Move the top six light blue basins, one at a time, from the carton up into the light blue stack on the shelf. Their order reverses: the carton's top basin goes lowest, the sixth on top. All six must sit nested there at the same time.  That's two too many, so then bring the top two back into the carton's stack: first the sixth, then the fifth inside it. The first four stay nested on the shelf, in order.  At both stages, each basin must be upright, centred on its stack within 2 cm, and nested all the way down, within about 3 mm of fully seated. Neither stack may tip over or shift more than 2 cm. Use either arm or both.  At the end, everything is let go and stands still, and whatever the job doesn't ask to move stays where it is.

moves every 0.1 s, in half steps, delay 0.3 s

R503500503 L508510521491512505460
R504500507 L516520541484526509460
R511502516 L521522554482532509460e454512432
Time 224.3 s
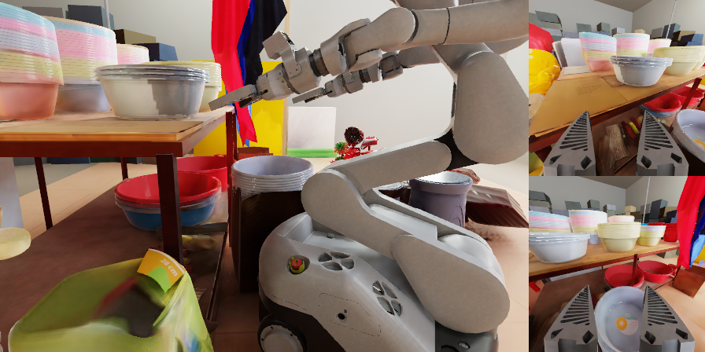C514 R534507570417536542545499589119e669457479 L475508454417536543546500589119e623457388

R515502523499500498500 L519522555480532512461e449514435
R519502530 L519524553478532512470
R522502533497500497500 L521522554480532512493
R528504540 L521522552480532512500
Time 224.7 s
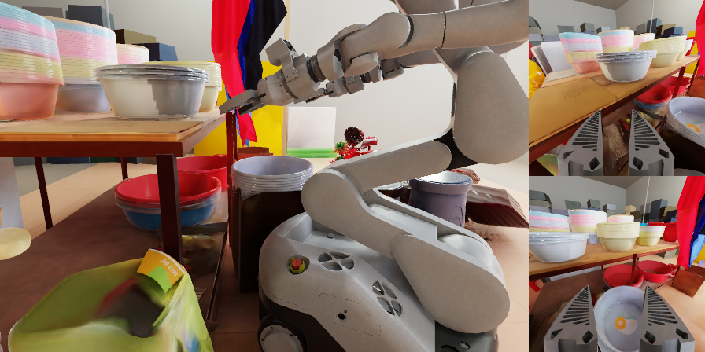C514 R536507572417537542545499589119e669458479 L479512463424537554562514577044e617459380

R529500546497500497500e507518527 L521524552480532512500
R533504551e510520535 L519524553480532510500
R533508551499500496500 L521526554480532510500
R536508556498500494500 L519524553480532512500
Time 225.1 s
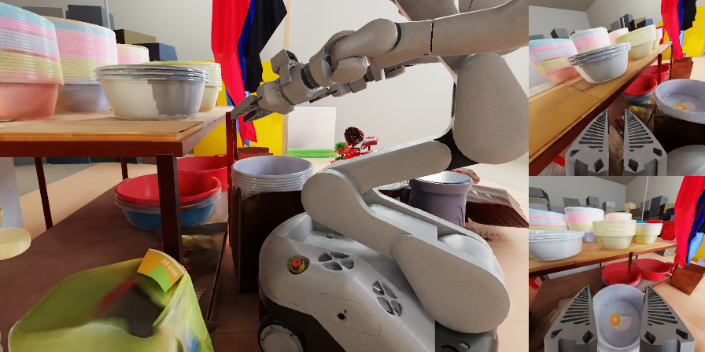C514 R542507581418540542545499589119e669461482 L483517474434540564575529559035e606463371

R537506558496500495500 L520524550480530510500
R522504533 L510516530487518506500
R522504535 L508512529488518508500
R533504551497500497500 L515520539484526509500
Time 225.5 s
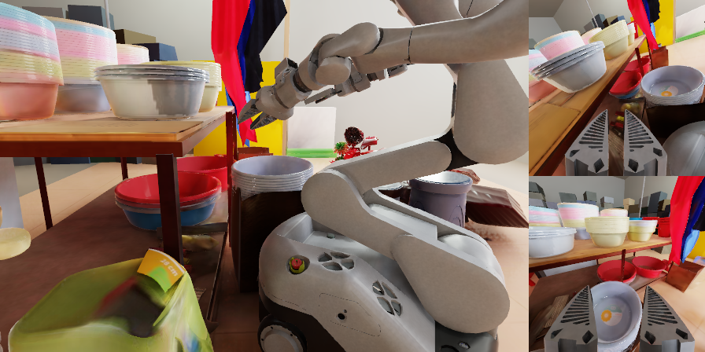C514 R549508591419543541545499589119e670465488 L486521483445545571583540539035e595468366

R524504541e511510540 L510516530487520506500
R523504537499498496500e513506540 L508514529488518508500
R535504553499500496500 L514520538484524509500
R526506541 L510516528488518508500
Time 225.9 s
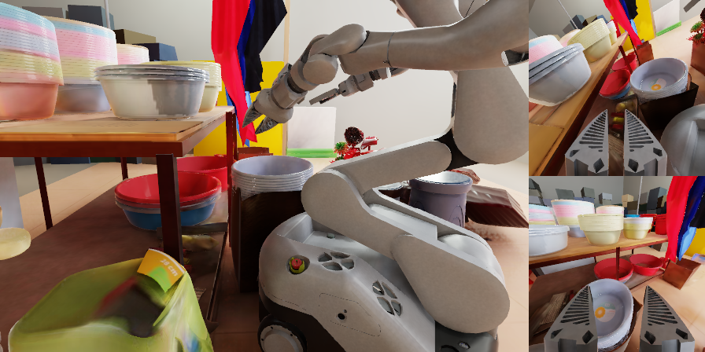C514 R555509599420545541545499589119e671469495 L489525490454549574585547522035e584472364

R526506541497500497500 L506514528488518508500
R533504553 L513522538484526509500
R523504539 L504514528488518508500
R526502541497500497500 L502514529486518510500
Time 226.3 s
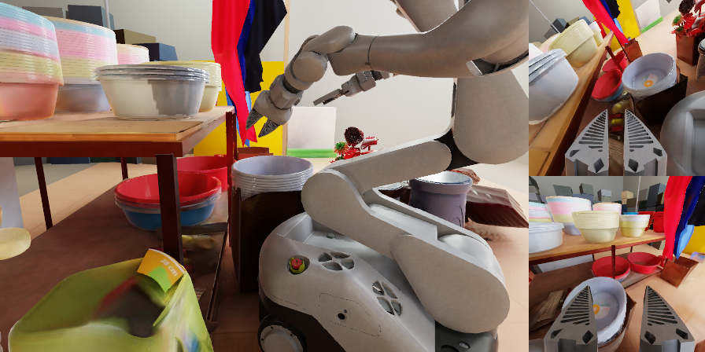C514 R561510608421547540545499589119e673470502 L492528497462554575585552506035e572476363

R533500553 L513522540482526509500
R523504537 L501512527488518508500
R521502538499500496500 L495508526488518510500
R528498550 L513522538482526511500
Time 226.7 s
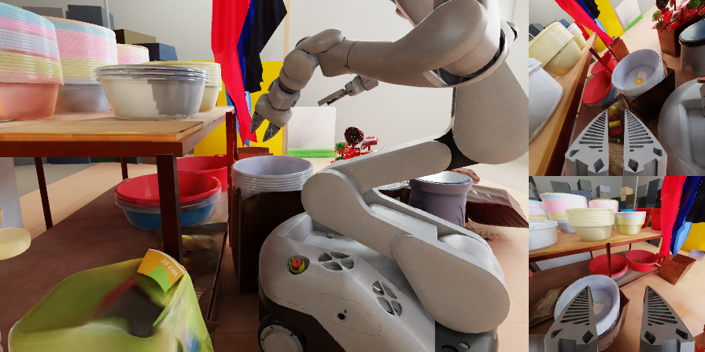C514 R568511619423550539545499589119e675471510 L497533506473561574581556483035e557480366

R533504553497500497500 L506520546479530514500
R530502550497500497500 L501518548481528514500
R527500544 L494516547481528515500
R526500541499500498500 L497518549481530514500
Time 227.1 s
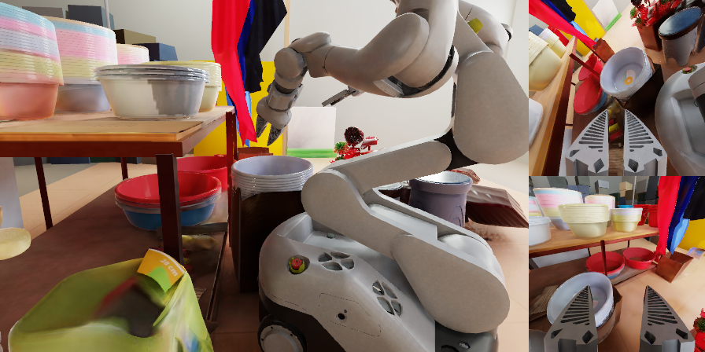C514 R573512626424552539545499589119e675470517 L500537512481567572575557466035e543483372

R520498534 L497516551481530514500
R514498529499500498500 L498514552483530515500
R510496522 L500516554483530515500e412490580
R506498515 L500518554481530514500e409480585
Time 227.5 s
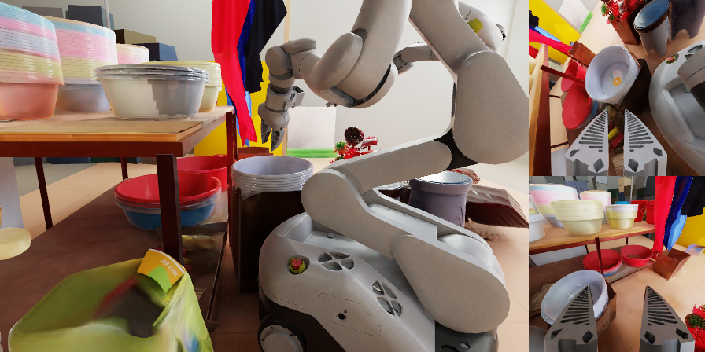C514 R579513634425554538545500589119e676470524 L504543521491576564560555443035e526487384

R504498507 L487516549481528515500
R501498504 L492518552483530515500
R499496502 L502524551483530513500e436470592
R499496502 L502526551483530513500e435458597
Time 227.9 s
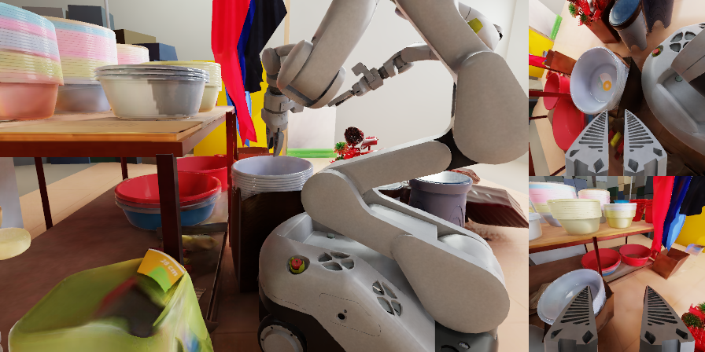C514 R581513638426555538545500589119e676469527 L507550532498585552539549422035e509485403

L490524548483530513500
L495524543482528511500
L500514529489518507500
L498512523497508503500e475468536
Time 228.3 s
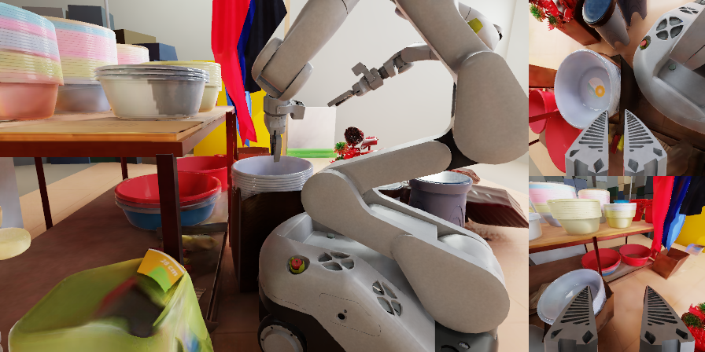C514 R581513638426555538545500589119e676469527 L510557539501591542519541411035e499481419

L503522518e476470527
L486516518
L494514514
L501514512e486480518
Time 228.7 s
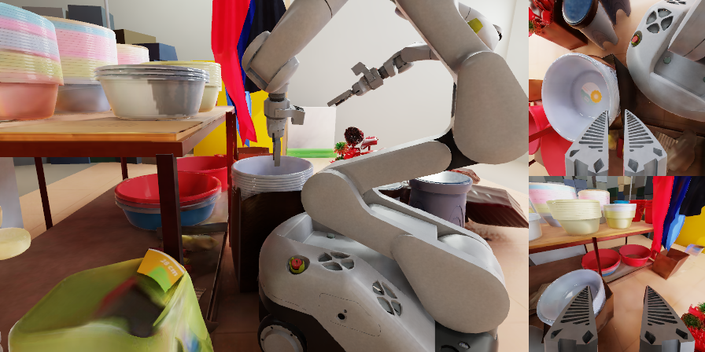C514 R581512638425555538545499589119e676469527 L511562545502594535507535407035e495476431

L503512510e483474519
L487502512
L492506508
L500510506
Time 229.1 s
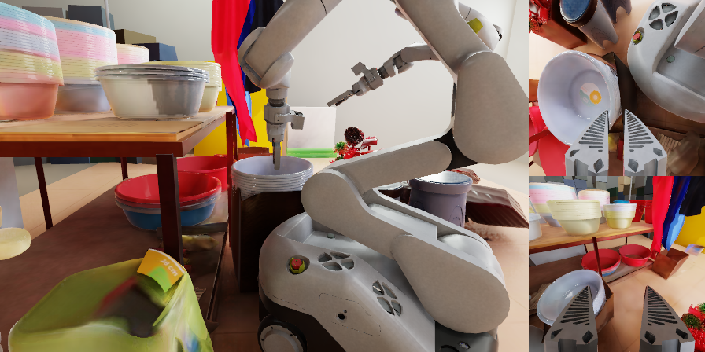C514 R581512638425555538545500589119e676469527 L512566546502594535507535407035e493474434

L502510508e488478516
L505508505e484474517
L488494510
L493496504
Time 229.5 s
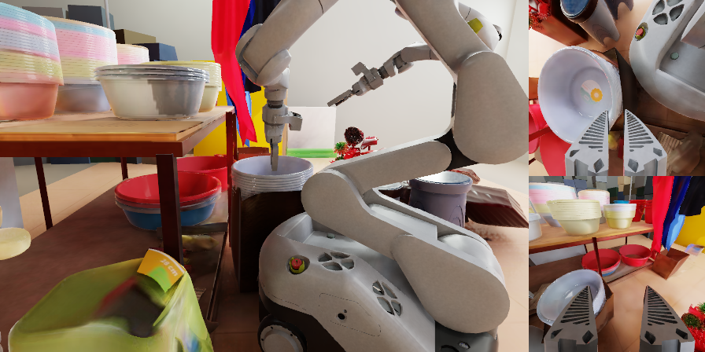C514 R581512638425555538545500589119e676469527 L511568548502594535507535407035e492472436

hold
hold
hold
hold
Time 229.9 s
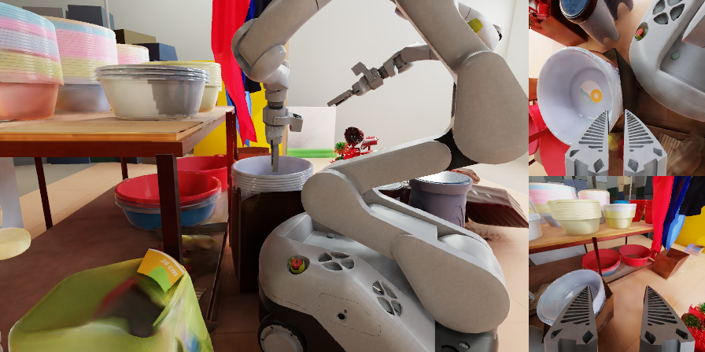C514 R581512638425555538545500589119e676469527 L510568548502593536507535407035e490469438

hold
L511518511
L525536524
L521540525
L510536520e510500528
L504530513e504496524
L497522513
L500512508
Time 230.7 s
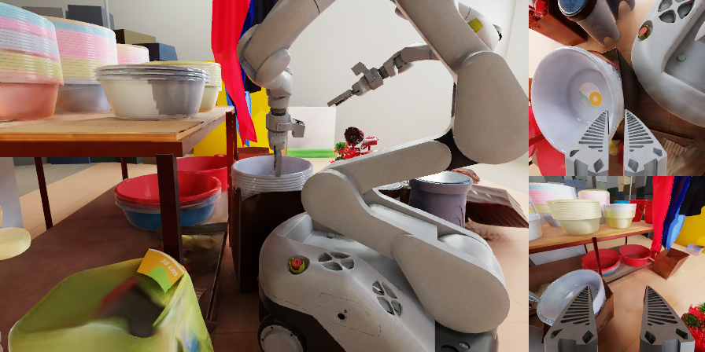C514 R581512638425555538545500589119e676469527 L514576552502594535508535407035e493471443

L505506505
L507502502499502498465
L506502500499502498465
L504500501500502500483
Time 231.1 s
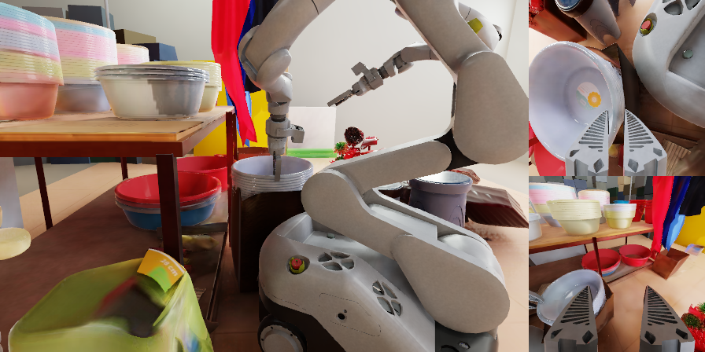C514 R581512638425555538545500589119e676469527 L513578554501593536508535407035e494471445

L504500501500500500483
L504500501500500500483
L502488499
L500476500
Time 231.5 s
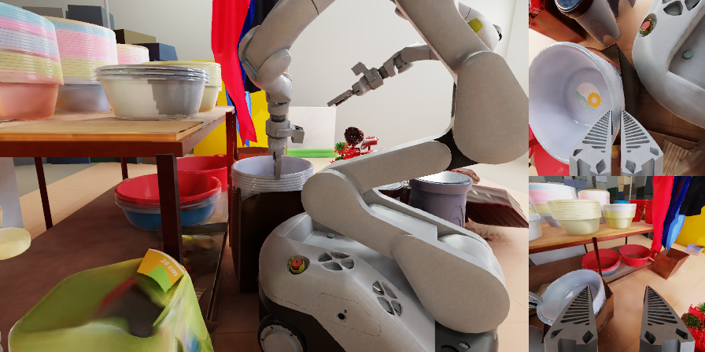C514 R581512638425555538545500589119e676469528 L513579554502593535508535407018e494470445

L494448502
L491424505e473460499
L491448507e478466502
L487478506
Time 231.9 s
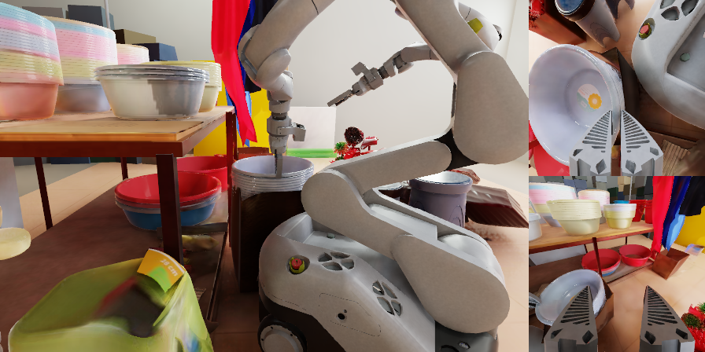C514 R581512638425555538545500589119e676469528 L514575553502594535507535406018e493470445

L492496500
L496498501
L496498501
L496498501
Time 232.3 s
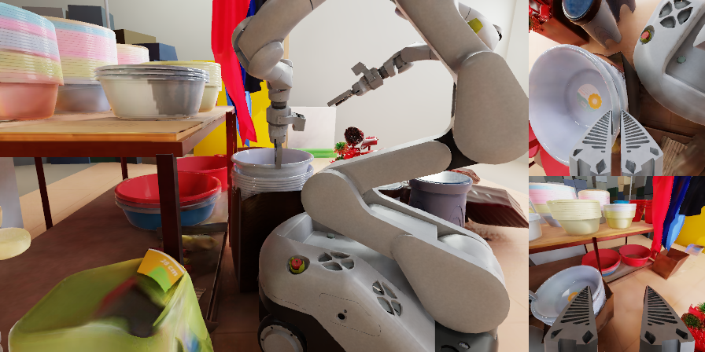C514 R581512638425555538545500589119e676469528 L514568554502594535507535407018e490465445

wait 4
L502460499
L503422497
L501394498
L503386495e468430503
L501382498e467418509
L493376498
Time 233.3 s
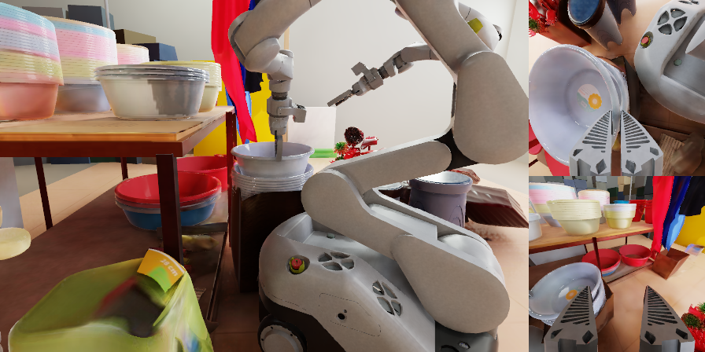C514 R581512638425555538545500589119e676469528 L514555553502594535508535407018e487459445

L496376499
L501382498
L501382498e480396510
L500376500e486382508
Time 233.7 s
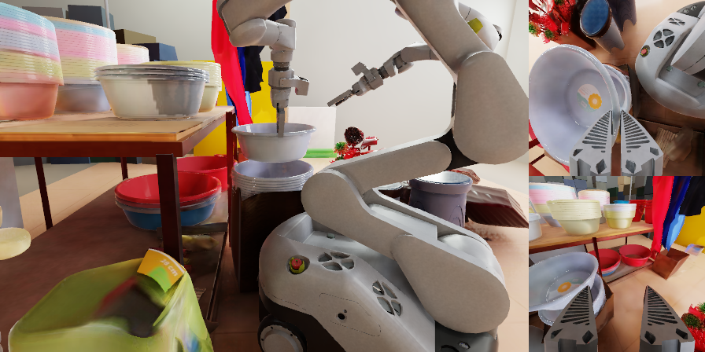C514 R581512638425555538545500589119e676469528 L515534552502594535508535407018e482447445

L493372504505500505490
L492372502509500504490
L495380491511500503490
L495382489512498505490e498420463
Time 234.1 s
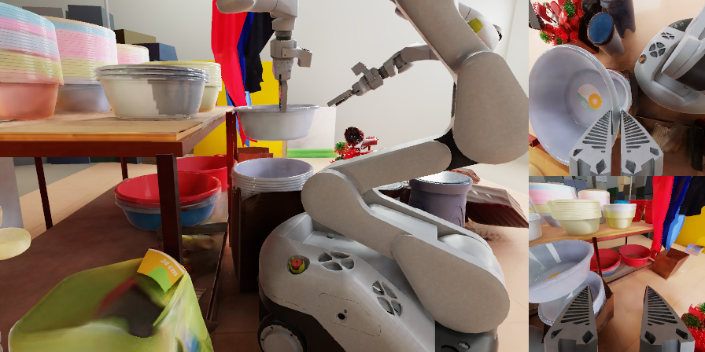C514 R581512638425555538545500589119e676469528 L517507551503593536508536407018e479427445

L501384487512494505490e504420470
L502378491516490504490
L501380487513486503490
L499386480507482504490e523406479
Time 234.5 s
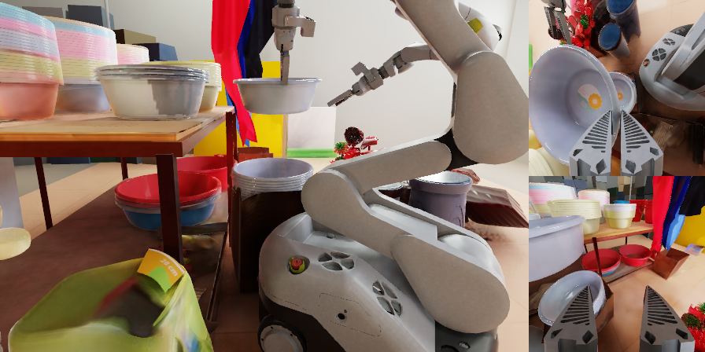C514 R581512638425555538545500589119e676469528 L518483549501590543509542410018e478411441

L483386476505478505490e532394473
L470382475505476505490
L447404467503472503490
L436428457499472502490
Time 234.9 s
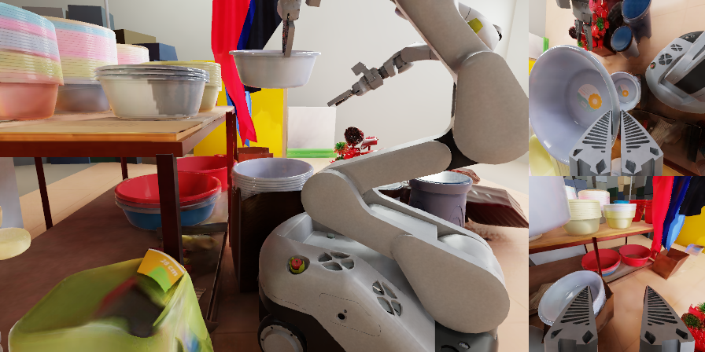C514 R581512638425555538545500589119e676469528 L519463545496588547518547414018e481397436

L432456456499472502490e531442448
L433472460499472502490
L432482463501474502490
L436490462499474502490
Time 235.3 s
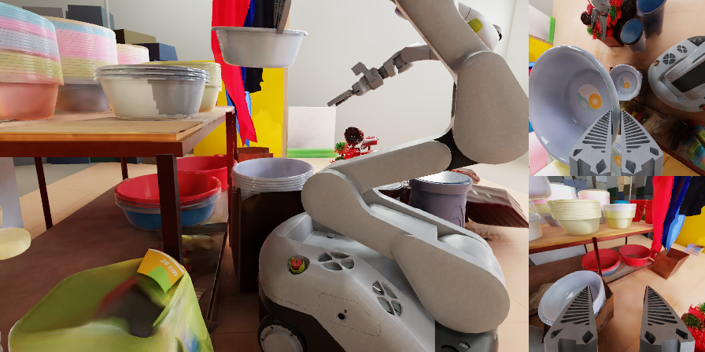C514 R581512638425555538545500589119e676469528 L509448537486588545532547418018e487382428

L436494462498474501490e522472467
L435490466501476502490e526470466
L430482472501478504490
L430486472501480502490
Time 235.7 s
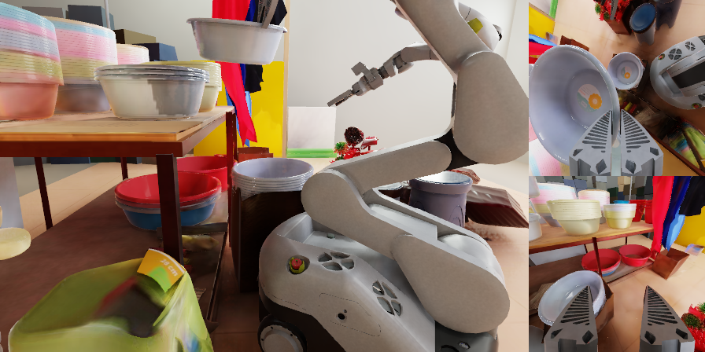C514 R581512638425555538545500589119e676469528 L497446529478589540547546424018e490377421

L432490471500482500490
L432492471500484500490e521482469
L434492471501486502490e524480466
L432480473503488503490
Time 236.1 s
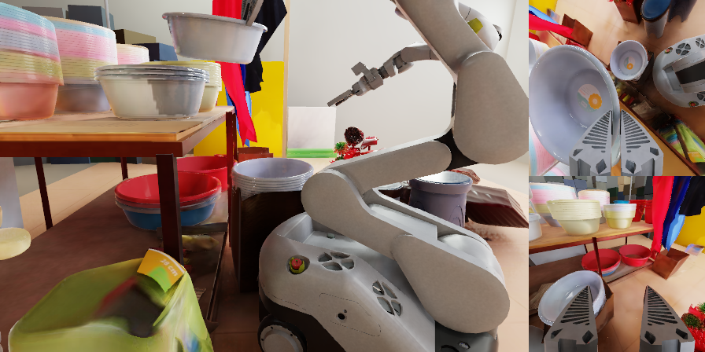C514 R581512638425555538545500589119e676469528 L482445521471589534559545433018e494372414

L434486471501490502490
L433490469501492502490
L435492468
L435492466502496501490e521492463
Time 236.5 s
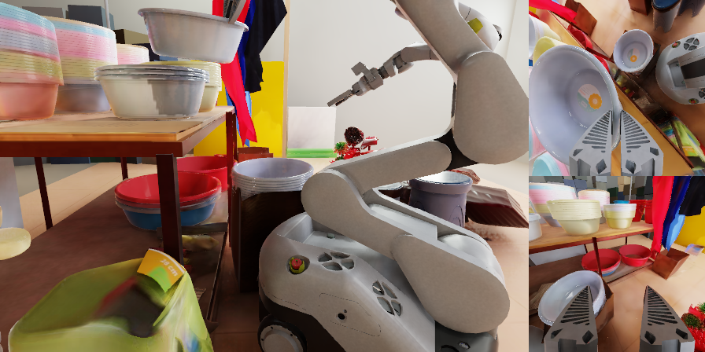C514 R581512638425555538545500589119e676469528 L468445514468590531564545438018e497371408

L437498466e523490465
L436488470
L440508471
L450528470
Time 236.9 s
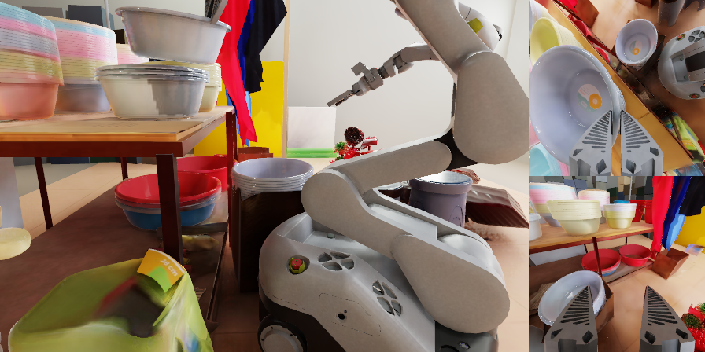C514 R581512638425555538545500589119e676469528 L458447507467590529567544440018e498372403

L472522483e505500488
L476526494494500493490e502486516
L473520501492502492490
L475526501491502490490
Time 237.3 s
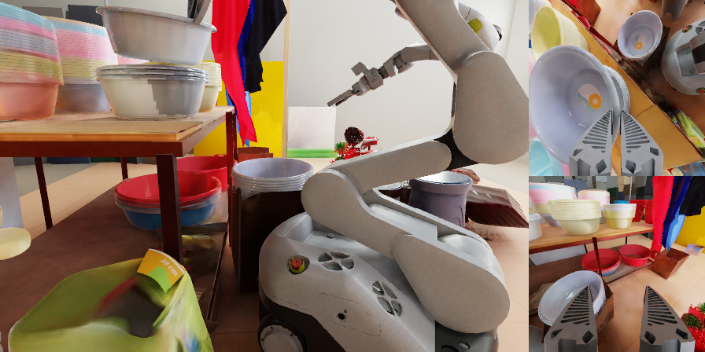C514 R581512638425555538545500589119e676469528 L447450501467589530567545440018e499374397

L485518500495500495490
L488518503495500497490e506482528
L491520505495500495490e507478533
L491506511495502497490
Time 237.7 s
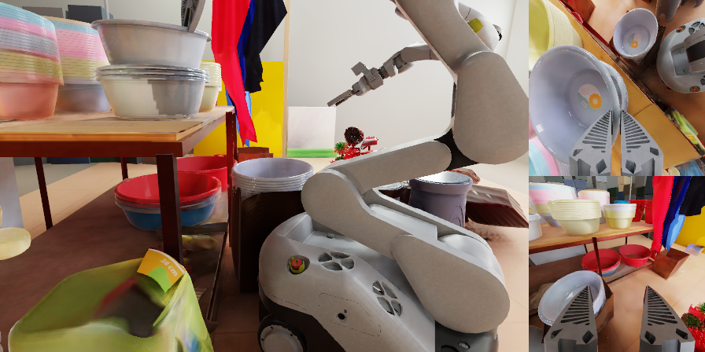C514 R581512638425555538545500589119e676469528 L443455501472593526569538438018e498372402

L490506509497502497490
L497514503
L498514501497500497490e506486523
L499512502495500497490e510480528
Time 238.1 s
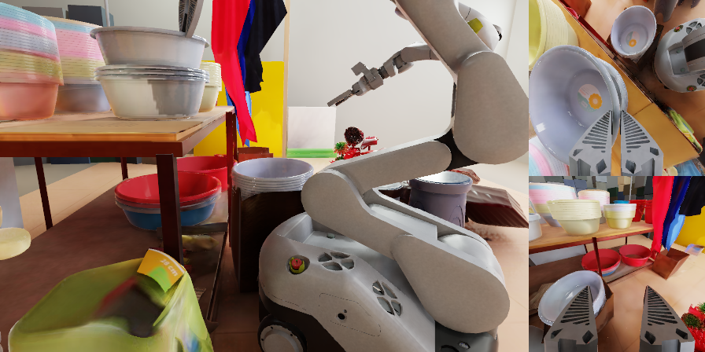C514 R581512638425555538545500589119e676469528 L441459502475594523570534437018e499369407

L492498508498502499490
L494504508
L499508502
L500504500e508488514
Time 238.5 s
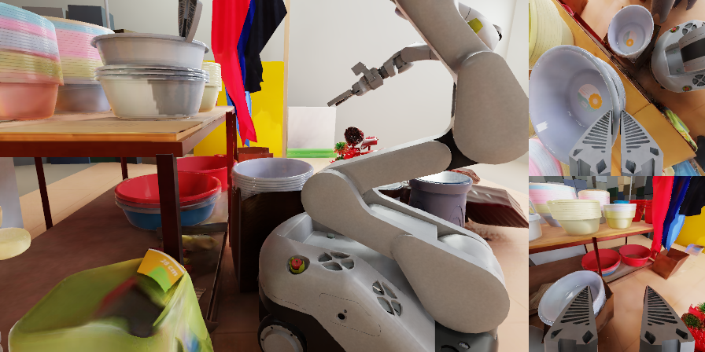C514 R581512638425555538545500589119e676469528 L441461502477595521571531437018e499368410

Le510486514
L495490505
L497494505
hold
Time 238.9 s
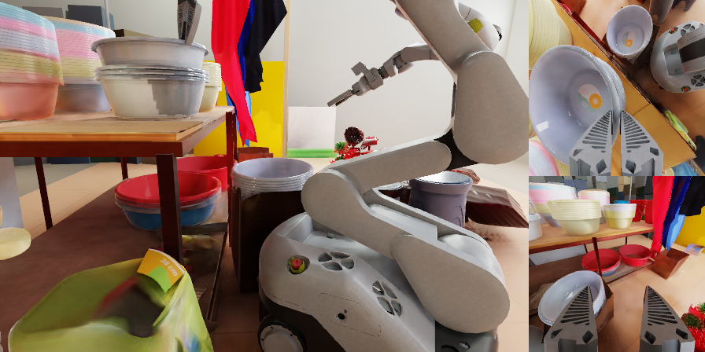C514 R581512638425555538545500589119e676469528 L441463501479596520572529437018e499367412

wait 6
L500504500
L501510502
L501512502
L502516499e505492511
L502516499e508490512
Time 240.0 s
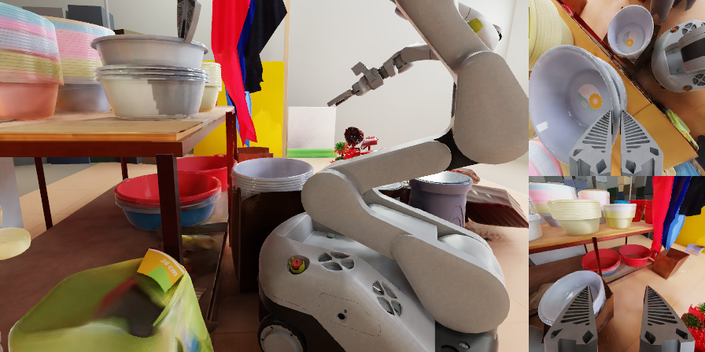C514 R581512638425555538545500589119e676469528 L440462502478595520571530436018e500366412

L501506504
L501506504499500502490
L502512501
L502514501
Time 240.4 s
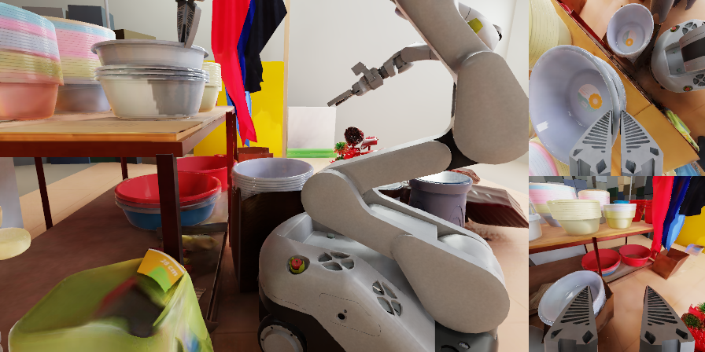C514 R581512638425555538545500589119e676469528 L440465502478595520571530436018e501366414

L502514499
L503514497
L503516497
L503516497
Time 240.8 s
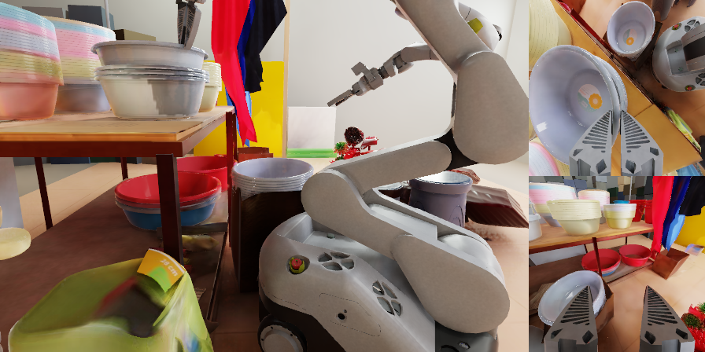C514 R581512638425555538545500589119e676469528 L440467503477595520571530436018e500365414

L503516497
L501516498
L501516498
L501514496
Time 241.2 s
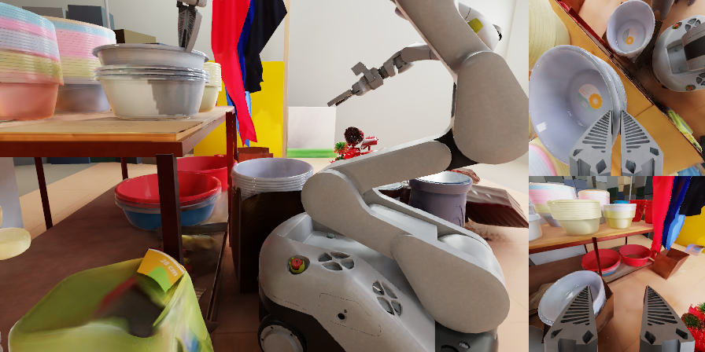C514 R581512638425555538545500589119e676469528 L440469503477595520570530436018e500366415

L503510495
L501512498
L501514498
L501516496
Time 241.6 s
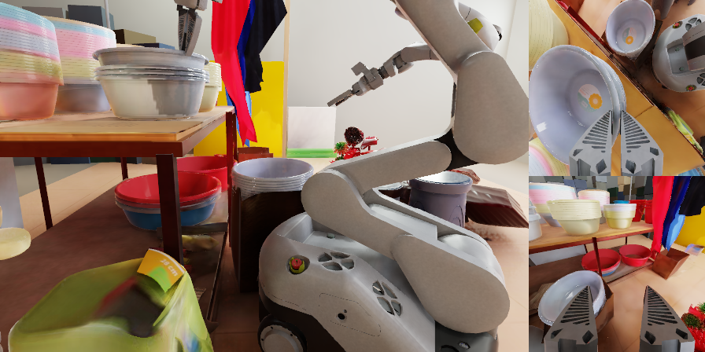C514 R581512638425555538545500589119e676469528 L440471503477595520571530436018e499367415

L501514496
L501514498
L501516498
L501514496
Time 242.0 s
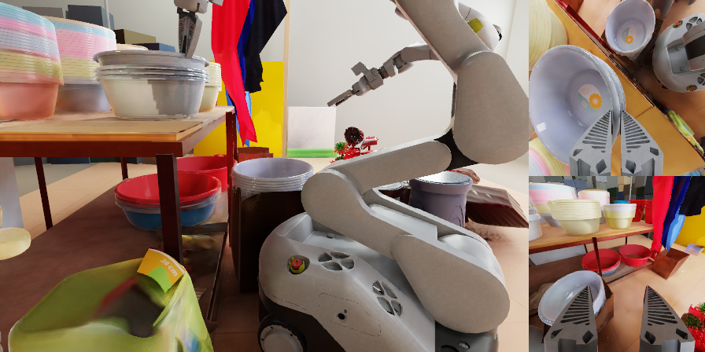C514 R581512638425555538545500589119e676469528 L440473503477595520571530436018e499367415

L503514495
L501514498
L501512498
L501512496
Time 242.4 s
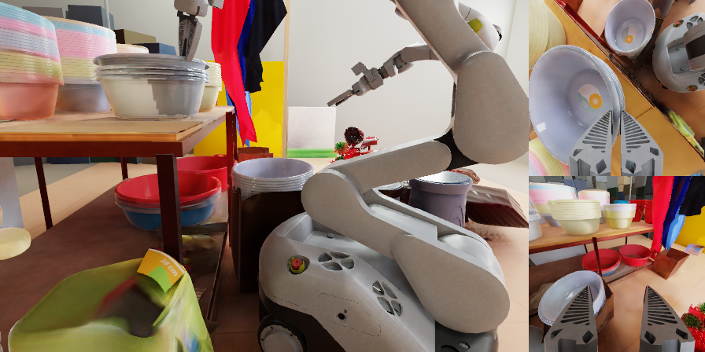C514 R581512638425555538545500589119e676469528 L440475503477595520571530436018e498368415

L501512496
L501510496500500500519
L501506498500500500519
L501502498500500500517
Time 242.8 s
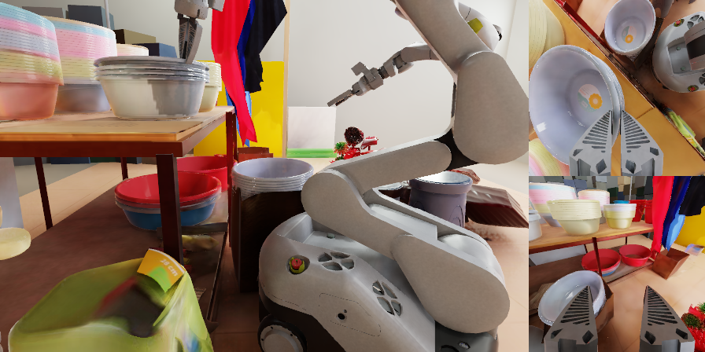C514 R581512638425555538545500589119e676469528 L440477503477595520571530436018e498369415

L501502496
L501502496
L499504498
L499502498
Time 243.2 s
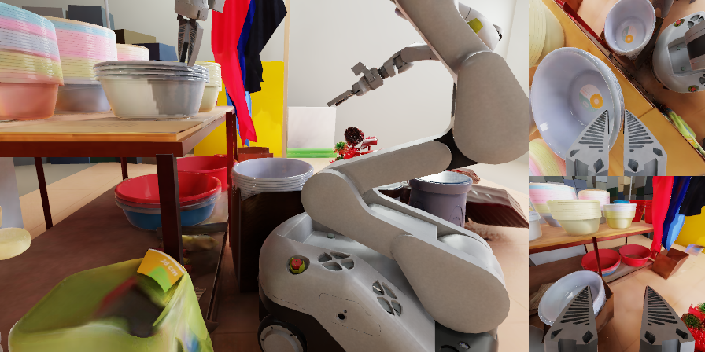C514 R581512638425555538545500589119e676469528 L441477503477595520571530436035e497369415

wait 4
L513476494
L526452491
L545462506502502499500
L560486521502506499500
L564504528502510499500
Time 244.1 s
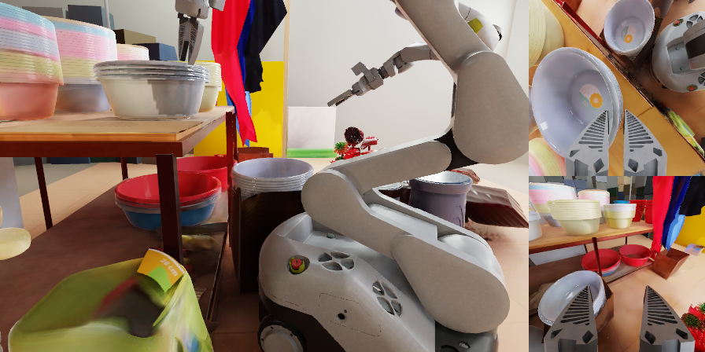C514 R581512638425555538545500589119e676469528 L443473501477595519570530436035e499368413

L565508532500512500500
L565510532500516500500
L564514530502518499500e491508498
L566518529501520498500e487514497
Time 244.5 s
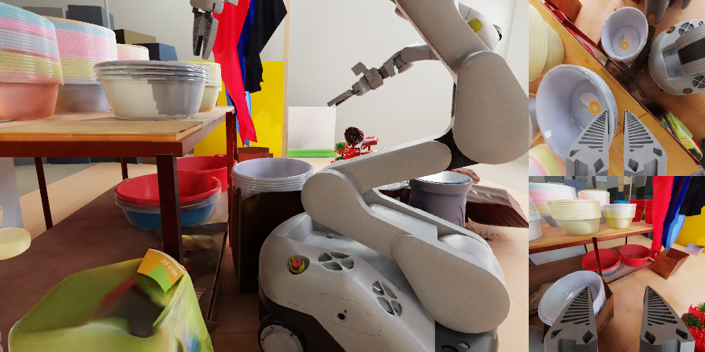C514 R581512638425555538545500589119e676469528 L453472506478595522567531433035e501366412

L561524527501522498500
L558530530501524498500
L557536532502526499500
L552544531502526499500
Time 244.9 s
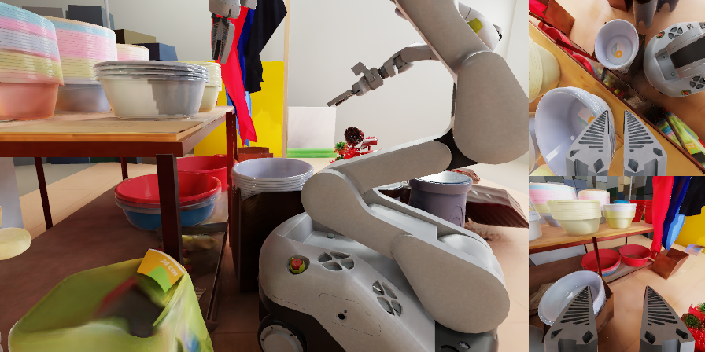C514 R581512638425555538545500589119e676469528 L466475512481595525558531425035e500366413

L550548530503528497500
L547552527503528497500e472530512
L544556525501526498500
L542560524501526498500
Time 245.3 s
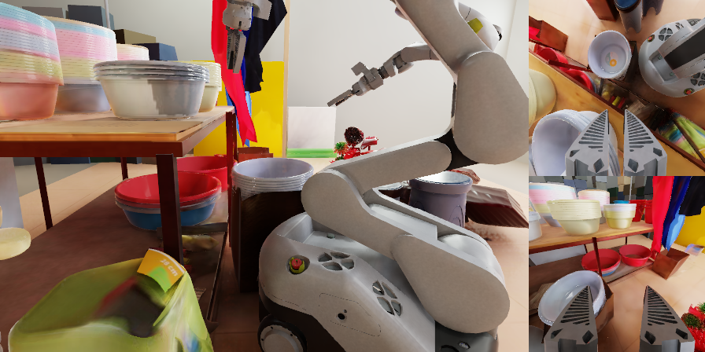C514 R581512638425555538545500589119e676469528 L477483518487595530542533415035e496370416

L539562522501526498500
L539562522501524498500
L537562523501522498500e471540524
L535562521501520498500e470544527
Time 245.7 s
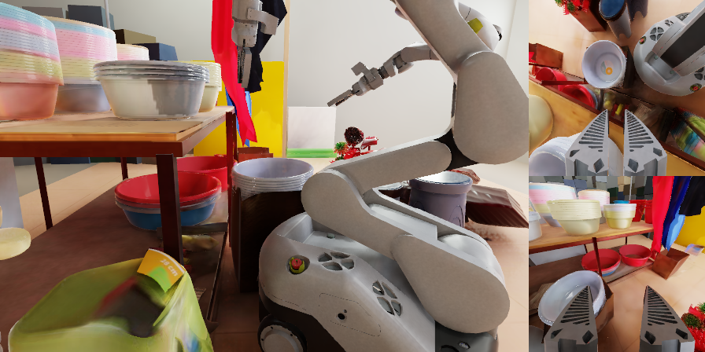C514 R581512638425555538545500589119e676469528 L483493523492594533528534410035e492375419

L534564520501518496500
L535564521501514498500
L533564522501512498500
L531564521499510498500
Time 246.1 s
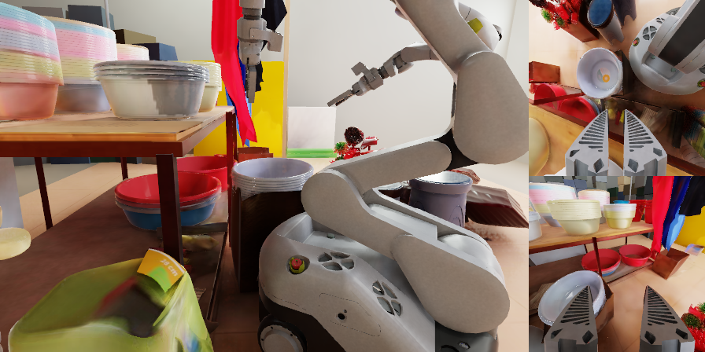C514 R581512638425555538545500589119e676469528 L489505527498594535515535407035e487382424

L533564520499506498500
L533564522
L529564521e485552544
L529562521e486556541
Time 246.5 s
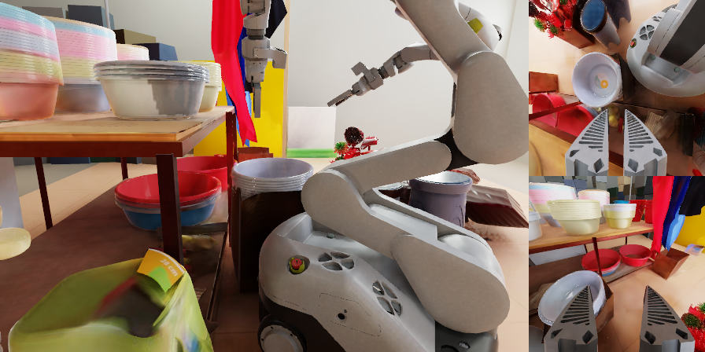C514 R581512638425555538545500589119e676469528 L496519532502593536508535407035e483390433

L532566518
L533564522
L531562523
L529562523
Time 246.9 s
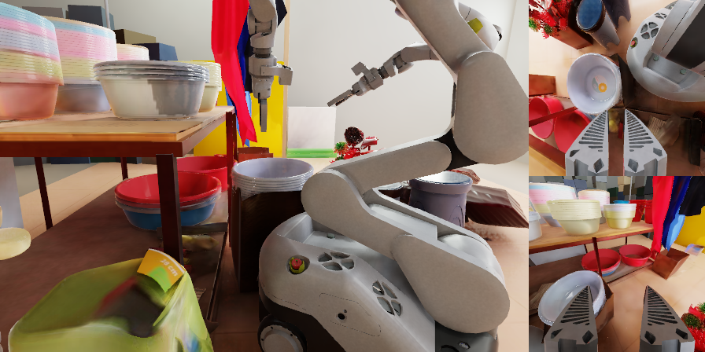C514 R581512638425555538545500589119e676469528 L501532536502594535508535407035e481399442

L529564521
L529564521
L529564521
L527566522e507566533
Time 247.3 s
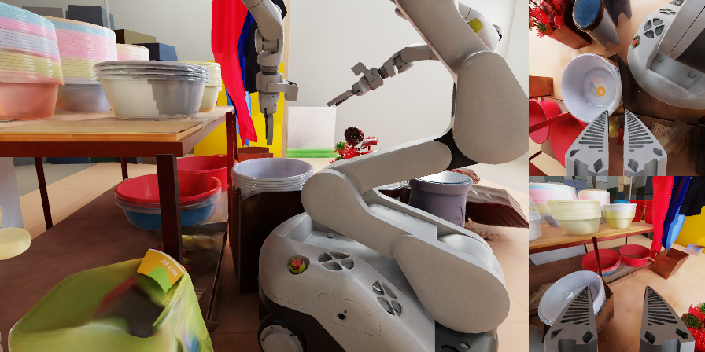C514 R581512638425555538545500589119e676469528 L506544541502594535508535407035e482409450

L525566522e508568531
L524570520
L522564521
L516542514
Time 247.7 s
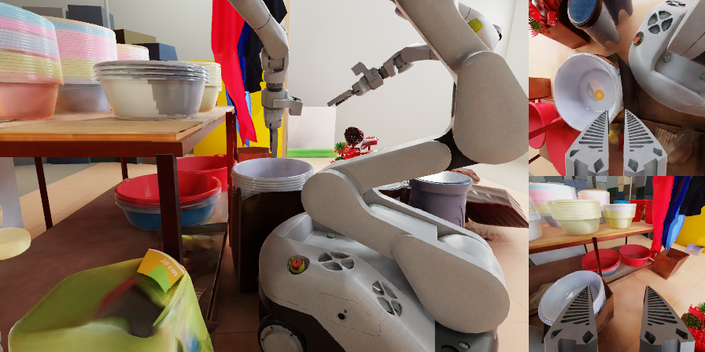C514 R581512638425555538545500589119e676469528 L510557545501593536508535407035e483419458

L514534513
L509534516
L510534514
L510526512
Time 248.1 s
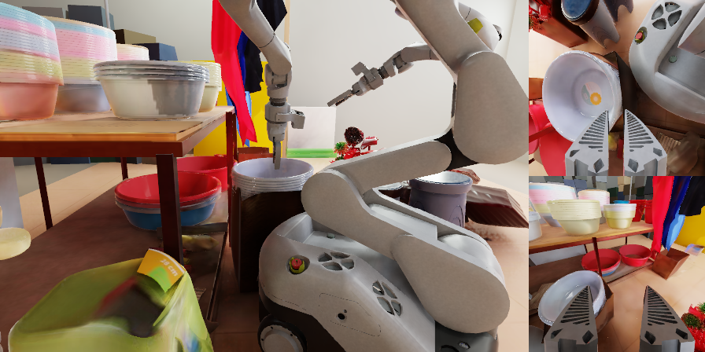C514 R581512638425555538545500589119e676469528 L512566548501594535508535407035e486428462

L507522511
L507518511
L507514509
L506510507
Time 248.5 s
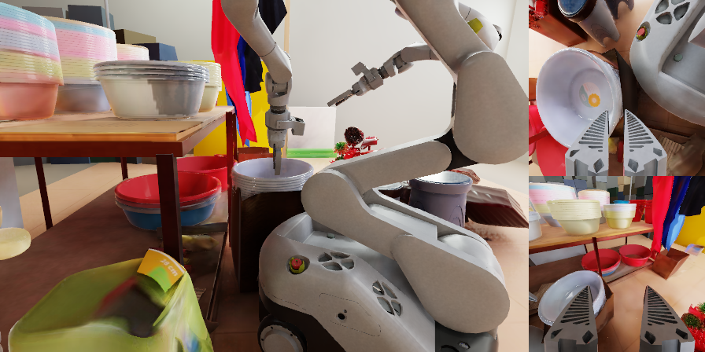C514 R581512638425555538545500589119e676469528 L512572550501594535508535407035e487432465

L506510507
L506510507
L504510507
L504508505
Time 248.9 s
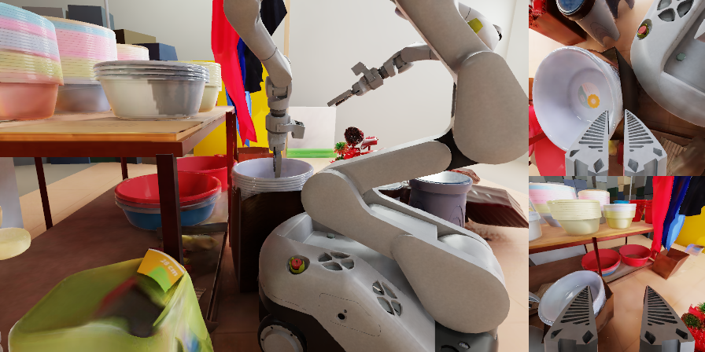C514 R581512638425555538545500589119e676469528 L513575551501594535508535407035e488435466

L505504505
L505500503
L503500503
L503500503
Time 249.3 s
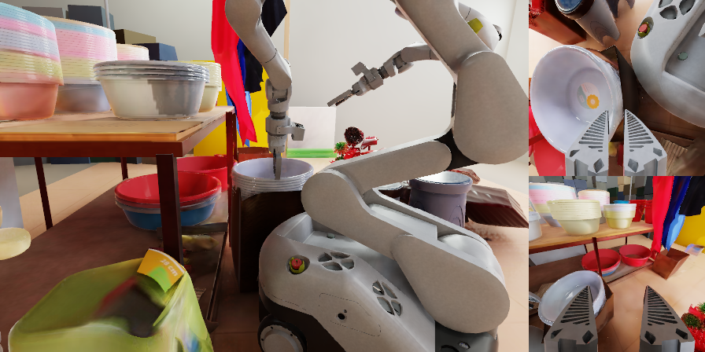C514 R581512638425555538545500589119e676469528 L513576551501594535508535407035e489436466

L503500503
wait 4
L504510505
L507520509
L507524509
L504526507
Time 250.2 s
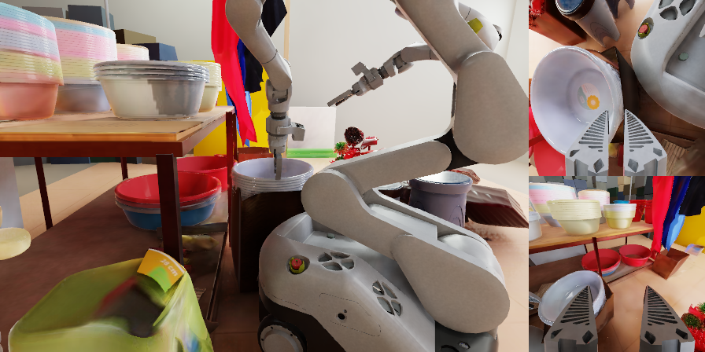C514 R581512638425555538545500589119e676469528 L513577552502594535508535407035e490437467

L502516506
L502508501
L502502501501500502465
L500500500501500502465
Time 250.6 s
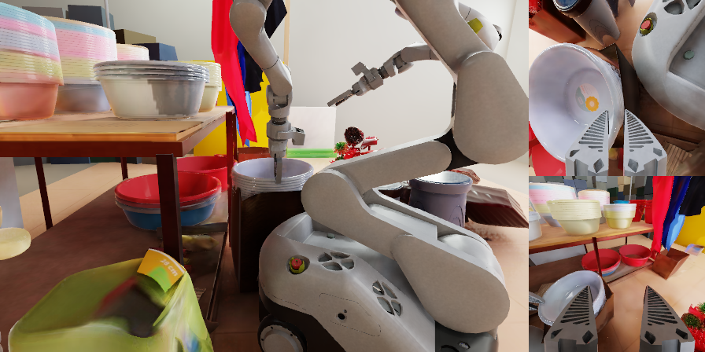C514 R581512638425555538545500589119e676469528 L514581554502594535508535407035e491440469

L499500498500500500484
L499500498500500500484
L500500500500500500484
L500488500
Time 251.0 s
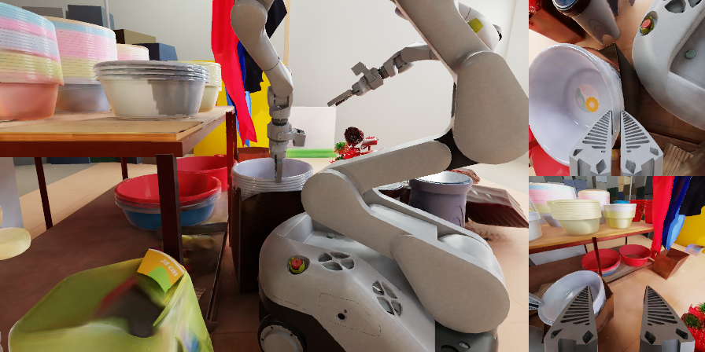C514 R581512638425555538545500589119e676469528 L514582554501594535508535407017e492440469

L498476501
L494448500
L492424500
L491446505
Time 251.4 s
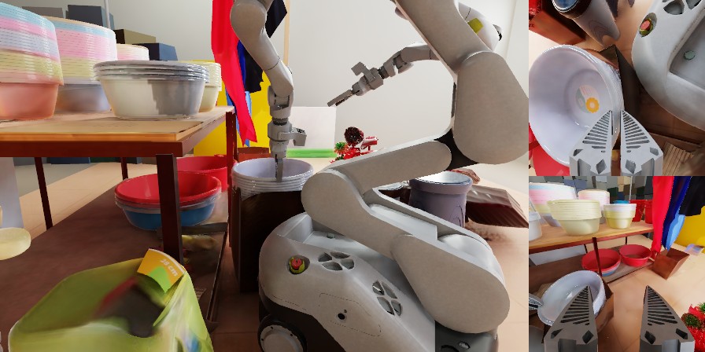C514 R581512638425555538545500589119e676469528 L515580554502593536507535407017e491438469

L488480503
L496498499
hold
hold
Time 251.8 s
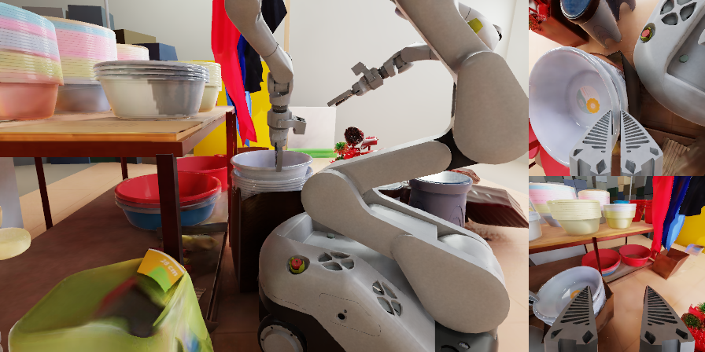C514 R581512638425555538545500589119e676469528 L514571554501593536507536407017e489432467

L503462497
L508424498
L504396501
L499388498
L498384499
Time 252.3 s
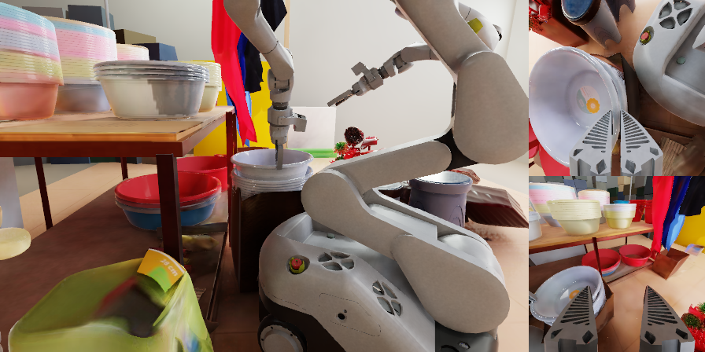C514 R581512638425555538545500589119e676469528 L516564554502594535508535407017e488427466

L497384497e486438464
L495382497e487442462
L495386497
L497386497
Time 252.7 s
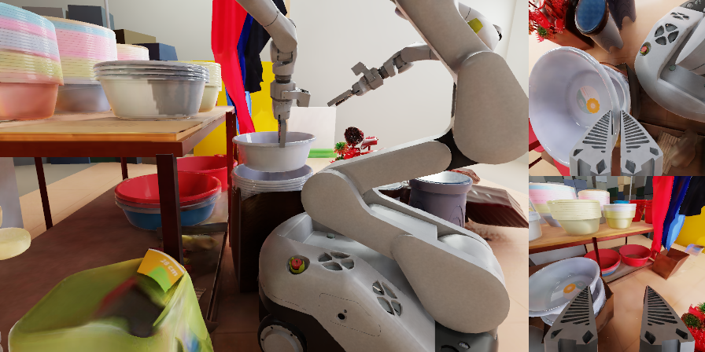C514 R581512638425555538545500589119e676469528 L517540553502594535508535407017e486413461

L497384497
L497384497
L497384497e501452460
L495384495507500502490e497460451
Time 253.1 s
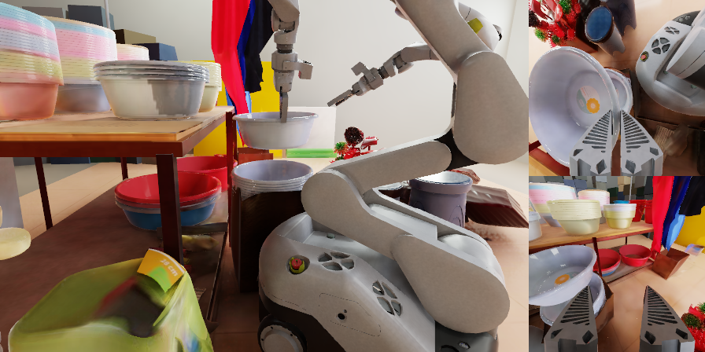C514 R581512638425555538545500589119e676469528 L518520552502594535508535407017e485402455

L493388491511498503490
L497388488511496503490
L499386488513496503490
L500386485513494503490e504470445
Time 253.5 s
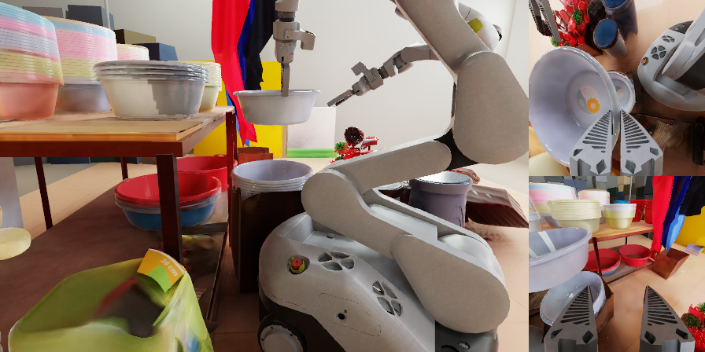C514 R581512638425555538545500589119e676469528 L519494551502592539507539408017e485391445

L498388484511490503490e508474452
L492394479509484502490
L487392477507482502490
L469396469503480503490
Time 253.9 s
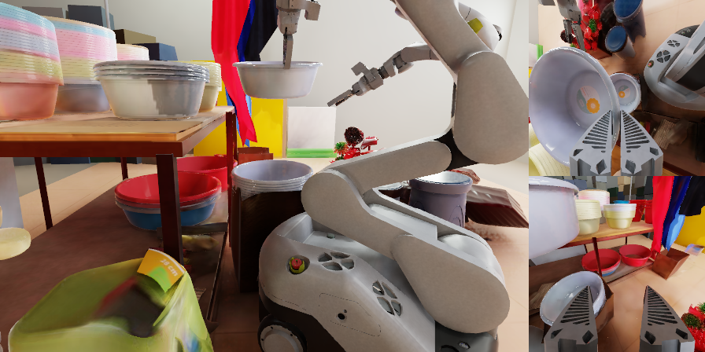C514 R581512638425555538545500589119e676469528 L520470549499588547510547412017e487383434

L453400465501478502490
L442424464501478502490
L440450465501478502490
L460474474500484500490e525472464
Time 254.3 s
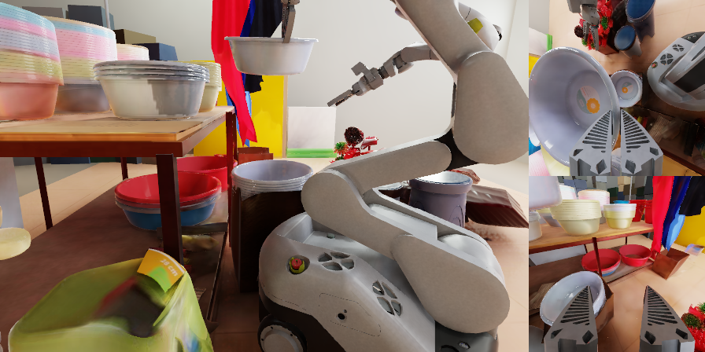C514 R581512638425555538545500589119e676469528 L515450542492588547522548415017e491376426

L458484474500484500490e526474466
L445480474501482504490
L437484468501478502490
L436492464500478500490
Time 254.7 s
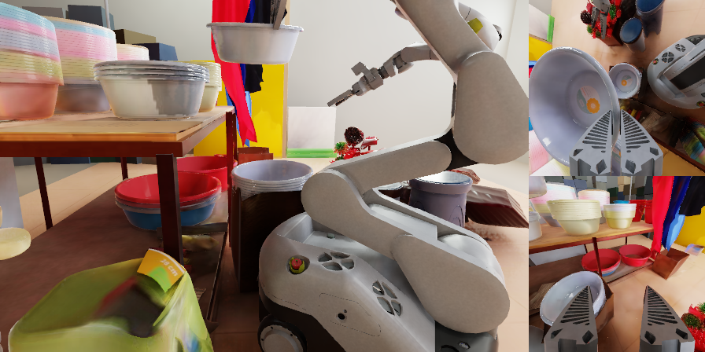C514 R581512638425555538545500589119e676469528 L507445536486588545531547417017e495371419

L435492466501478502490e521482469
L435492466499478502490e526478474
L434482472501480504490
L434486472501480502490
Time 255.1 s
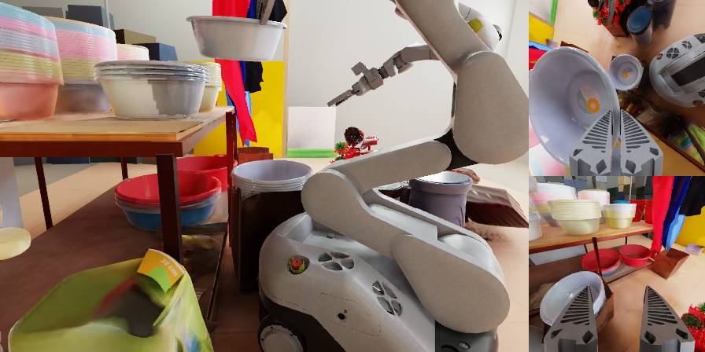C514 R581512638425555538545500589119e676469528 L495444529480589541543546422017e498369414

L434490471501480502490
L432490471501482502490e520486482
L432492471501484502490e522484482
L435482476502486501490
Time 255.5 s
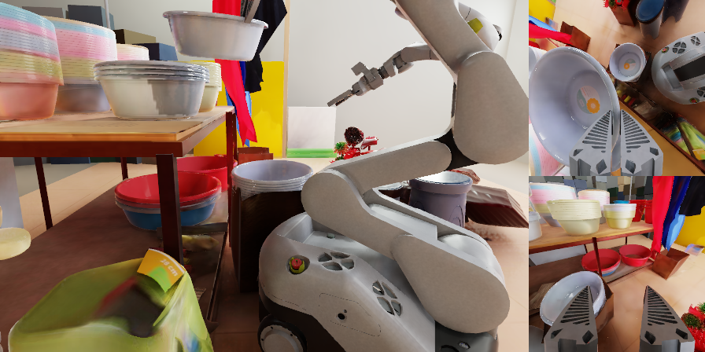C514 R581512638425555538545500589119e676469528 L483443522474589537553545428017e501366410

L435486474501488502490
L434490472501488502490
L436492472501490502490
L436492470501492502490e512496482
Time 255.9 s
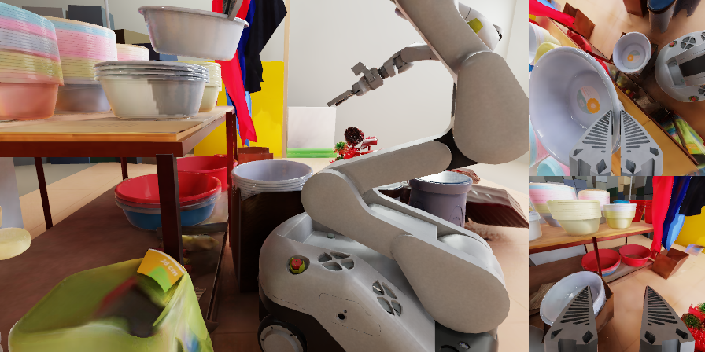C514 R581512638425555538545500589119e676469528 L470443515470590532561544434017e503365406

L438498469e513496480
L437494476503496503490
L442510477
L449530475
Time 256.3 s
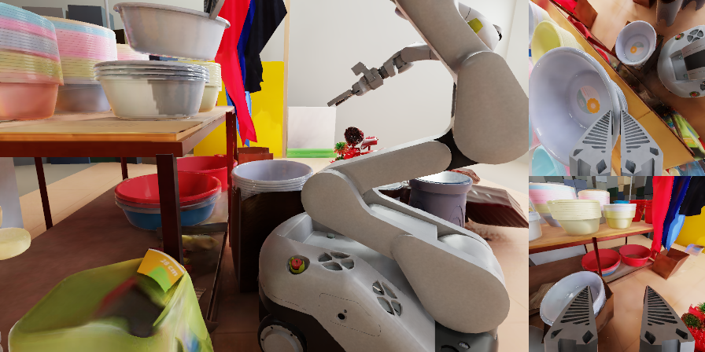C514 R581512638425555538545500589119e676469528 L457444508468590529565543438017e504366404

L460550484499498498490
L471558491496500495490e484510511
L475564501491500490490e481504536
L481560514490500486490
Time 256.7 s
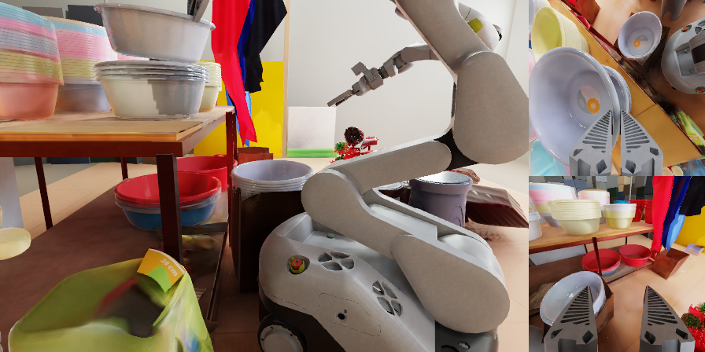C514 R581512638425555538545500589119e676469528 L446450502467590528567544440017e502368401

L487562512490500486490
L494558508490502488490
L496548507491502490490
L497528505496500495490e500494529
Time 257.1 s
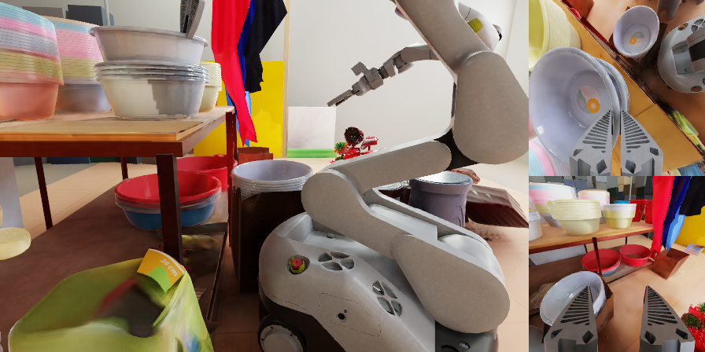C514 R581512638425555538545500589119e676469528 L441462503474594523570535438017e498370407

L499522502e504490515
L496512507
L499516504
L501518502
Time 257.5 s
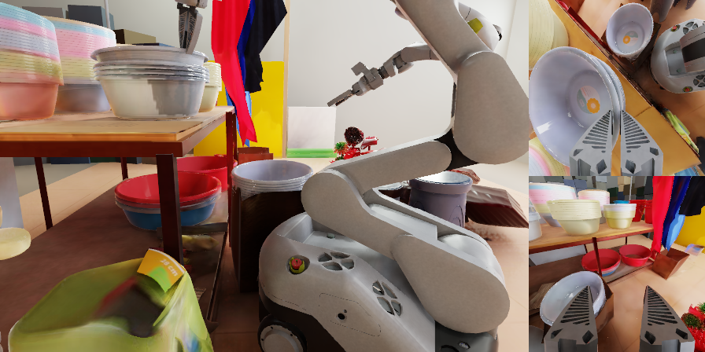C514 R581512638425555538545500589119e676469528 L441470503478596519572529437017e496371413

L500516500498500499490
L500514500
L498512501
L498512501
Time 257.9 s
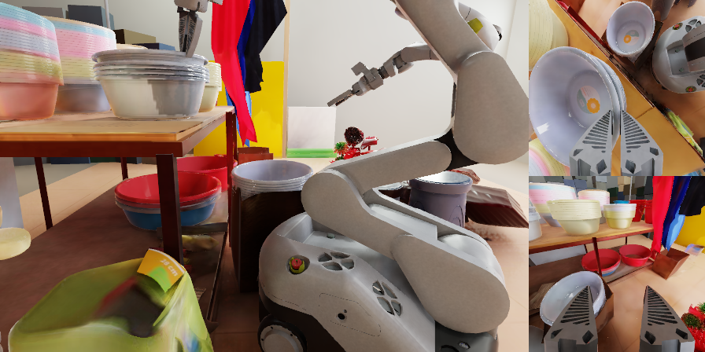C514 R581512638425555538545500589119e676469528 L441472504478596520571529436017e496371414

L496512501
L498510501e505492505
L500506500500500500520e507490504
L499496502501502502520
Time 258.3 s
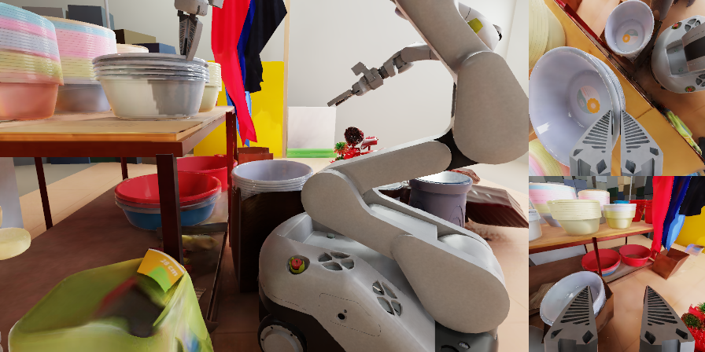C514 R581512638425555538545500589119e676469528 L441474504479596519571528436017e495371415

L497496503502500501518
hold
hold
hold
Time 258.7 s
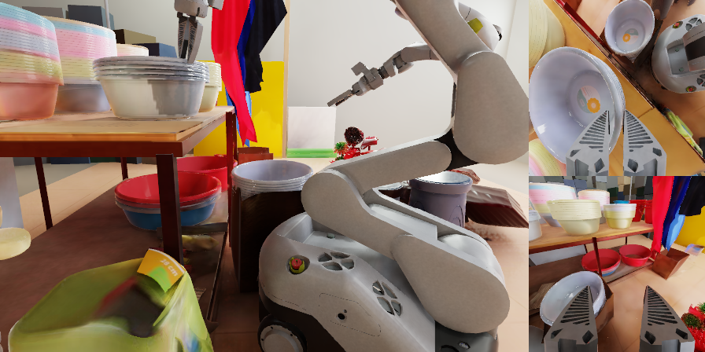C514 R581512638425555538545500589119e676469528 L440475504478596519571529436035e496371415

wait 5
L512474490
L523448479
L542460495500504500500
L557484518500508500500
L564502528500510500500
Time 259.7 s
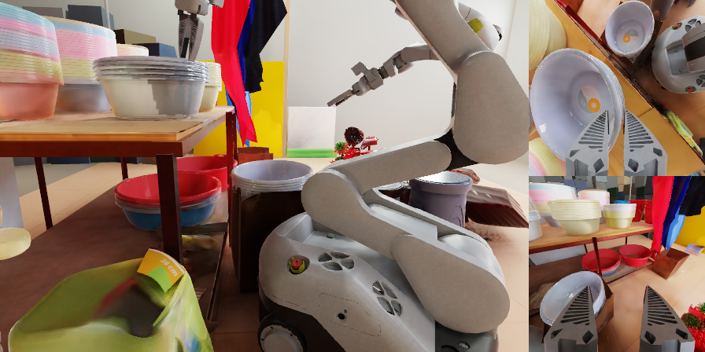C514 R581512638425555538545500589119e676469528 L442472503478596519571529436035e497370414

L562508531500512500500
L562512531500516500500
L562514531500518500500
L565518532502520499500
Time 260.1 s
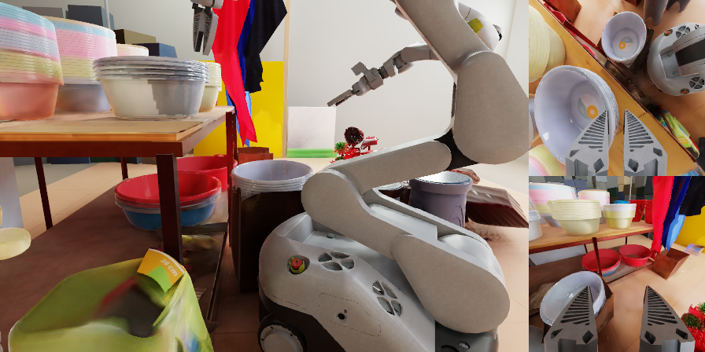C514 R581512638425555538545500589119e676469528 L453469506480596521568529432035e500367412

L563522532502524499500
L560532531502526499500
L557538532502526499500
L550546530502526499500
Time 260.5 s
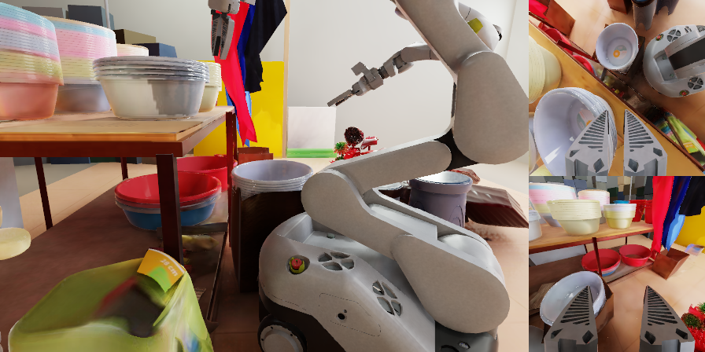C514 R581512638425555538545500589119e676469528 L466472513483595525558530425035e500367413

L545552529502526499500e470530512
L542558526502526499500e468536513
L542564524502526499500
L537566521502526499500
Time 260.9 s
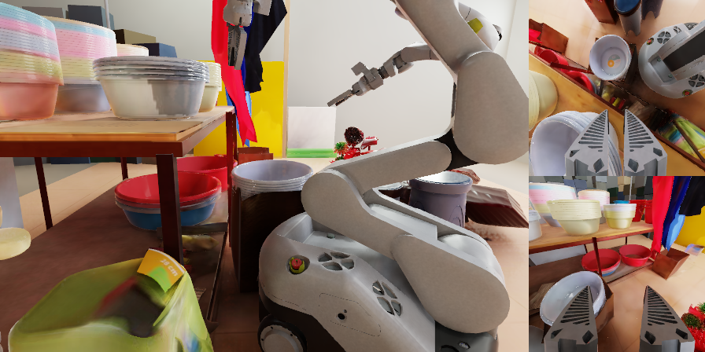C514 R581512638425555538545500589119e676469528 L477479519488595529544532416035e497369415

L535566521502526499500
L535566521501524498500
L534568520501524498500
L531568521502520499500e470546527
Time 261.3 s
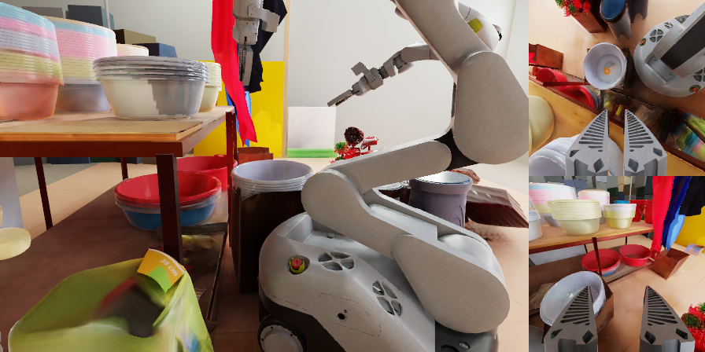C514 R581512638425555538545500589119e676469528 L484491524493594533529533410035e491376418

L531566521500518500500e471548531
L532570518499514498500
L531568521501512498500
L530568519500510500500
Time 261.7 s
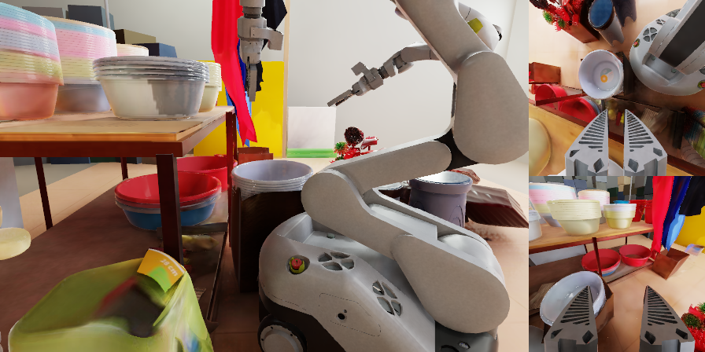C514 R581512638425555538545500589119e676469528 L490506528499594534514534407035e486384425

L531568521500506500500
L526568520
L524570520
L526568520e487556545
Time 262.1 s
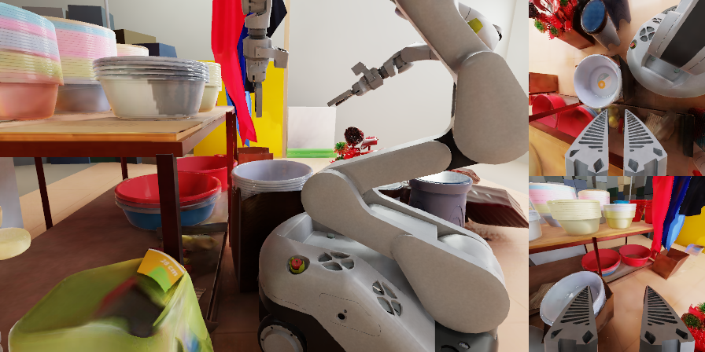C514 R581512638425555538545500589119e676469528 L497519533502594535508535407035e482392433

L528568519e489560542
L528570519
L529568521
L527568522
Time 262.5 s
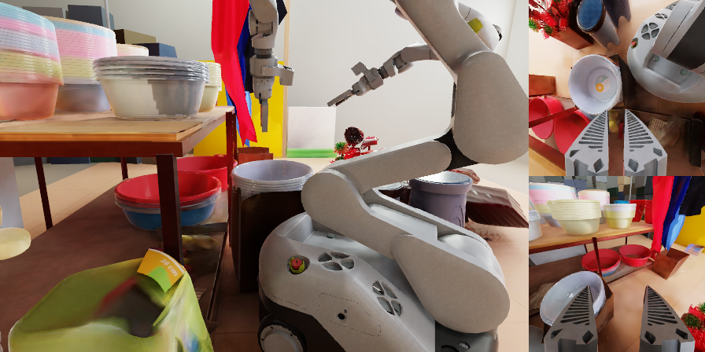C514 R581512638425555538545500589119e676469528 L501531536502594535508535407035e481400441

L527568522
L527570522
L527570522
L525570522e509568533
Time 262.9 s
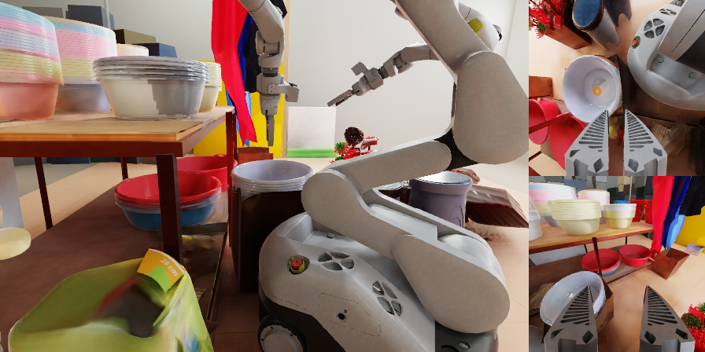C514 R581512638425555538545500589119e676469528 L506544540502594535508535407035e481410449

L523568523e512568530
L524572518
L518568520
L514544515
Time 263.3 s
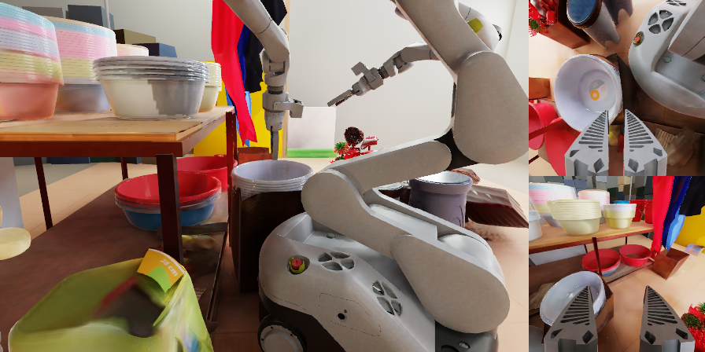C514 R581512638425555538545500589119e676469528 L510557545502593536508535407035e483421457

L512534515
L507536517
L506536515
L506530513
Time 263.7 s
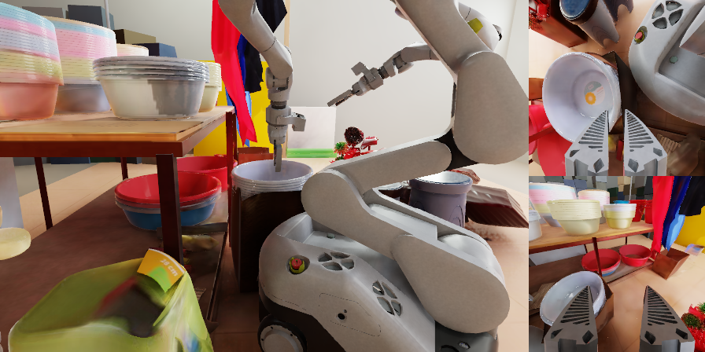C514 R581512638425555538545500589119e676469528 L513568548501594535509535407035e485431462

L505524511
L505518509
L505514509
L504512507
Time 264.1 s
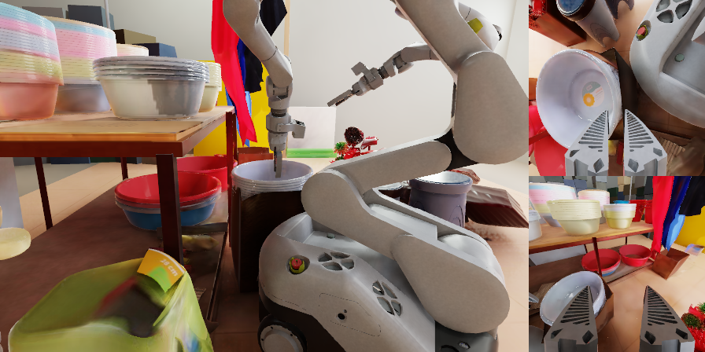C514 R581512638425555538545500589119e676469528 L513575550502594535509535407035e488436465

L504512507
L504512507
L504512507
L504508505
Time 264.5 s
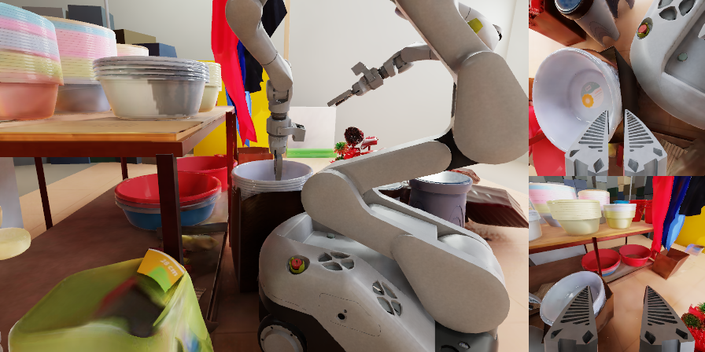C514 R581512638425555538545500589119e676469528 L514578551502594535509535407035e489438466

L503504503
L501502504
L501502504
hold
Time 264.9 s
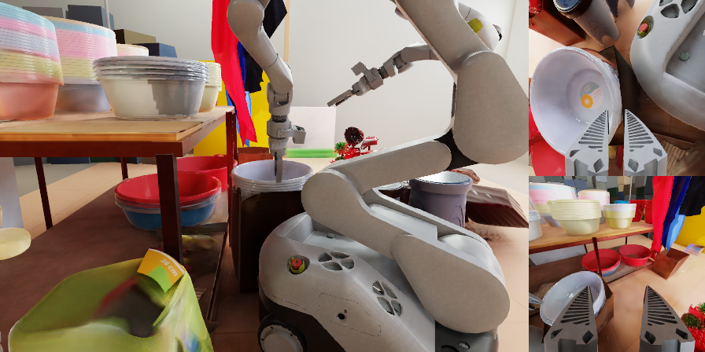C514 R581512638425555538545500589119e676469528 L514579552502594535509535407035e490439466

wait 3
L499508504
L498518509
L498524509
L500526508
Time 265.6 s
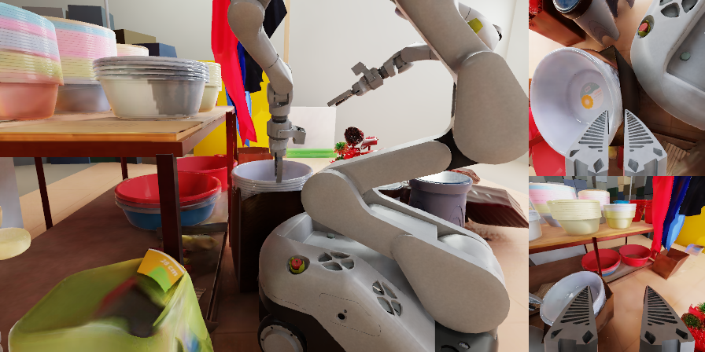C514 R581512638425555538545500589119e676469528 L514580552502594535508535407035e490440467

L504518505
L505508503
L502502501500502500465
L500500500500502500465
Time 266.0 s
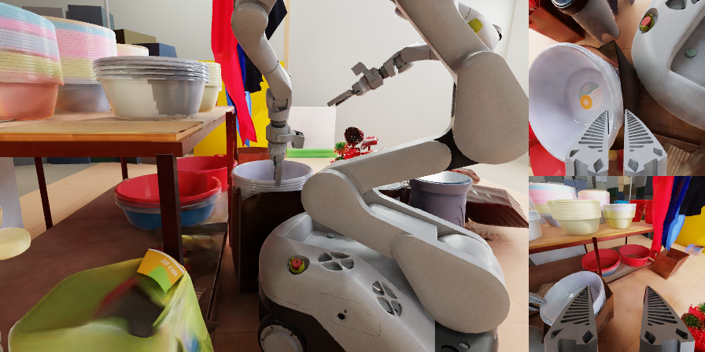C514 R581512638425555538545500589119e676469528 L513584554502594535508535407035e492443468

L499500498500500500484
L499500498500500500484
L498500499500500500484
L498488499
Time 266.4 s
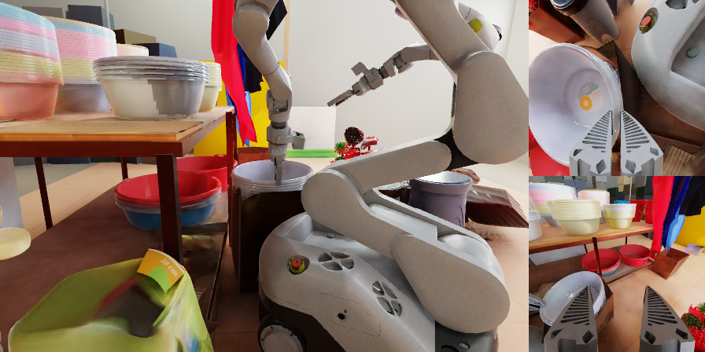C514 R581512638425555538545500589119e676469528 L514584554502594535507535407017e492443468

L498476501
L496448501
L497424503
L493448504
L490480503
L495498497
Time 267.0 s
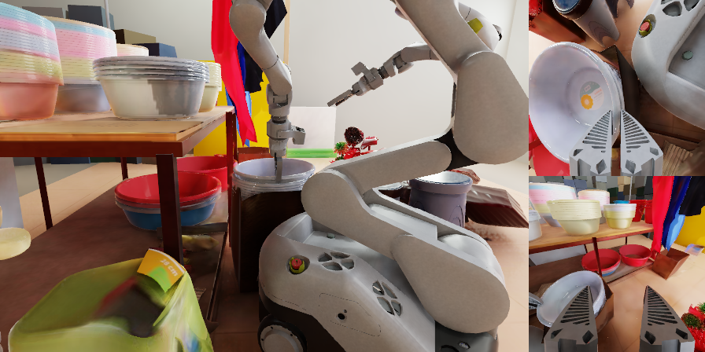C514 R581512638425555538545500589119e676469528 L514578554502594535507535407017e491439467

hold
hold
hold
hold
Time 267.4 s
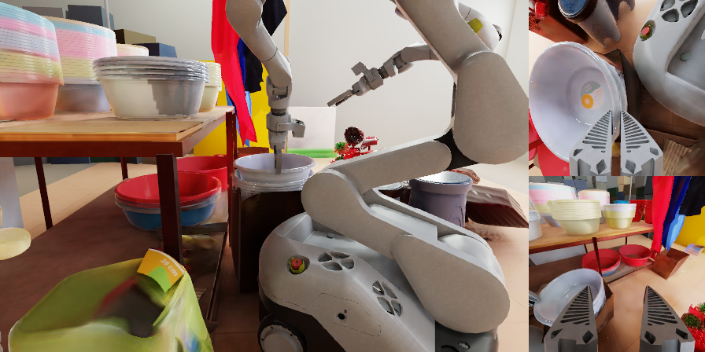C514 R581512638425555538545500589119e676469528 L514573554502593536507535407017e489435467

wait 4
L497460503
L492422502
L487394506
L490386501
L494380500
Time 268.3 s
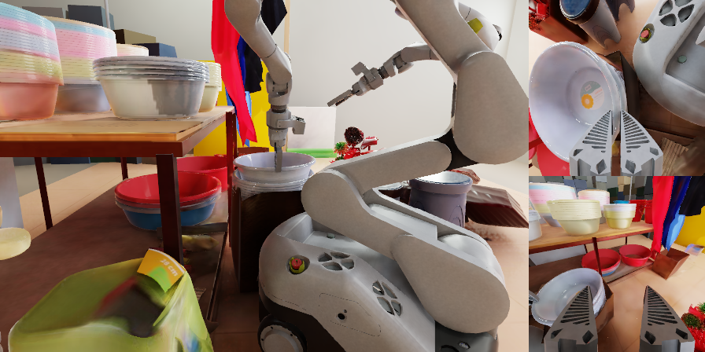C514 R581512638425555538545500589119e676469528 L514568554503594535507535406017e488432465

L495382497e484438465
L496382499e488442464
L495384497
L497384497
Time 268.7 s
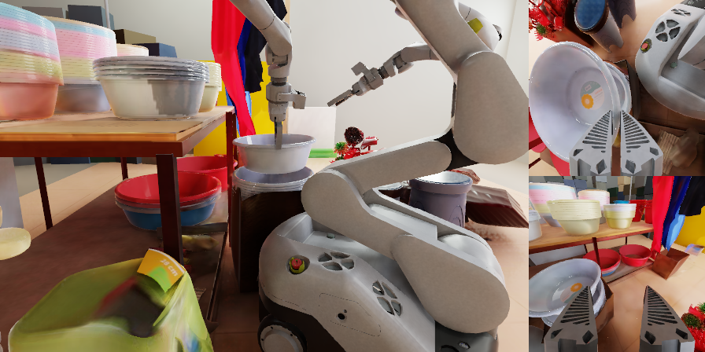C514 R581512638425555538545500589119e676469528 L514545554503594535507535406017e485417460

L498382499
L498382499
L496382499e503454466
L495384495505500503490e499462459
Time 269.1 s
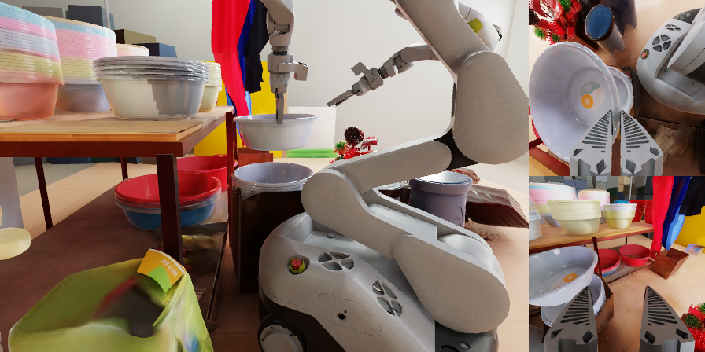C514 R581512638425555538545500589119e676469528 L515518553503594535507535406017e484403453

L494388493507498502490
L497386490509496502490
L497384490513496503490
L500384485513494503490
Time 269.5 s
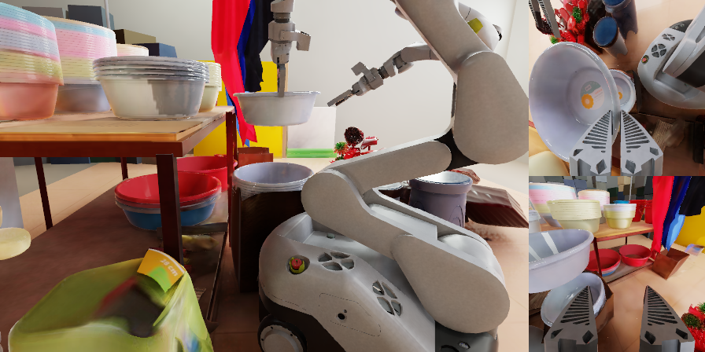C514 R581512638425555538545500589119e676469528 L515497553502593537507536407017e484394446

L502384485513490503490
L497386482511486503490e515464456
L492388479509482504490e520462461
L477394471505480503490
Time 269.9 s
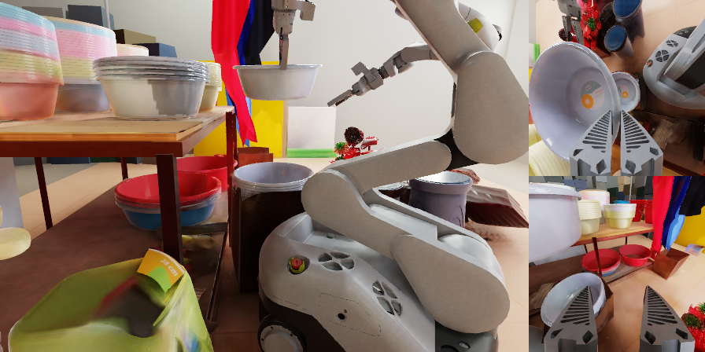C514 R581512638425555538545500589119e676469528 L517470550500589545511545411017e487384434

L464394466503478503490
L446414463502476501490
L436434457501476502490
L434462456501476502490e531468448
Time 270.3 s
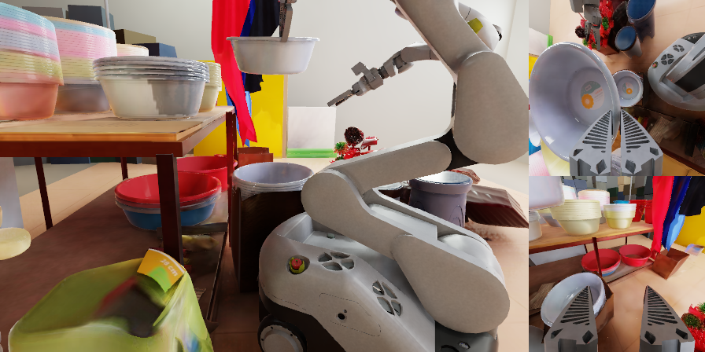C514 R581512638425555538545500589119e676469528 L515451544493588548520548415017e490377427

L435480460501478502490e530470452
L434482464501478504490
L437486466501478502490
L438494463500478500490
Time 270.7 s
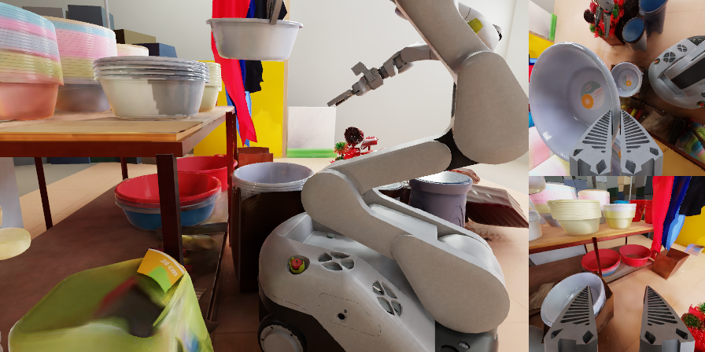C514 R581512638425555538545500589119e676469528 L503441535486588545534547418017e496370418

L434494464501478502490e523484469
L432494465501478502490e526480472
L432482471501480504490
L432486471501482504490
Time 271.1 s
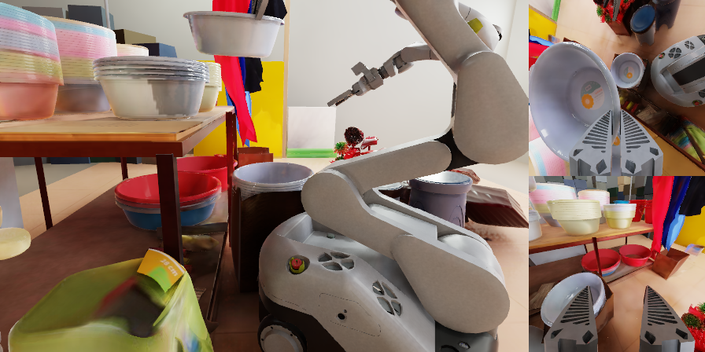C514 R581512638425555538545500589119e676469528 L491441527479589541546546424017e499368411

L431492469501482502490
L431492469501484502490e517492479
L429492470501486502490e519488480
L432484473503488503490
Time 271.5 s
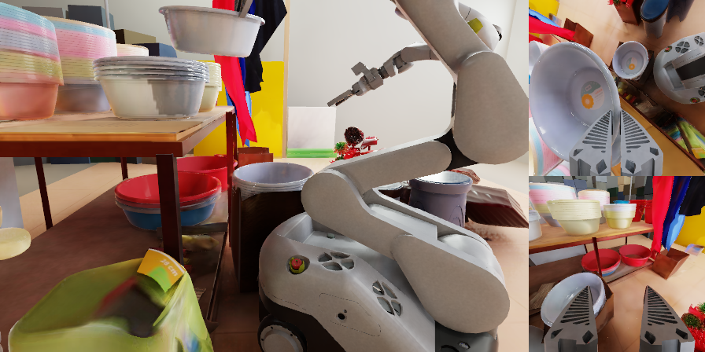C514 R581512638425555538545500589119e676469528 L478440520472589537555546430017e502366407

L432486473503488503490
L434492471501490502490
L433494469501492502490
L433498469e511500480
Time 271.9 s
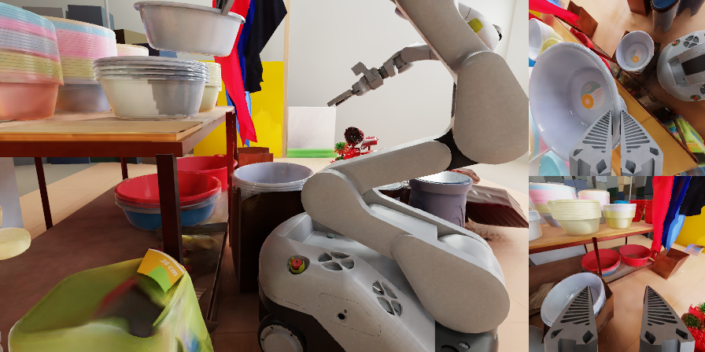C514 R581512638425555538545500589119e676469528 L464440512468589533563546437017e504366403

L433502469501496502490e511498480
L439506475
L443524474
L455546481499498498490
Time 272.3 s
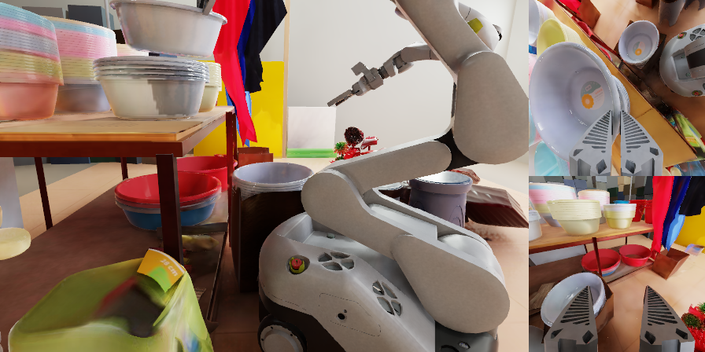C514 R581512638425555538545500589119e676469528 L451441504467589530566545440017e504367399

L466560489497498497490
L471566502492500492490e480502534
L476568511488500487490e479494558
L482560517489502489490
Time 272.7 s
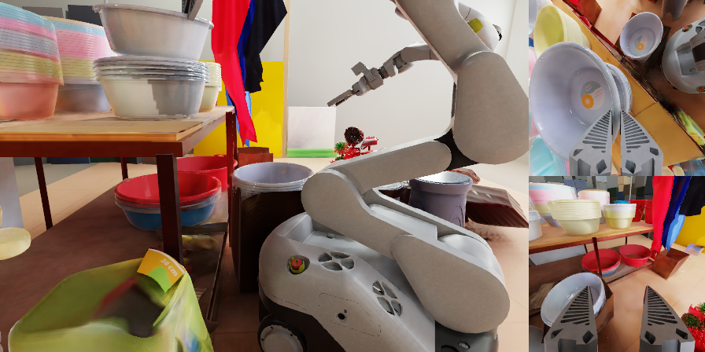C514 R581512638425555538545500589119e676469528 L443450500467590529567544440017e502370399

L487554514491502490490
L494548508492502492490
L497530505495500495490
L499524502e503492518
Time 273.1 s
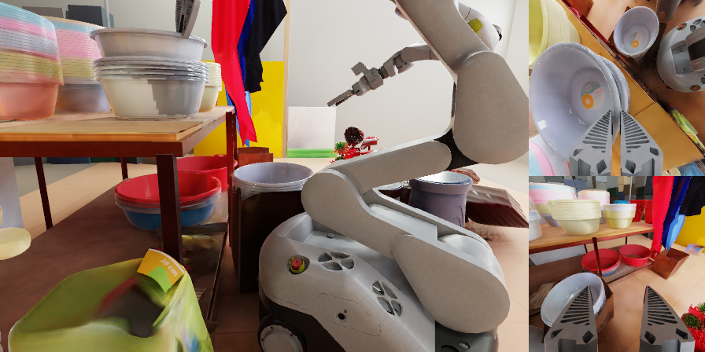C514 R581512638425555538545500589119e676469528 L439461502475594523570534437017e498370407

L498526501e503492512
L493516506
L497514505
L501516502
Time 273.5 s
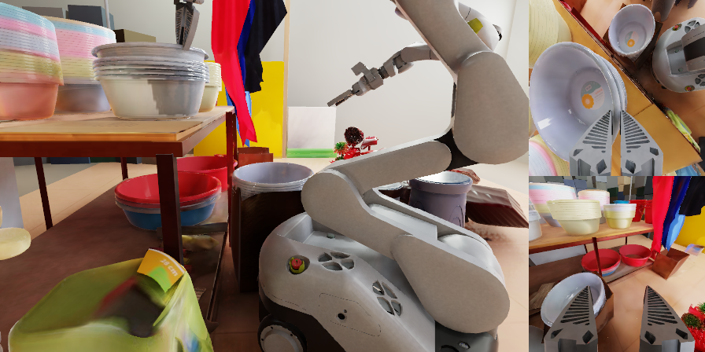C514 R581512638425555538545500589119e676469528 L439468502477595520572530437017e496371411

L499516502
L496514501
L498514501e503494510
L498514501e505492511
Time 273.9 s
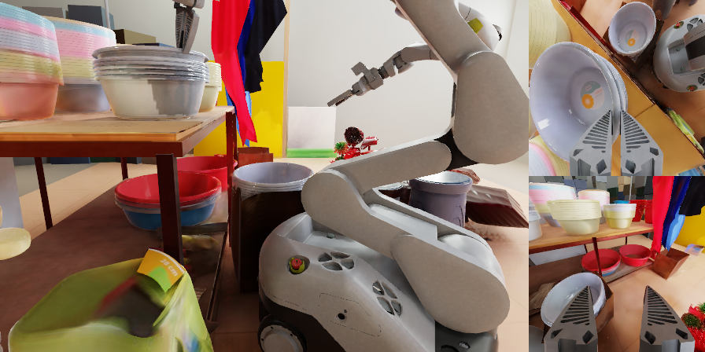C514 R581512638425555538545500589119e676469528 L439470502477595520571531437017e496370412

L497504505
L497502505500502500520
L499502502500502500520
L498502501500502500517
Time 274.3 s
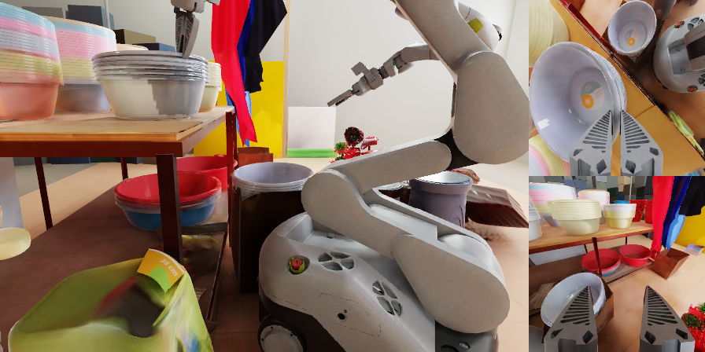C514 R581512638425555538545500589119e676469528 L438473502477595520571530437017e497370413

hold
hold
hold
hold
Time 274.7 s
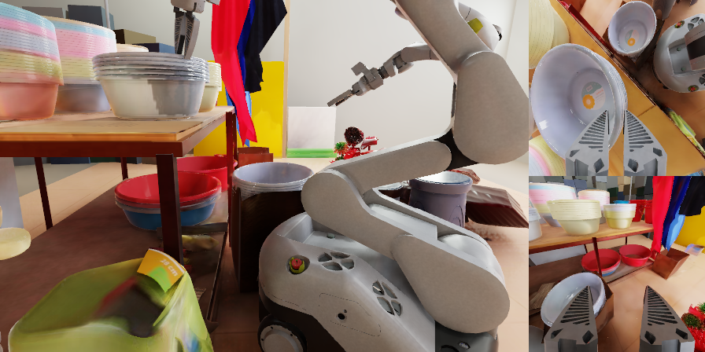C514 R581512638425555538545500589119e676469528 L438472503477595521571531437035e497370413

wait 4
L516474498
L531448493
L552458508500502500500
L564482520500504500500
L566500528500508500500
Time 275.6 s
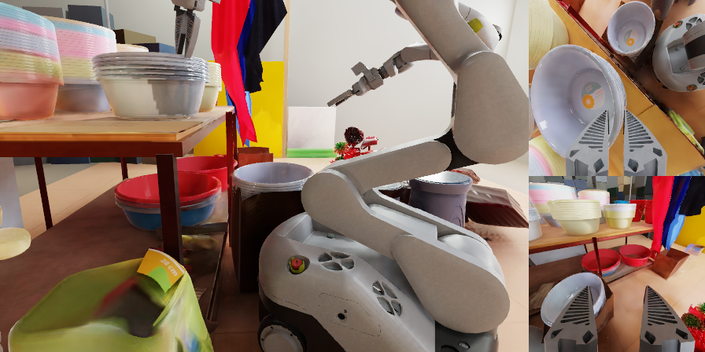C514 R581512638425555538545500589119e676469528 L440470502478595520571530436035e498369412

L564508530502512501500
L564512530502514499500
L566512528500516500500
L564518530500518500500
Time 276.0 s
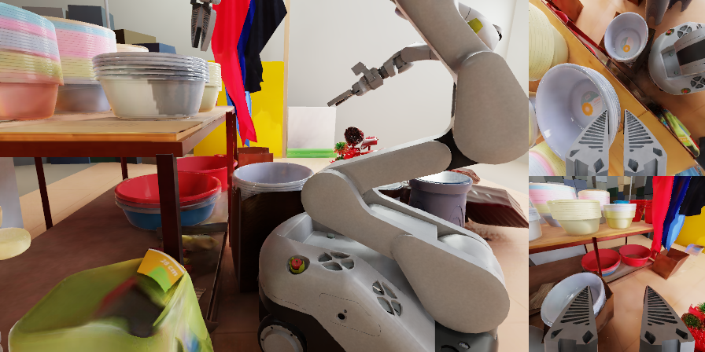C514 R581512638425555538545500589119e676469528 L452467506479595522568531433035e501366412

L564524530502520499500
L560534529501522498500
L557542528501524498500
L552548529502524499500
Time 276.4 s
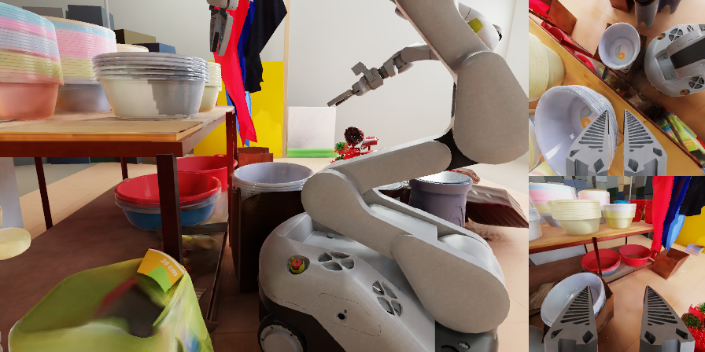C514 R581512638425555538545500589119e676469528 L466470513481595526558532425035e501366413

L549552528502526499500
L544556525502526499500e468534511
L541560522502526499500e466538511
L539566520501524498500
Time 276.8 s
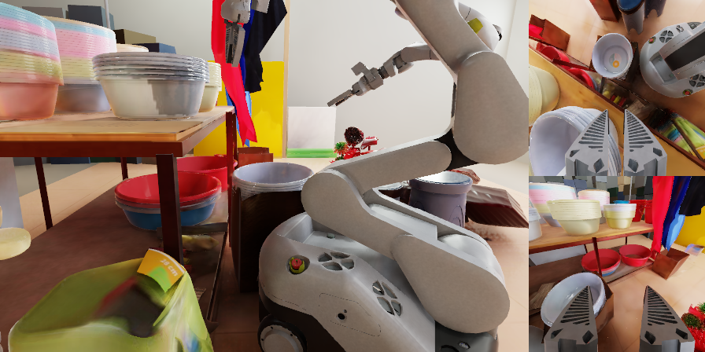C514 R581512638425555538545500589119e676469528 L476479519487595530544532416035e497369415

L537566521501524498500
L534566520501522498500
L534566520501522498500
L534566520501522498500
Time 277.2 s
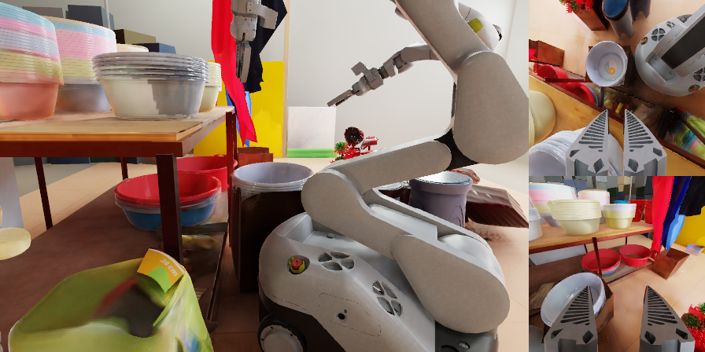C514 R581512638425555538545500589119e676469528 L482491523492594533529534410035e492375418

L533566520501520498500e473544528
L533566520501516498500e473546530
L535566521501512498500
L533566520500510500500
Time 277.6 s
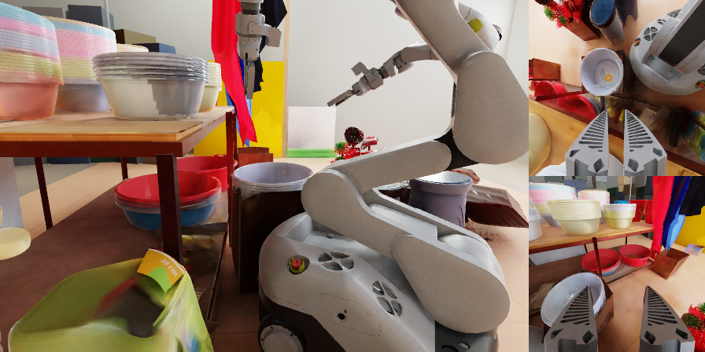C514 R581512638425555538545500589119e676469528 L488504527498594534516534407035e487381423

L531566521500510500500
L526566520e482548540
L528566519e484552540
L531566521
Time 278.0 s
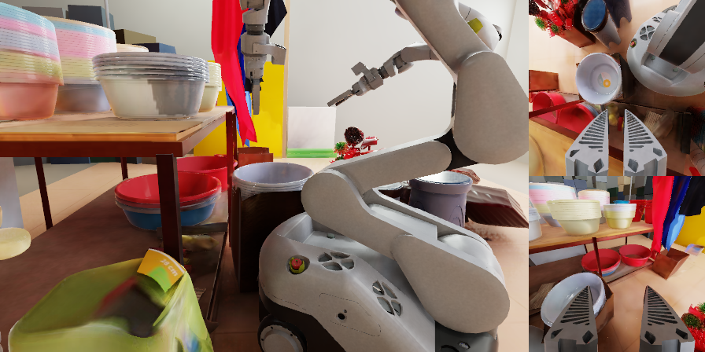C514 R581512638425555538545500589119e676469528 L494517531501594535508535407035e483390431

L529566523
L529564523
L528566519
L528566519
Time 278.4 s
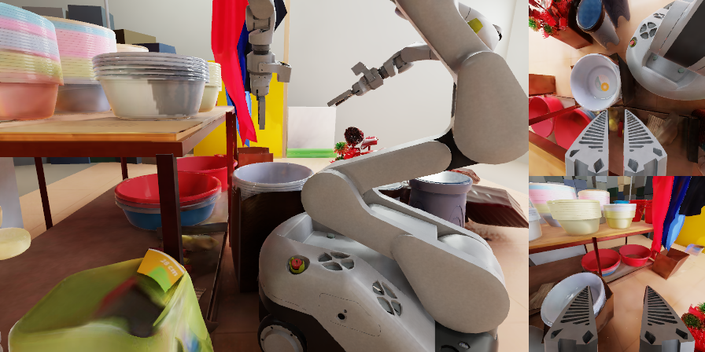C514 R581512638425555538545500589119e676469528 L498528534501594535508535407035e481397438

L528566519
L529566521e499562535
L527566522e503566532
L530568517
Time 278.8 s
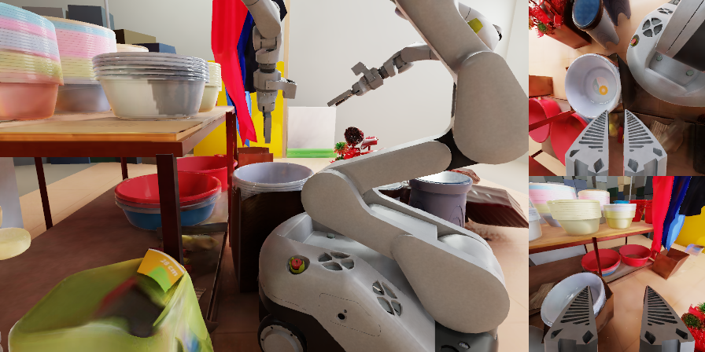C514 R581512638425555538545500589119e676469528 L503541539501594535508535407035e481407447

L528566519
L525566522
L523566523
L521568523
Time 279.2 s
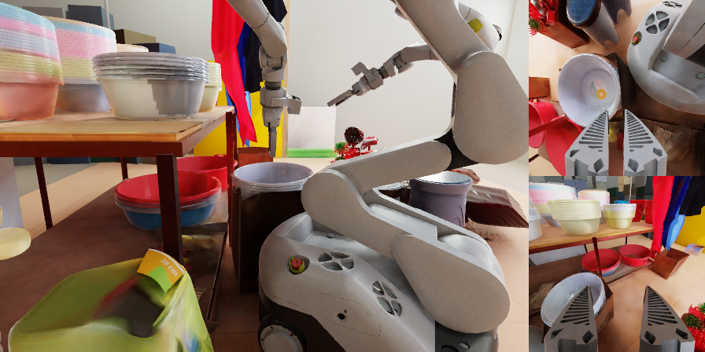C514 R581512638425555538545500589119e676469528 L509556543501594535508535407035e482420455

L519564524
L517542516
L514534513e511536509
L509534516e510536508
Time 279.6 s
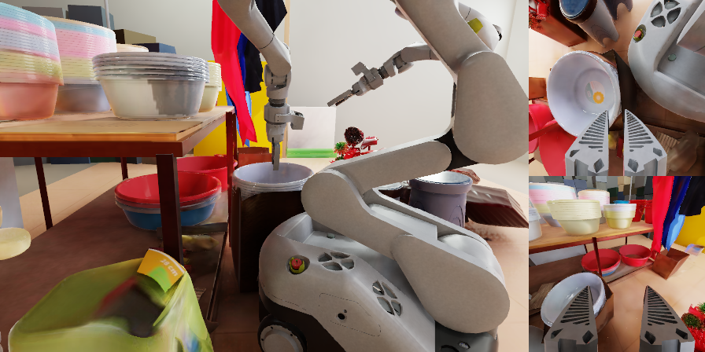C514 R581512638425555538545500589119e676469528 L512569547501594535508535406035e485430461

L510534512
L510526512
L507520511
L507518509
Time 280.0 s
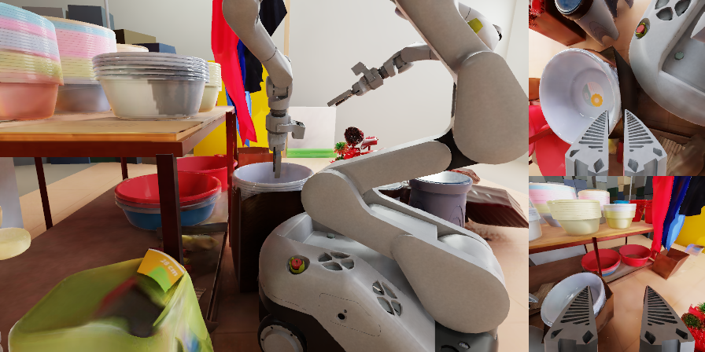C514 R581512638425555538545500589119e676469528 L513576550501594535508535407035e488437464

L504514507
L504510507
L505510509
L505510509
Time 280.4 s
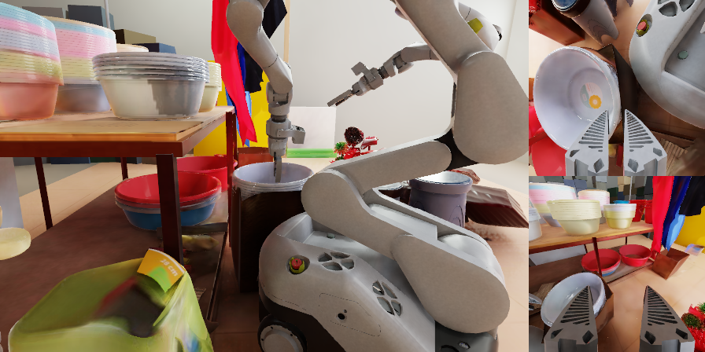C514 R581512638425555538545500589119e676469528 L513579551501594535508534406035e489440465

L504510507
L504506507
L504502505
L504500505
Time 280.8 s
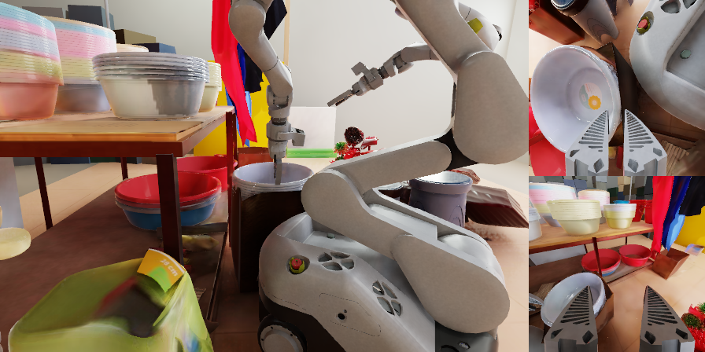C514 R581512638425555538545500589119e676469528 L513581552501594535508534406035e490441466

L504498505
L504498505
L503498503
hold
hold
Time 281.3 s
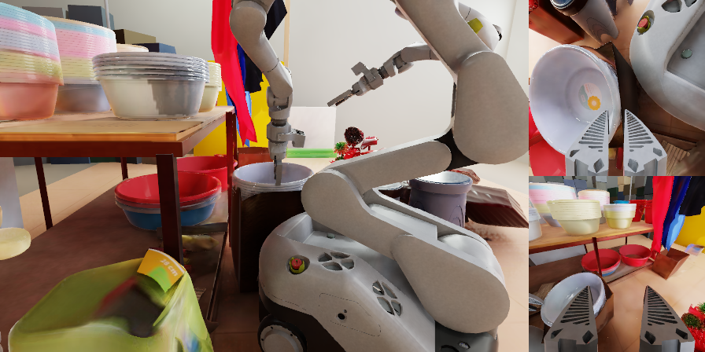C514 R581512638425555538545500589119e676469528 L514582552501594535508534406035e491442467

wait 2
L503508503
L504518505
L504524507
L504526507
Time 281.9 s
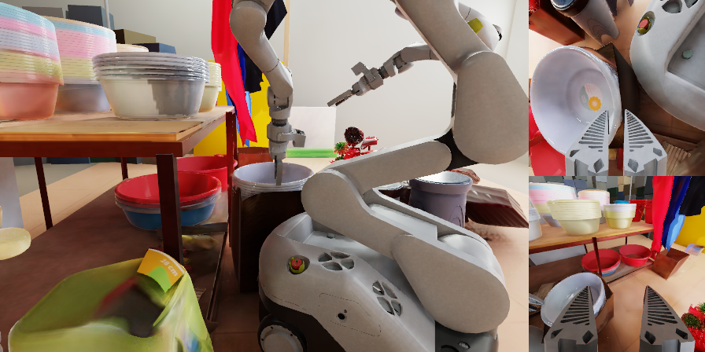C514 R581512638425555538545500589119e676469528 L514582553501594535508535407035e491443467

L504518505
L502508501
L502502501499500498466
L501502502500500500466
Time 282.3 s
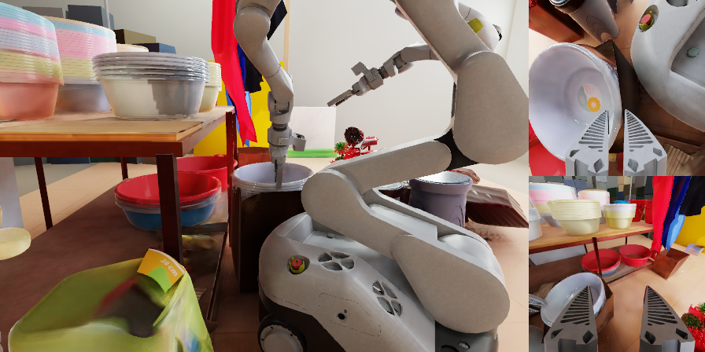C514 R581512638425555538545500589119e676469528 L514587554501594535508535407035e493445468

L502502499500500500483
L502502499500500500483
L502502499500500500483
L502490499
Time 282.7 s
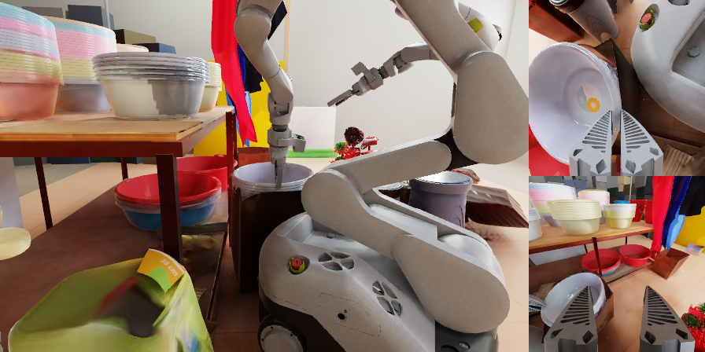C514 R581512638425555538545500589119e676469528 L514587554501594535508535407018e493445468

L500478500
L496448501
L494424502
L494448502
L494482502
L498498499
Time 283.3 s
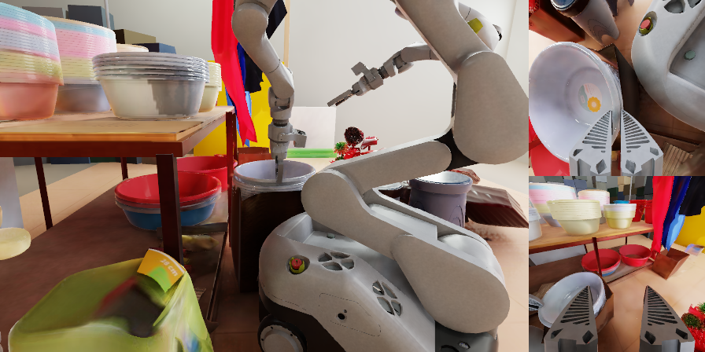C514 R581512638425555538545500589119e676469528 L515580554501594535507535407018e491442468

Le496504493
hold
hold
hold
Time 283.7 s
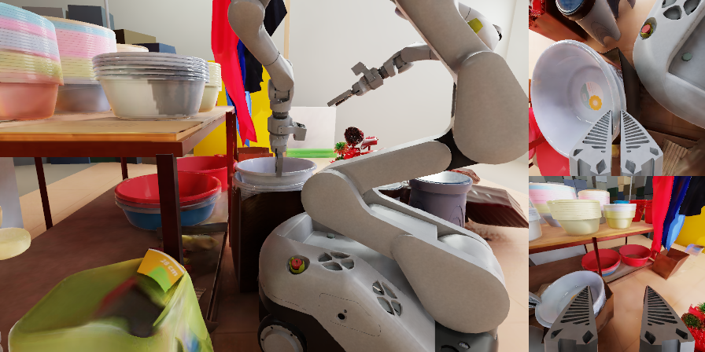C514 R581512638425555538545500589119e676469528 L514576554501594535507535407017e490438467

hold
L490462501
L480426503
L476398504
L476386503
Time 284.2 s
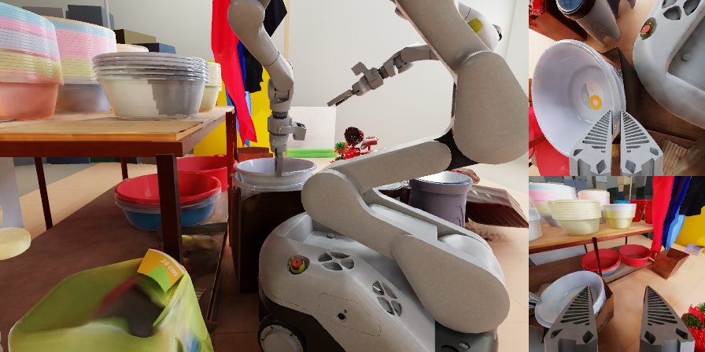C514 R581512638425555538545500589119e676469528 L514575554501594535508535407017e489437466

L484380502
L490380501e481436462
L493380498e483442461
L493384496
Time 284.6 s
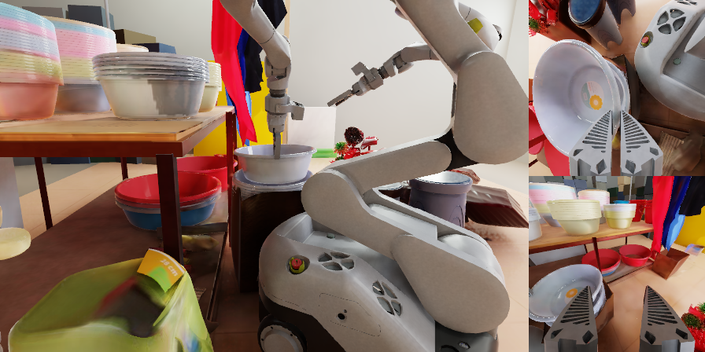C514 R581512638425555538545500589119e676469528 L512555554502594535508534406017e485425461

L495384497
L496382499
L496382499
L496382499e501448466
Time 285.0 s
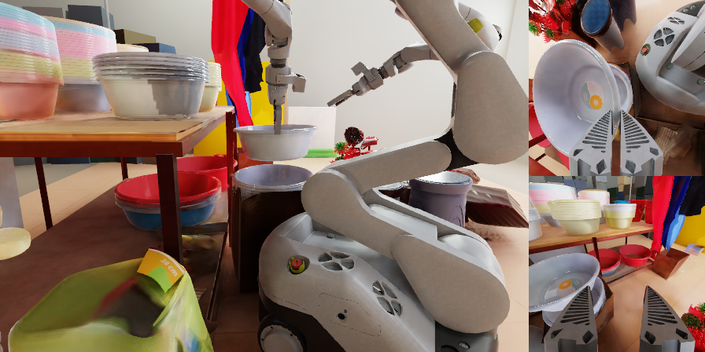C514 R581512638425555538545500589119e676469528 L513528554502594535508535406017e483411454

L493382498e500454463
L495386495502500501490
L496384493506498500490
L495382491510498499490
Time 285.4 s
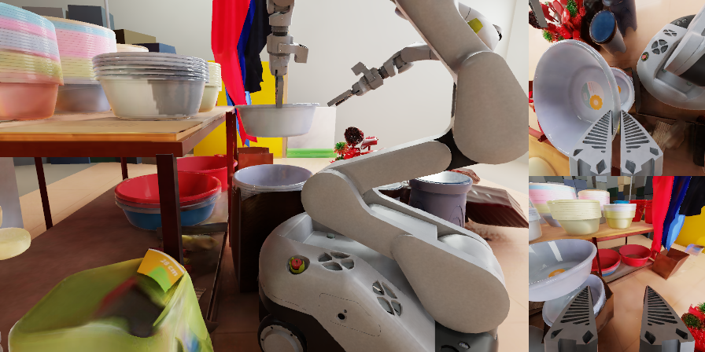C514 R581512638425555538545500589119e676469528 L514507553502594535507535406017e483400449

L499384488513494501490
L503384487513492503490
L504384484513488503490
L503384482513484503490
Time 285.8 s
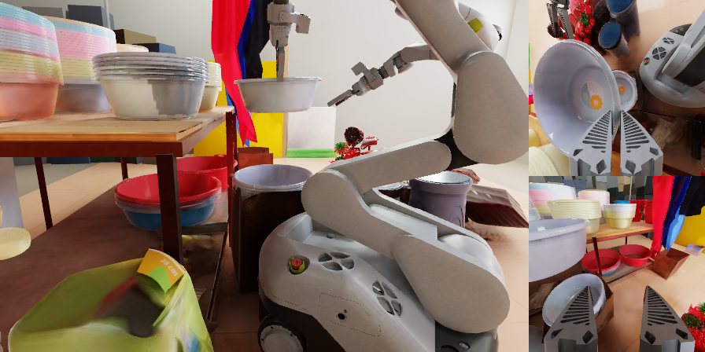C514 R581512638425555538545500589119e676469528 L514480551502591541509540409017e485389439

L494388477509482504490
L487388475507480502490
L468392467505478503490
L450400460503476503490e545440444
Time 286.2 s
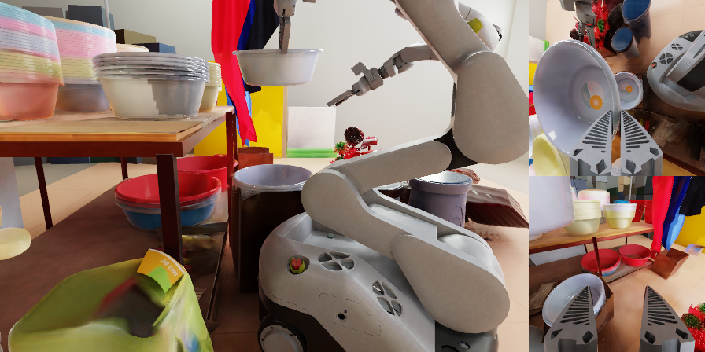C514 R581512638425555538545500589119e676469528 L516460548497588547515547413017e488382431

L443428458501476502490e543448445
L438446463503478503490
L458470476502486501490
L458486474500486500490
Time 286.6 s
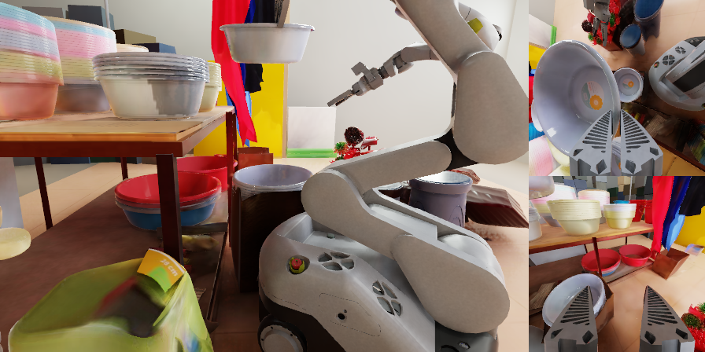C514 R581512638425555538545500589119e676469528 L510441540489587547527548417017e494372422

L446494463498482501490e525480464
L437492459501478502490e530478459
L439480465504480505490
L437486466503480503490
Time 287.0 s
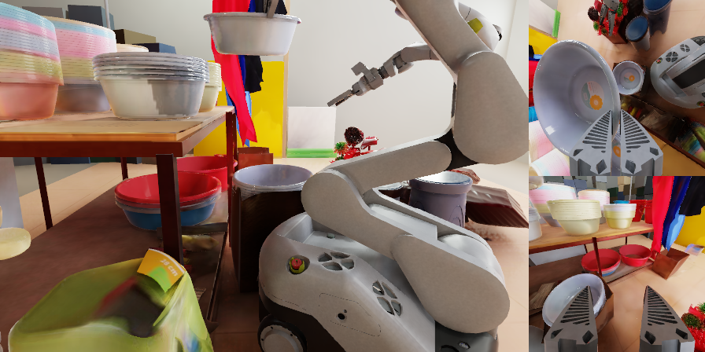C514 R581512638425555538545500589119e676469528 L499438532483588544539547421017e498368415

L434492464501478502490
L434494464501480502490e520488476
L435492466501480502490e524486475
L436482472503484503490
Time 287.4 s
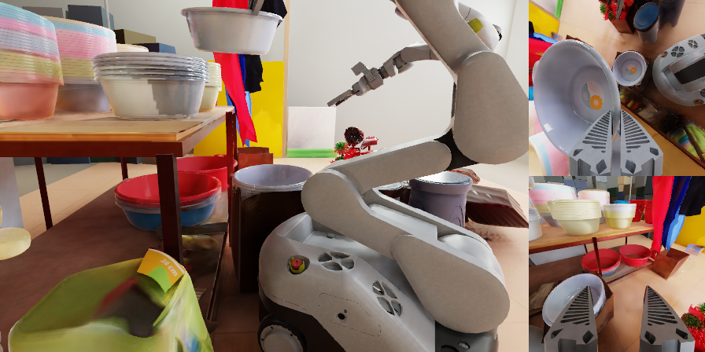C514 R581512638425555538545500589119e676469528 L487437524475588541548548427017e502366408

L434486471503484503490
L433490469502486501490
L433492469500486500490e516494481
L433492469501488502490e518492483
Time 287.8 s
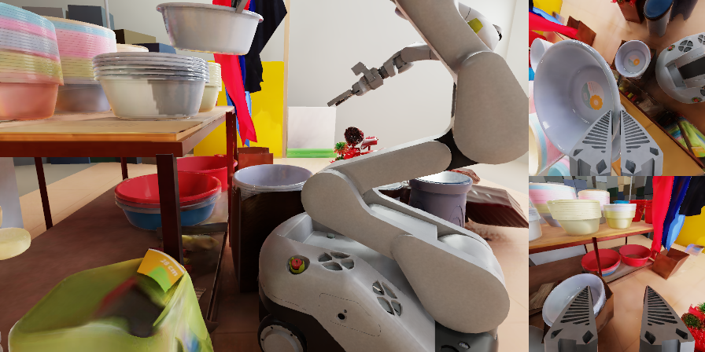C514 R581512638425555538545500589119e676469528 L474437517470588537557548433017e504365404

L437482474503490503490
L432484473503492503490
L435492468502494501490
L437498468502494501490
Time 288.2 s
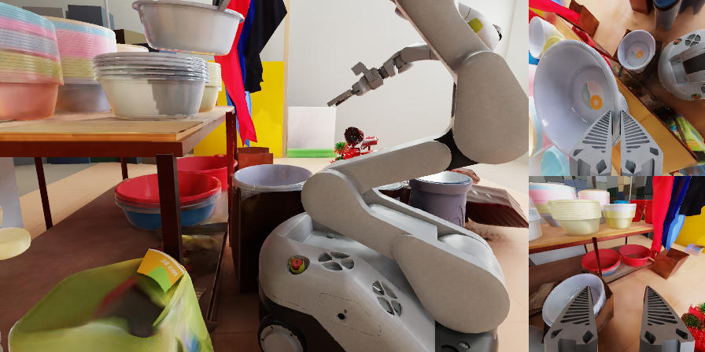C514 R581512638425555538545500589119e676469528 L463438511467588534562547437017e506365401

L437500468e508502483
L442516468e508502483
L448518477503498503490
L458536484500498500490
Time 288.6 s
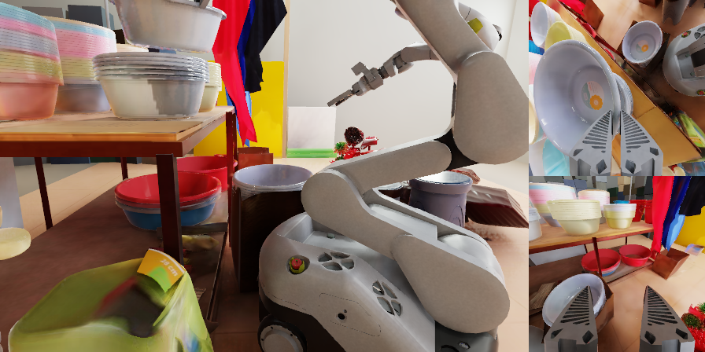C514 R581512638425555538545500589119e676469528 L449439502465588532565547440017e505368397

L466552491497500497490
L473564499492500492490
L477566508488500487490
L483564513486500487490
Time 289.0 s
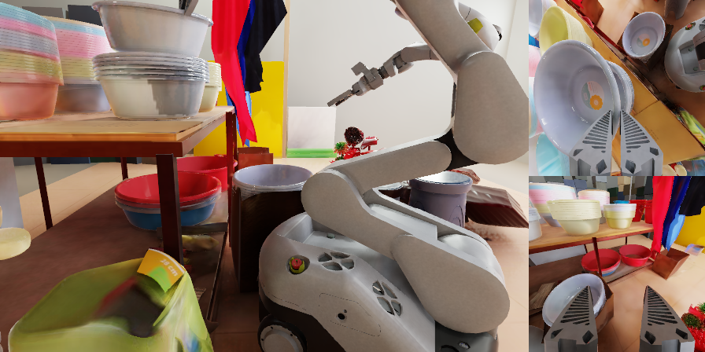C514 R581512638425555538545500589119e676469528 L441447499466589531566546440017e504369397

L491556511489500491490e484494554
L496546509492500492490e493492543
L494518510
L493516506
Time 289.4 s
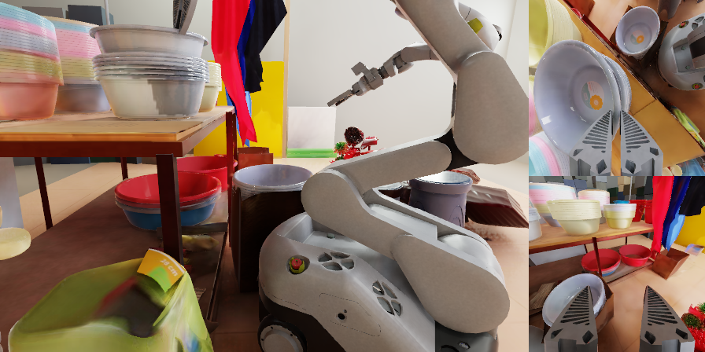C514 R581512638425555538545500589119e676469528 L438458500473593524569536438017e499370404

L497522503
L499524502
L498518501e504494507
L498514499e507490509
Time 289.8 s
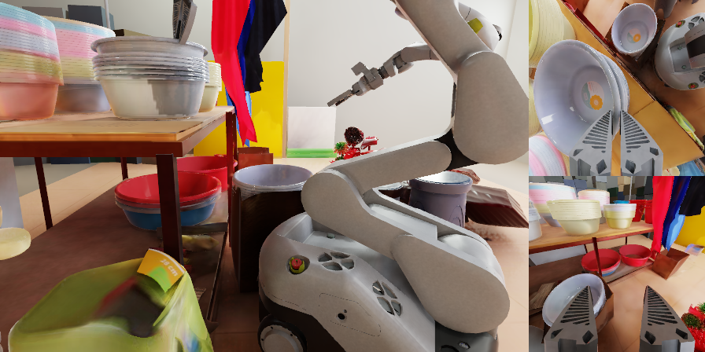C514 R581512638425555538545500589119e676469528 L437464501475594521570533437017e498369409

L498502507
L498506507
L501510504
L501512502
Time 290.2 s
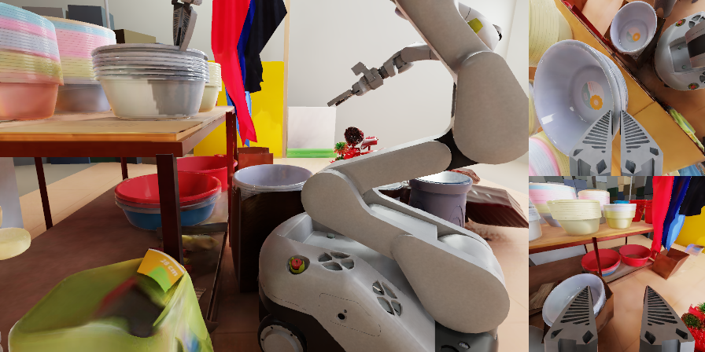C514 R581512638425555538545500589119e676469528 L437468500475595521570533437017e498369410

L498508501
L498504501499500498520
L498502501499500498520e504494505
L500502500500500500518
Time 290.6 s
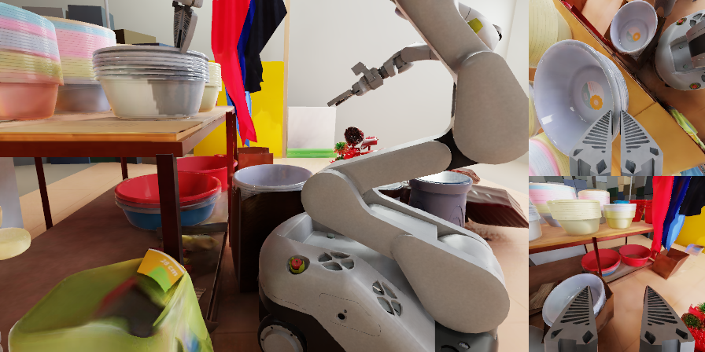C514 R581512638425555538545500589119e676469528 L437469501475594521570533436017e498369410

hold
hold
hold
hold
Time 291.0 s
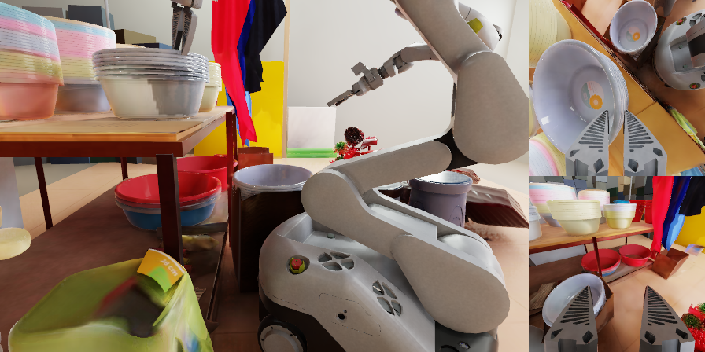C514 R581512638425555538545500589119e676469528 L437470501475595521570532436035e498369411

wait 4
L518476503
L535452507
L556462516500504500500
L564484522500506500500
L565502524500510500500
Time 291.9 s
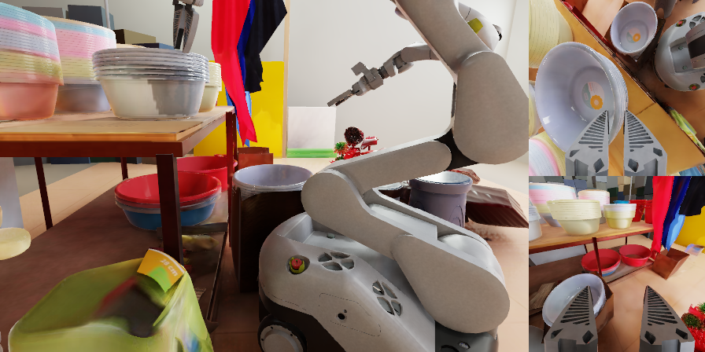C514 R581512638425555538545500589119e676469528 L440465502475594522570533437035e500367410

L565510526500512500500
L565512526500514500500
L565514526500516500500
L563520526499518498500
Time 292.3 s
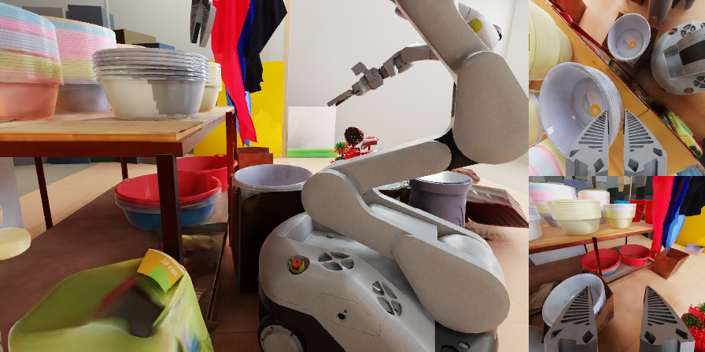C514 R581512638425555538545500589119e676469528 L451464506477594523567533434035e502365410

L563526526499520498500
L561536527499522498500
L559544525499524498500
L553550525499524498500
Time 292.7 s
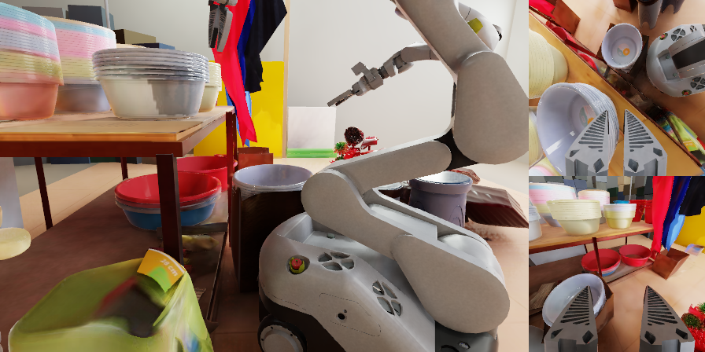C514 R581512638425555538545500589119e676469528 L464466511479594526560533427035e502364411

L547554527502526499500
L542558526502526499500e467534509
L541562522499526498500e464538512
L540566518499524496500
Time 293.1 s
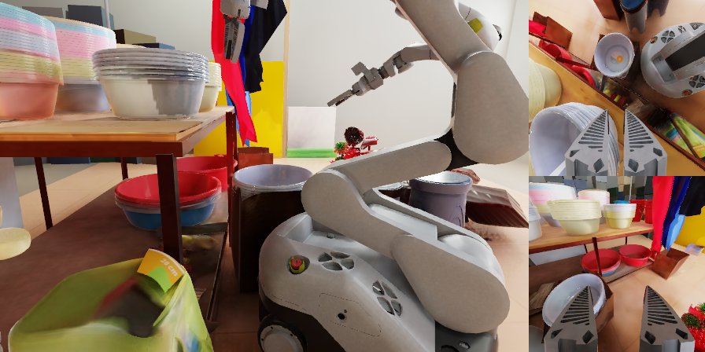C514 R581512638425555538545500589119e676469528 L474475517484594529548533419035e500367413

L538566518501524498500
L534568520501524498500
L534566520501524498500
L532566518499524498500
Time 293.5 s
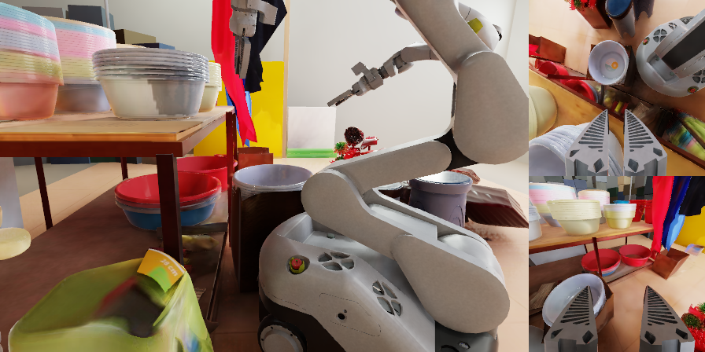C514 R581512638425555538545500589119e676469528 L481488522490594533533534412035e493373416

L532566518499522498500
L533566520501518498500e471546529
L532566518501518498500e471548529
L534570518499514498500
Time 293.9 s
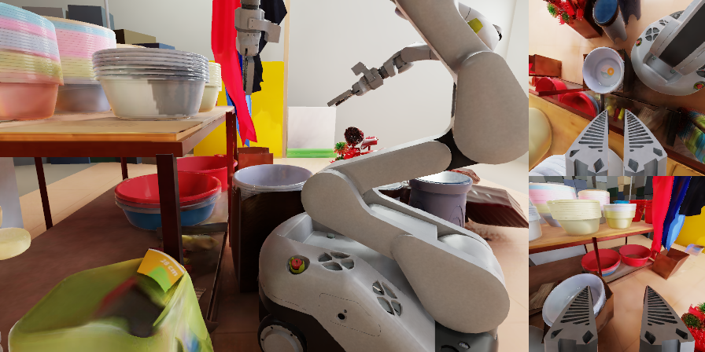C514 R581512638425555538545500589119e676469528 L487501526496594534519534408035e489380421

L534568518499512498500
L530566517500510500500
L530566517500508500500
L530568519e483552542
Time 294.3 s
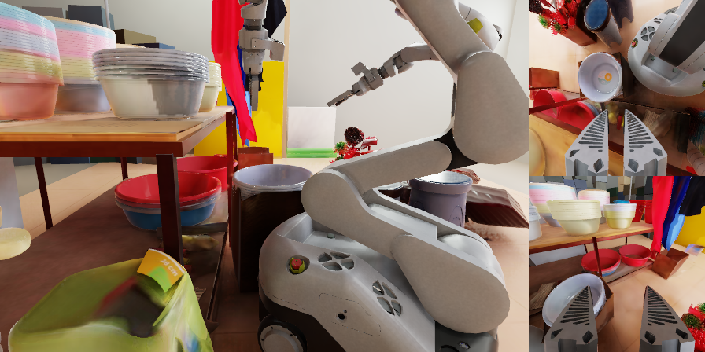C514 R581512638425555538545500589119e676469528 L492513530500594535511535407035e484387428

L528568519e484556542
L531568516
L530566519
L530566519
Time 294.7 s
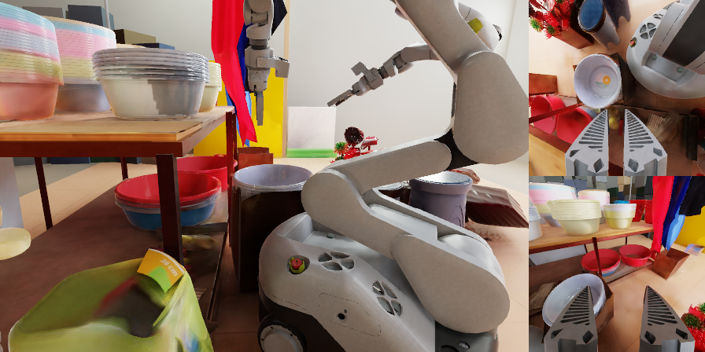C514 R581512638425555538545500589119e676469528 L497526533501593536508535407035e481395436

L530568517
L530568519
L530566519
L532566518e501566535
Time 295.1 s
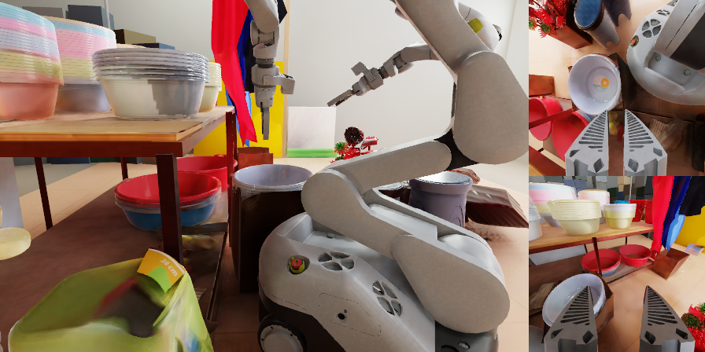C514 R581512638425555538545500589119e676469528 L502537537501593536508535407035e480404444

L530568519e505568532
L531570514
L530568519
L528566519
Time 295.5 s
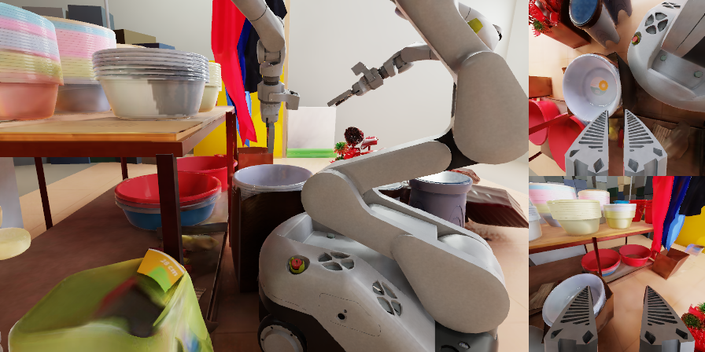C514 R581512638425555538545500589119e676469528 L507552541501593536508535407035e481416453

L526566520
L523568523
L523566523
L521544515
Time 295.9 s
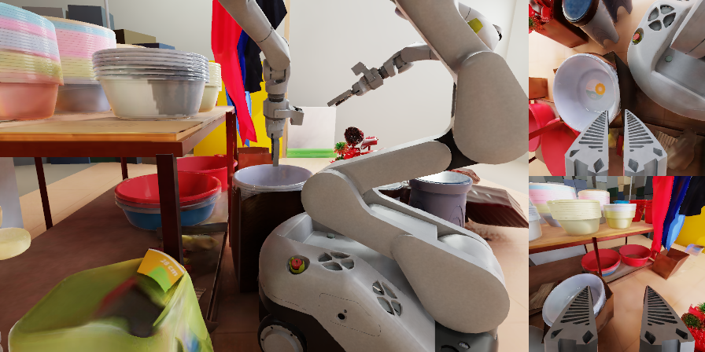C514 R581512638425555538545500589119e676469528 L511565545501594535508535407035e484427459

L518536512e510538508
L512534513e512538507
L513536509
L511530509
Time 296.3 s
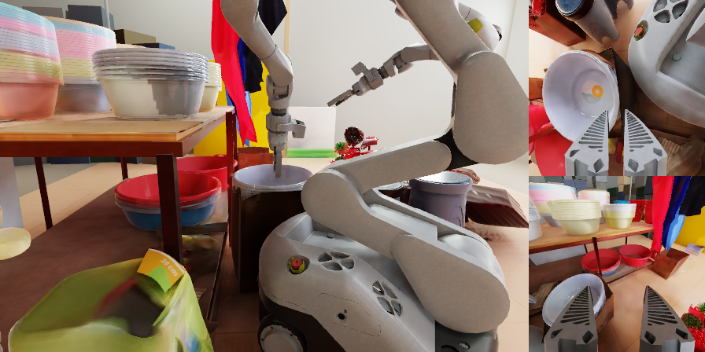C514 R581512638425555538545500589119e676469528 L513574548501594535508535407035e487435463

L510524508
L510518506
L510514506
L508512506
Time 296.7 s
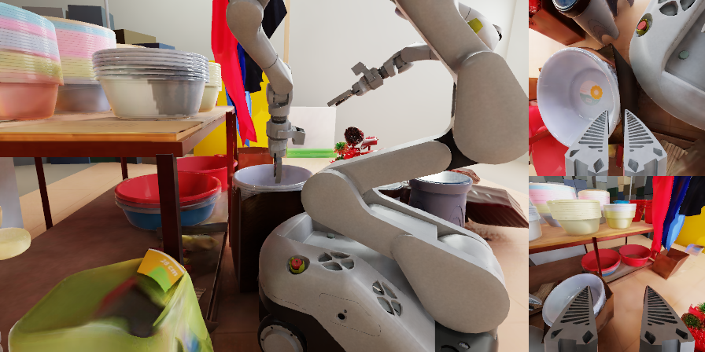C514 R581512638425555538545500589119e676469528 L513581550501594535508535407035e489440465

L508512506
L508512506
L508512506
L508508506
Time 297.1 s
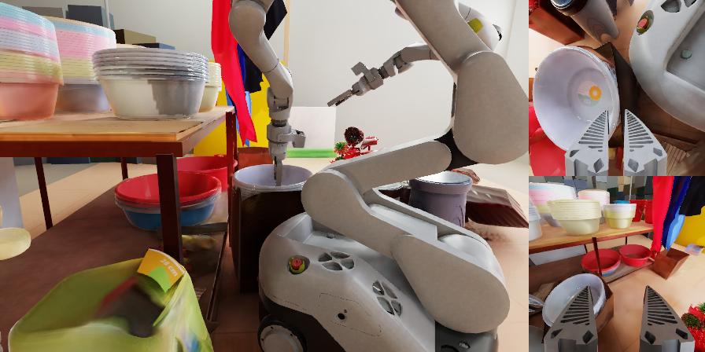C514 R581512638425555538545500589119e676469528 L513583551501594535508535407035e490442466

L507504504
L507500502
L507500502
L507500502
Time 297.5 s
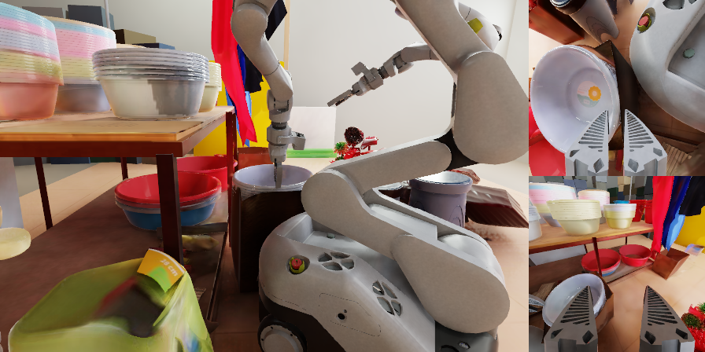C514 R581512638425555538545500589119e676469528 L514585552501594535508535407035e491444467

L506500500
hold
hold
hold
hold
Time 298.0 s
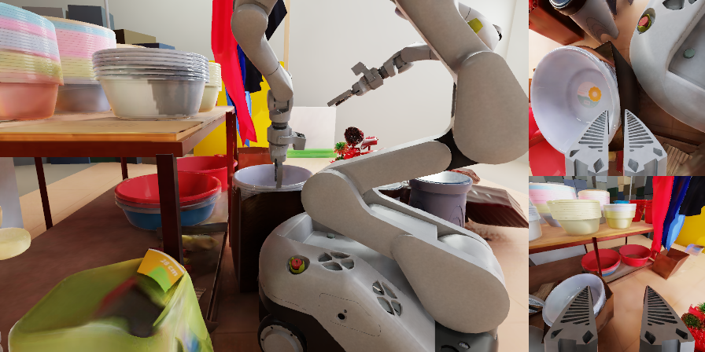C514 R581512638425555538545500589119e676469528 L514585552502594535508535407035e492444467

L501510504
L503520510
L501526512
L503526510
L502516506
L501508502
L498502501500500500465
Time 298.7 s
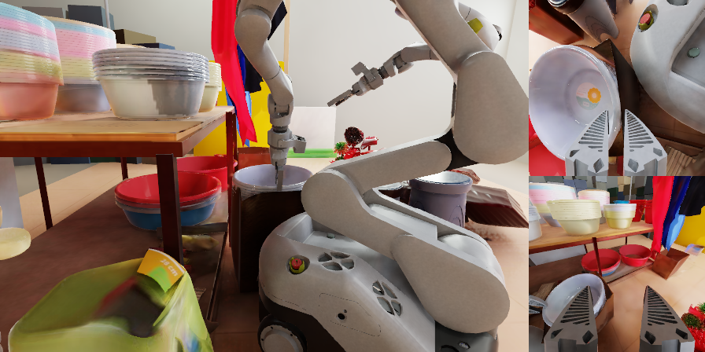C514 R581512638425555538545500589119e676469528 L515588554502594535507535407035e493447468

L496500501500500500465
L496500499500500500483
L498500499498500501483
L498500499498500501483
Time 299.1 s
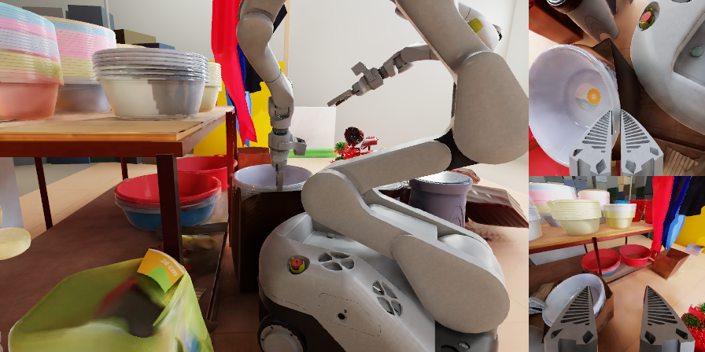C514 R581512638425555538545500589119e676469528 L515590554502593536507535407018e494448469

L496488499
L496476499
L496448501
L494426502
L491448505
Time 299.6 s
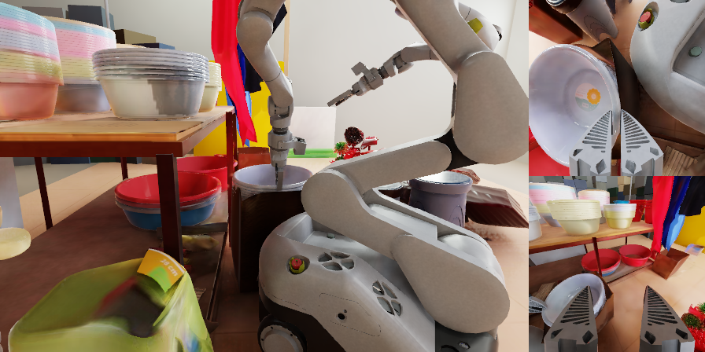C514 R581512638425555538545500589119e676469528 L515589554502594535507535406018e494447469

L490480503e491494490
L496496499e496504493
hold
hold
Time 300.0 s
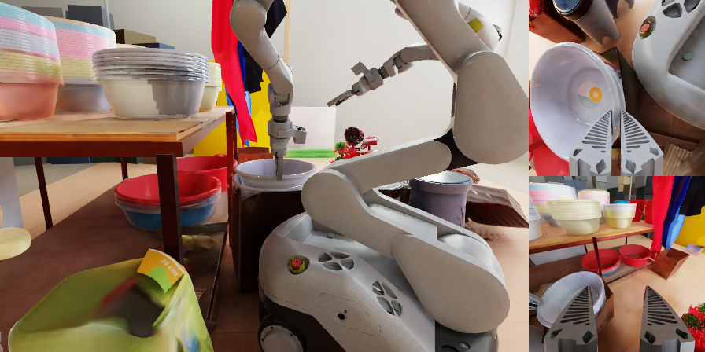C514 R581512638425555538545500589119e676469528 L515579555502594535507535406017e491440468

hold
L494464502
L488428503
L483396507
L482386503
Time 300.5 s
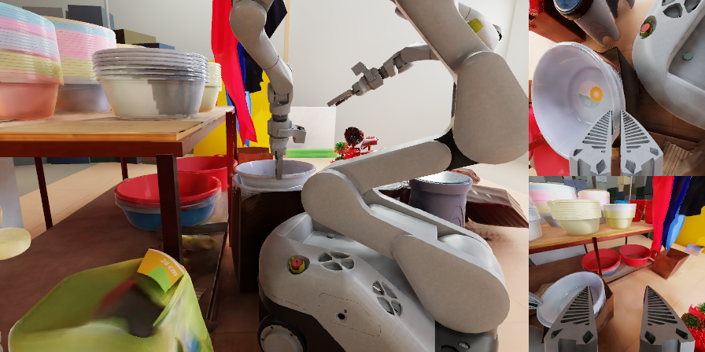C514 R581512638425555538545500589119e676469528 L515577554502594534507534406017e489438466

L486380502e474434466
L490382501e478438465
L492384500
L493384498
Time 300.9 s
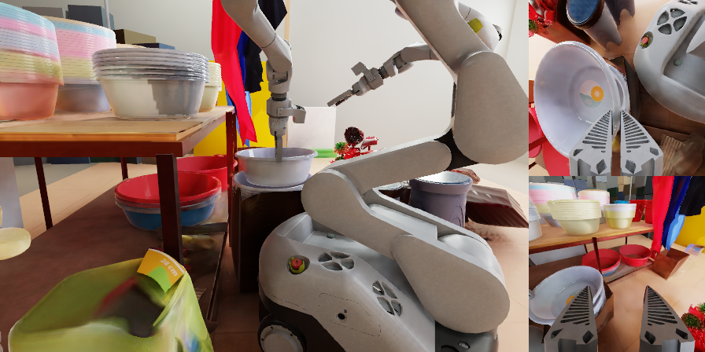C514 R581512638425555538545500589119e676469528 L514555554503594534507534406017e485426462

L494382500
L494382500
L494382500e497444468
L494382500e499450467
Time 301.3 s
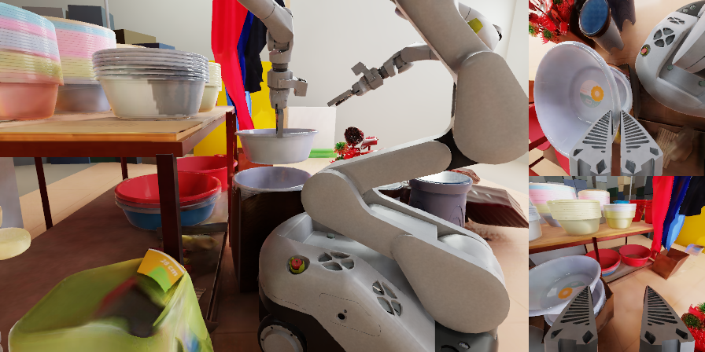C514 R581512638425555538545500589119e676469528 L515535554503594534507534406017e483414457

L495386497
L495386497
L493384498504498501490
L495382497507498502490
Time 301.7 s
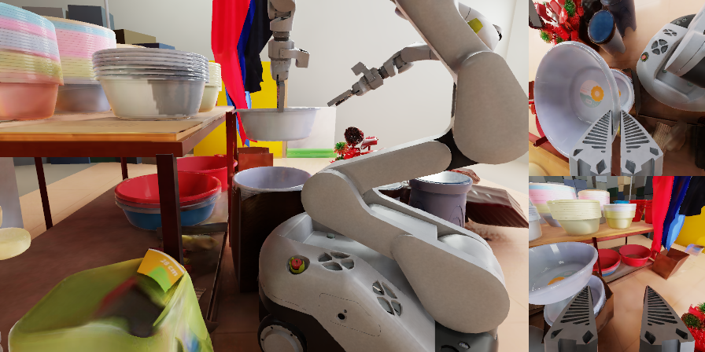C514 R581512638425555538545500589119e676469528 L515508553503594534507534406017e483401450

L498384492509496502490
L499384490511494501490
L503384487513490503490
L507386488513488503490
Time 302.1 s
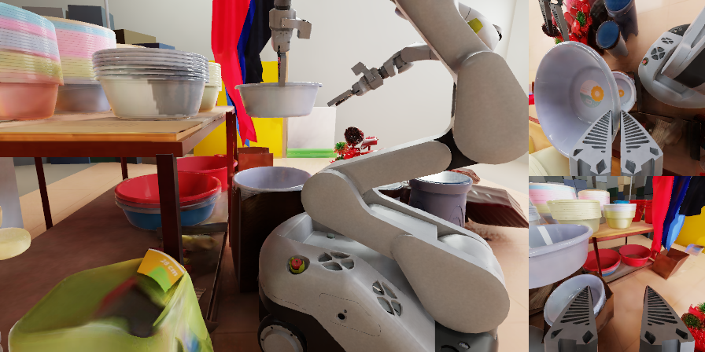C514 R581512638425555538545500589119e676469528 L516488553502593537508537407017e485392444

L506388484513484503490
L501386481511482503490
L487388477507480504490
L476388473505480505490
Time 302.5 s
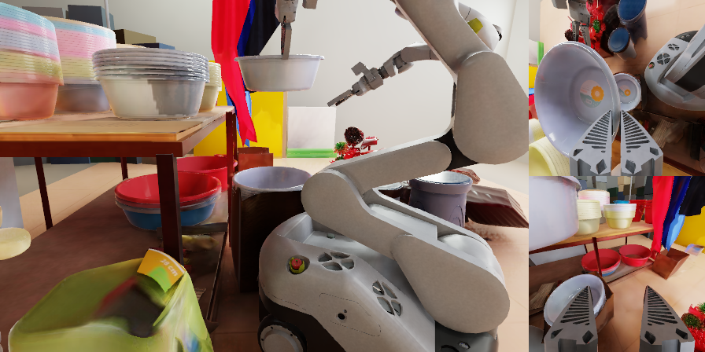C514 R581512638425555538545500589119e676469528 L518464550499589545513545412017e487383435

L456402467503476503490e546438448
L441416458502474501490e548442441
L434436462503476503490
L436460462503478503490
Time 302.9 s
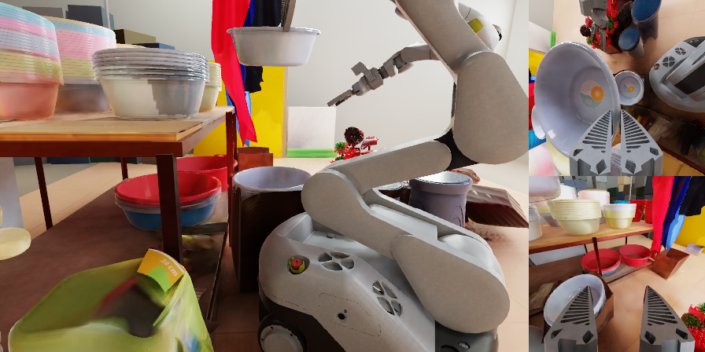C514 R581512638425555538545500589119e676469528 L515442543491588547526548416017e494372426

L437482461501478502490
L437490461501480502490e524482460
L436492464501480502490e528480459
L439482467503482503490
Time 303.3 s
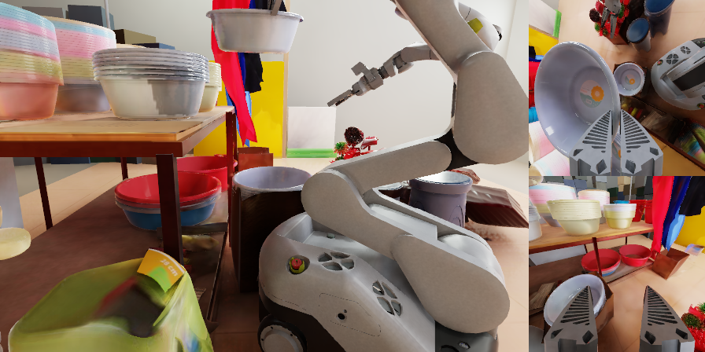C514 R581512638425555538545500589119e676469528 L503434535482587545538548421017e500366417

L438486469503482503490
L435492466501480502490
L435492466501482502490e522486475
L433490469502482501490e526484474
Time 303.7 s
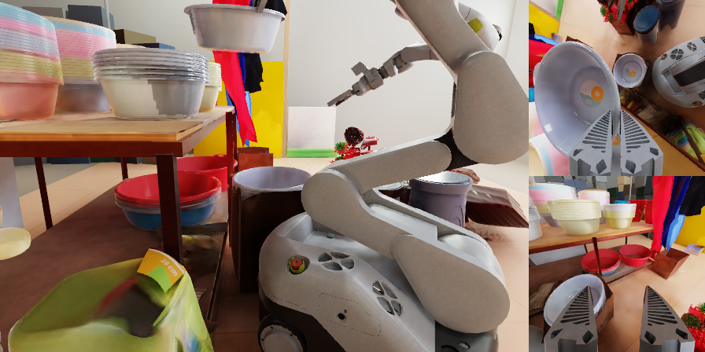C514 R581512638425555538545500589119e676469528 L492434528477588542547548426017e503364411

L437480474503486503490
L437484474503486503490
L436488472502488501490
L436492470501488502490
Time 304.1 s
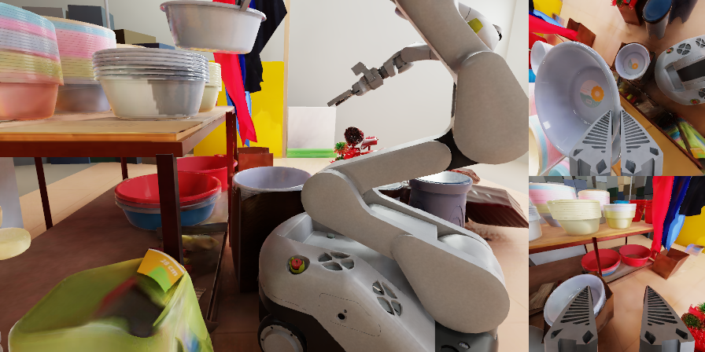C514 R581512638425555538545500589119e676469528 L479435520471588538556547432017e506363407

L436492470501490502490e516494481
L436490470502490501490e517494481
L437480474505492503490
L434484472503494503490
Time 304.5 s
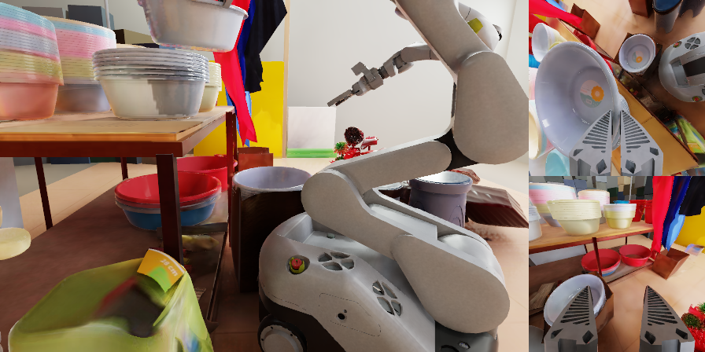C514 R581512638425555538545500589119e676469528 L465436512468589533562546437017e506364403

L438496469
L438502469502496501490
L444518470e503506482
L451532472e502508485
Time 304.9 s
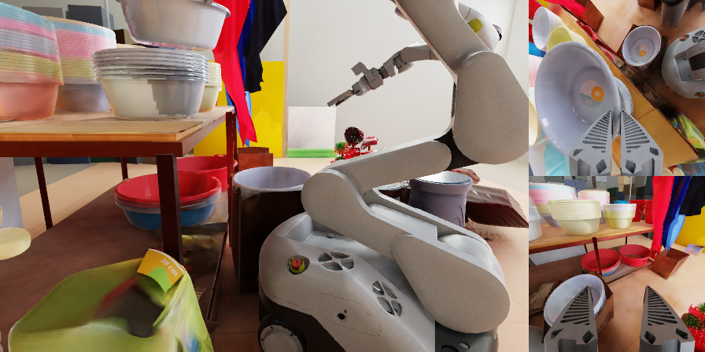C514 R581512638425555538545500589119e676469528 L453435506465588533564548440017e507364399

L463532485500500500490
L466546491497500497490
L473560501492500492490
L477564508488500487490
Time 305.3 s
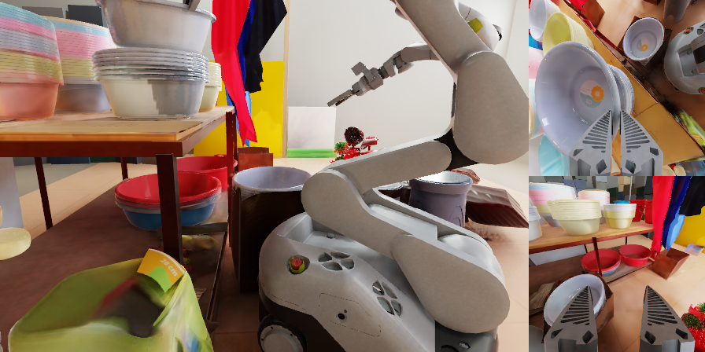C514 R581512638425555538545500589119e676469528 L443442500465588532566547441017e506367398

L484562511487500489490
L488554510489500491490e485496550
L492544508492500492490
L494518508
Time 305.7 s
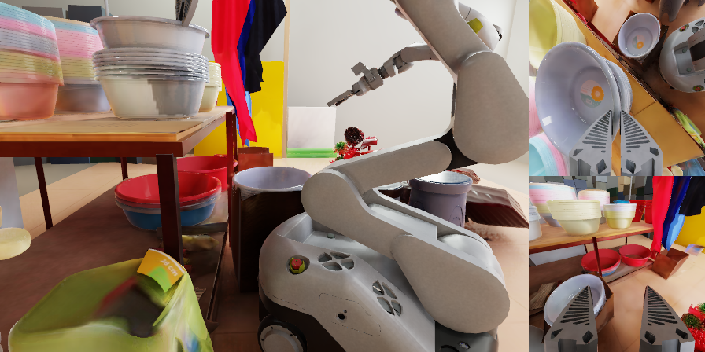C514 R581512638425555538545500589119e676469528 L439453501471592526569539439017e502368402

L497516505
L497520505
L499522502e504494507
L498518501e508490506
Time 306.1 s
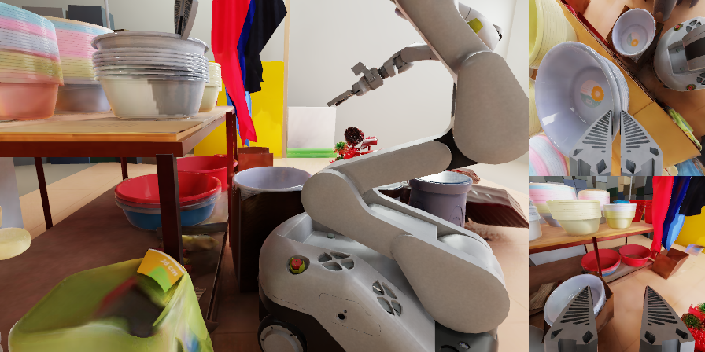C514 R581512638425555538545500589119e676469528 L438460501475595521571533437017e499368409

L499504504
L499504504
L499508504
L499510502
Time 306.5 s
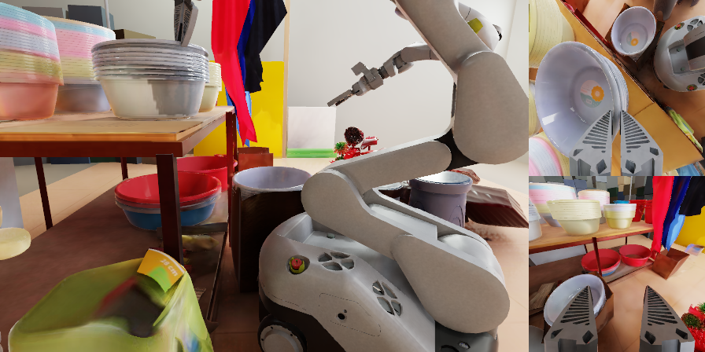C514 R581512638425555538545500589119e676469528 L438465501476595521571532437017e499368411

L498512501
L500508500
L500504500499500498520e506492507
L500502500499500498520e506492507
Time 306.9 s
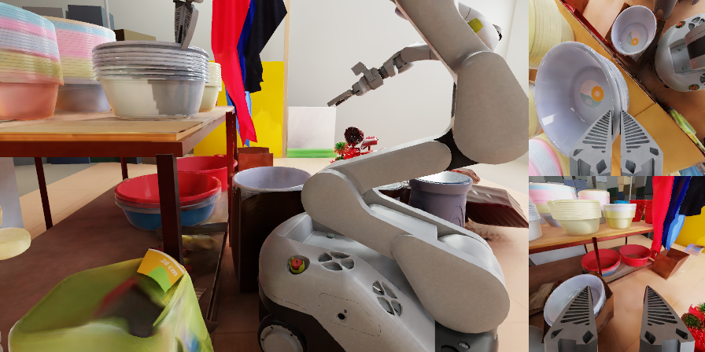C514 R581512638425555538545500589119e676469528 L438466502475594522570533437017e499368411

L499494502501500502518
L499496502
hold
hold
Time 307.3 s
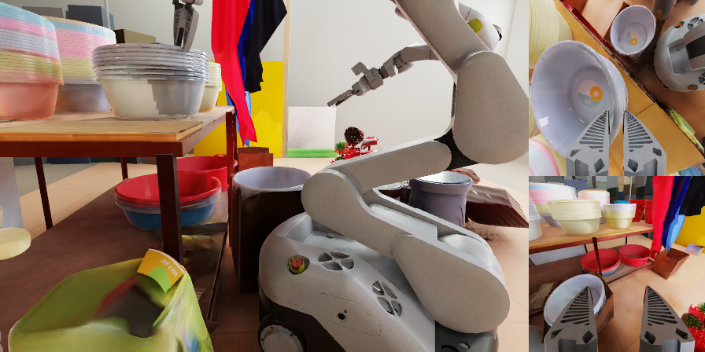C514 R581512638425555538545500589119e676469528 L438467502476595521570532437035e499367411

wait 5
L519476501
L538452502
L556462514500504500500
L564486522500506500500
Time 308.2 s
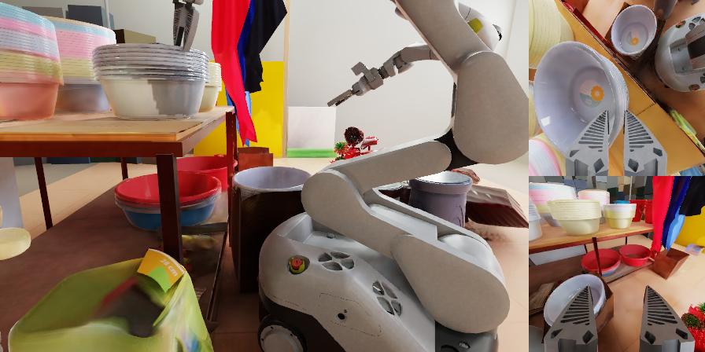C514 R581512638425555538545500589119e676469528 L439465502475594522571533437036e501366411

L567504525500510500500
L565510526500512500500
L566514528500514500500
L566514528500516500500
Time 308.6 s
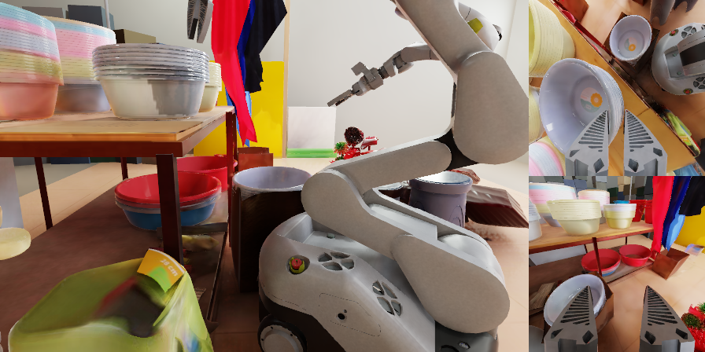C514 R581512638425555538545500589119e676469528 L451461506477594523568533435036e504363410

L563522526499518498500
L561530527499520498500
L560540529499522498500
L557548528499524498500
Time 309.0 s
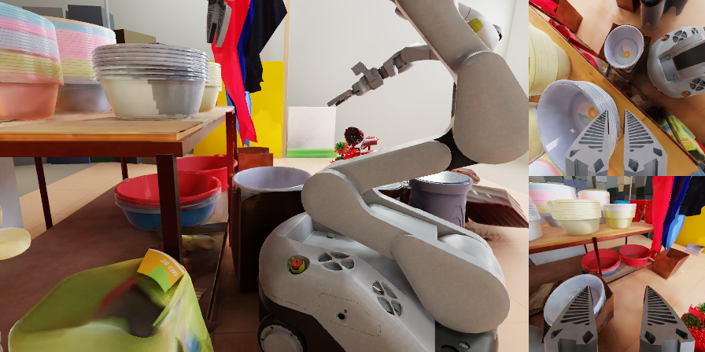C514 R581512638425555538545500589119e676469528 L464463511479594526562533429036e504363411

L553554525499524498500
L546556525502524499500e469530508
L541562522502526499500e465534510
L540568518499526498500
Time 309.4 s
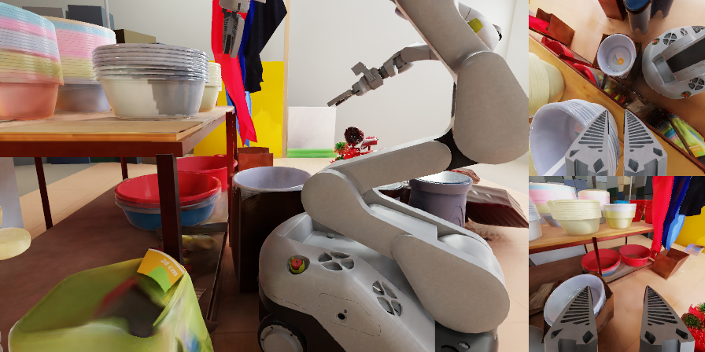C514 R581512638425555538545500589119e676469528 L474472517484594529551533420036e501365413

L536568519499526498500
L534568520501526498500
L534570518501524498500
L534570518499524498500
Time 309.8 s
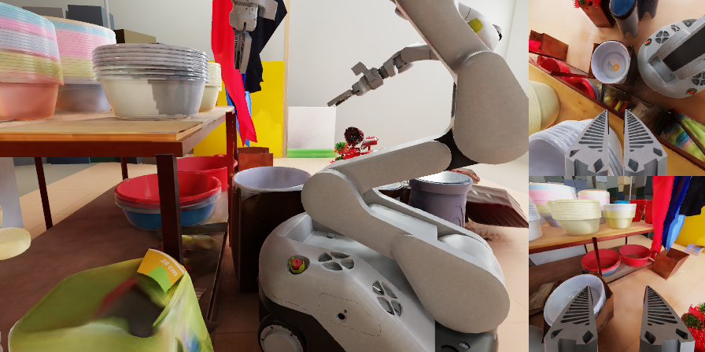C514 R581512638425555538545500589119e676469528 L480482521489594532538534414036e497369415

L534570518499522498500e466546526
L530568519499520498500e466550526
L533572516499518496500
L532570518501518498500
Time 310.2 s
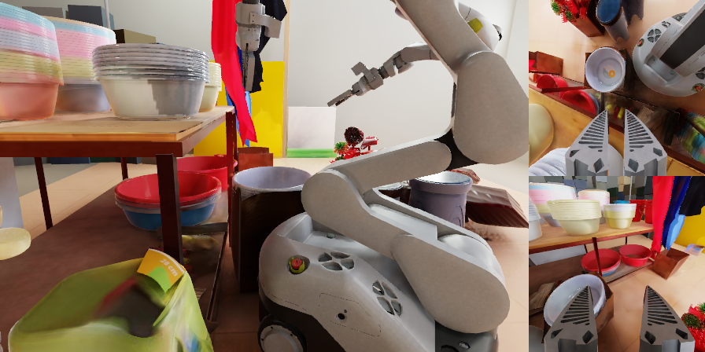C514 R581512638425555538545500589119e676469528 L486497526495594535522535409036e491377421

L530570519500514500500
L532570518499512498500
L530570517500510500500e480548539
L530570517500508500500e479552537
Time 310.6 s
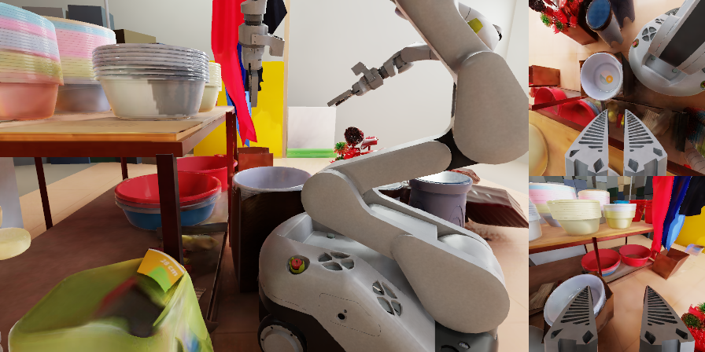C514 R581512638425555538545500589119e676469528 L491509529499594535513535407036e486384426

L530570517
L528570517
L528570517
L530570517
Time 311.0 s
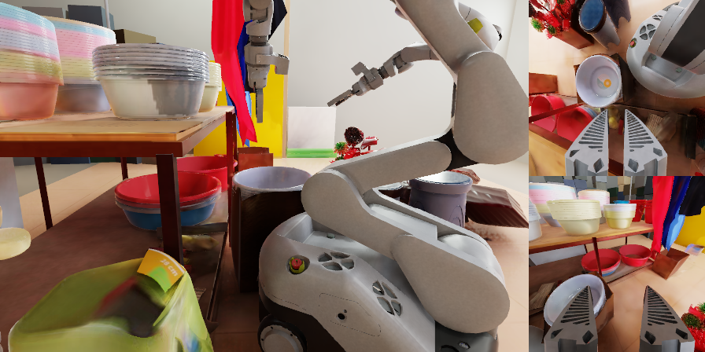C514 R581512638425555538545500589119e676469528 L497524533501593536508535407036e482393435

L530570517
L528570517
L528570517e497564536
L530568519e499568534
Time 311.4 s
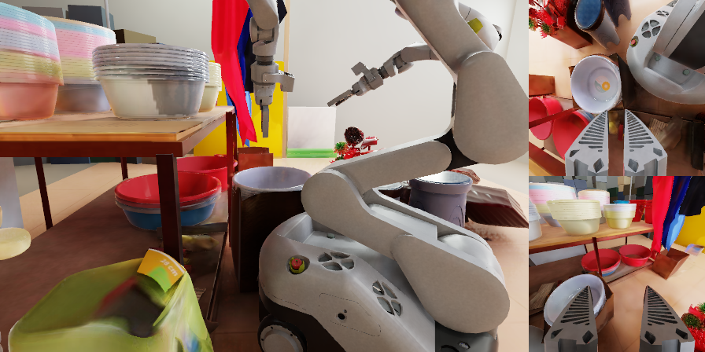C514 R581512638425555538545500589119e676469528 L502537537501593536508535407036e481403444

L531570516
L531570516
L528570519
L528570519
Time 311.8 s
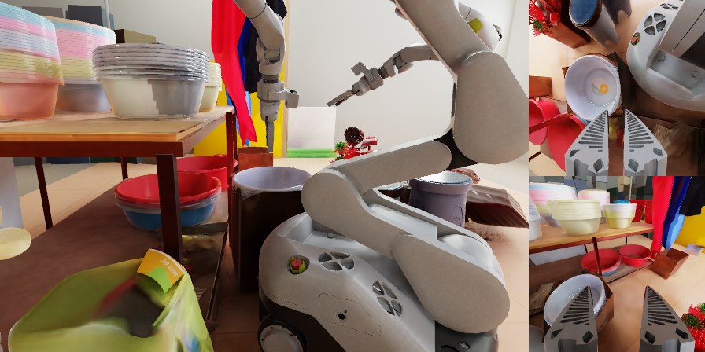C514 R581512638425555538545500589119e676469528 L506549540501593535508535407036e481413451

L526570520
L524570520
L522570521
L524566520e520564521
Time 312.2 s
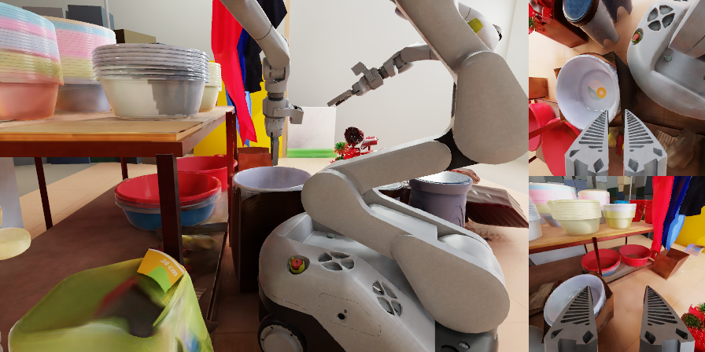C514 R581512638425555538545500589119e676469528 L510562544501594535508535407036e483424458

L520544513e513546511
L519538507
L512538513
L511536511
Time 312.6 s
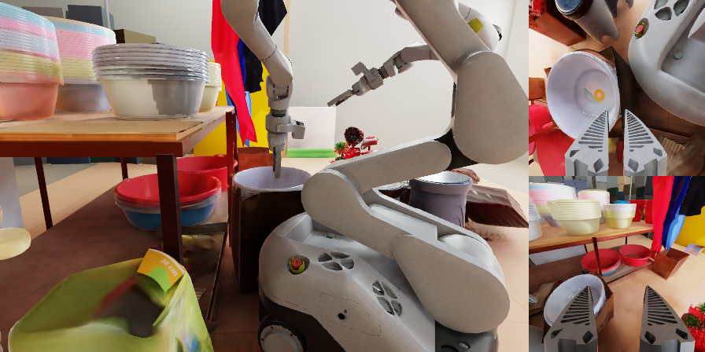C514 R581512638425555538545500589119e676469528 L513576548501593536508535407036e487436464

L511530509
L509524510
L508518508
L508514506
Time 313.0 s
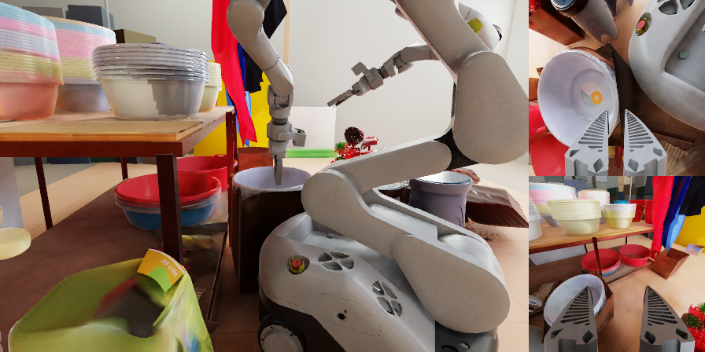C514 R581512638425555538545500589119e676469528 L514582550501594535508535407036e490441466

L508514506
L506512507
L508512506
L508512506
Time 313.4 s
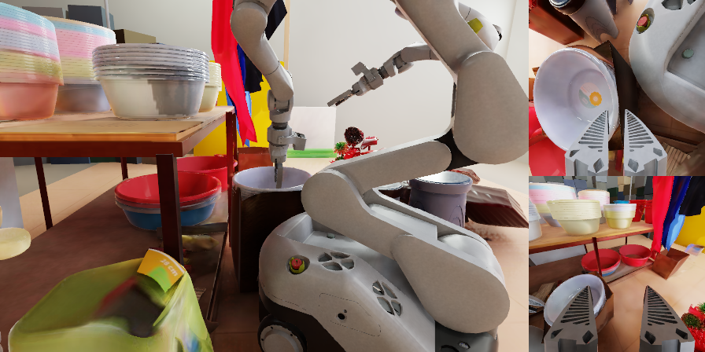C514 R581512638425555538545500589119e676469528 L514585551501594535508535407036e492444467

L507510504
L505504503
L505502503
L505500503
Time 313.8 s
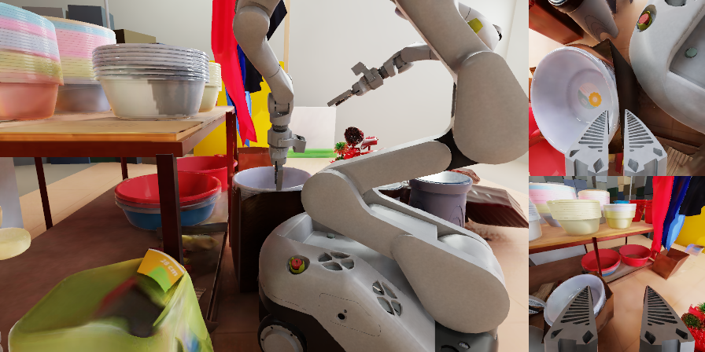C514 R581512638425555538545500589119e676469528 L514587552501594535508535407036e493445468

L505500503
L504500501
L504500501
hold
hold
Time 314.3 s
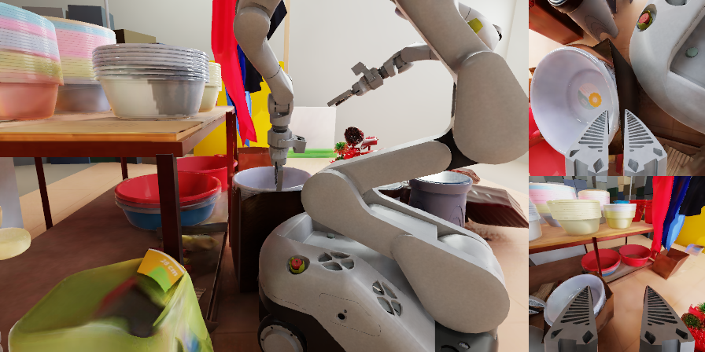C514 R581512638425555538545500589119e676469528 L514588552501594535508535407036e493446468

L499510504499500498489
L496518509499500498489
L498520507500500500495
L502518506
L501514504
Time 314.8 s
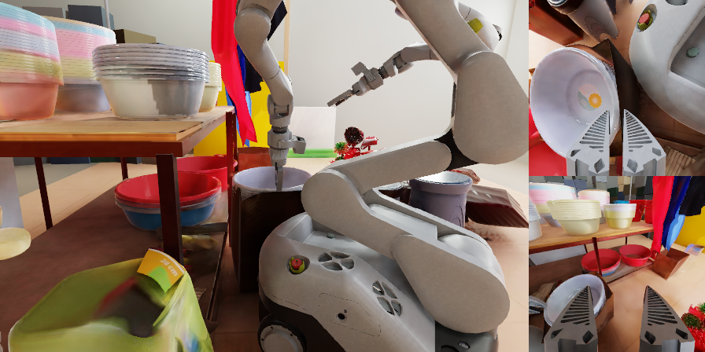C514 R581512638425555538545500589119e676469528 L514589553502594535508535407027e493446469

L501510504
L501508502
L499504502
L499502502500500500477
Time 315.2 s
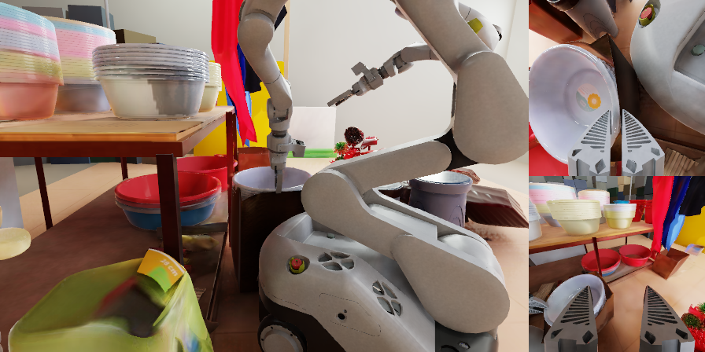C514 R581512638425555538545500589119e676469528 L514592554502594535508535407024e495449470

L499500502500500500477
L500500500500500500483
L499498498500500500483
L499498498500500500483
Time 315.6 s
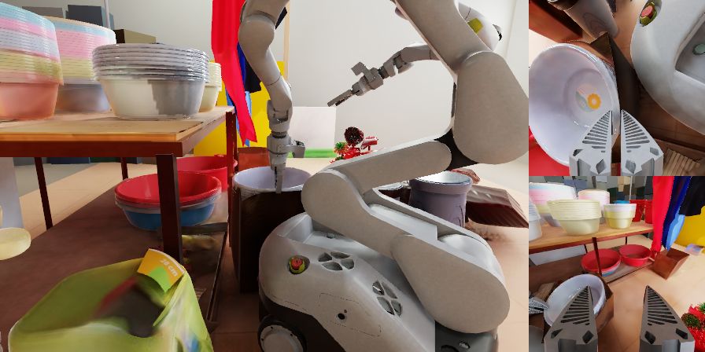C514 R581512638425555538545500589119e676469528 L514593555502594535508535407018e496449470

L500486500
L500474500
L496448501
L494426502
L492448502
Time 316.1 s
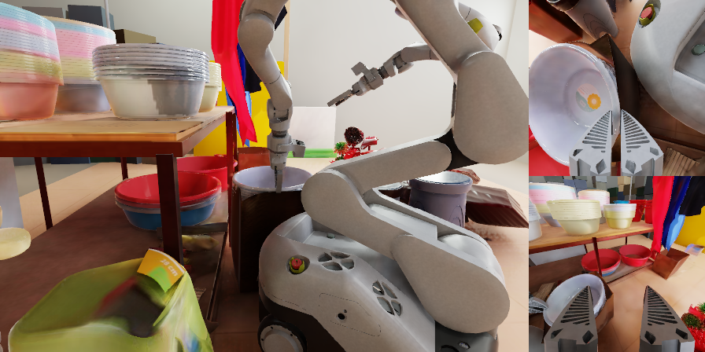C514 R581512638425555538545500589119e676469528 L515590554502594535507535407018e494447469

L492480500
L496496499
L496498499
L498498499
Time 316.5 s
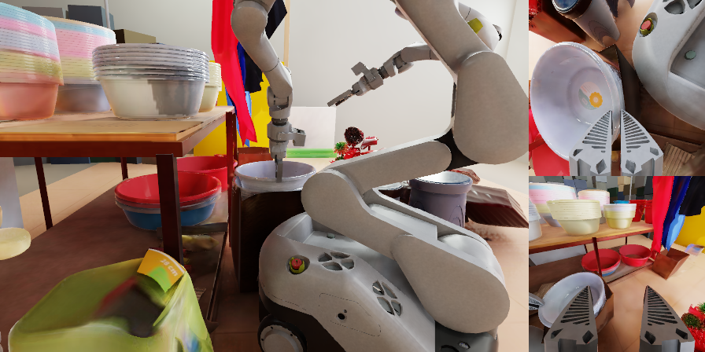C514 R581512638425555538545500589119e676469528 L514581555502593536507535407018e492441468

L498498499
hold
hold
hold
hold
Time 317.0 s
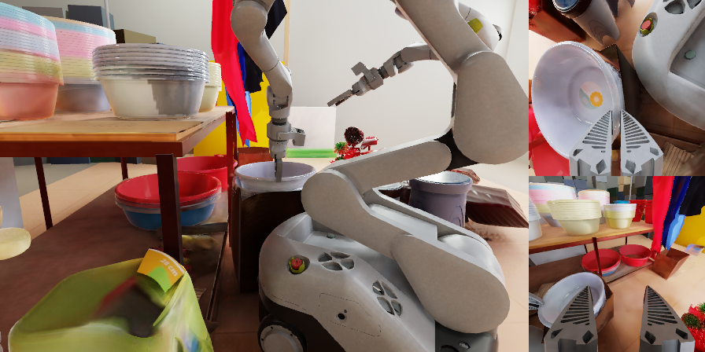C514 R581512638425555538545500589119e676469528 L514581555502594535507535407017e491440468

L492462502
L484426502
L481396505
L480386503
L487380504
L490382501e480436464
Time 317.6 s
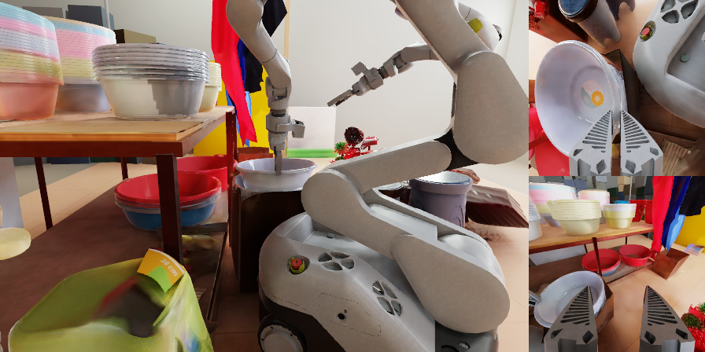C514 R581512638425555538545500589119e676469528 L514572554503594535508535406017e489434466

L492382500e482440464
L491386498
L495384497
L496382499
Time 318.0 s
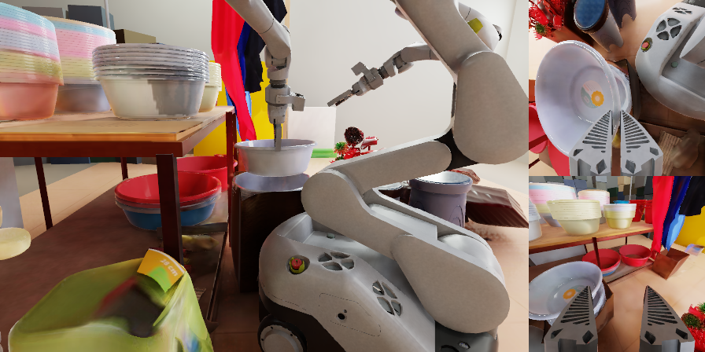C514 R581512638425555538545500589119e676469528 L513548555503594535508535406017e485419460

L494382500
L494382500e499448467
L494382500e501454466
L494388500
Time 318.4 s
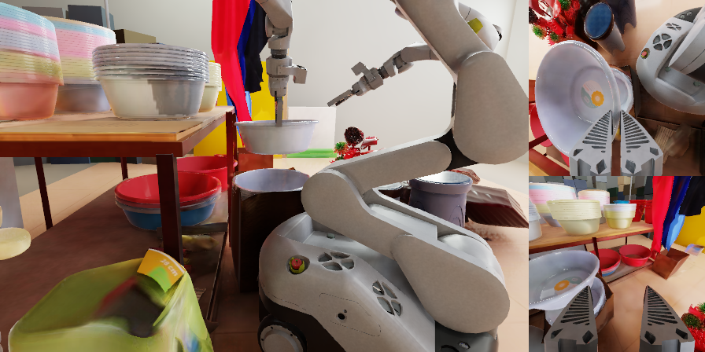C514 R581512638425555538545500589119e676469528 L514524554503594535508534406017e483406454

L496386499
L496384499504500501490
L499382496509498502490
L502384491509496504490
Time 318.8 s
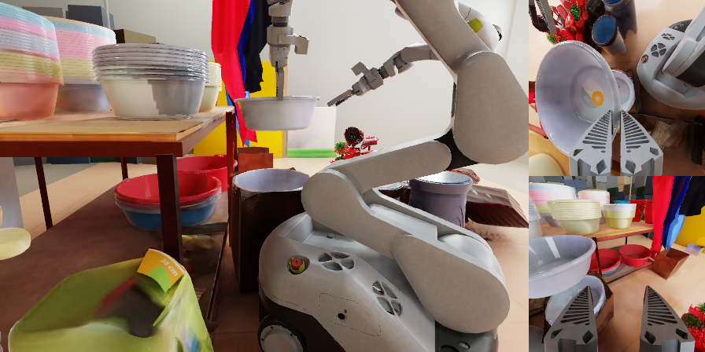C514 R581512638425555538545500589119e676469528 L514497553503594535508534406017e485394447

L503386489511490503490
L508386490513488503490
L507386488513484503490
L506386486514482505490
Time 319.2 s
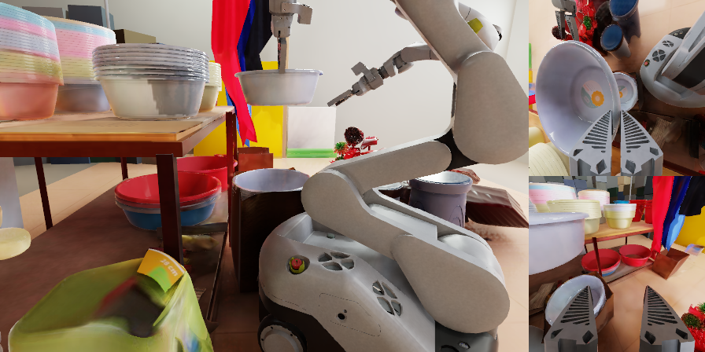C514 R581512638425555538545500589119e676469528 L516476552502592540509539409017e487385440

L495388481510480506490
L485388475507480504490
L462394469505476503490
L446402463503474503490
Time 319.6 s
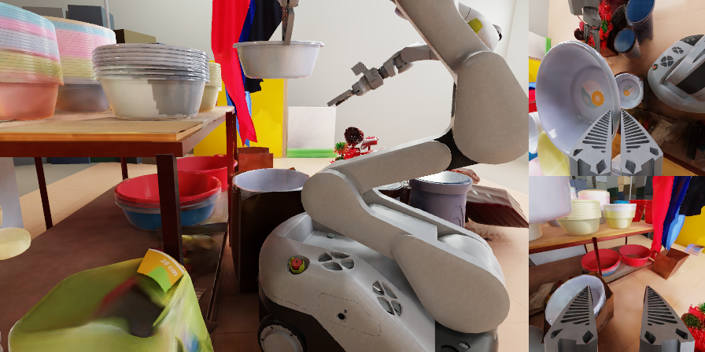C514 R581512638425555538545500589119e676469528 L518453548496588547518547414017e492376431

L439432461502476501490
L438456463502478501490e536466449
L458480476501486502490e536470463
L458474484504488505490
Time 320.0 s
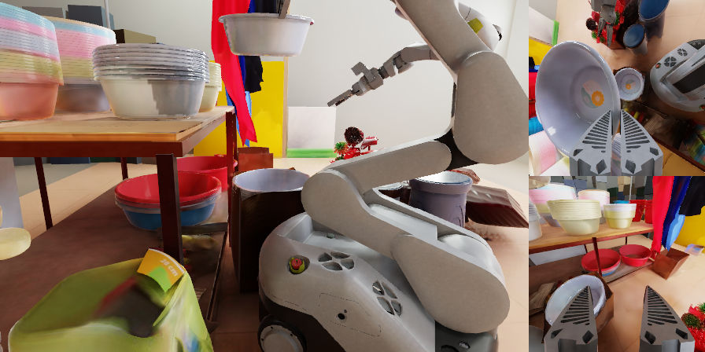C514 R581512638425555538545500589119e676469528 L510433540486587547532549419017e499366423

L445486474503484503490
L436494464501480502490
L434494464501480502490e521488465
L433494467501480502490e526484466
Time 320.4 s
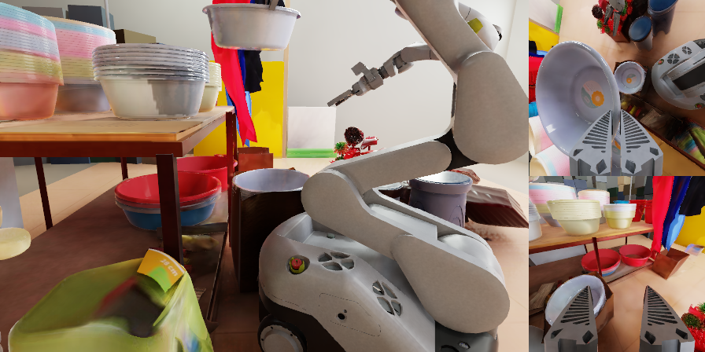C514 R581512638425555538545500589119e676469528 L501431533481587545541549423017e504362416

L434484471503482503490
L434486471503484503490
L431490469503484503490
L431492469501484502490e516494477
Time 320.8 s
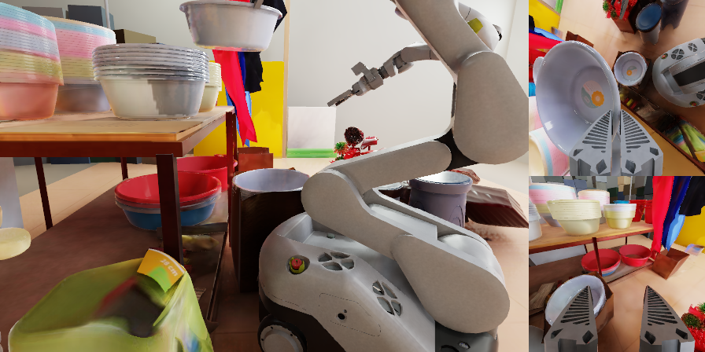C514 R581512638425555538545500589119e676469528 L489431525475588540551548428017e506361410

L431494467501484502490e519490480
L435484474503488503490
L432486473503490503490
L432492471503490503490
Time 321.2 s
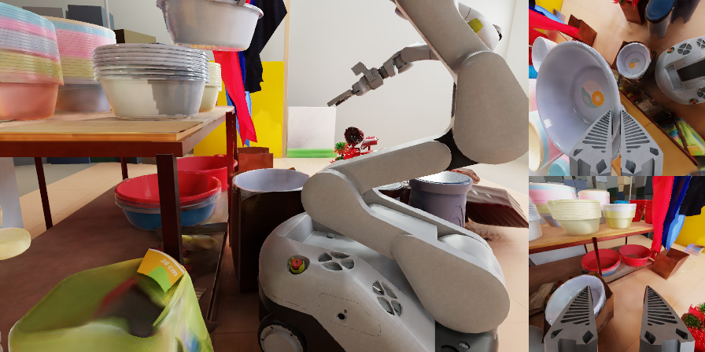C514 R581512638425555538545500589119e676469528 L477432519470588536558547433017e508361406

L431494469502490501490
L433494469501492502490e512498482
L433494469501494502490e514496484
L434488472503496503490
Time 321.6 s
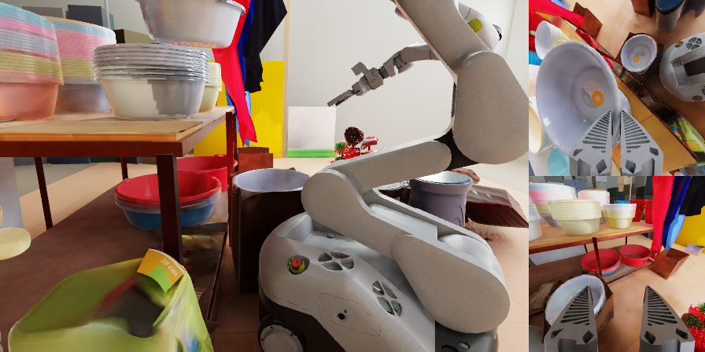C514 R581512638425555538545500589119e676469528 L465431512467588535562548438017e509362402

L432494471
L440516469
L444532472e495514481
L457548479499498498490e494510493
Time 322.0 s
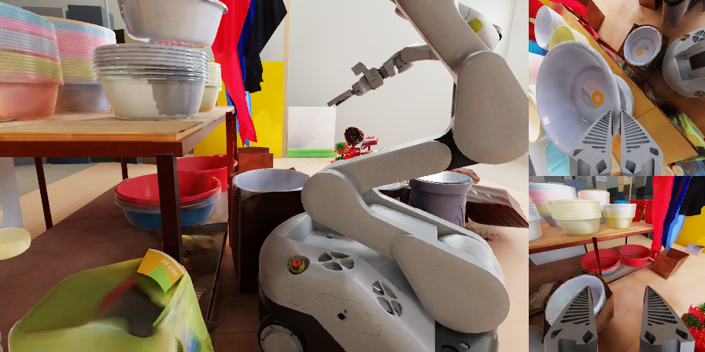C514 R581512638425555538545500589119e676469528 L450432504465588533565548441017e509363398

L466546491498498499490
L471558502492500494490
L473566507487500489490
L480564510487500489490
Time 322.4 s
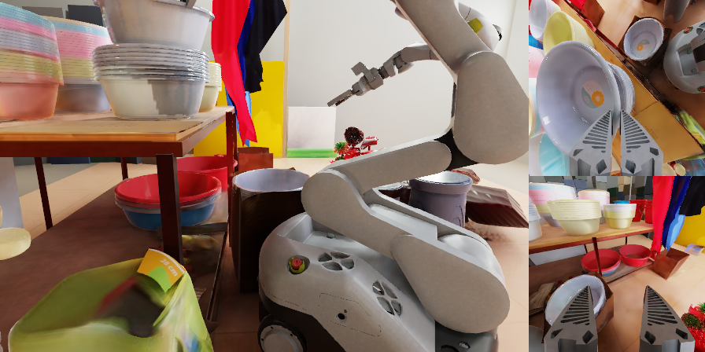C514 R581512638425555538545500589119e676469528 L443440500466589532566547441017e507366397

L486558508489500491490
L489548505492502492490
L492528502495502495490e502490529
L494522502e507486519
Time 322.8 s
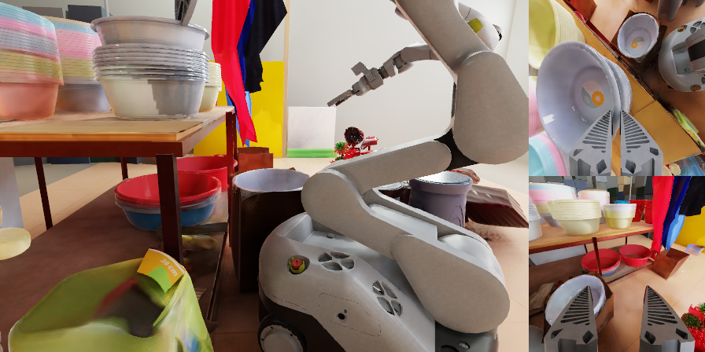C514 R581512638425555538545500589119e676469528 L439453501473593524570536438017e502367405

L492510508
L493516504
L496520501
L496518501
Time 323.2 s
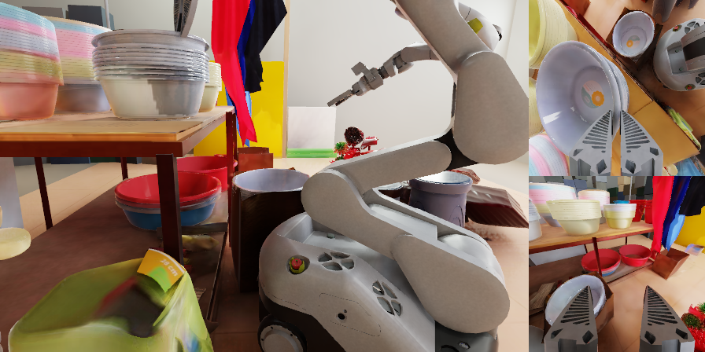C514 R581512638425555538545500589119e676469528 L438458501476594522570533437017e501366409

L496514499e504494507
L496512499e507492509
L497506503
L497508503
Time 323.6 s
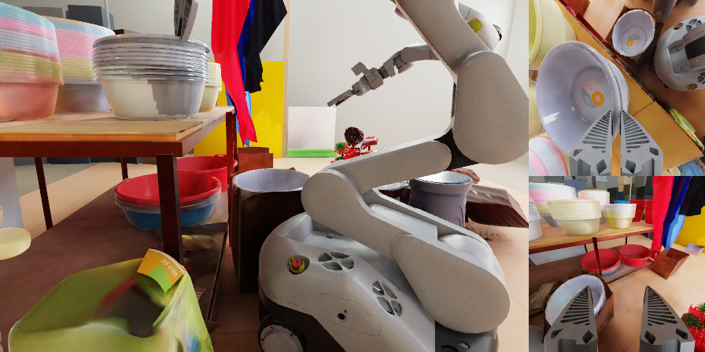C514 R581512638425555538545500589119e676469528 L438463501476594522570533437017e501366410

L497508503
L499506502500500500520
L498504501500500500520
L498504501500500500518
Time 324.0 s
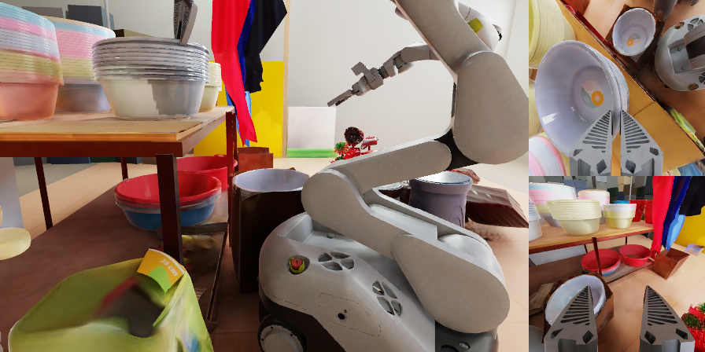C514 R581512638425555538545500589119e676469528 L438463501475594522570533437017e501366410

L498504501
L498504501
hold
hold
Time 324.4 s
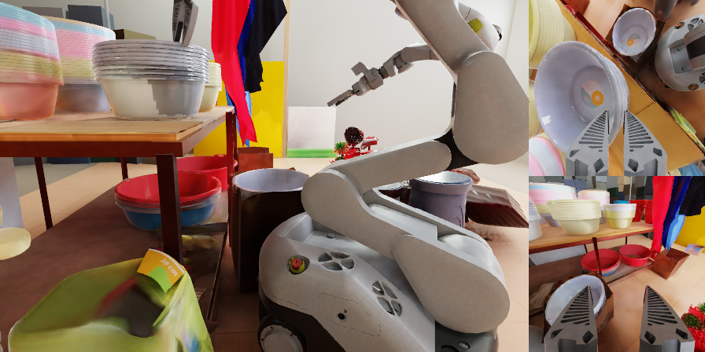C514 R581512638425555538545500589119e676469528 L438464501475594522570533437035e501366411

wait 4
L516482504495500495500
L531466508489500489500
L523472508494500493500
L505490505
hold
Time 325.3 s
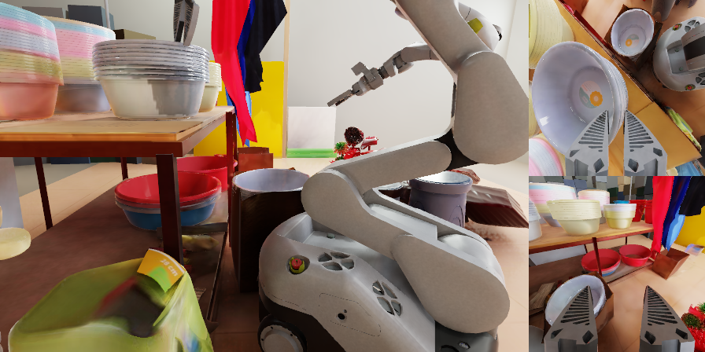C514 R581512638425555538545500589119e676469528 L440462501478596520571530436035e501365412

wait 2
L498506501
L495516504
L495526504
L497530503e497500518
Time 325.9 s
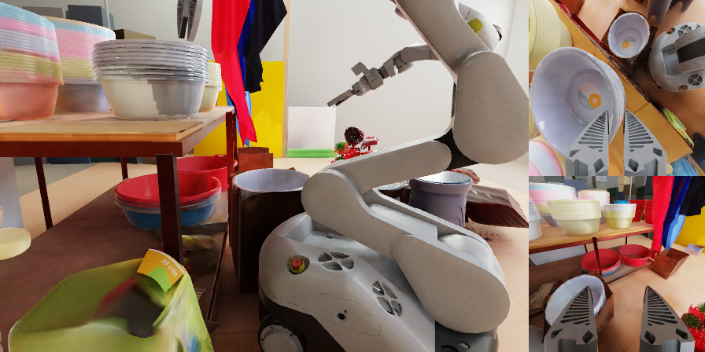C514 R581512638425555538545500589119e676469528 L441460503479596518571528436035e502364415

L498522501e503494518
L501502504
L499496502498500501465
L499498502498500501465
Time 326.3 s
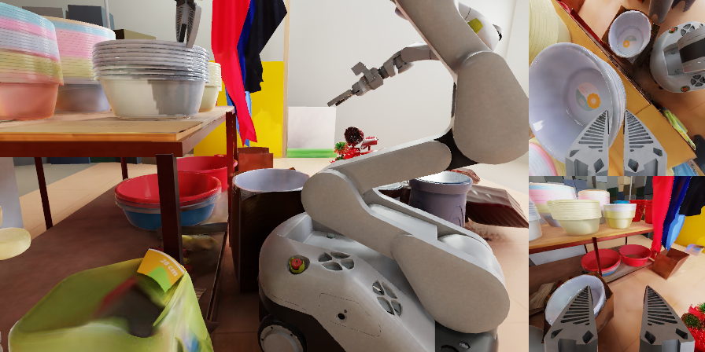C514 R581512638425555538545500589119e676469528 L440465503480596518572527436035e501364417

L502502499499500498484
L502502499499500498485
L502502499500500500484
L500490500
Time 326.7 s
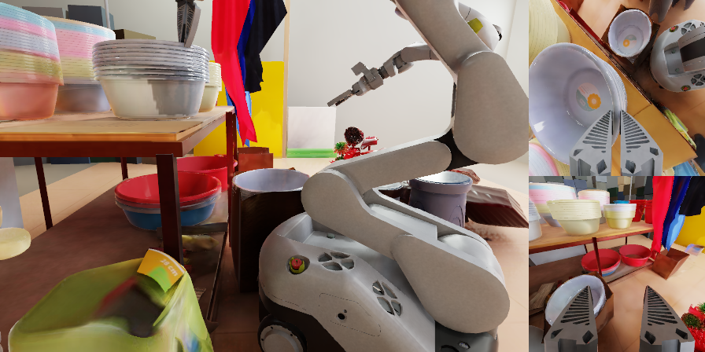C514 R581512638425555538545500589119e676469528 L440465503479596518572527436017e502363418

L500478500
L497446505
L492422510
L492444510
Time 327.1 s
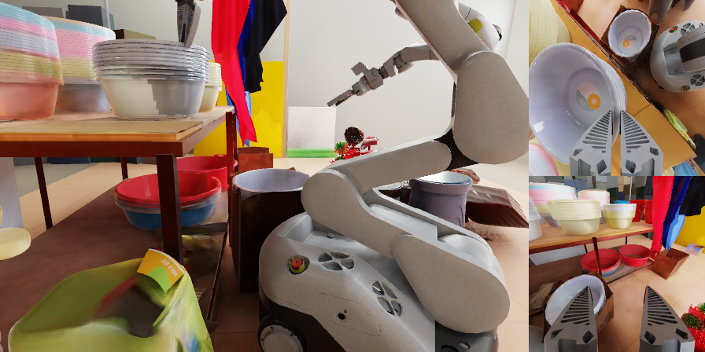C514 R581512638425555538545500589119e676469528 L440464503480596517572526436017e503363418

L493478506
L496494501
L496496501
L496496501
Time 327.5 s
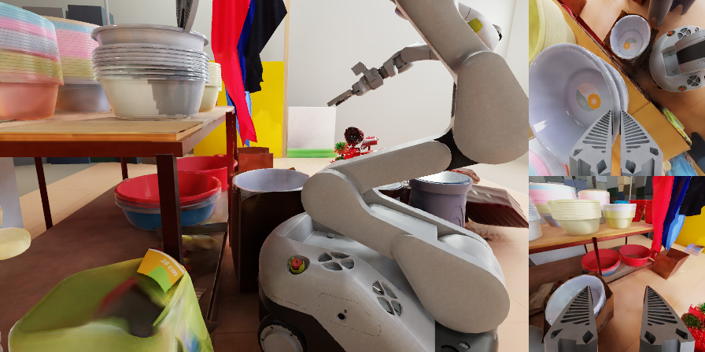C514 R581512638425555538545500589119e676469528 L440454504480596518572527436017e505361419

L496496501
L496496501
L498496501
hold
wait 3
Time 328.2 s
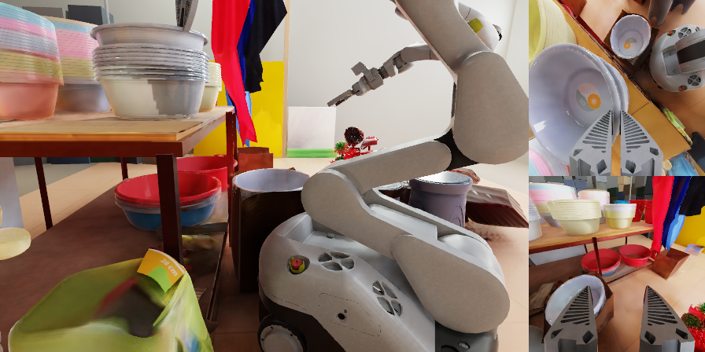C514 R581512638425555538545500589119e676469528 L439454504480596518572527436017e506360418

L505466496506500507490
L512432490512502513490
L524408496517500518490
L534402501518498520490
L551422519511498511490
L561442533505500505490
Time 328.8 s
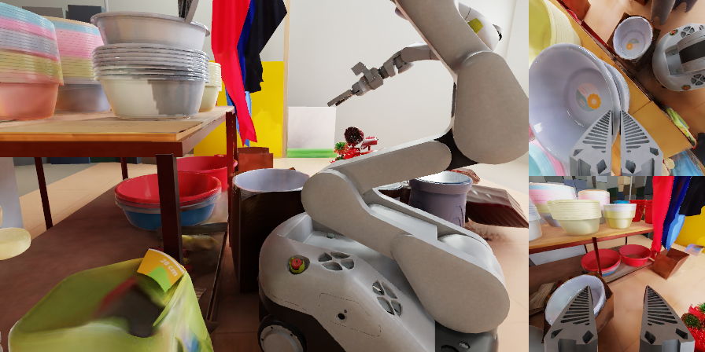C514 R581512638425555538545500589119e676469528 L442443503473593524569536437017e510358412

L562472537
L561492533e530476525
L558502532e528480526
L559498534500502500490
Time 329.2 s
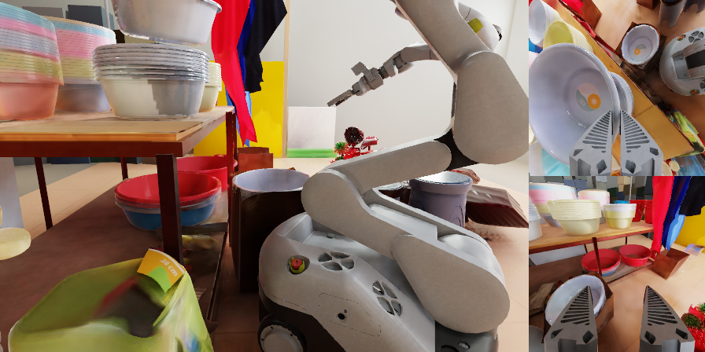C514 R581512638425555538545500589119e676469528 L454430509468590529566544439017e518353408

L559502534500504500490
L558504532500504500490
L560504531500506500490
L560502531500508500490
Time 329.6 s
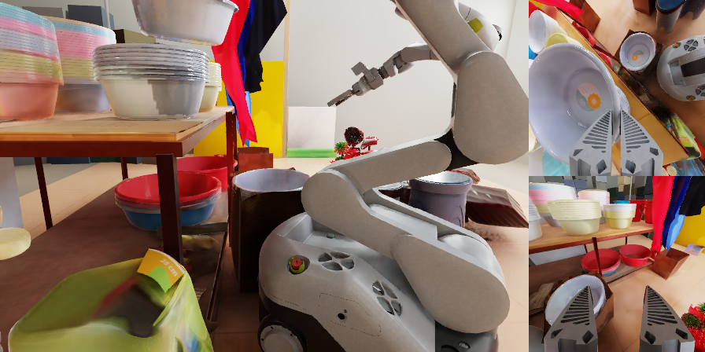C514 R581512638425555538545500589119e676469528 L467430516469590530565543438017e523350412

L560504529500508500490
L560504529502508501490
L560504529502510501490
L560504529502512499490e494502510
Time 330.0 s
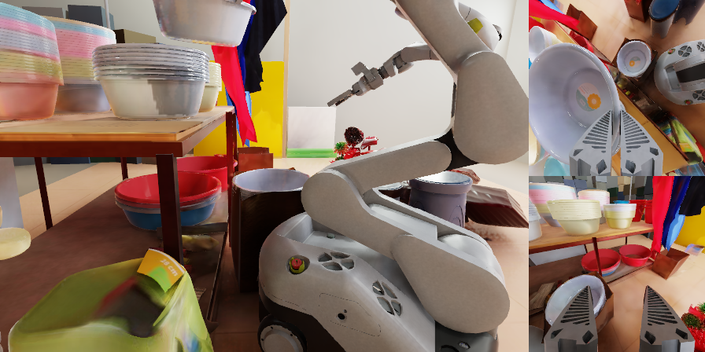C514 R581512638425555538545500589119e676469528 L480430523471590532562543434017e526348415

L560506531502514499490e490504509
L558512530499514498490
L560510529499516498490
L561506535502518499490
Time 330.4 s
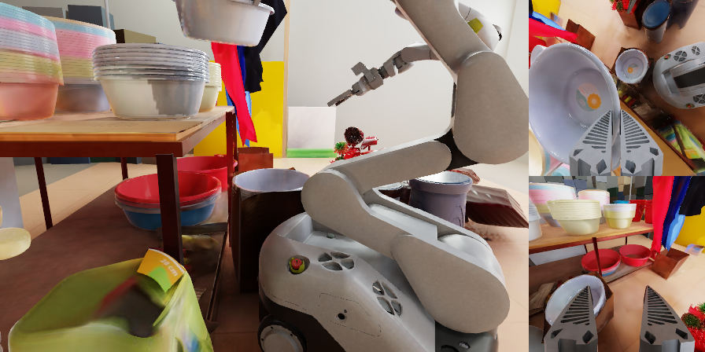C514 R581512638425555538545500589119e676469528 L492430529473589536556545430017e527348416

L561508535504518499490
L561510535502520499490e483506515
L560518535502520499490e479508520
L555530533501518498490
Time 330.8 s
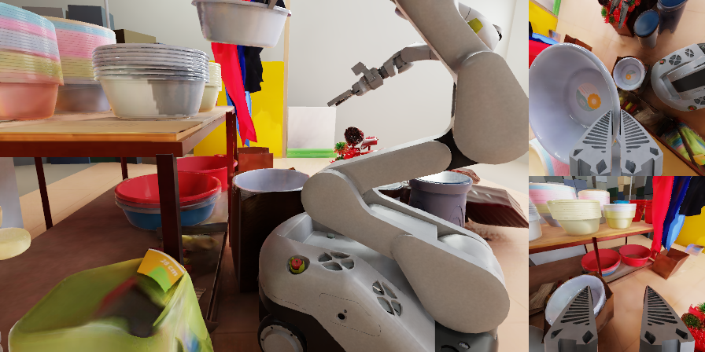C514 R581512638425555538545500589119e676469528 L506430537478589541546546424017e526348419

L548544530501518498490
L545554527501518498490
L535566521499516498490
L526570518499514498490
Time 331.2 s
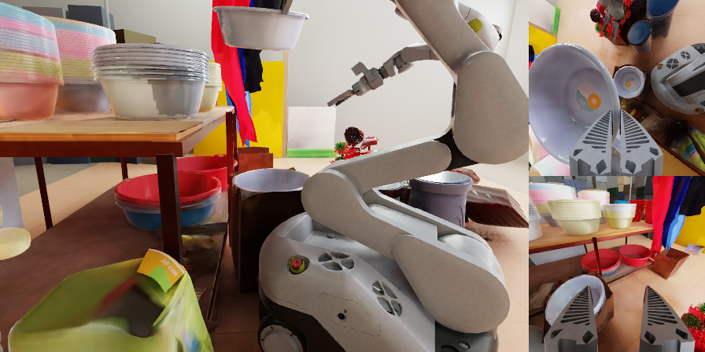C514 R581512638425555538545500589119e676469528 L517434544484588545535548419017e523349423

L514574515498514499490e450530528
L506576513498514499490e444534530
L500580508495512495490
L497578505495512495490
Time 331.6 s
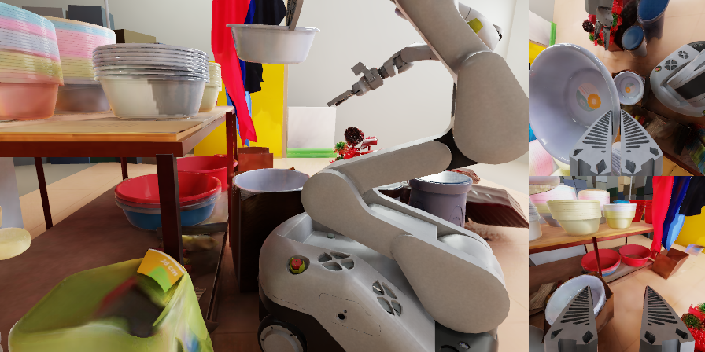C514 R581512638425555538545500589119e676469528 L522447548489588547525548416017e517352428

L493574506495512497490
L491574507493512498490
L491574507493512498490e457540533
L489572505493510496490e457544531
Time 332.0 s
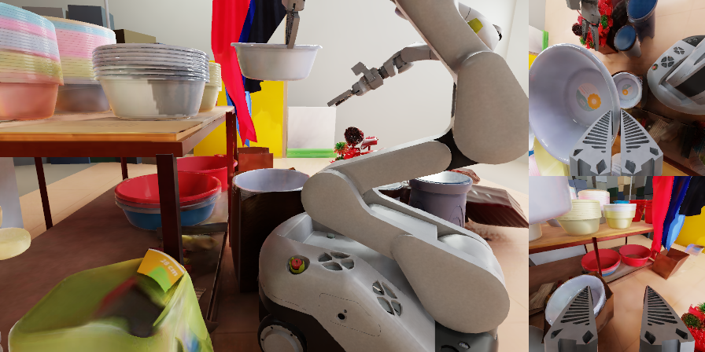C514 R581512638425555538545500589119e676469528 L521460550494589545519545413017e509358433

L490576501492508494490
L490576503493508496490
L493574504493508498490
L495574505493506498490
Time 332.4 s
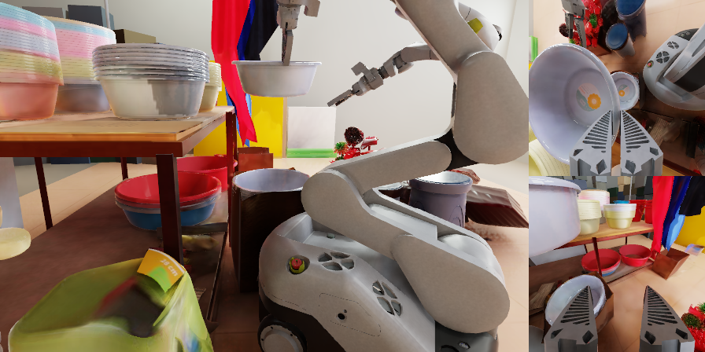C514 R581512638425555538545500589119e676469528 L518476551499592540512540409017e502366440

L498572507495504497490
L498572507e471550531
L499574504e470554527
L500578500
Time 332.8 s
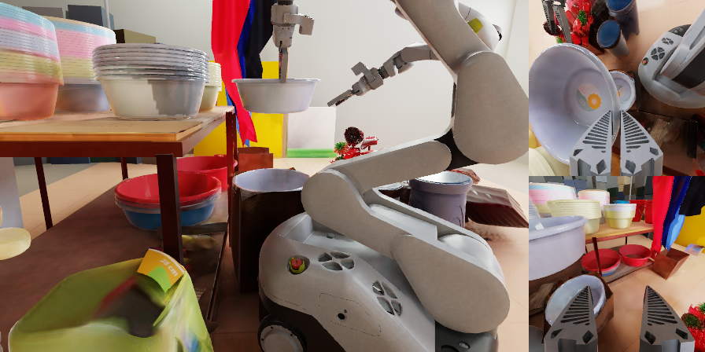C514 R581512638425555538545500589119e676469528 L516491552501593536508536407017e498373447

L501578498
L502576499
L500576500
L498574501
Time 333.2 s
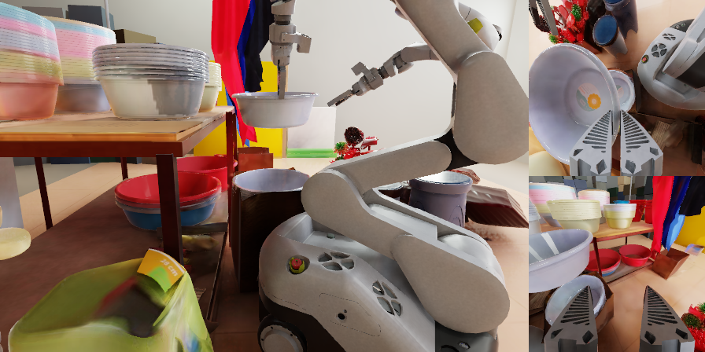C514 R581512638425555538545500589119e676469528 L515504552502593536508536407017e494380452

L499574502e481560522
L499574502e481564522
L499578498
L500576500
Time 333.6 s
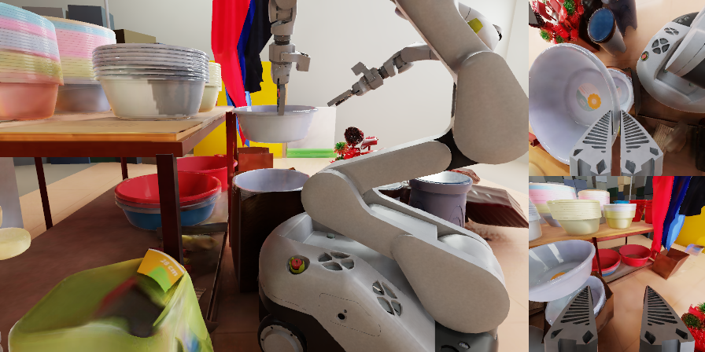C514 R581512638425555538545500589119e676469528 L515518553502593536508536407017e491389457

L499574502
L501576502
L502576501
L504574501
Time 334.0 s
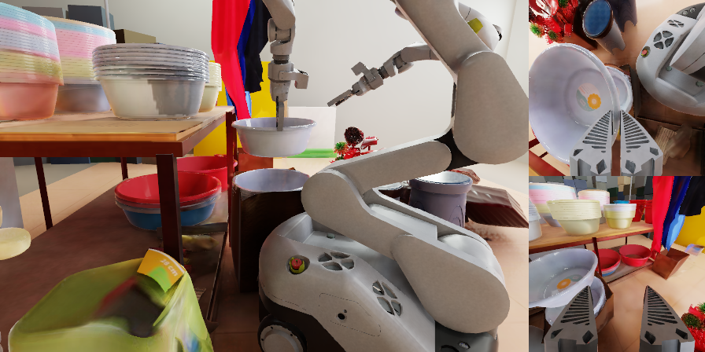C514 R581512638425555538545500589119e676469528 L514533553502593536508535407017e489400461

L504574501e495566512
L504574501e497568511
L505578495
L504578499
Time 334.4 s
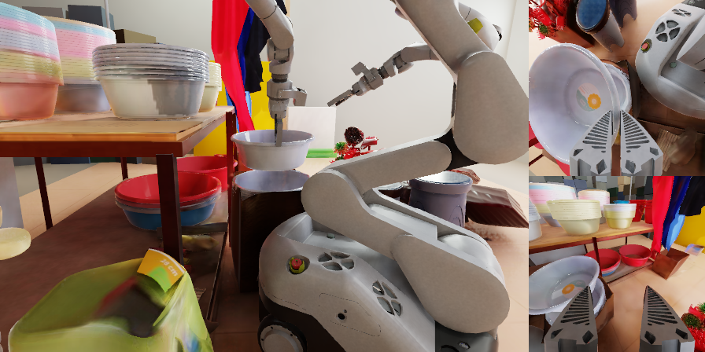C514 R581512638425555538545500589119e676469528 L513547554501593536508536407017e489410465

L505576503
L504576501
L506574500
L509574502
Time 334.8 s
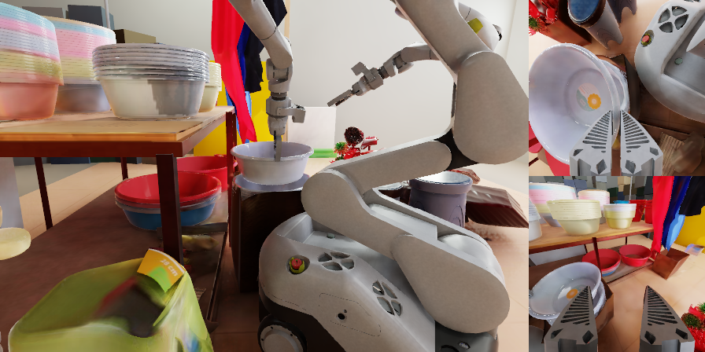C514 R581512638425555538545500589119e676469528 L513562554501593536508535407017e489422468

L509570502e514564505
L509560502e511558501
L509552495
L507530496
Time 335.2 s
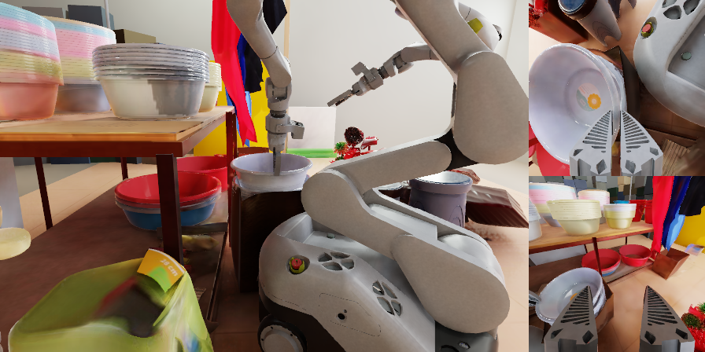C514 R581512638425555538545500589119e676469528 L512576554501593536508536407017e492433471

L505524496
L504524501
L504526499
L504520501
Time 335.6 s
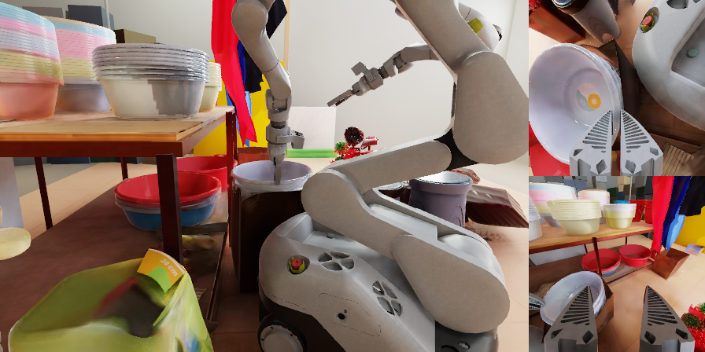C514 R581512638425555538545500589119e676469528 L513585554502593536508535407017e494441471

L504518501
L504514501
L504514499
L502514499
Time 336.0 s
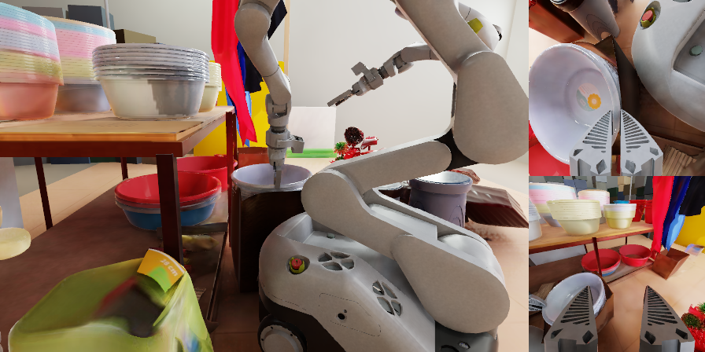C514 R581512638425555538545500589119e676469528 L513588554502593535508535407017e495443472

L502514501
L504510501
L504506499500502500514
L502504499500502500509
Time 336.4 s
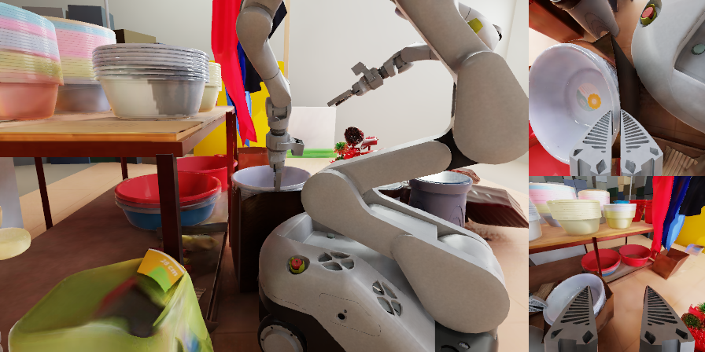C514 R581512638425555538545500589119e676469528 L513591554502593535508535407017e496445472

L502502499500500500508
L501502498
L501504498
L501502498
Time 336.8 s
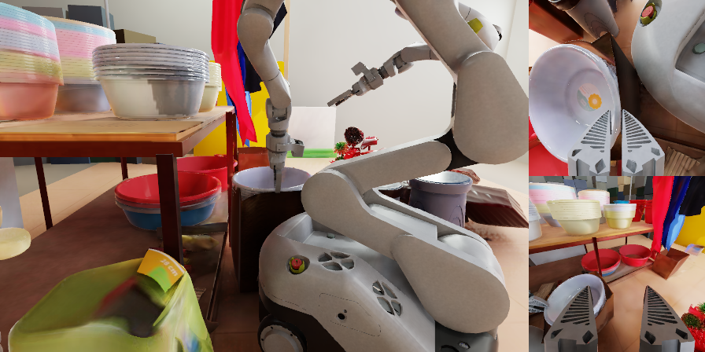C514 R581512638425555538545500589119e676469528 L513591555502593536508535407024e496446472

L501502498
hold
hold
hold
hold
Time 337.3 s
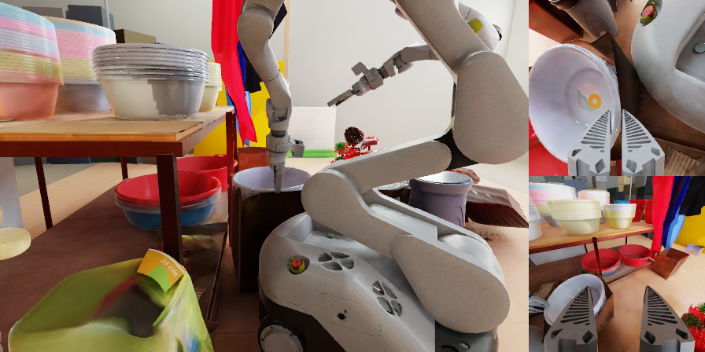C514 R581512638425555538545500589119e676469528 L513592555502593536508535407024e496446472

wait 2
L499470488500500500512
L497440476500500500512
L480408472501500502507
L473392470
L465386470
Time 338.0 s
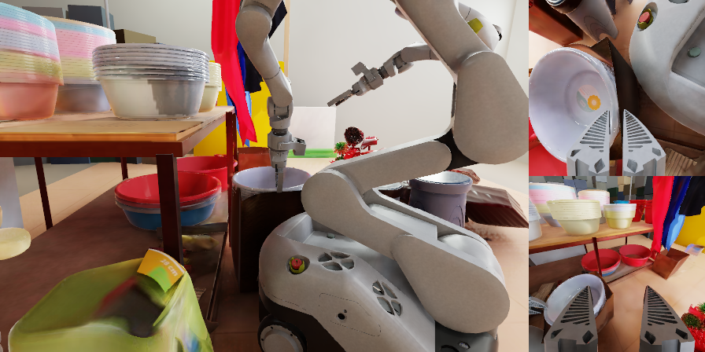C514 R581512638425555538545500589119e676469528 L515587552503594535508535407034e493441470

L459386470e458418437
L455386471e462422432
L453390472
L451388474
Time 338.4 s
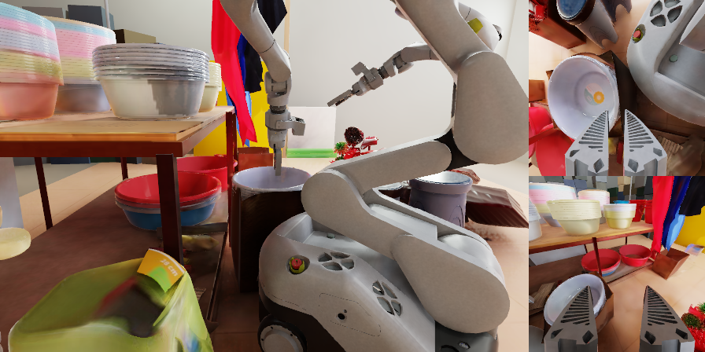C514 R581512638425555538545500589119e676469528 L512565545503594535507535407035e485425461

L455386473
L458386474
L458386474e496434418
L458386474500498500500e499444415
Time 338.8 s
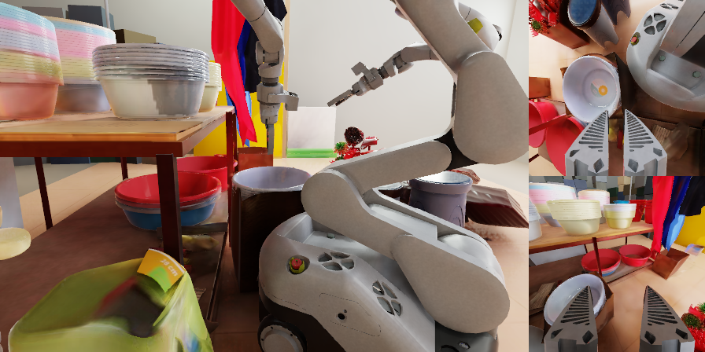C514 R581512638425555538545500589119e676469528 L505547540502594535508535407035e481411450

L457388472500496500500
L459388472501488502500
L460386474501482502500
L455388473499476502500
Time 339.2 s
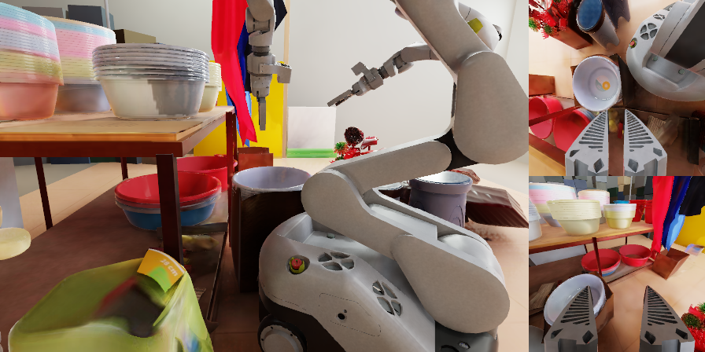C514 R581512638425555538545500589119e676469528 L497522533502594534509534406035e481396434

L453388472497472503500e521462447
L455388471497468503500e521466457
L458396468496464501500
L454394467496462501500
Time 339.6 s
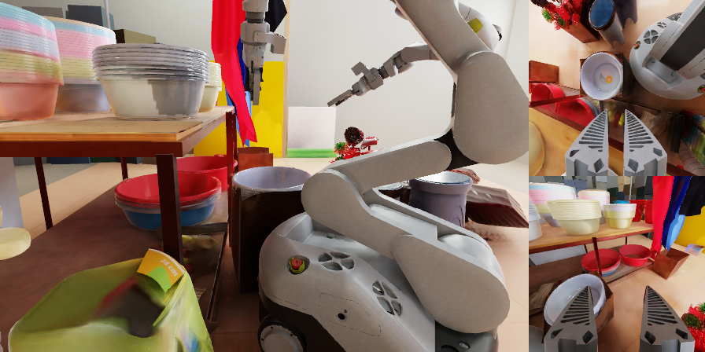C514 R581512638425555538545500589119e676469528 L490503528497594533521533408035e484386423

L448392469496462501500
L437398466497462503500
L432406463497464503500
L435428466496472501500
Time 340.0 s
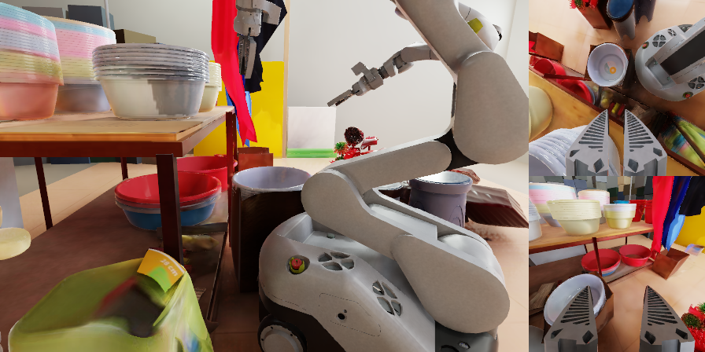C514 R581512638425555538545500589119e676469528 L481479521489596527547529417035e490378417

L438448471498478501500
L452466482499486502500
L449476481499486502500e518480497
L439480475499486502500e518478497
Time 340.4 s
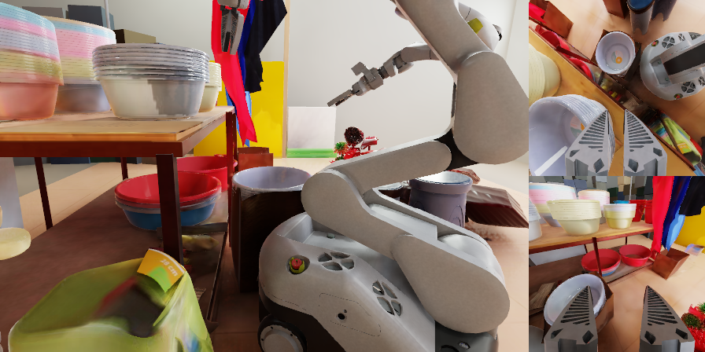C514 R581512638425555538545500589119e676469528 L469466513484596521563527427035e495371414

L436474478501490502500
L438478478501492502500
L460486484
L468488488e514484498
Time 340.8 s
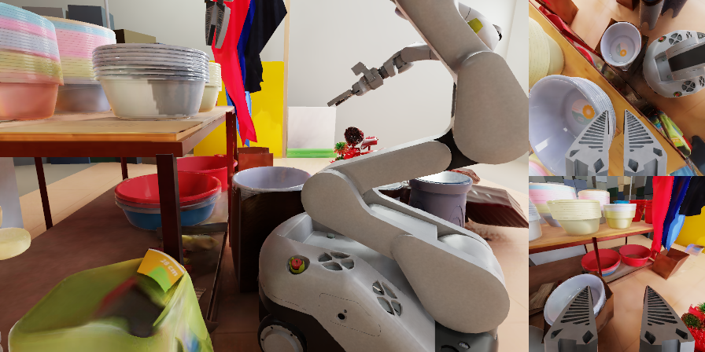C514 R581512638425555538545500589119e676469528 L459463509481596518569526432035e497369414

L463488485500498500500e517482502
L463478494
L473486493
L478496494
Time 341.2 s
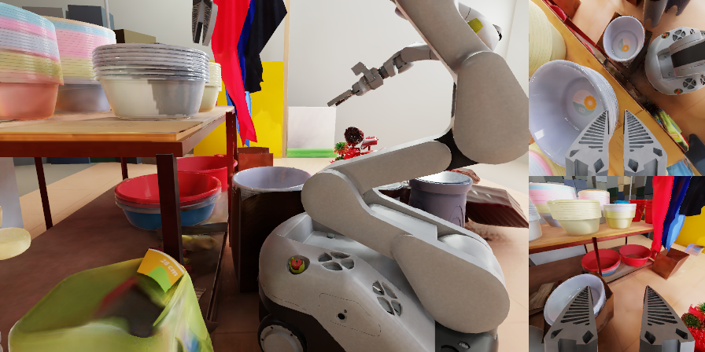C514 R581512638425555538545500589119e676469528 L449462504481597517571526435035e498368413

L480502495e512486507
L484506494e515484508
L487492504
L488496503
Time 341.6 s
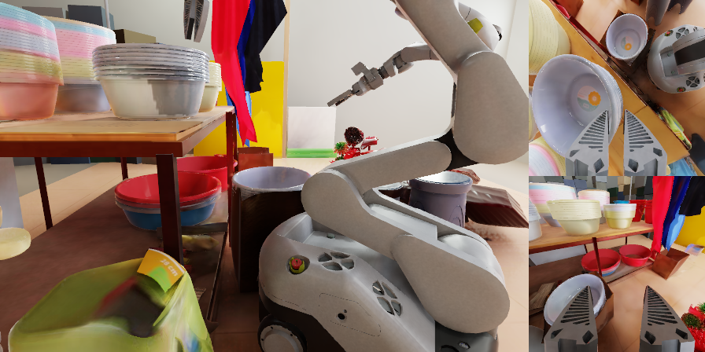C514 R581512638425555538545500589119e676469528 L445463502481597517572525436035e499367413

L488500501
L487502499e508490508
L487502497e511488509
L493492504
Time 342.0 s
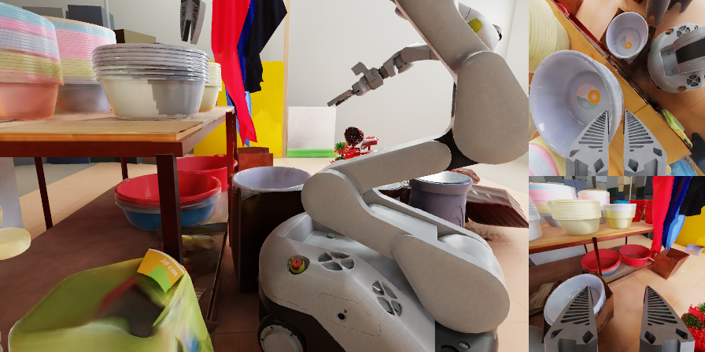C514 R581512638425555538545500589119e676469528 L443462503481597518572526435035e501365415

L497492505
L499496502
L499496502
L499496502
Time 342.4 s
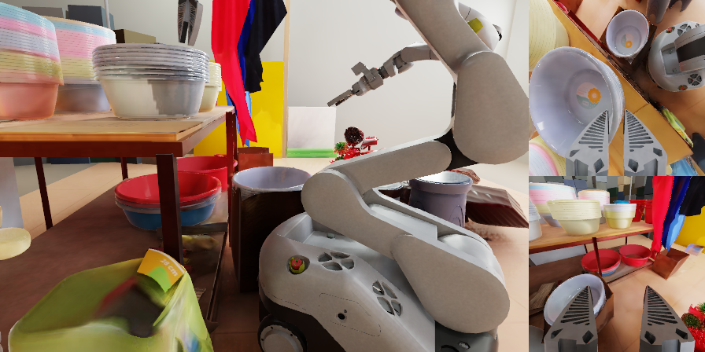C514 R581512638425555538545500589119e676469528 L442463502480597517572526435035e502364416

L499496502
L499496502
hold
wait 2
L498508501
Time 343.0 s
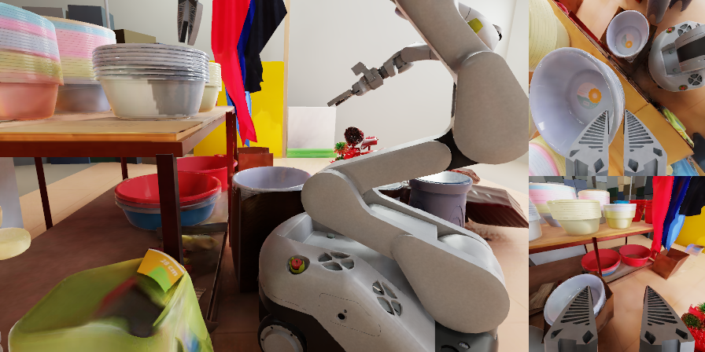C514 R581512638425555538545500589119e676469528 L441463502480596518571527435035e502364416

L496518499
L496526499
L496530501
L496522501
L498512499e505494509
L499506498500498500465e508492508
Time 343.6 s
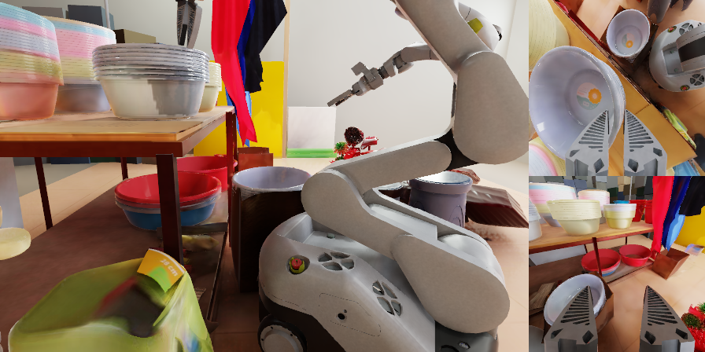C514 R581512638425555538545500589119e676469528 L441466503480596518571527435035e501365416

L499496502501498502465
L499500498500500500485
L499500498500500500484
L499500498500500500484
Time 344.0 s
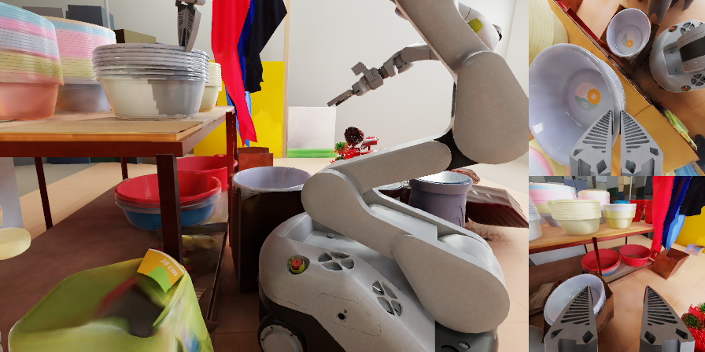C514 R581512638425555538545500589119e676469528 L440468503480596518572527436017e501365417

L498490501
L498478501
L495446504
L492422508
L492446508
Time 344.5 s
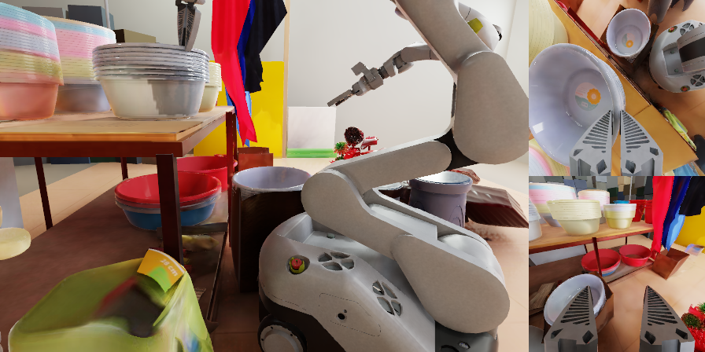C514 R581512638425555538545500589119e676469528 L441467503481596518572526436017e501364418

L495480504
hold
hold
hold
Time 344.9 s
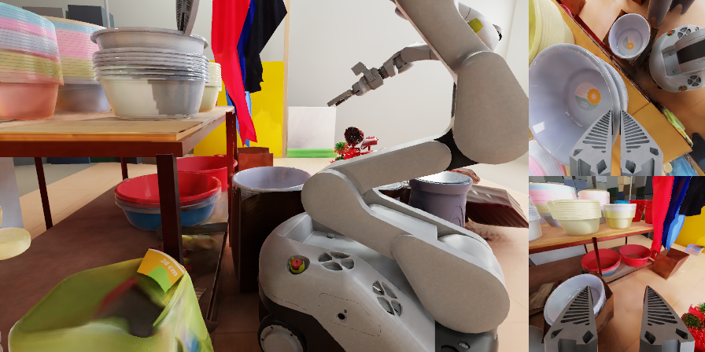C514 R581512638425555538545500589119e676469528 L440457504481596518572527436017e504362418

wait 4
L507466496504500507490
L514432492510500514490
L524410497518500520490
L536404504520500521490
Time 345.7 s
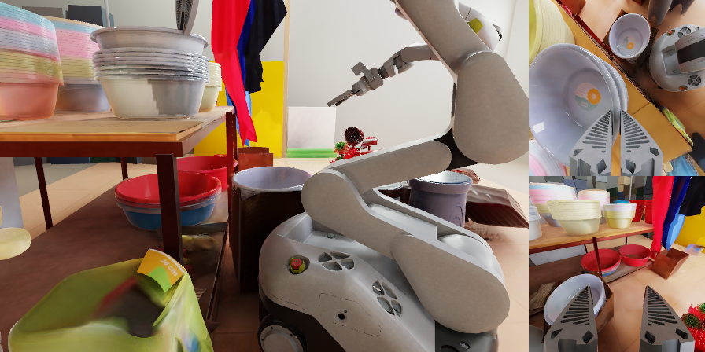C514 R581512638425555538545500589119e676469528 L441455503479596518571528436017e506361415

L553422521512500513490
L561440535505498505490
L563470539
L561490535500500500490
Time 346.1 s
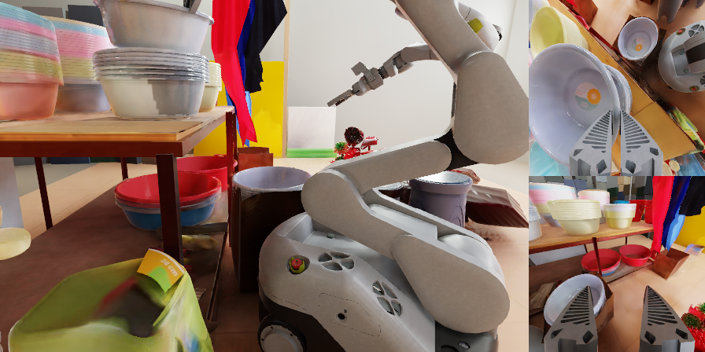C514 R581512638425555538545500589119e676469528 L448437504468590528567543439017e514356407

L561500535500502500490
L560502535500504500490
L559502534500504500490
L561504533500506500490
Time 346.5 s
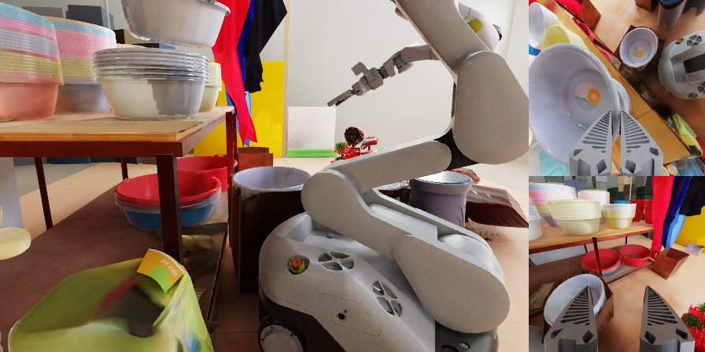C514 R581512638425555538545500589119e676469528 L461433512468590529566543439017e519353409

L563506532500506500490
L562506531500508500490
L560506531500510500490
L562506531500510500490
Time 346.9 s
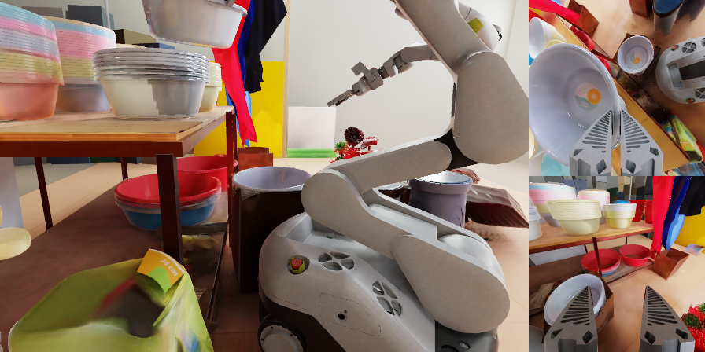C514 R581512638425555538545500589119e676469528 L472433519469590531564544437017e522351412

L562506531502512499490
L562506531502514499490e492502508
L563506532502516499490e488504510
L560510531502516499490
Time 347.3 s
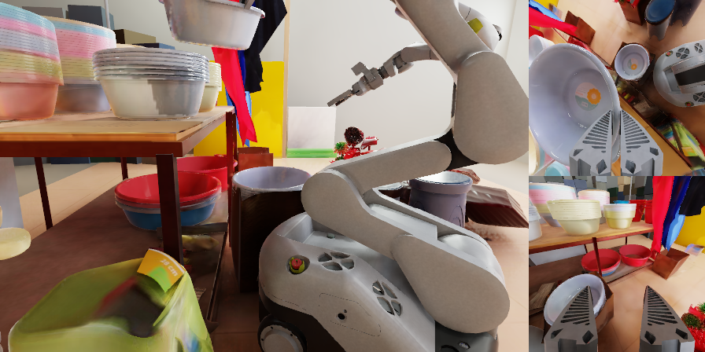C514 R581512638425555538545500589119e676469528 L485433525472590534559544432017e524349415

L560510531502516499490
L563508534502518499490
L564510536502520499490
L564512536502522499490
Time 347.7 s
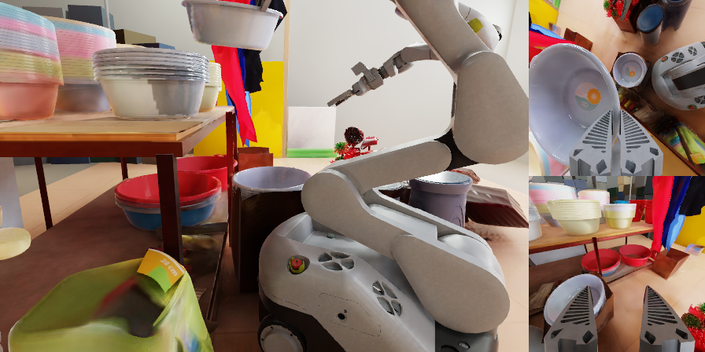C514 R581512638425555538545500589119e676469528 L498433532476589539551546427017e523349417

L561522535501520498490e475510523
L560530535501520498490e470514527
L541548530502518499490
L537558527502518499490
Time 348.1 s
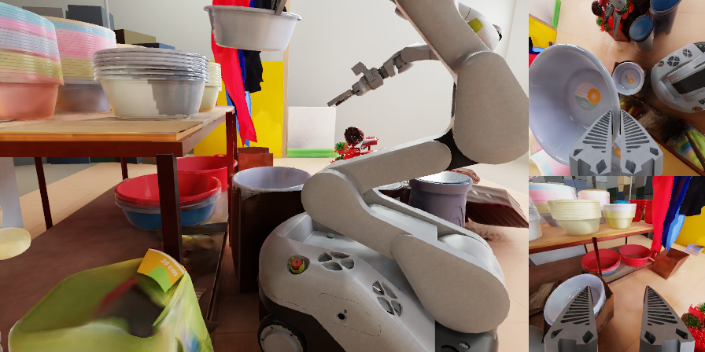C514 R581512638425555538545500589119e676469528 L513435541483588544538547420017e522350421

L529566523499516498490
L524570518499516498490
L512574513498514499490
L508574512498514499490e450536530
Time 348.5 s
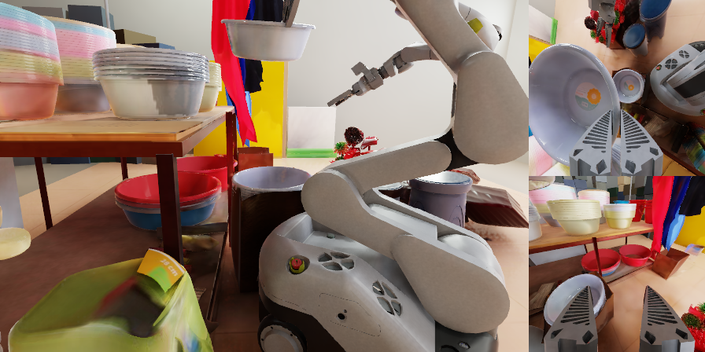C514 R581512638425555538545500589119e676469528 L520445546488588547528548417017e516353426

L501574510497514497490e446542531
L498578507495512495490
L493574506493512496490
L494572508493512498490
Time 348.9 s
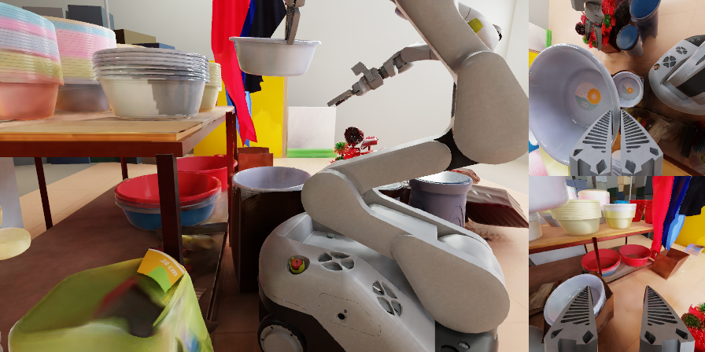C514 R581512638425555538545500589119e676469528 L521459549493589546520546414017e509358432

L493572504493510498490
L493572504493510496490e463544531
L492570508493508496490e461548533
L495576504493506496490
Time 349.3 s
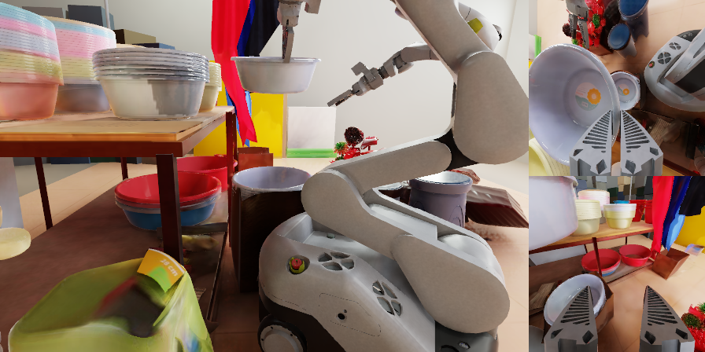C514 R581512638425555538545500589119e676469528 L518474550498591542513542410017e502365438

L499576502493506498490
L500574506495506497490
L500572508
L502572506498502499490
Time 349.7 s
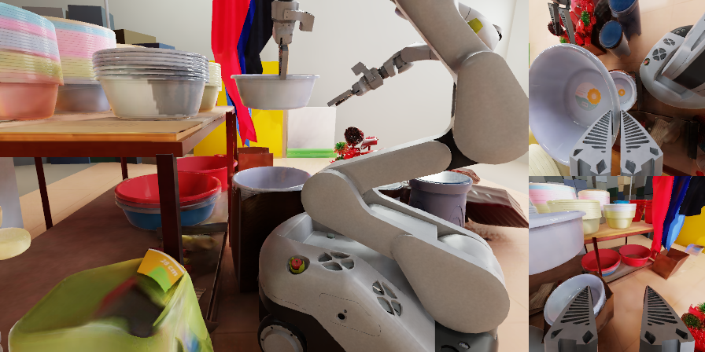C514 R581512638425555538545500589119e676469528 L516487551500593538510537408017e497372444

L503572503e477552529
L503572503e474556526
L502576501
L502576501
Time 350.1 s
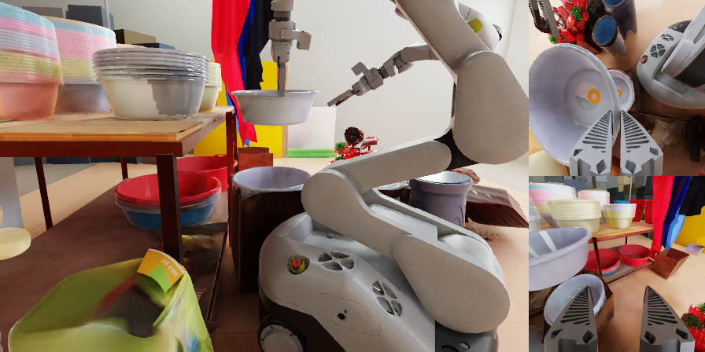C514 R581512638425555538545500589119e676469528 L515503552501594535507535407017e494380451

L501574504
L501574502
L501572502
L501572504e484560519
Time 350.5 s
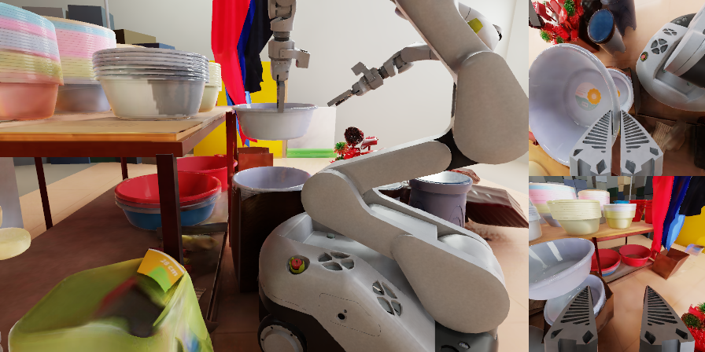C514 R581512638425555538545500589119e676469528 L515516552502594535507535407017e491389455

L501574504e486564516
L502578499
L502574501
L503572503
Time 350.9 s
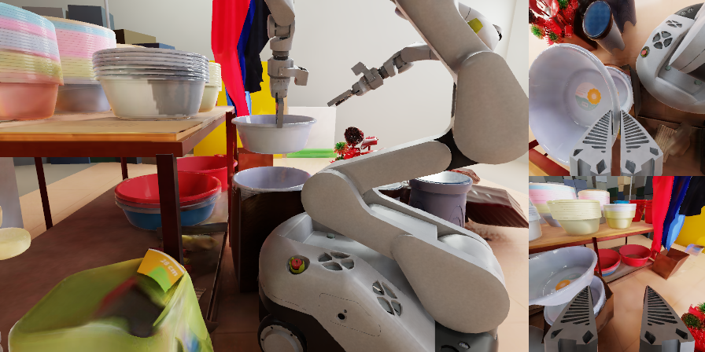C514 R581512638425555538545500589119e676469528 L514530553502594535507535407017e489399460

L505572503
L505574503
L505574505e499566511
L507572504e501566510
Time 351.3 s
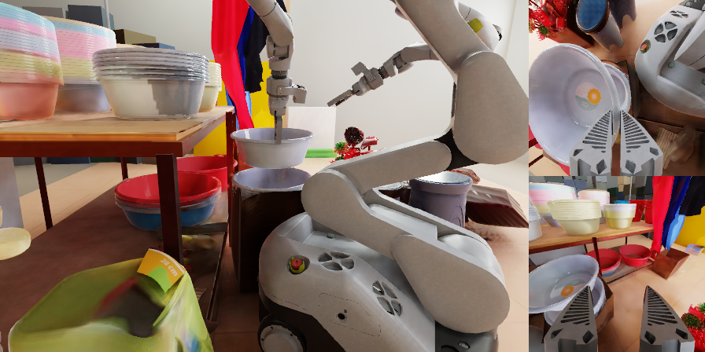C514 R581512638425555538545500589119e676469528 L513547553501594535507535407017e488411464

L510576497
L508576500
L509574504
L509574504
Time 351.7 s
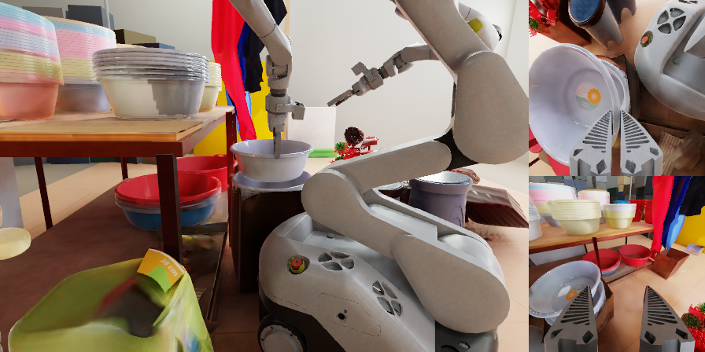C514 R581512638425555538545500589119e676469528 L512560553501594535507535407017e488421467

L511568503
L511556503
L511546503e509546502
L509526502e503530497
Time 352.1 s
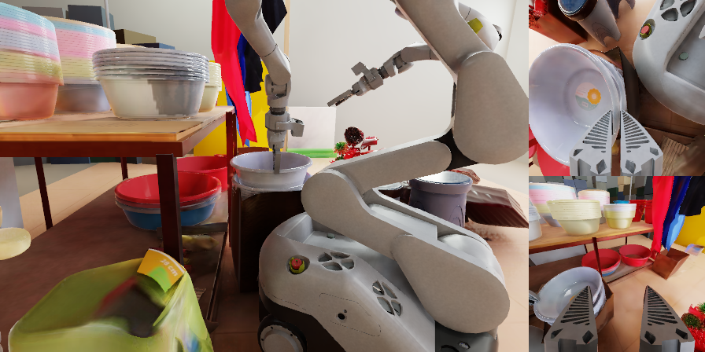C514 R581512638425555538545500589119e676469528 L512576554501594535507535406017e491433470

L510524497
L504524499
L506524500
L509520502
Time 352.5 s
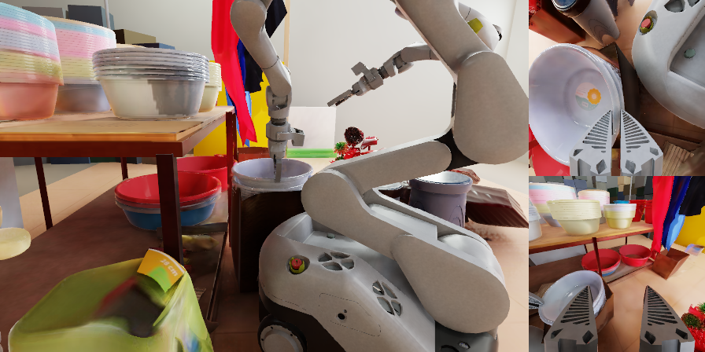C514 R581512638425555538545500589119e676469528 L513582554502594535507535407017e493439470

L507516502
L505512503
L505512503
L505512503
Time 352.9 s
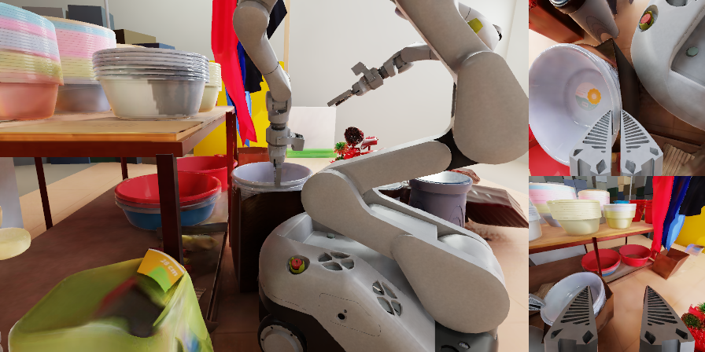C514 R581512638425555538545500589119e676469528 L513587554502594535508534406017e494442471

L505512503
L505508503
L507504502500500500520
L504502501500500500520
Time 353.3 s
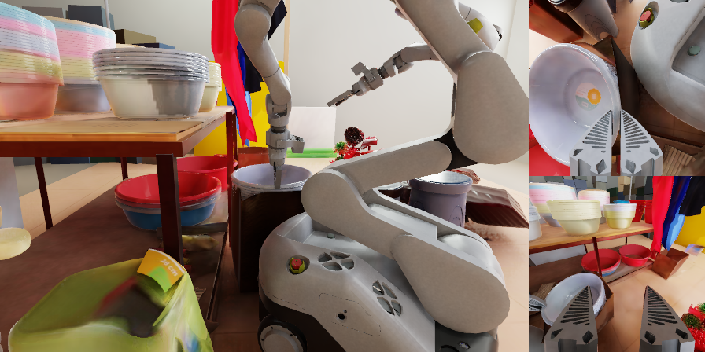C514 R581512638425555538545500589119e676469528 L513589554502594535508535406017e495444471

L502502499499500498518
hold
L503502497
L503502497
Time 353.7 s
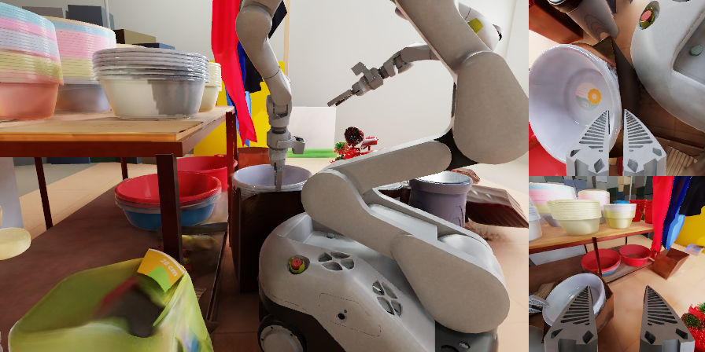C514 R581512638425555538545500589119e676469528 L514589555502594535507535407035e495444472

hold
hold
hold
hold
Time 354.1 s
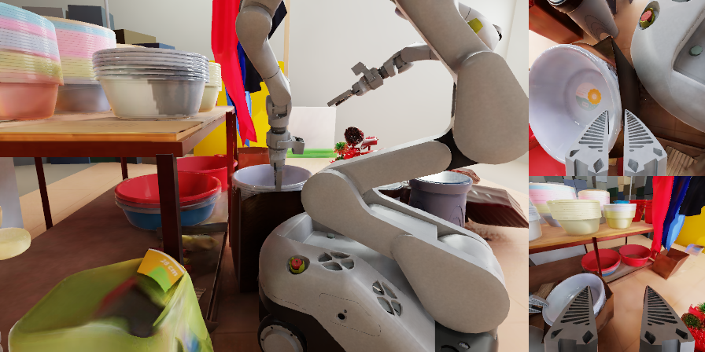C514 R581512638425555538545500589118e676469528 L514589554502594535507535406035e495444471

hold
L500482492
L500462485
L494432479
L490414472
L487404468
L487404468
L487422477e472450458
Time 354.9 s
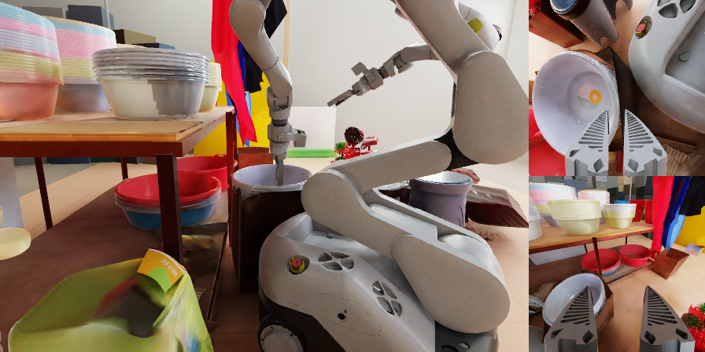C514 R581512638425555538545500589118e676469528 L515578550504594534508534406035e490436467

L487442483e480468464
L489472489
L491490498
L494496502
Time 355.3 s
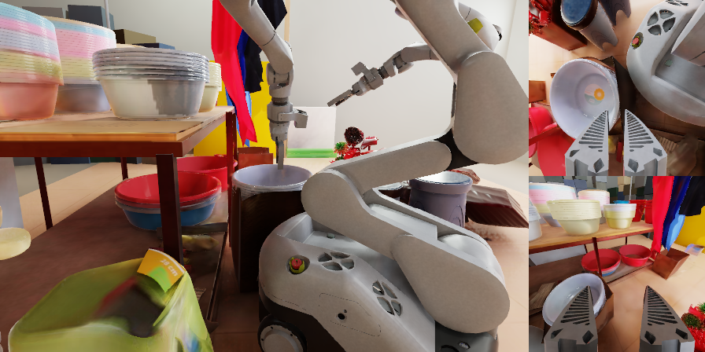C514 R581512638425555538545500589118e676469528 L515564545503594534508534406035e485426461

L496498501
L496498501
L497498503
L497498503
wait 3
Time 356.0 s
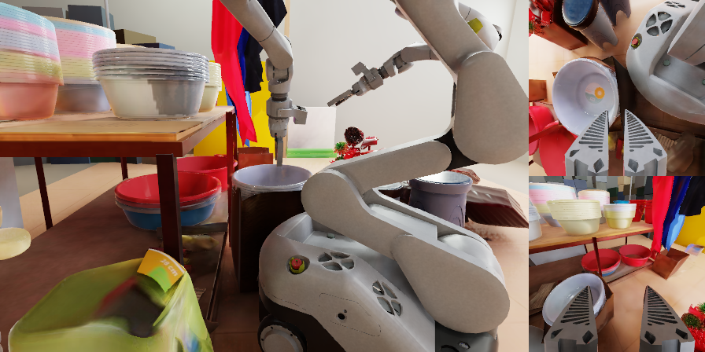C514 R581512638425555538545500589118e676469528 L514561544503594535508534406035e483424459

hold
hold
hold
hold
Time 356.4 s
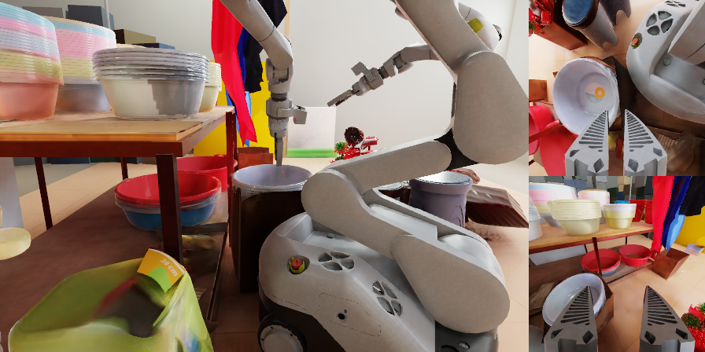C514 R581512638425555538545500589118e676469528 L514561544503594535508534406035e484424459

hold
hold
hold
hold
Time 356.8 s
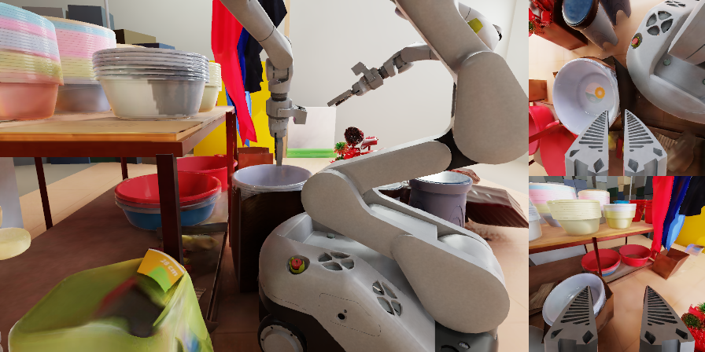C514 R581512638425555538545500589118e676469528 L514561544503594535508534406035e484424459

hold
hold
hold
hold
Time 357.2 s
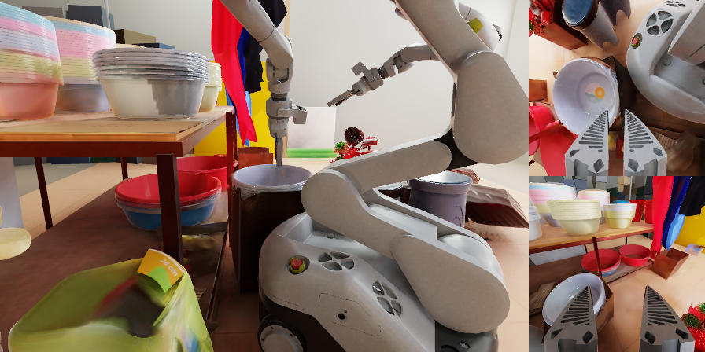C514 R581512638425555538545500589118e676469528 L514561544503594535508534406035e484424459

done
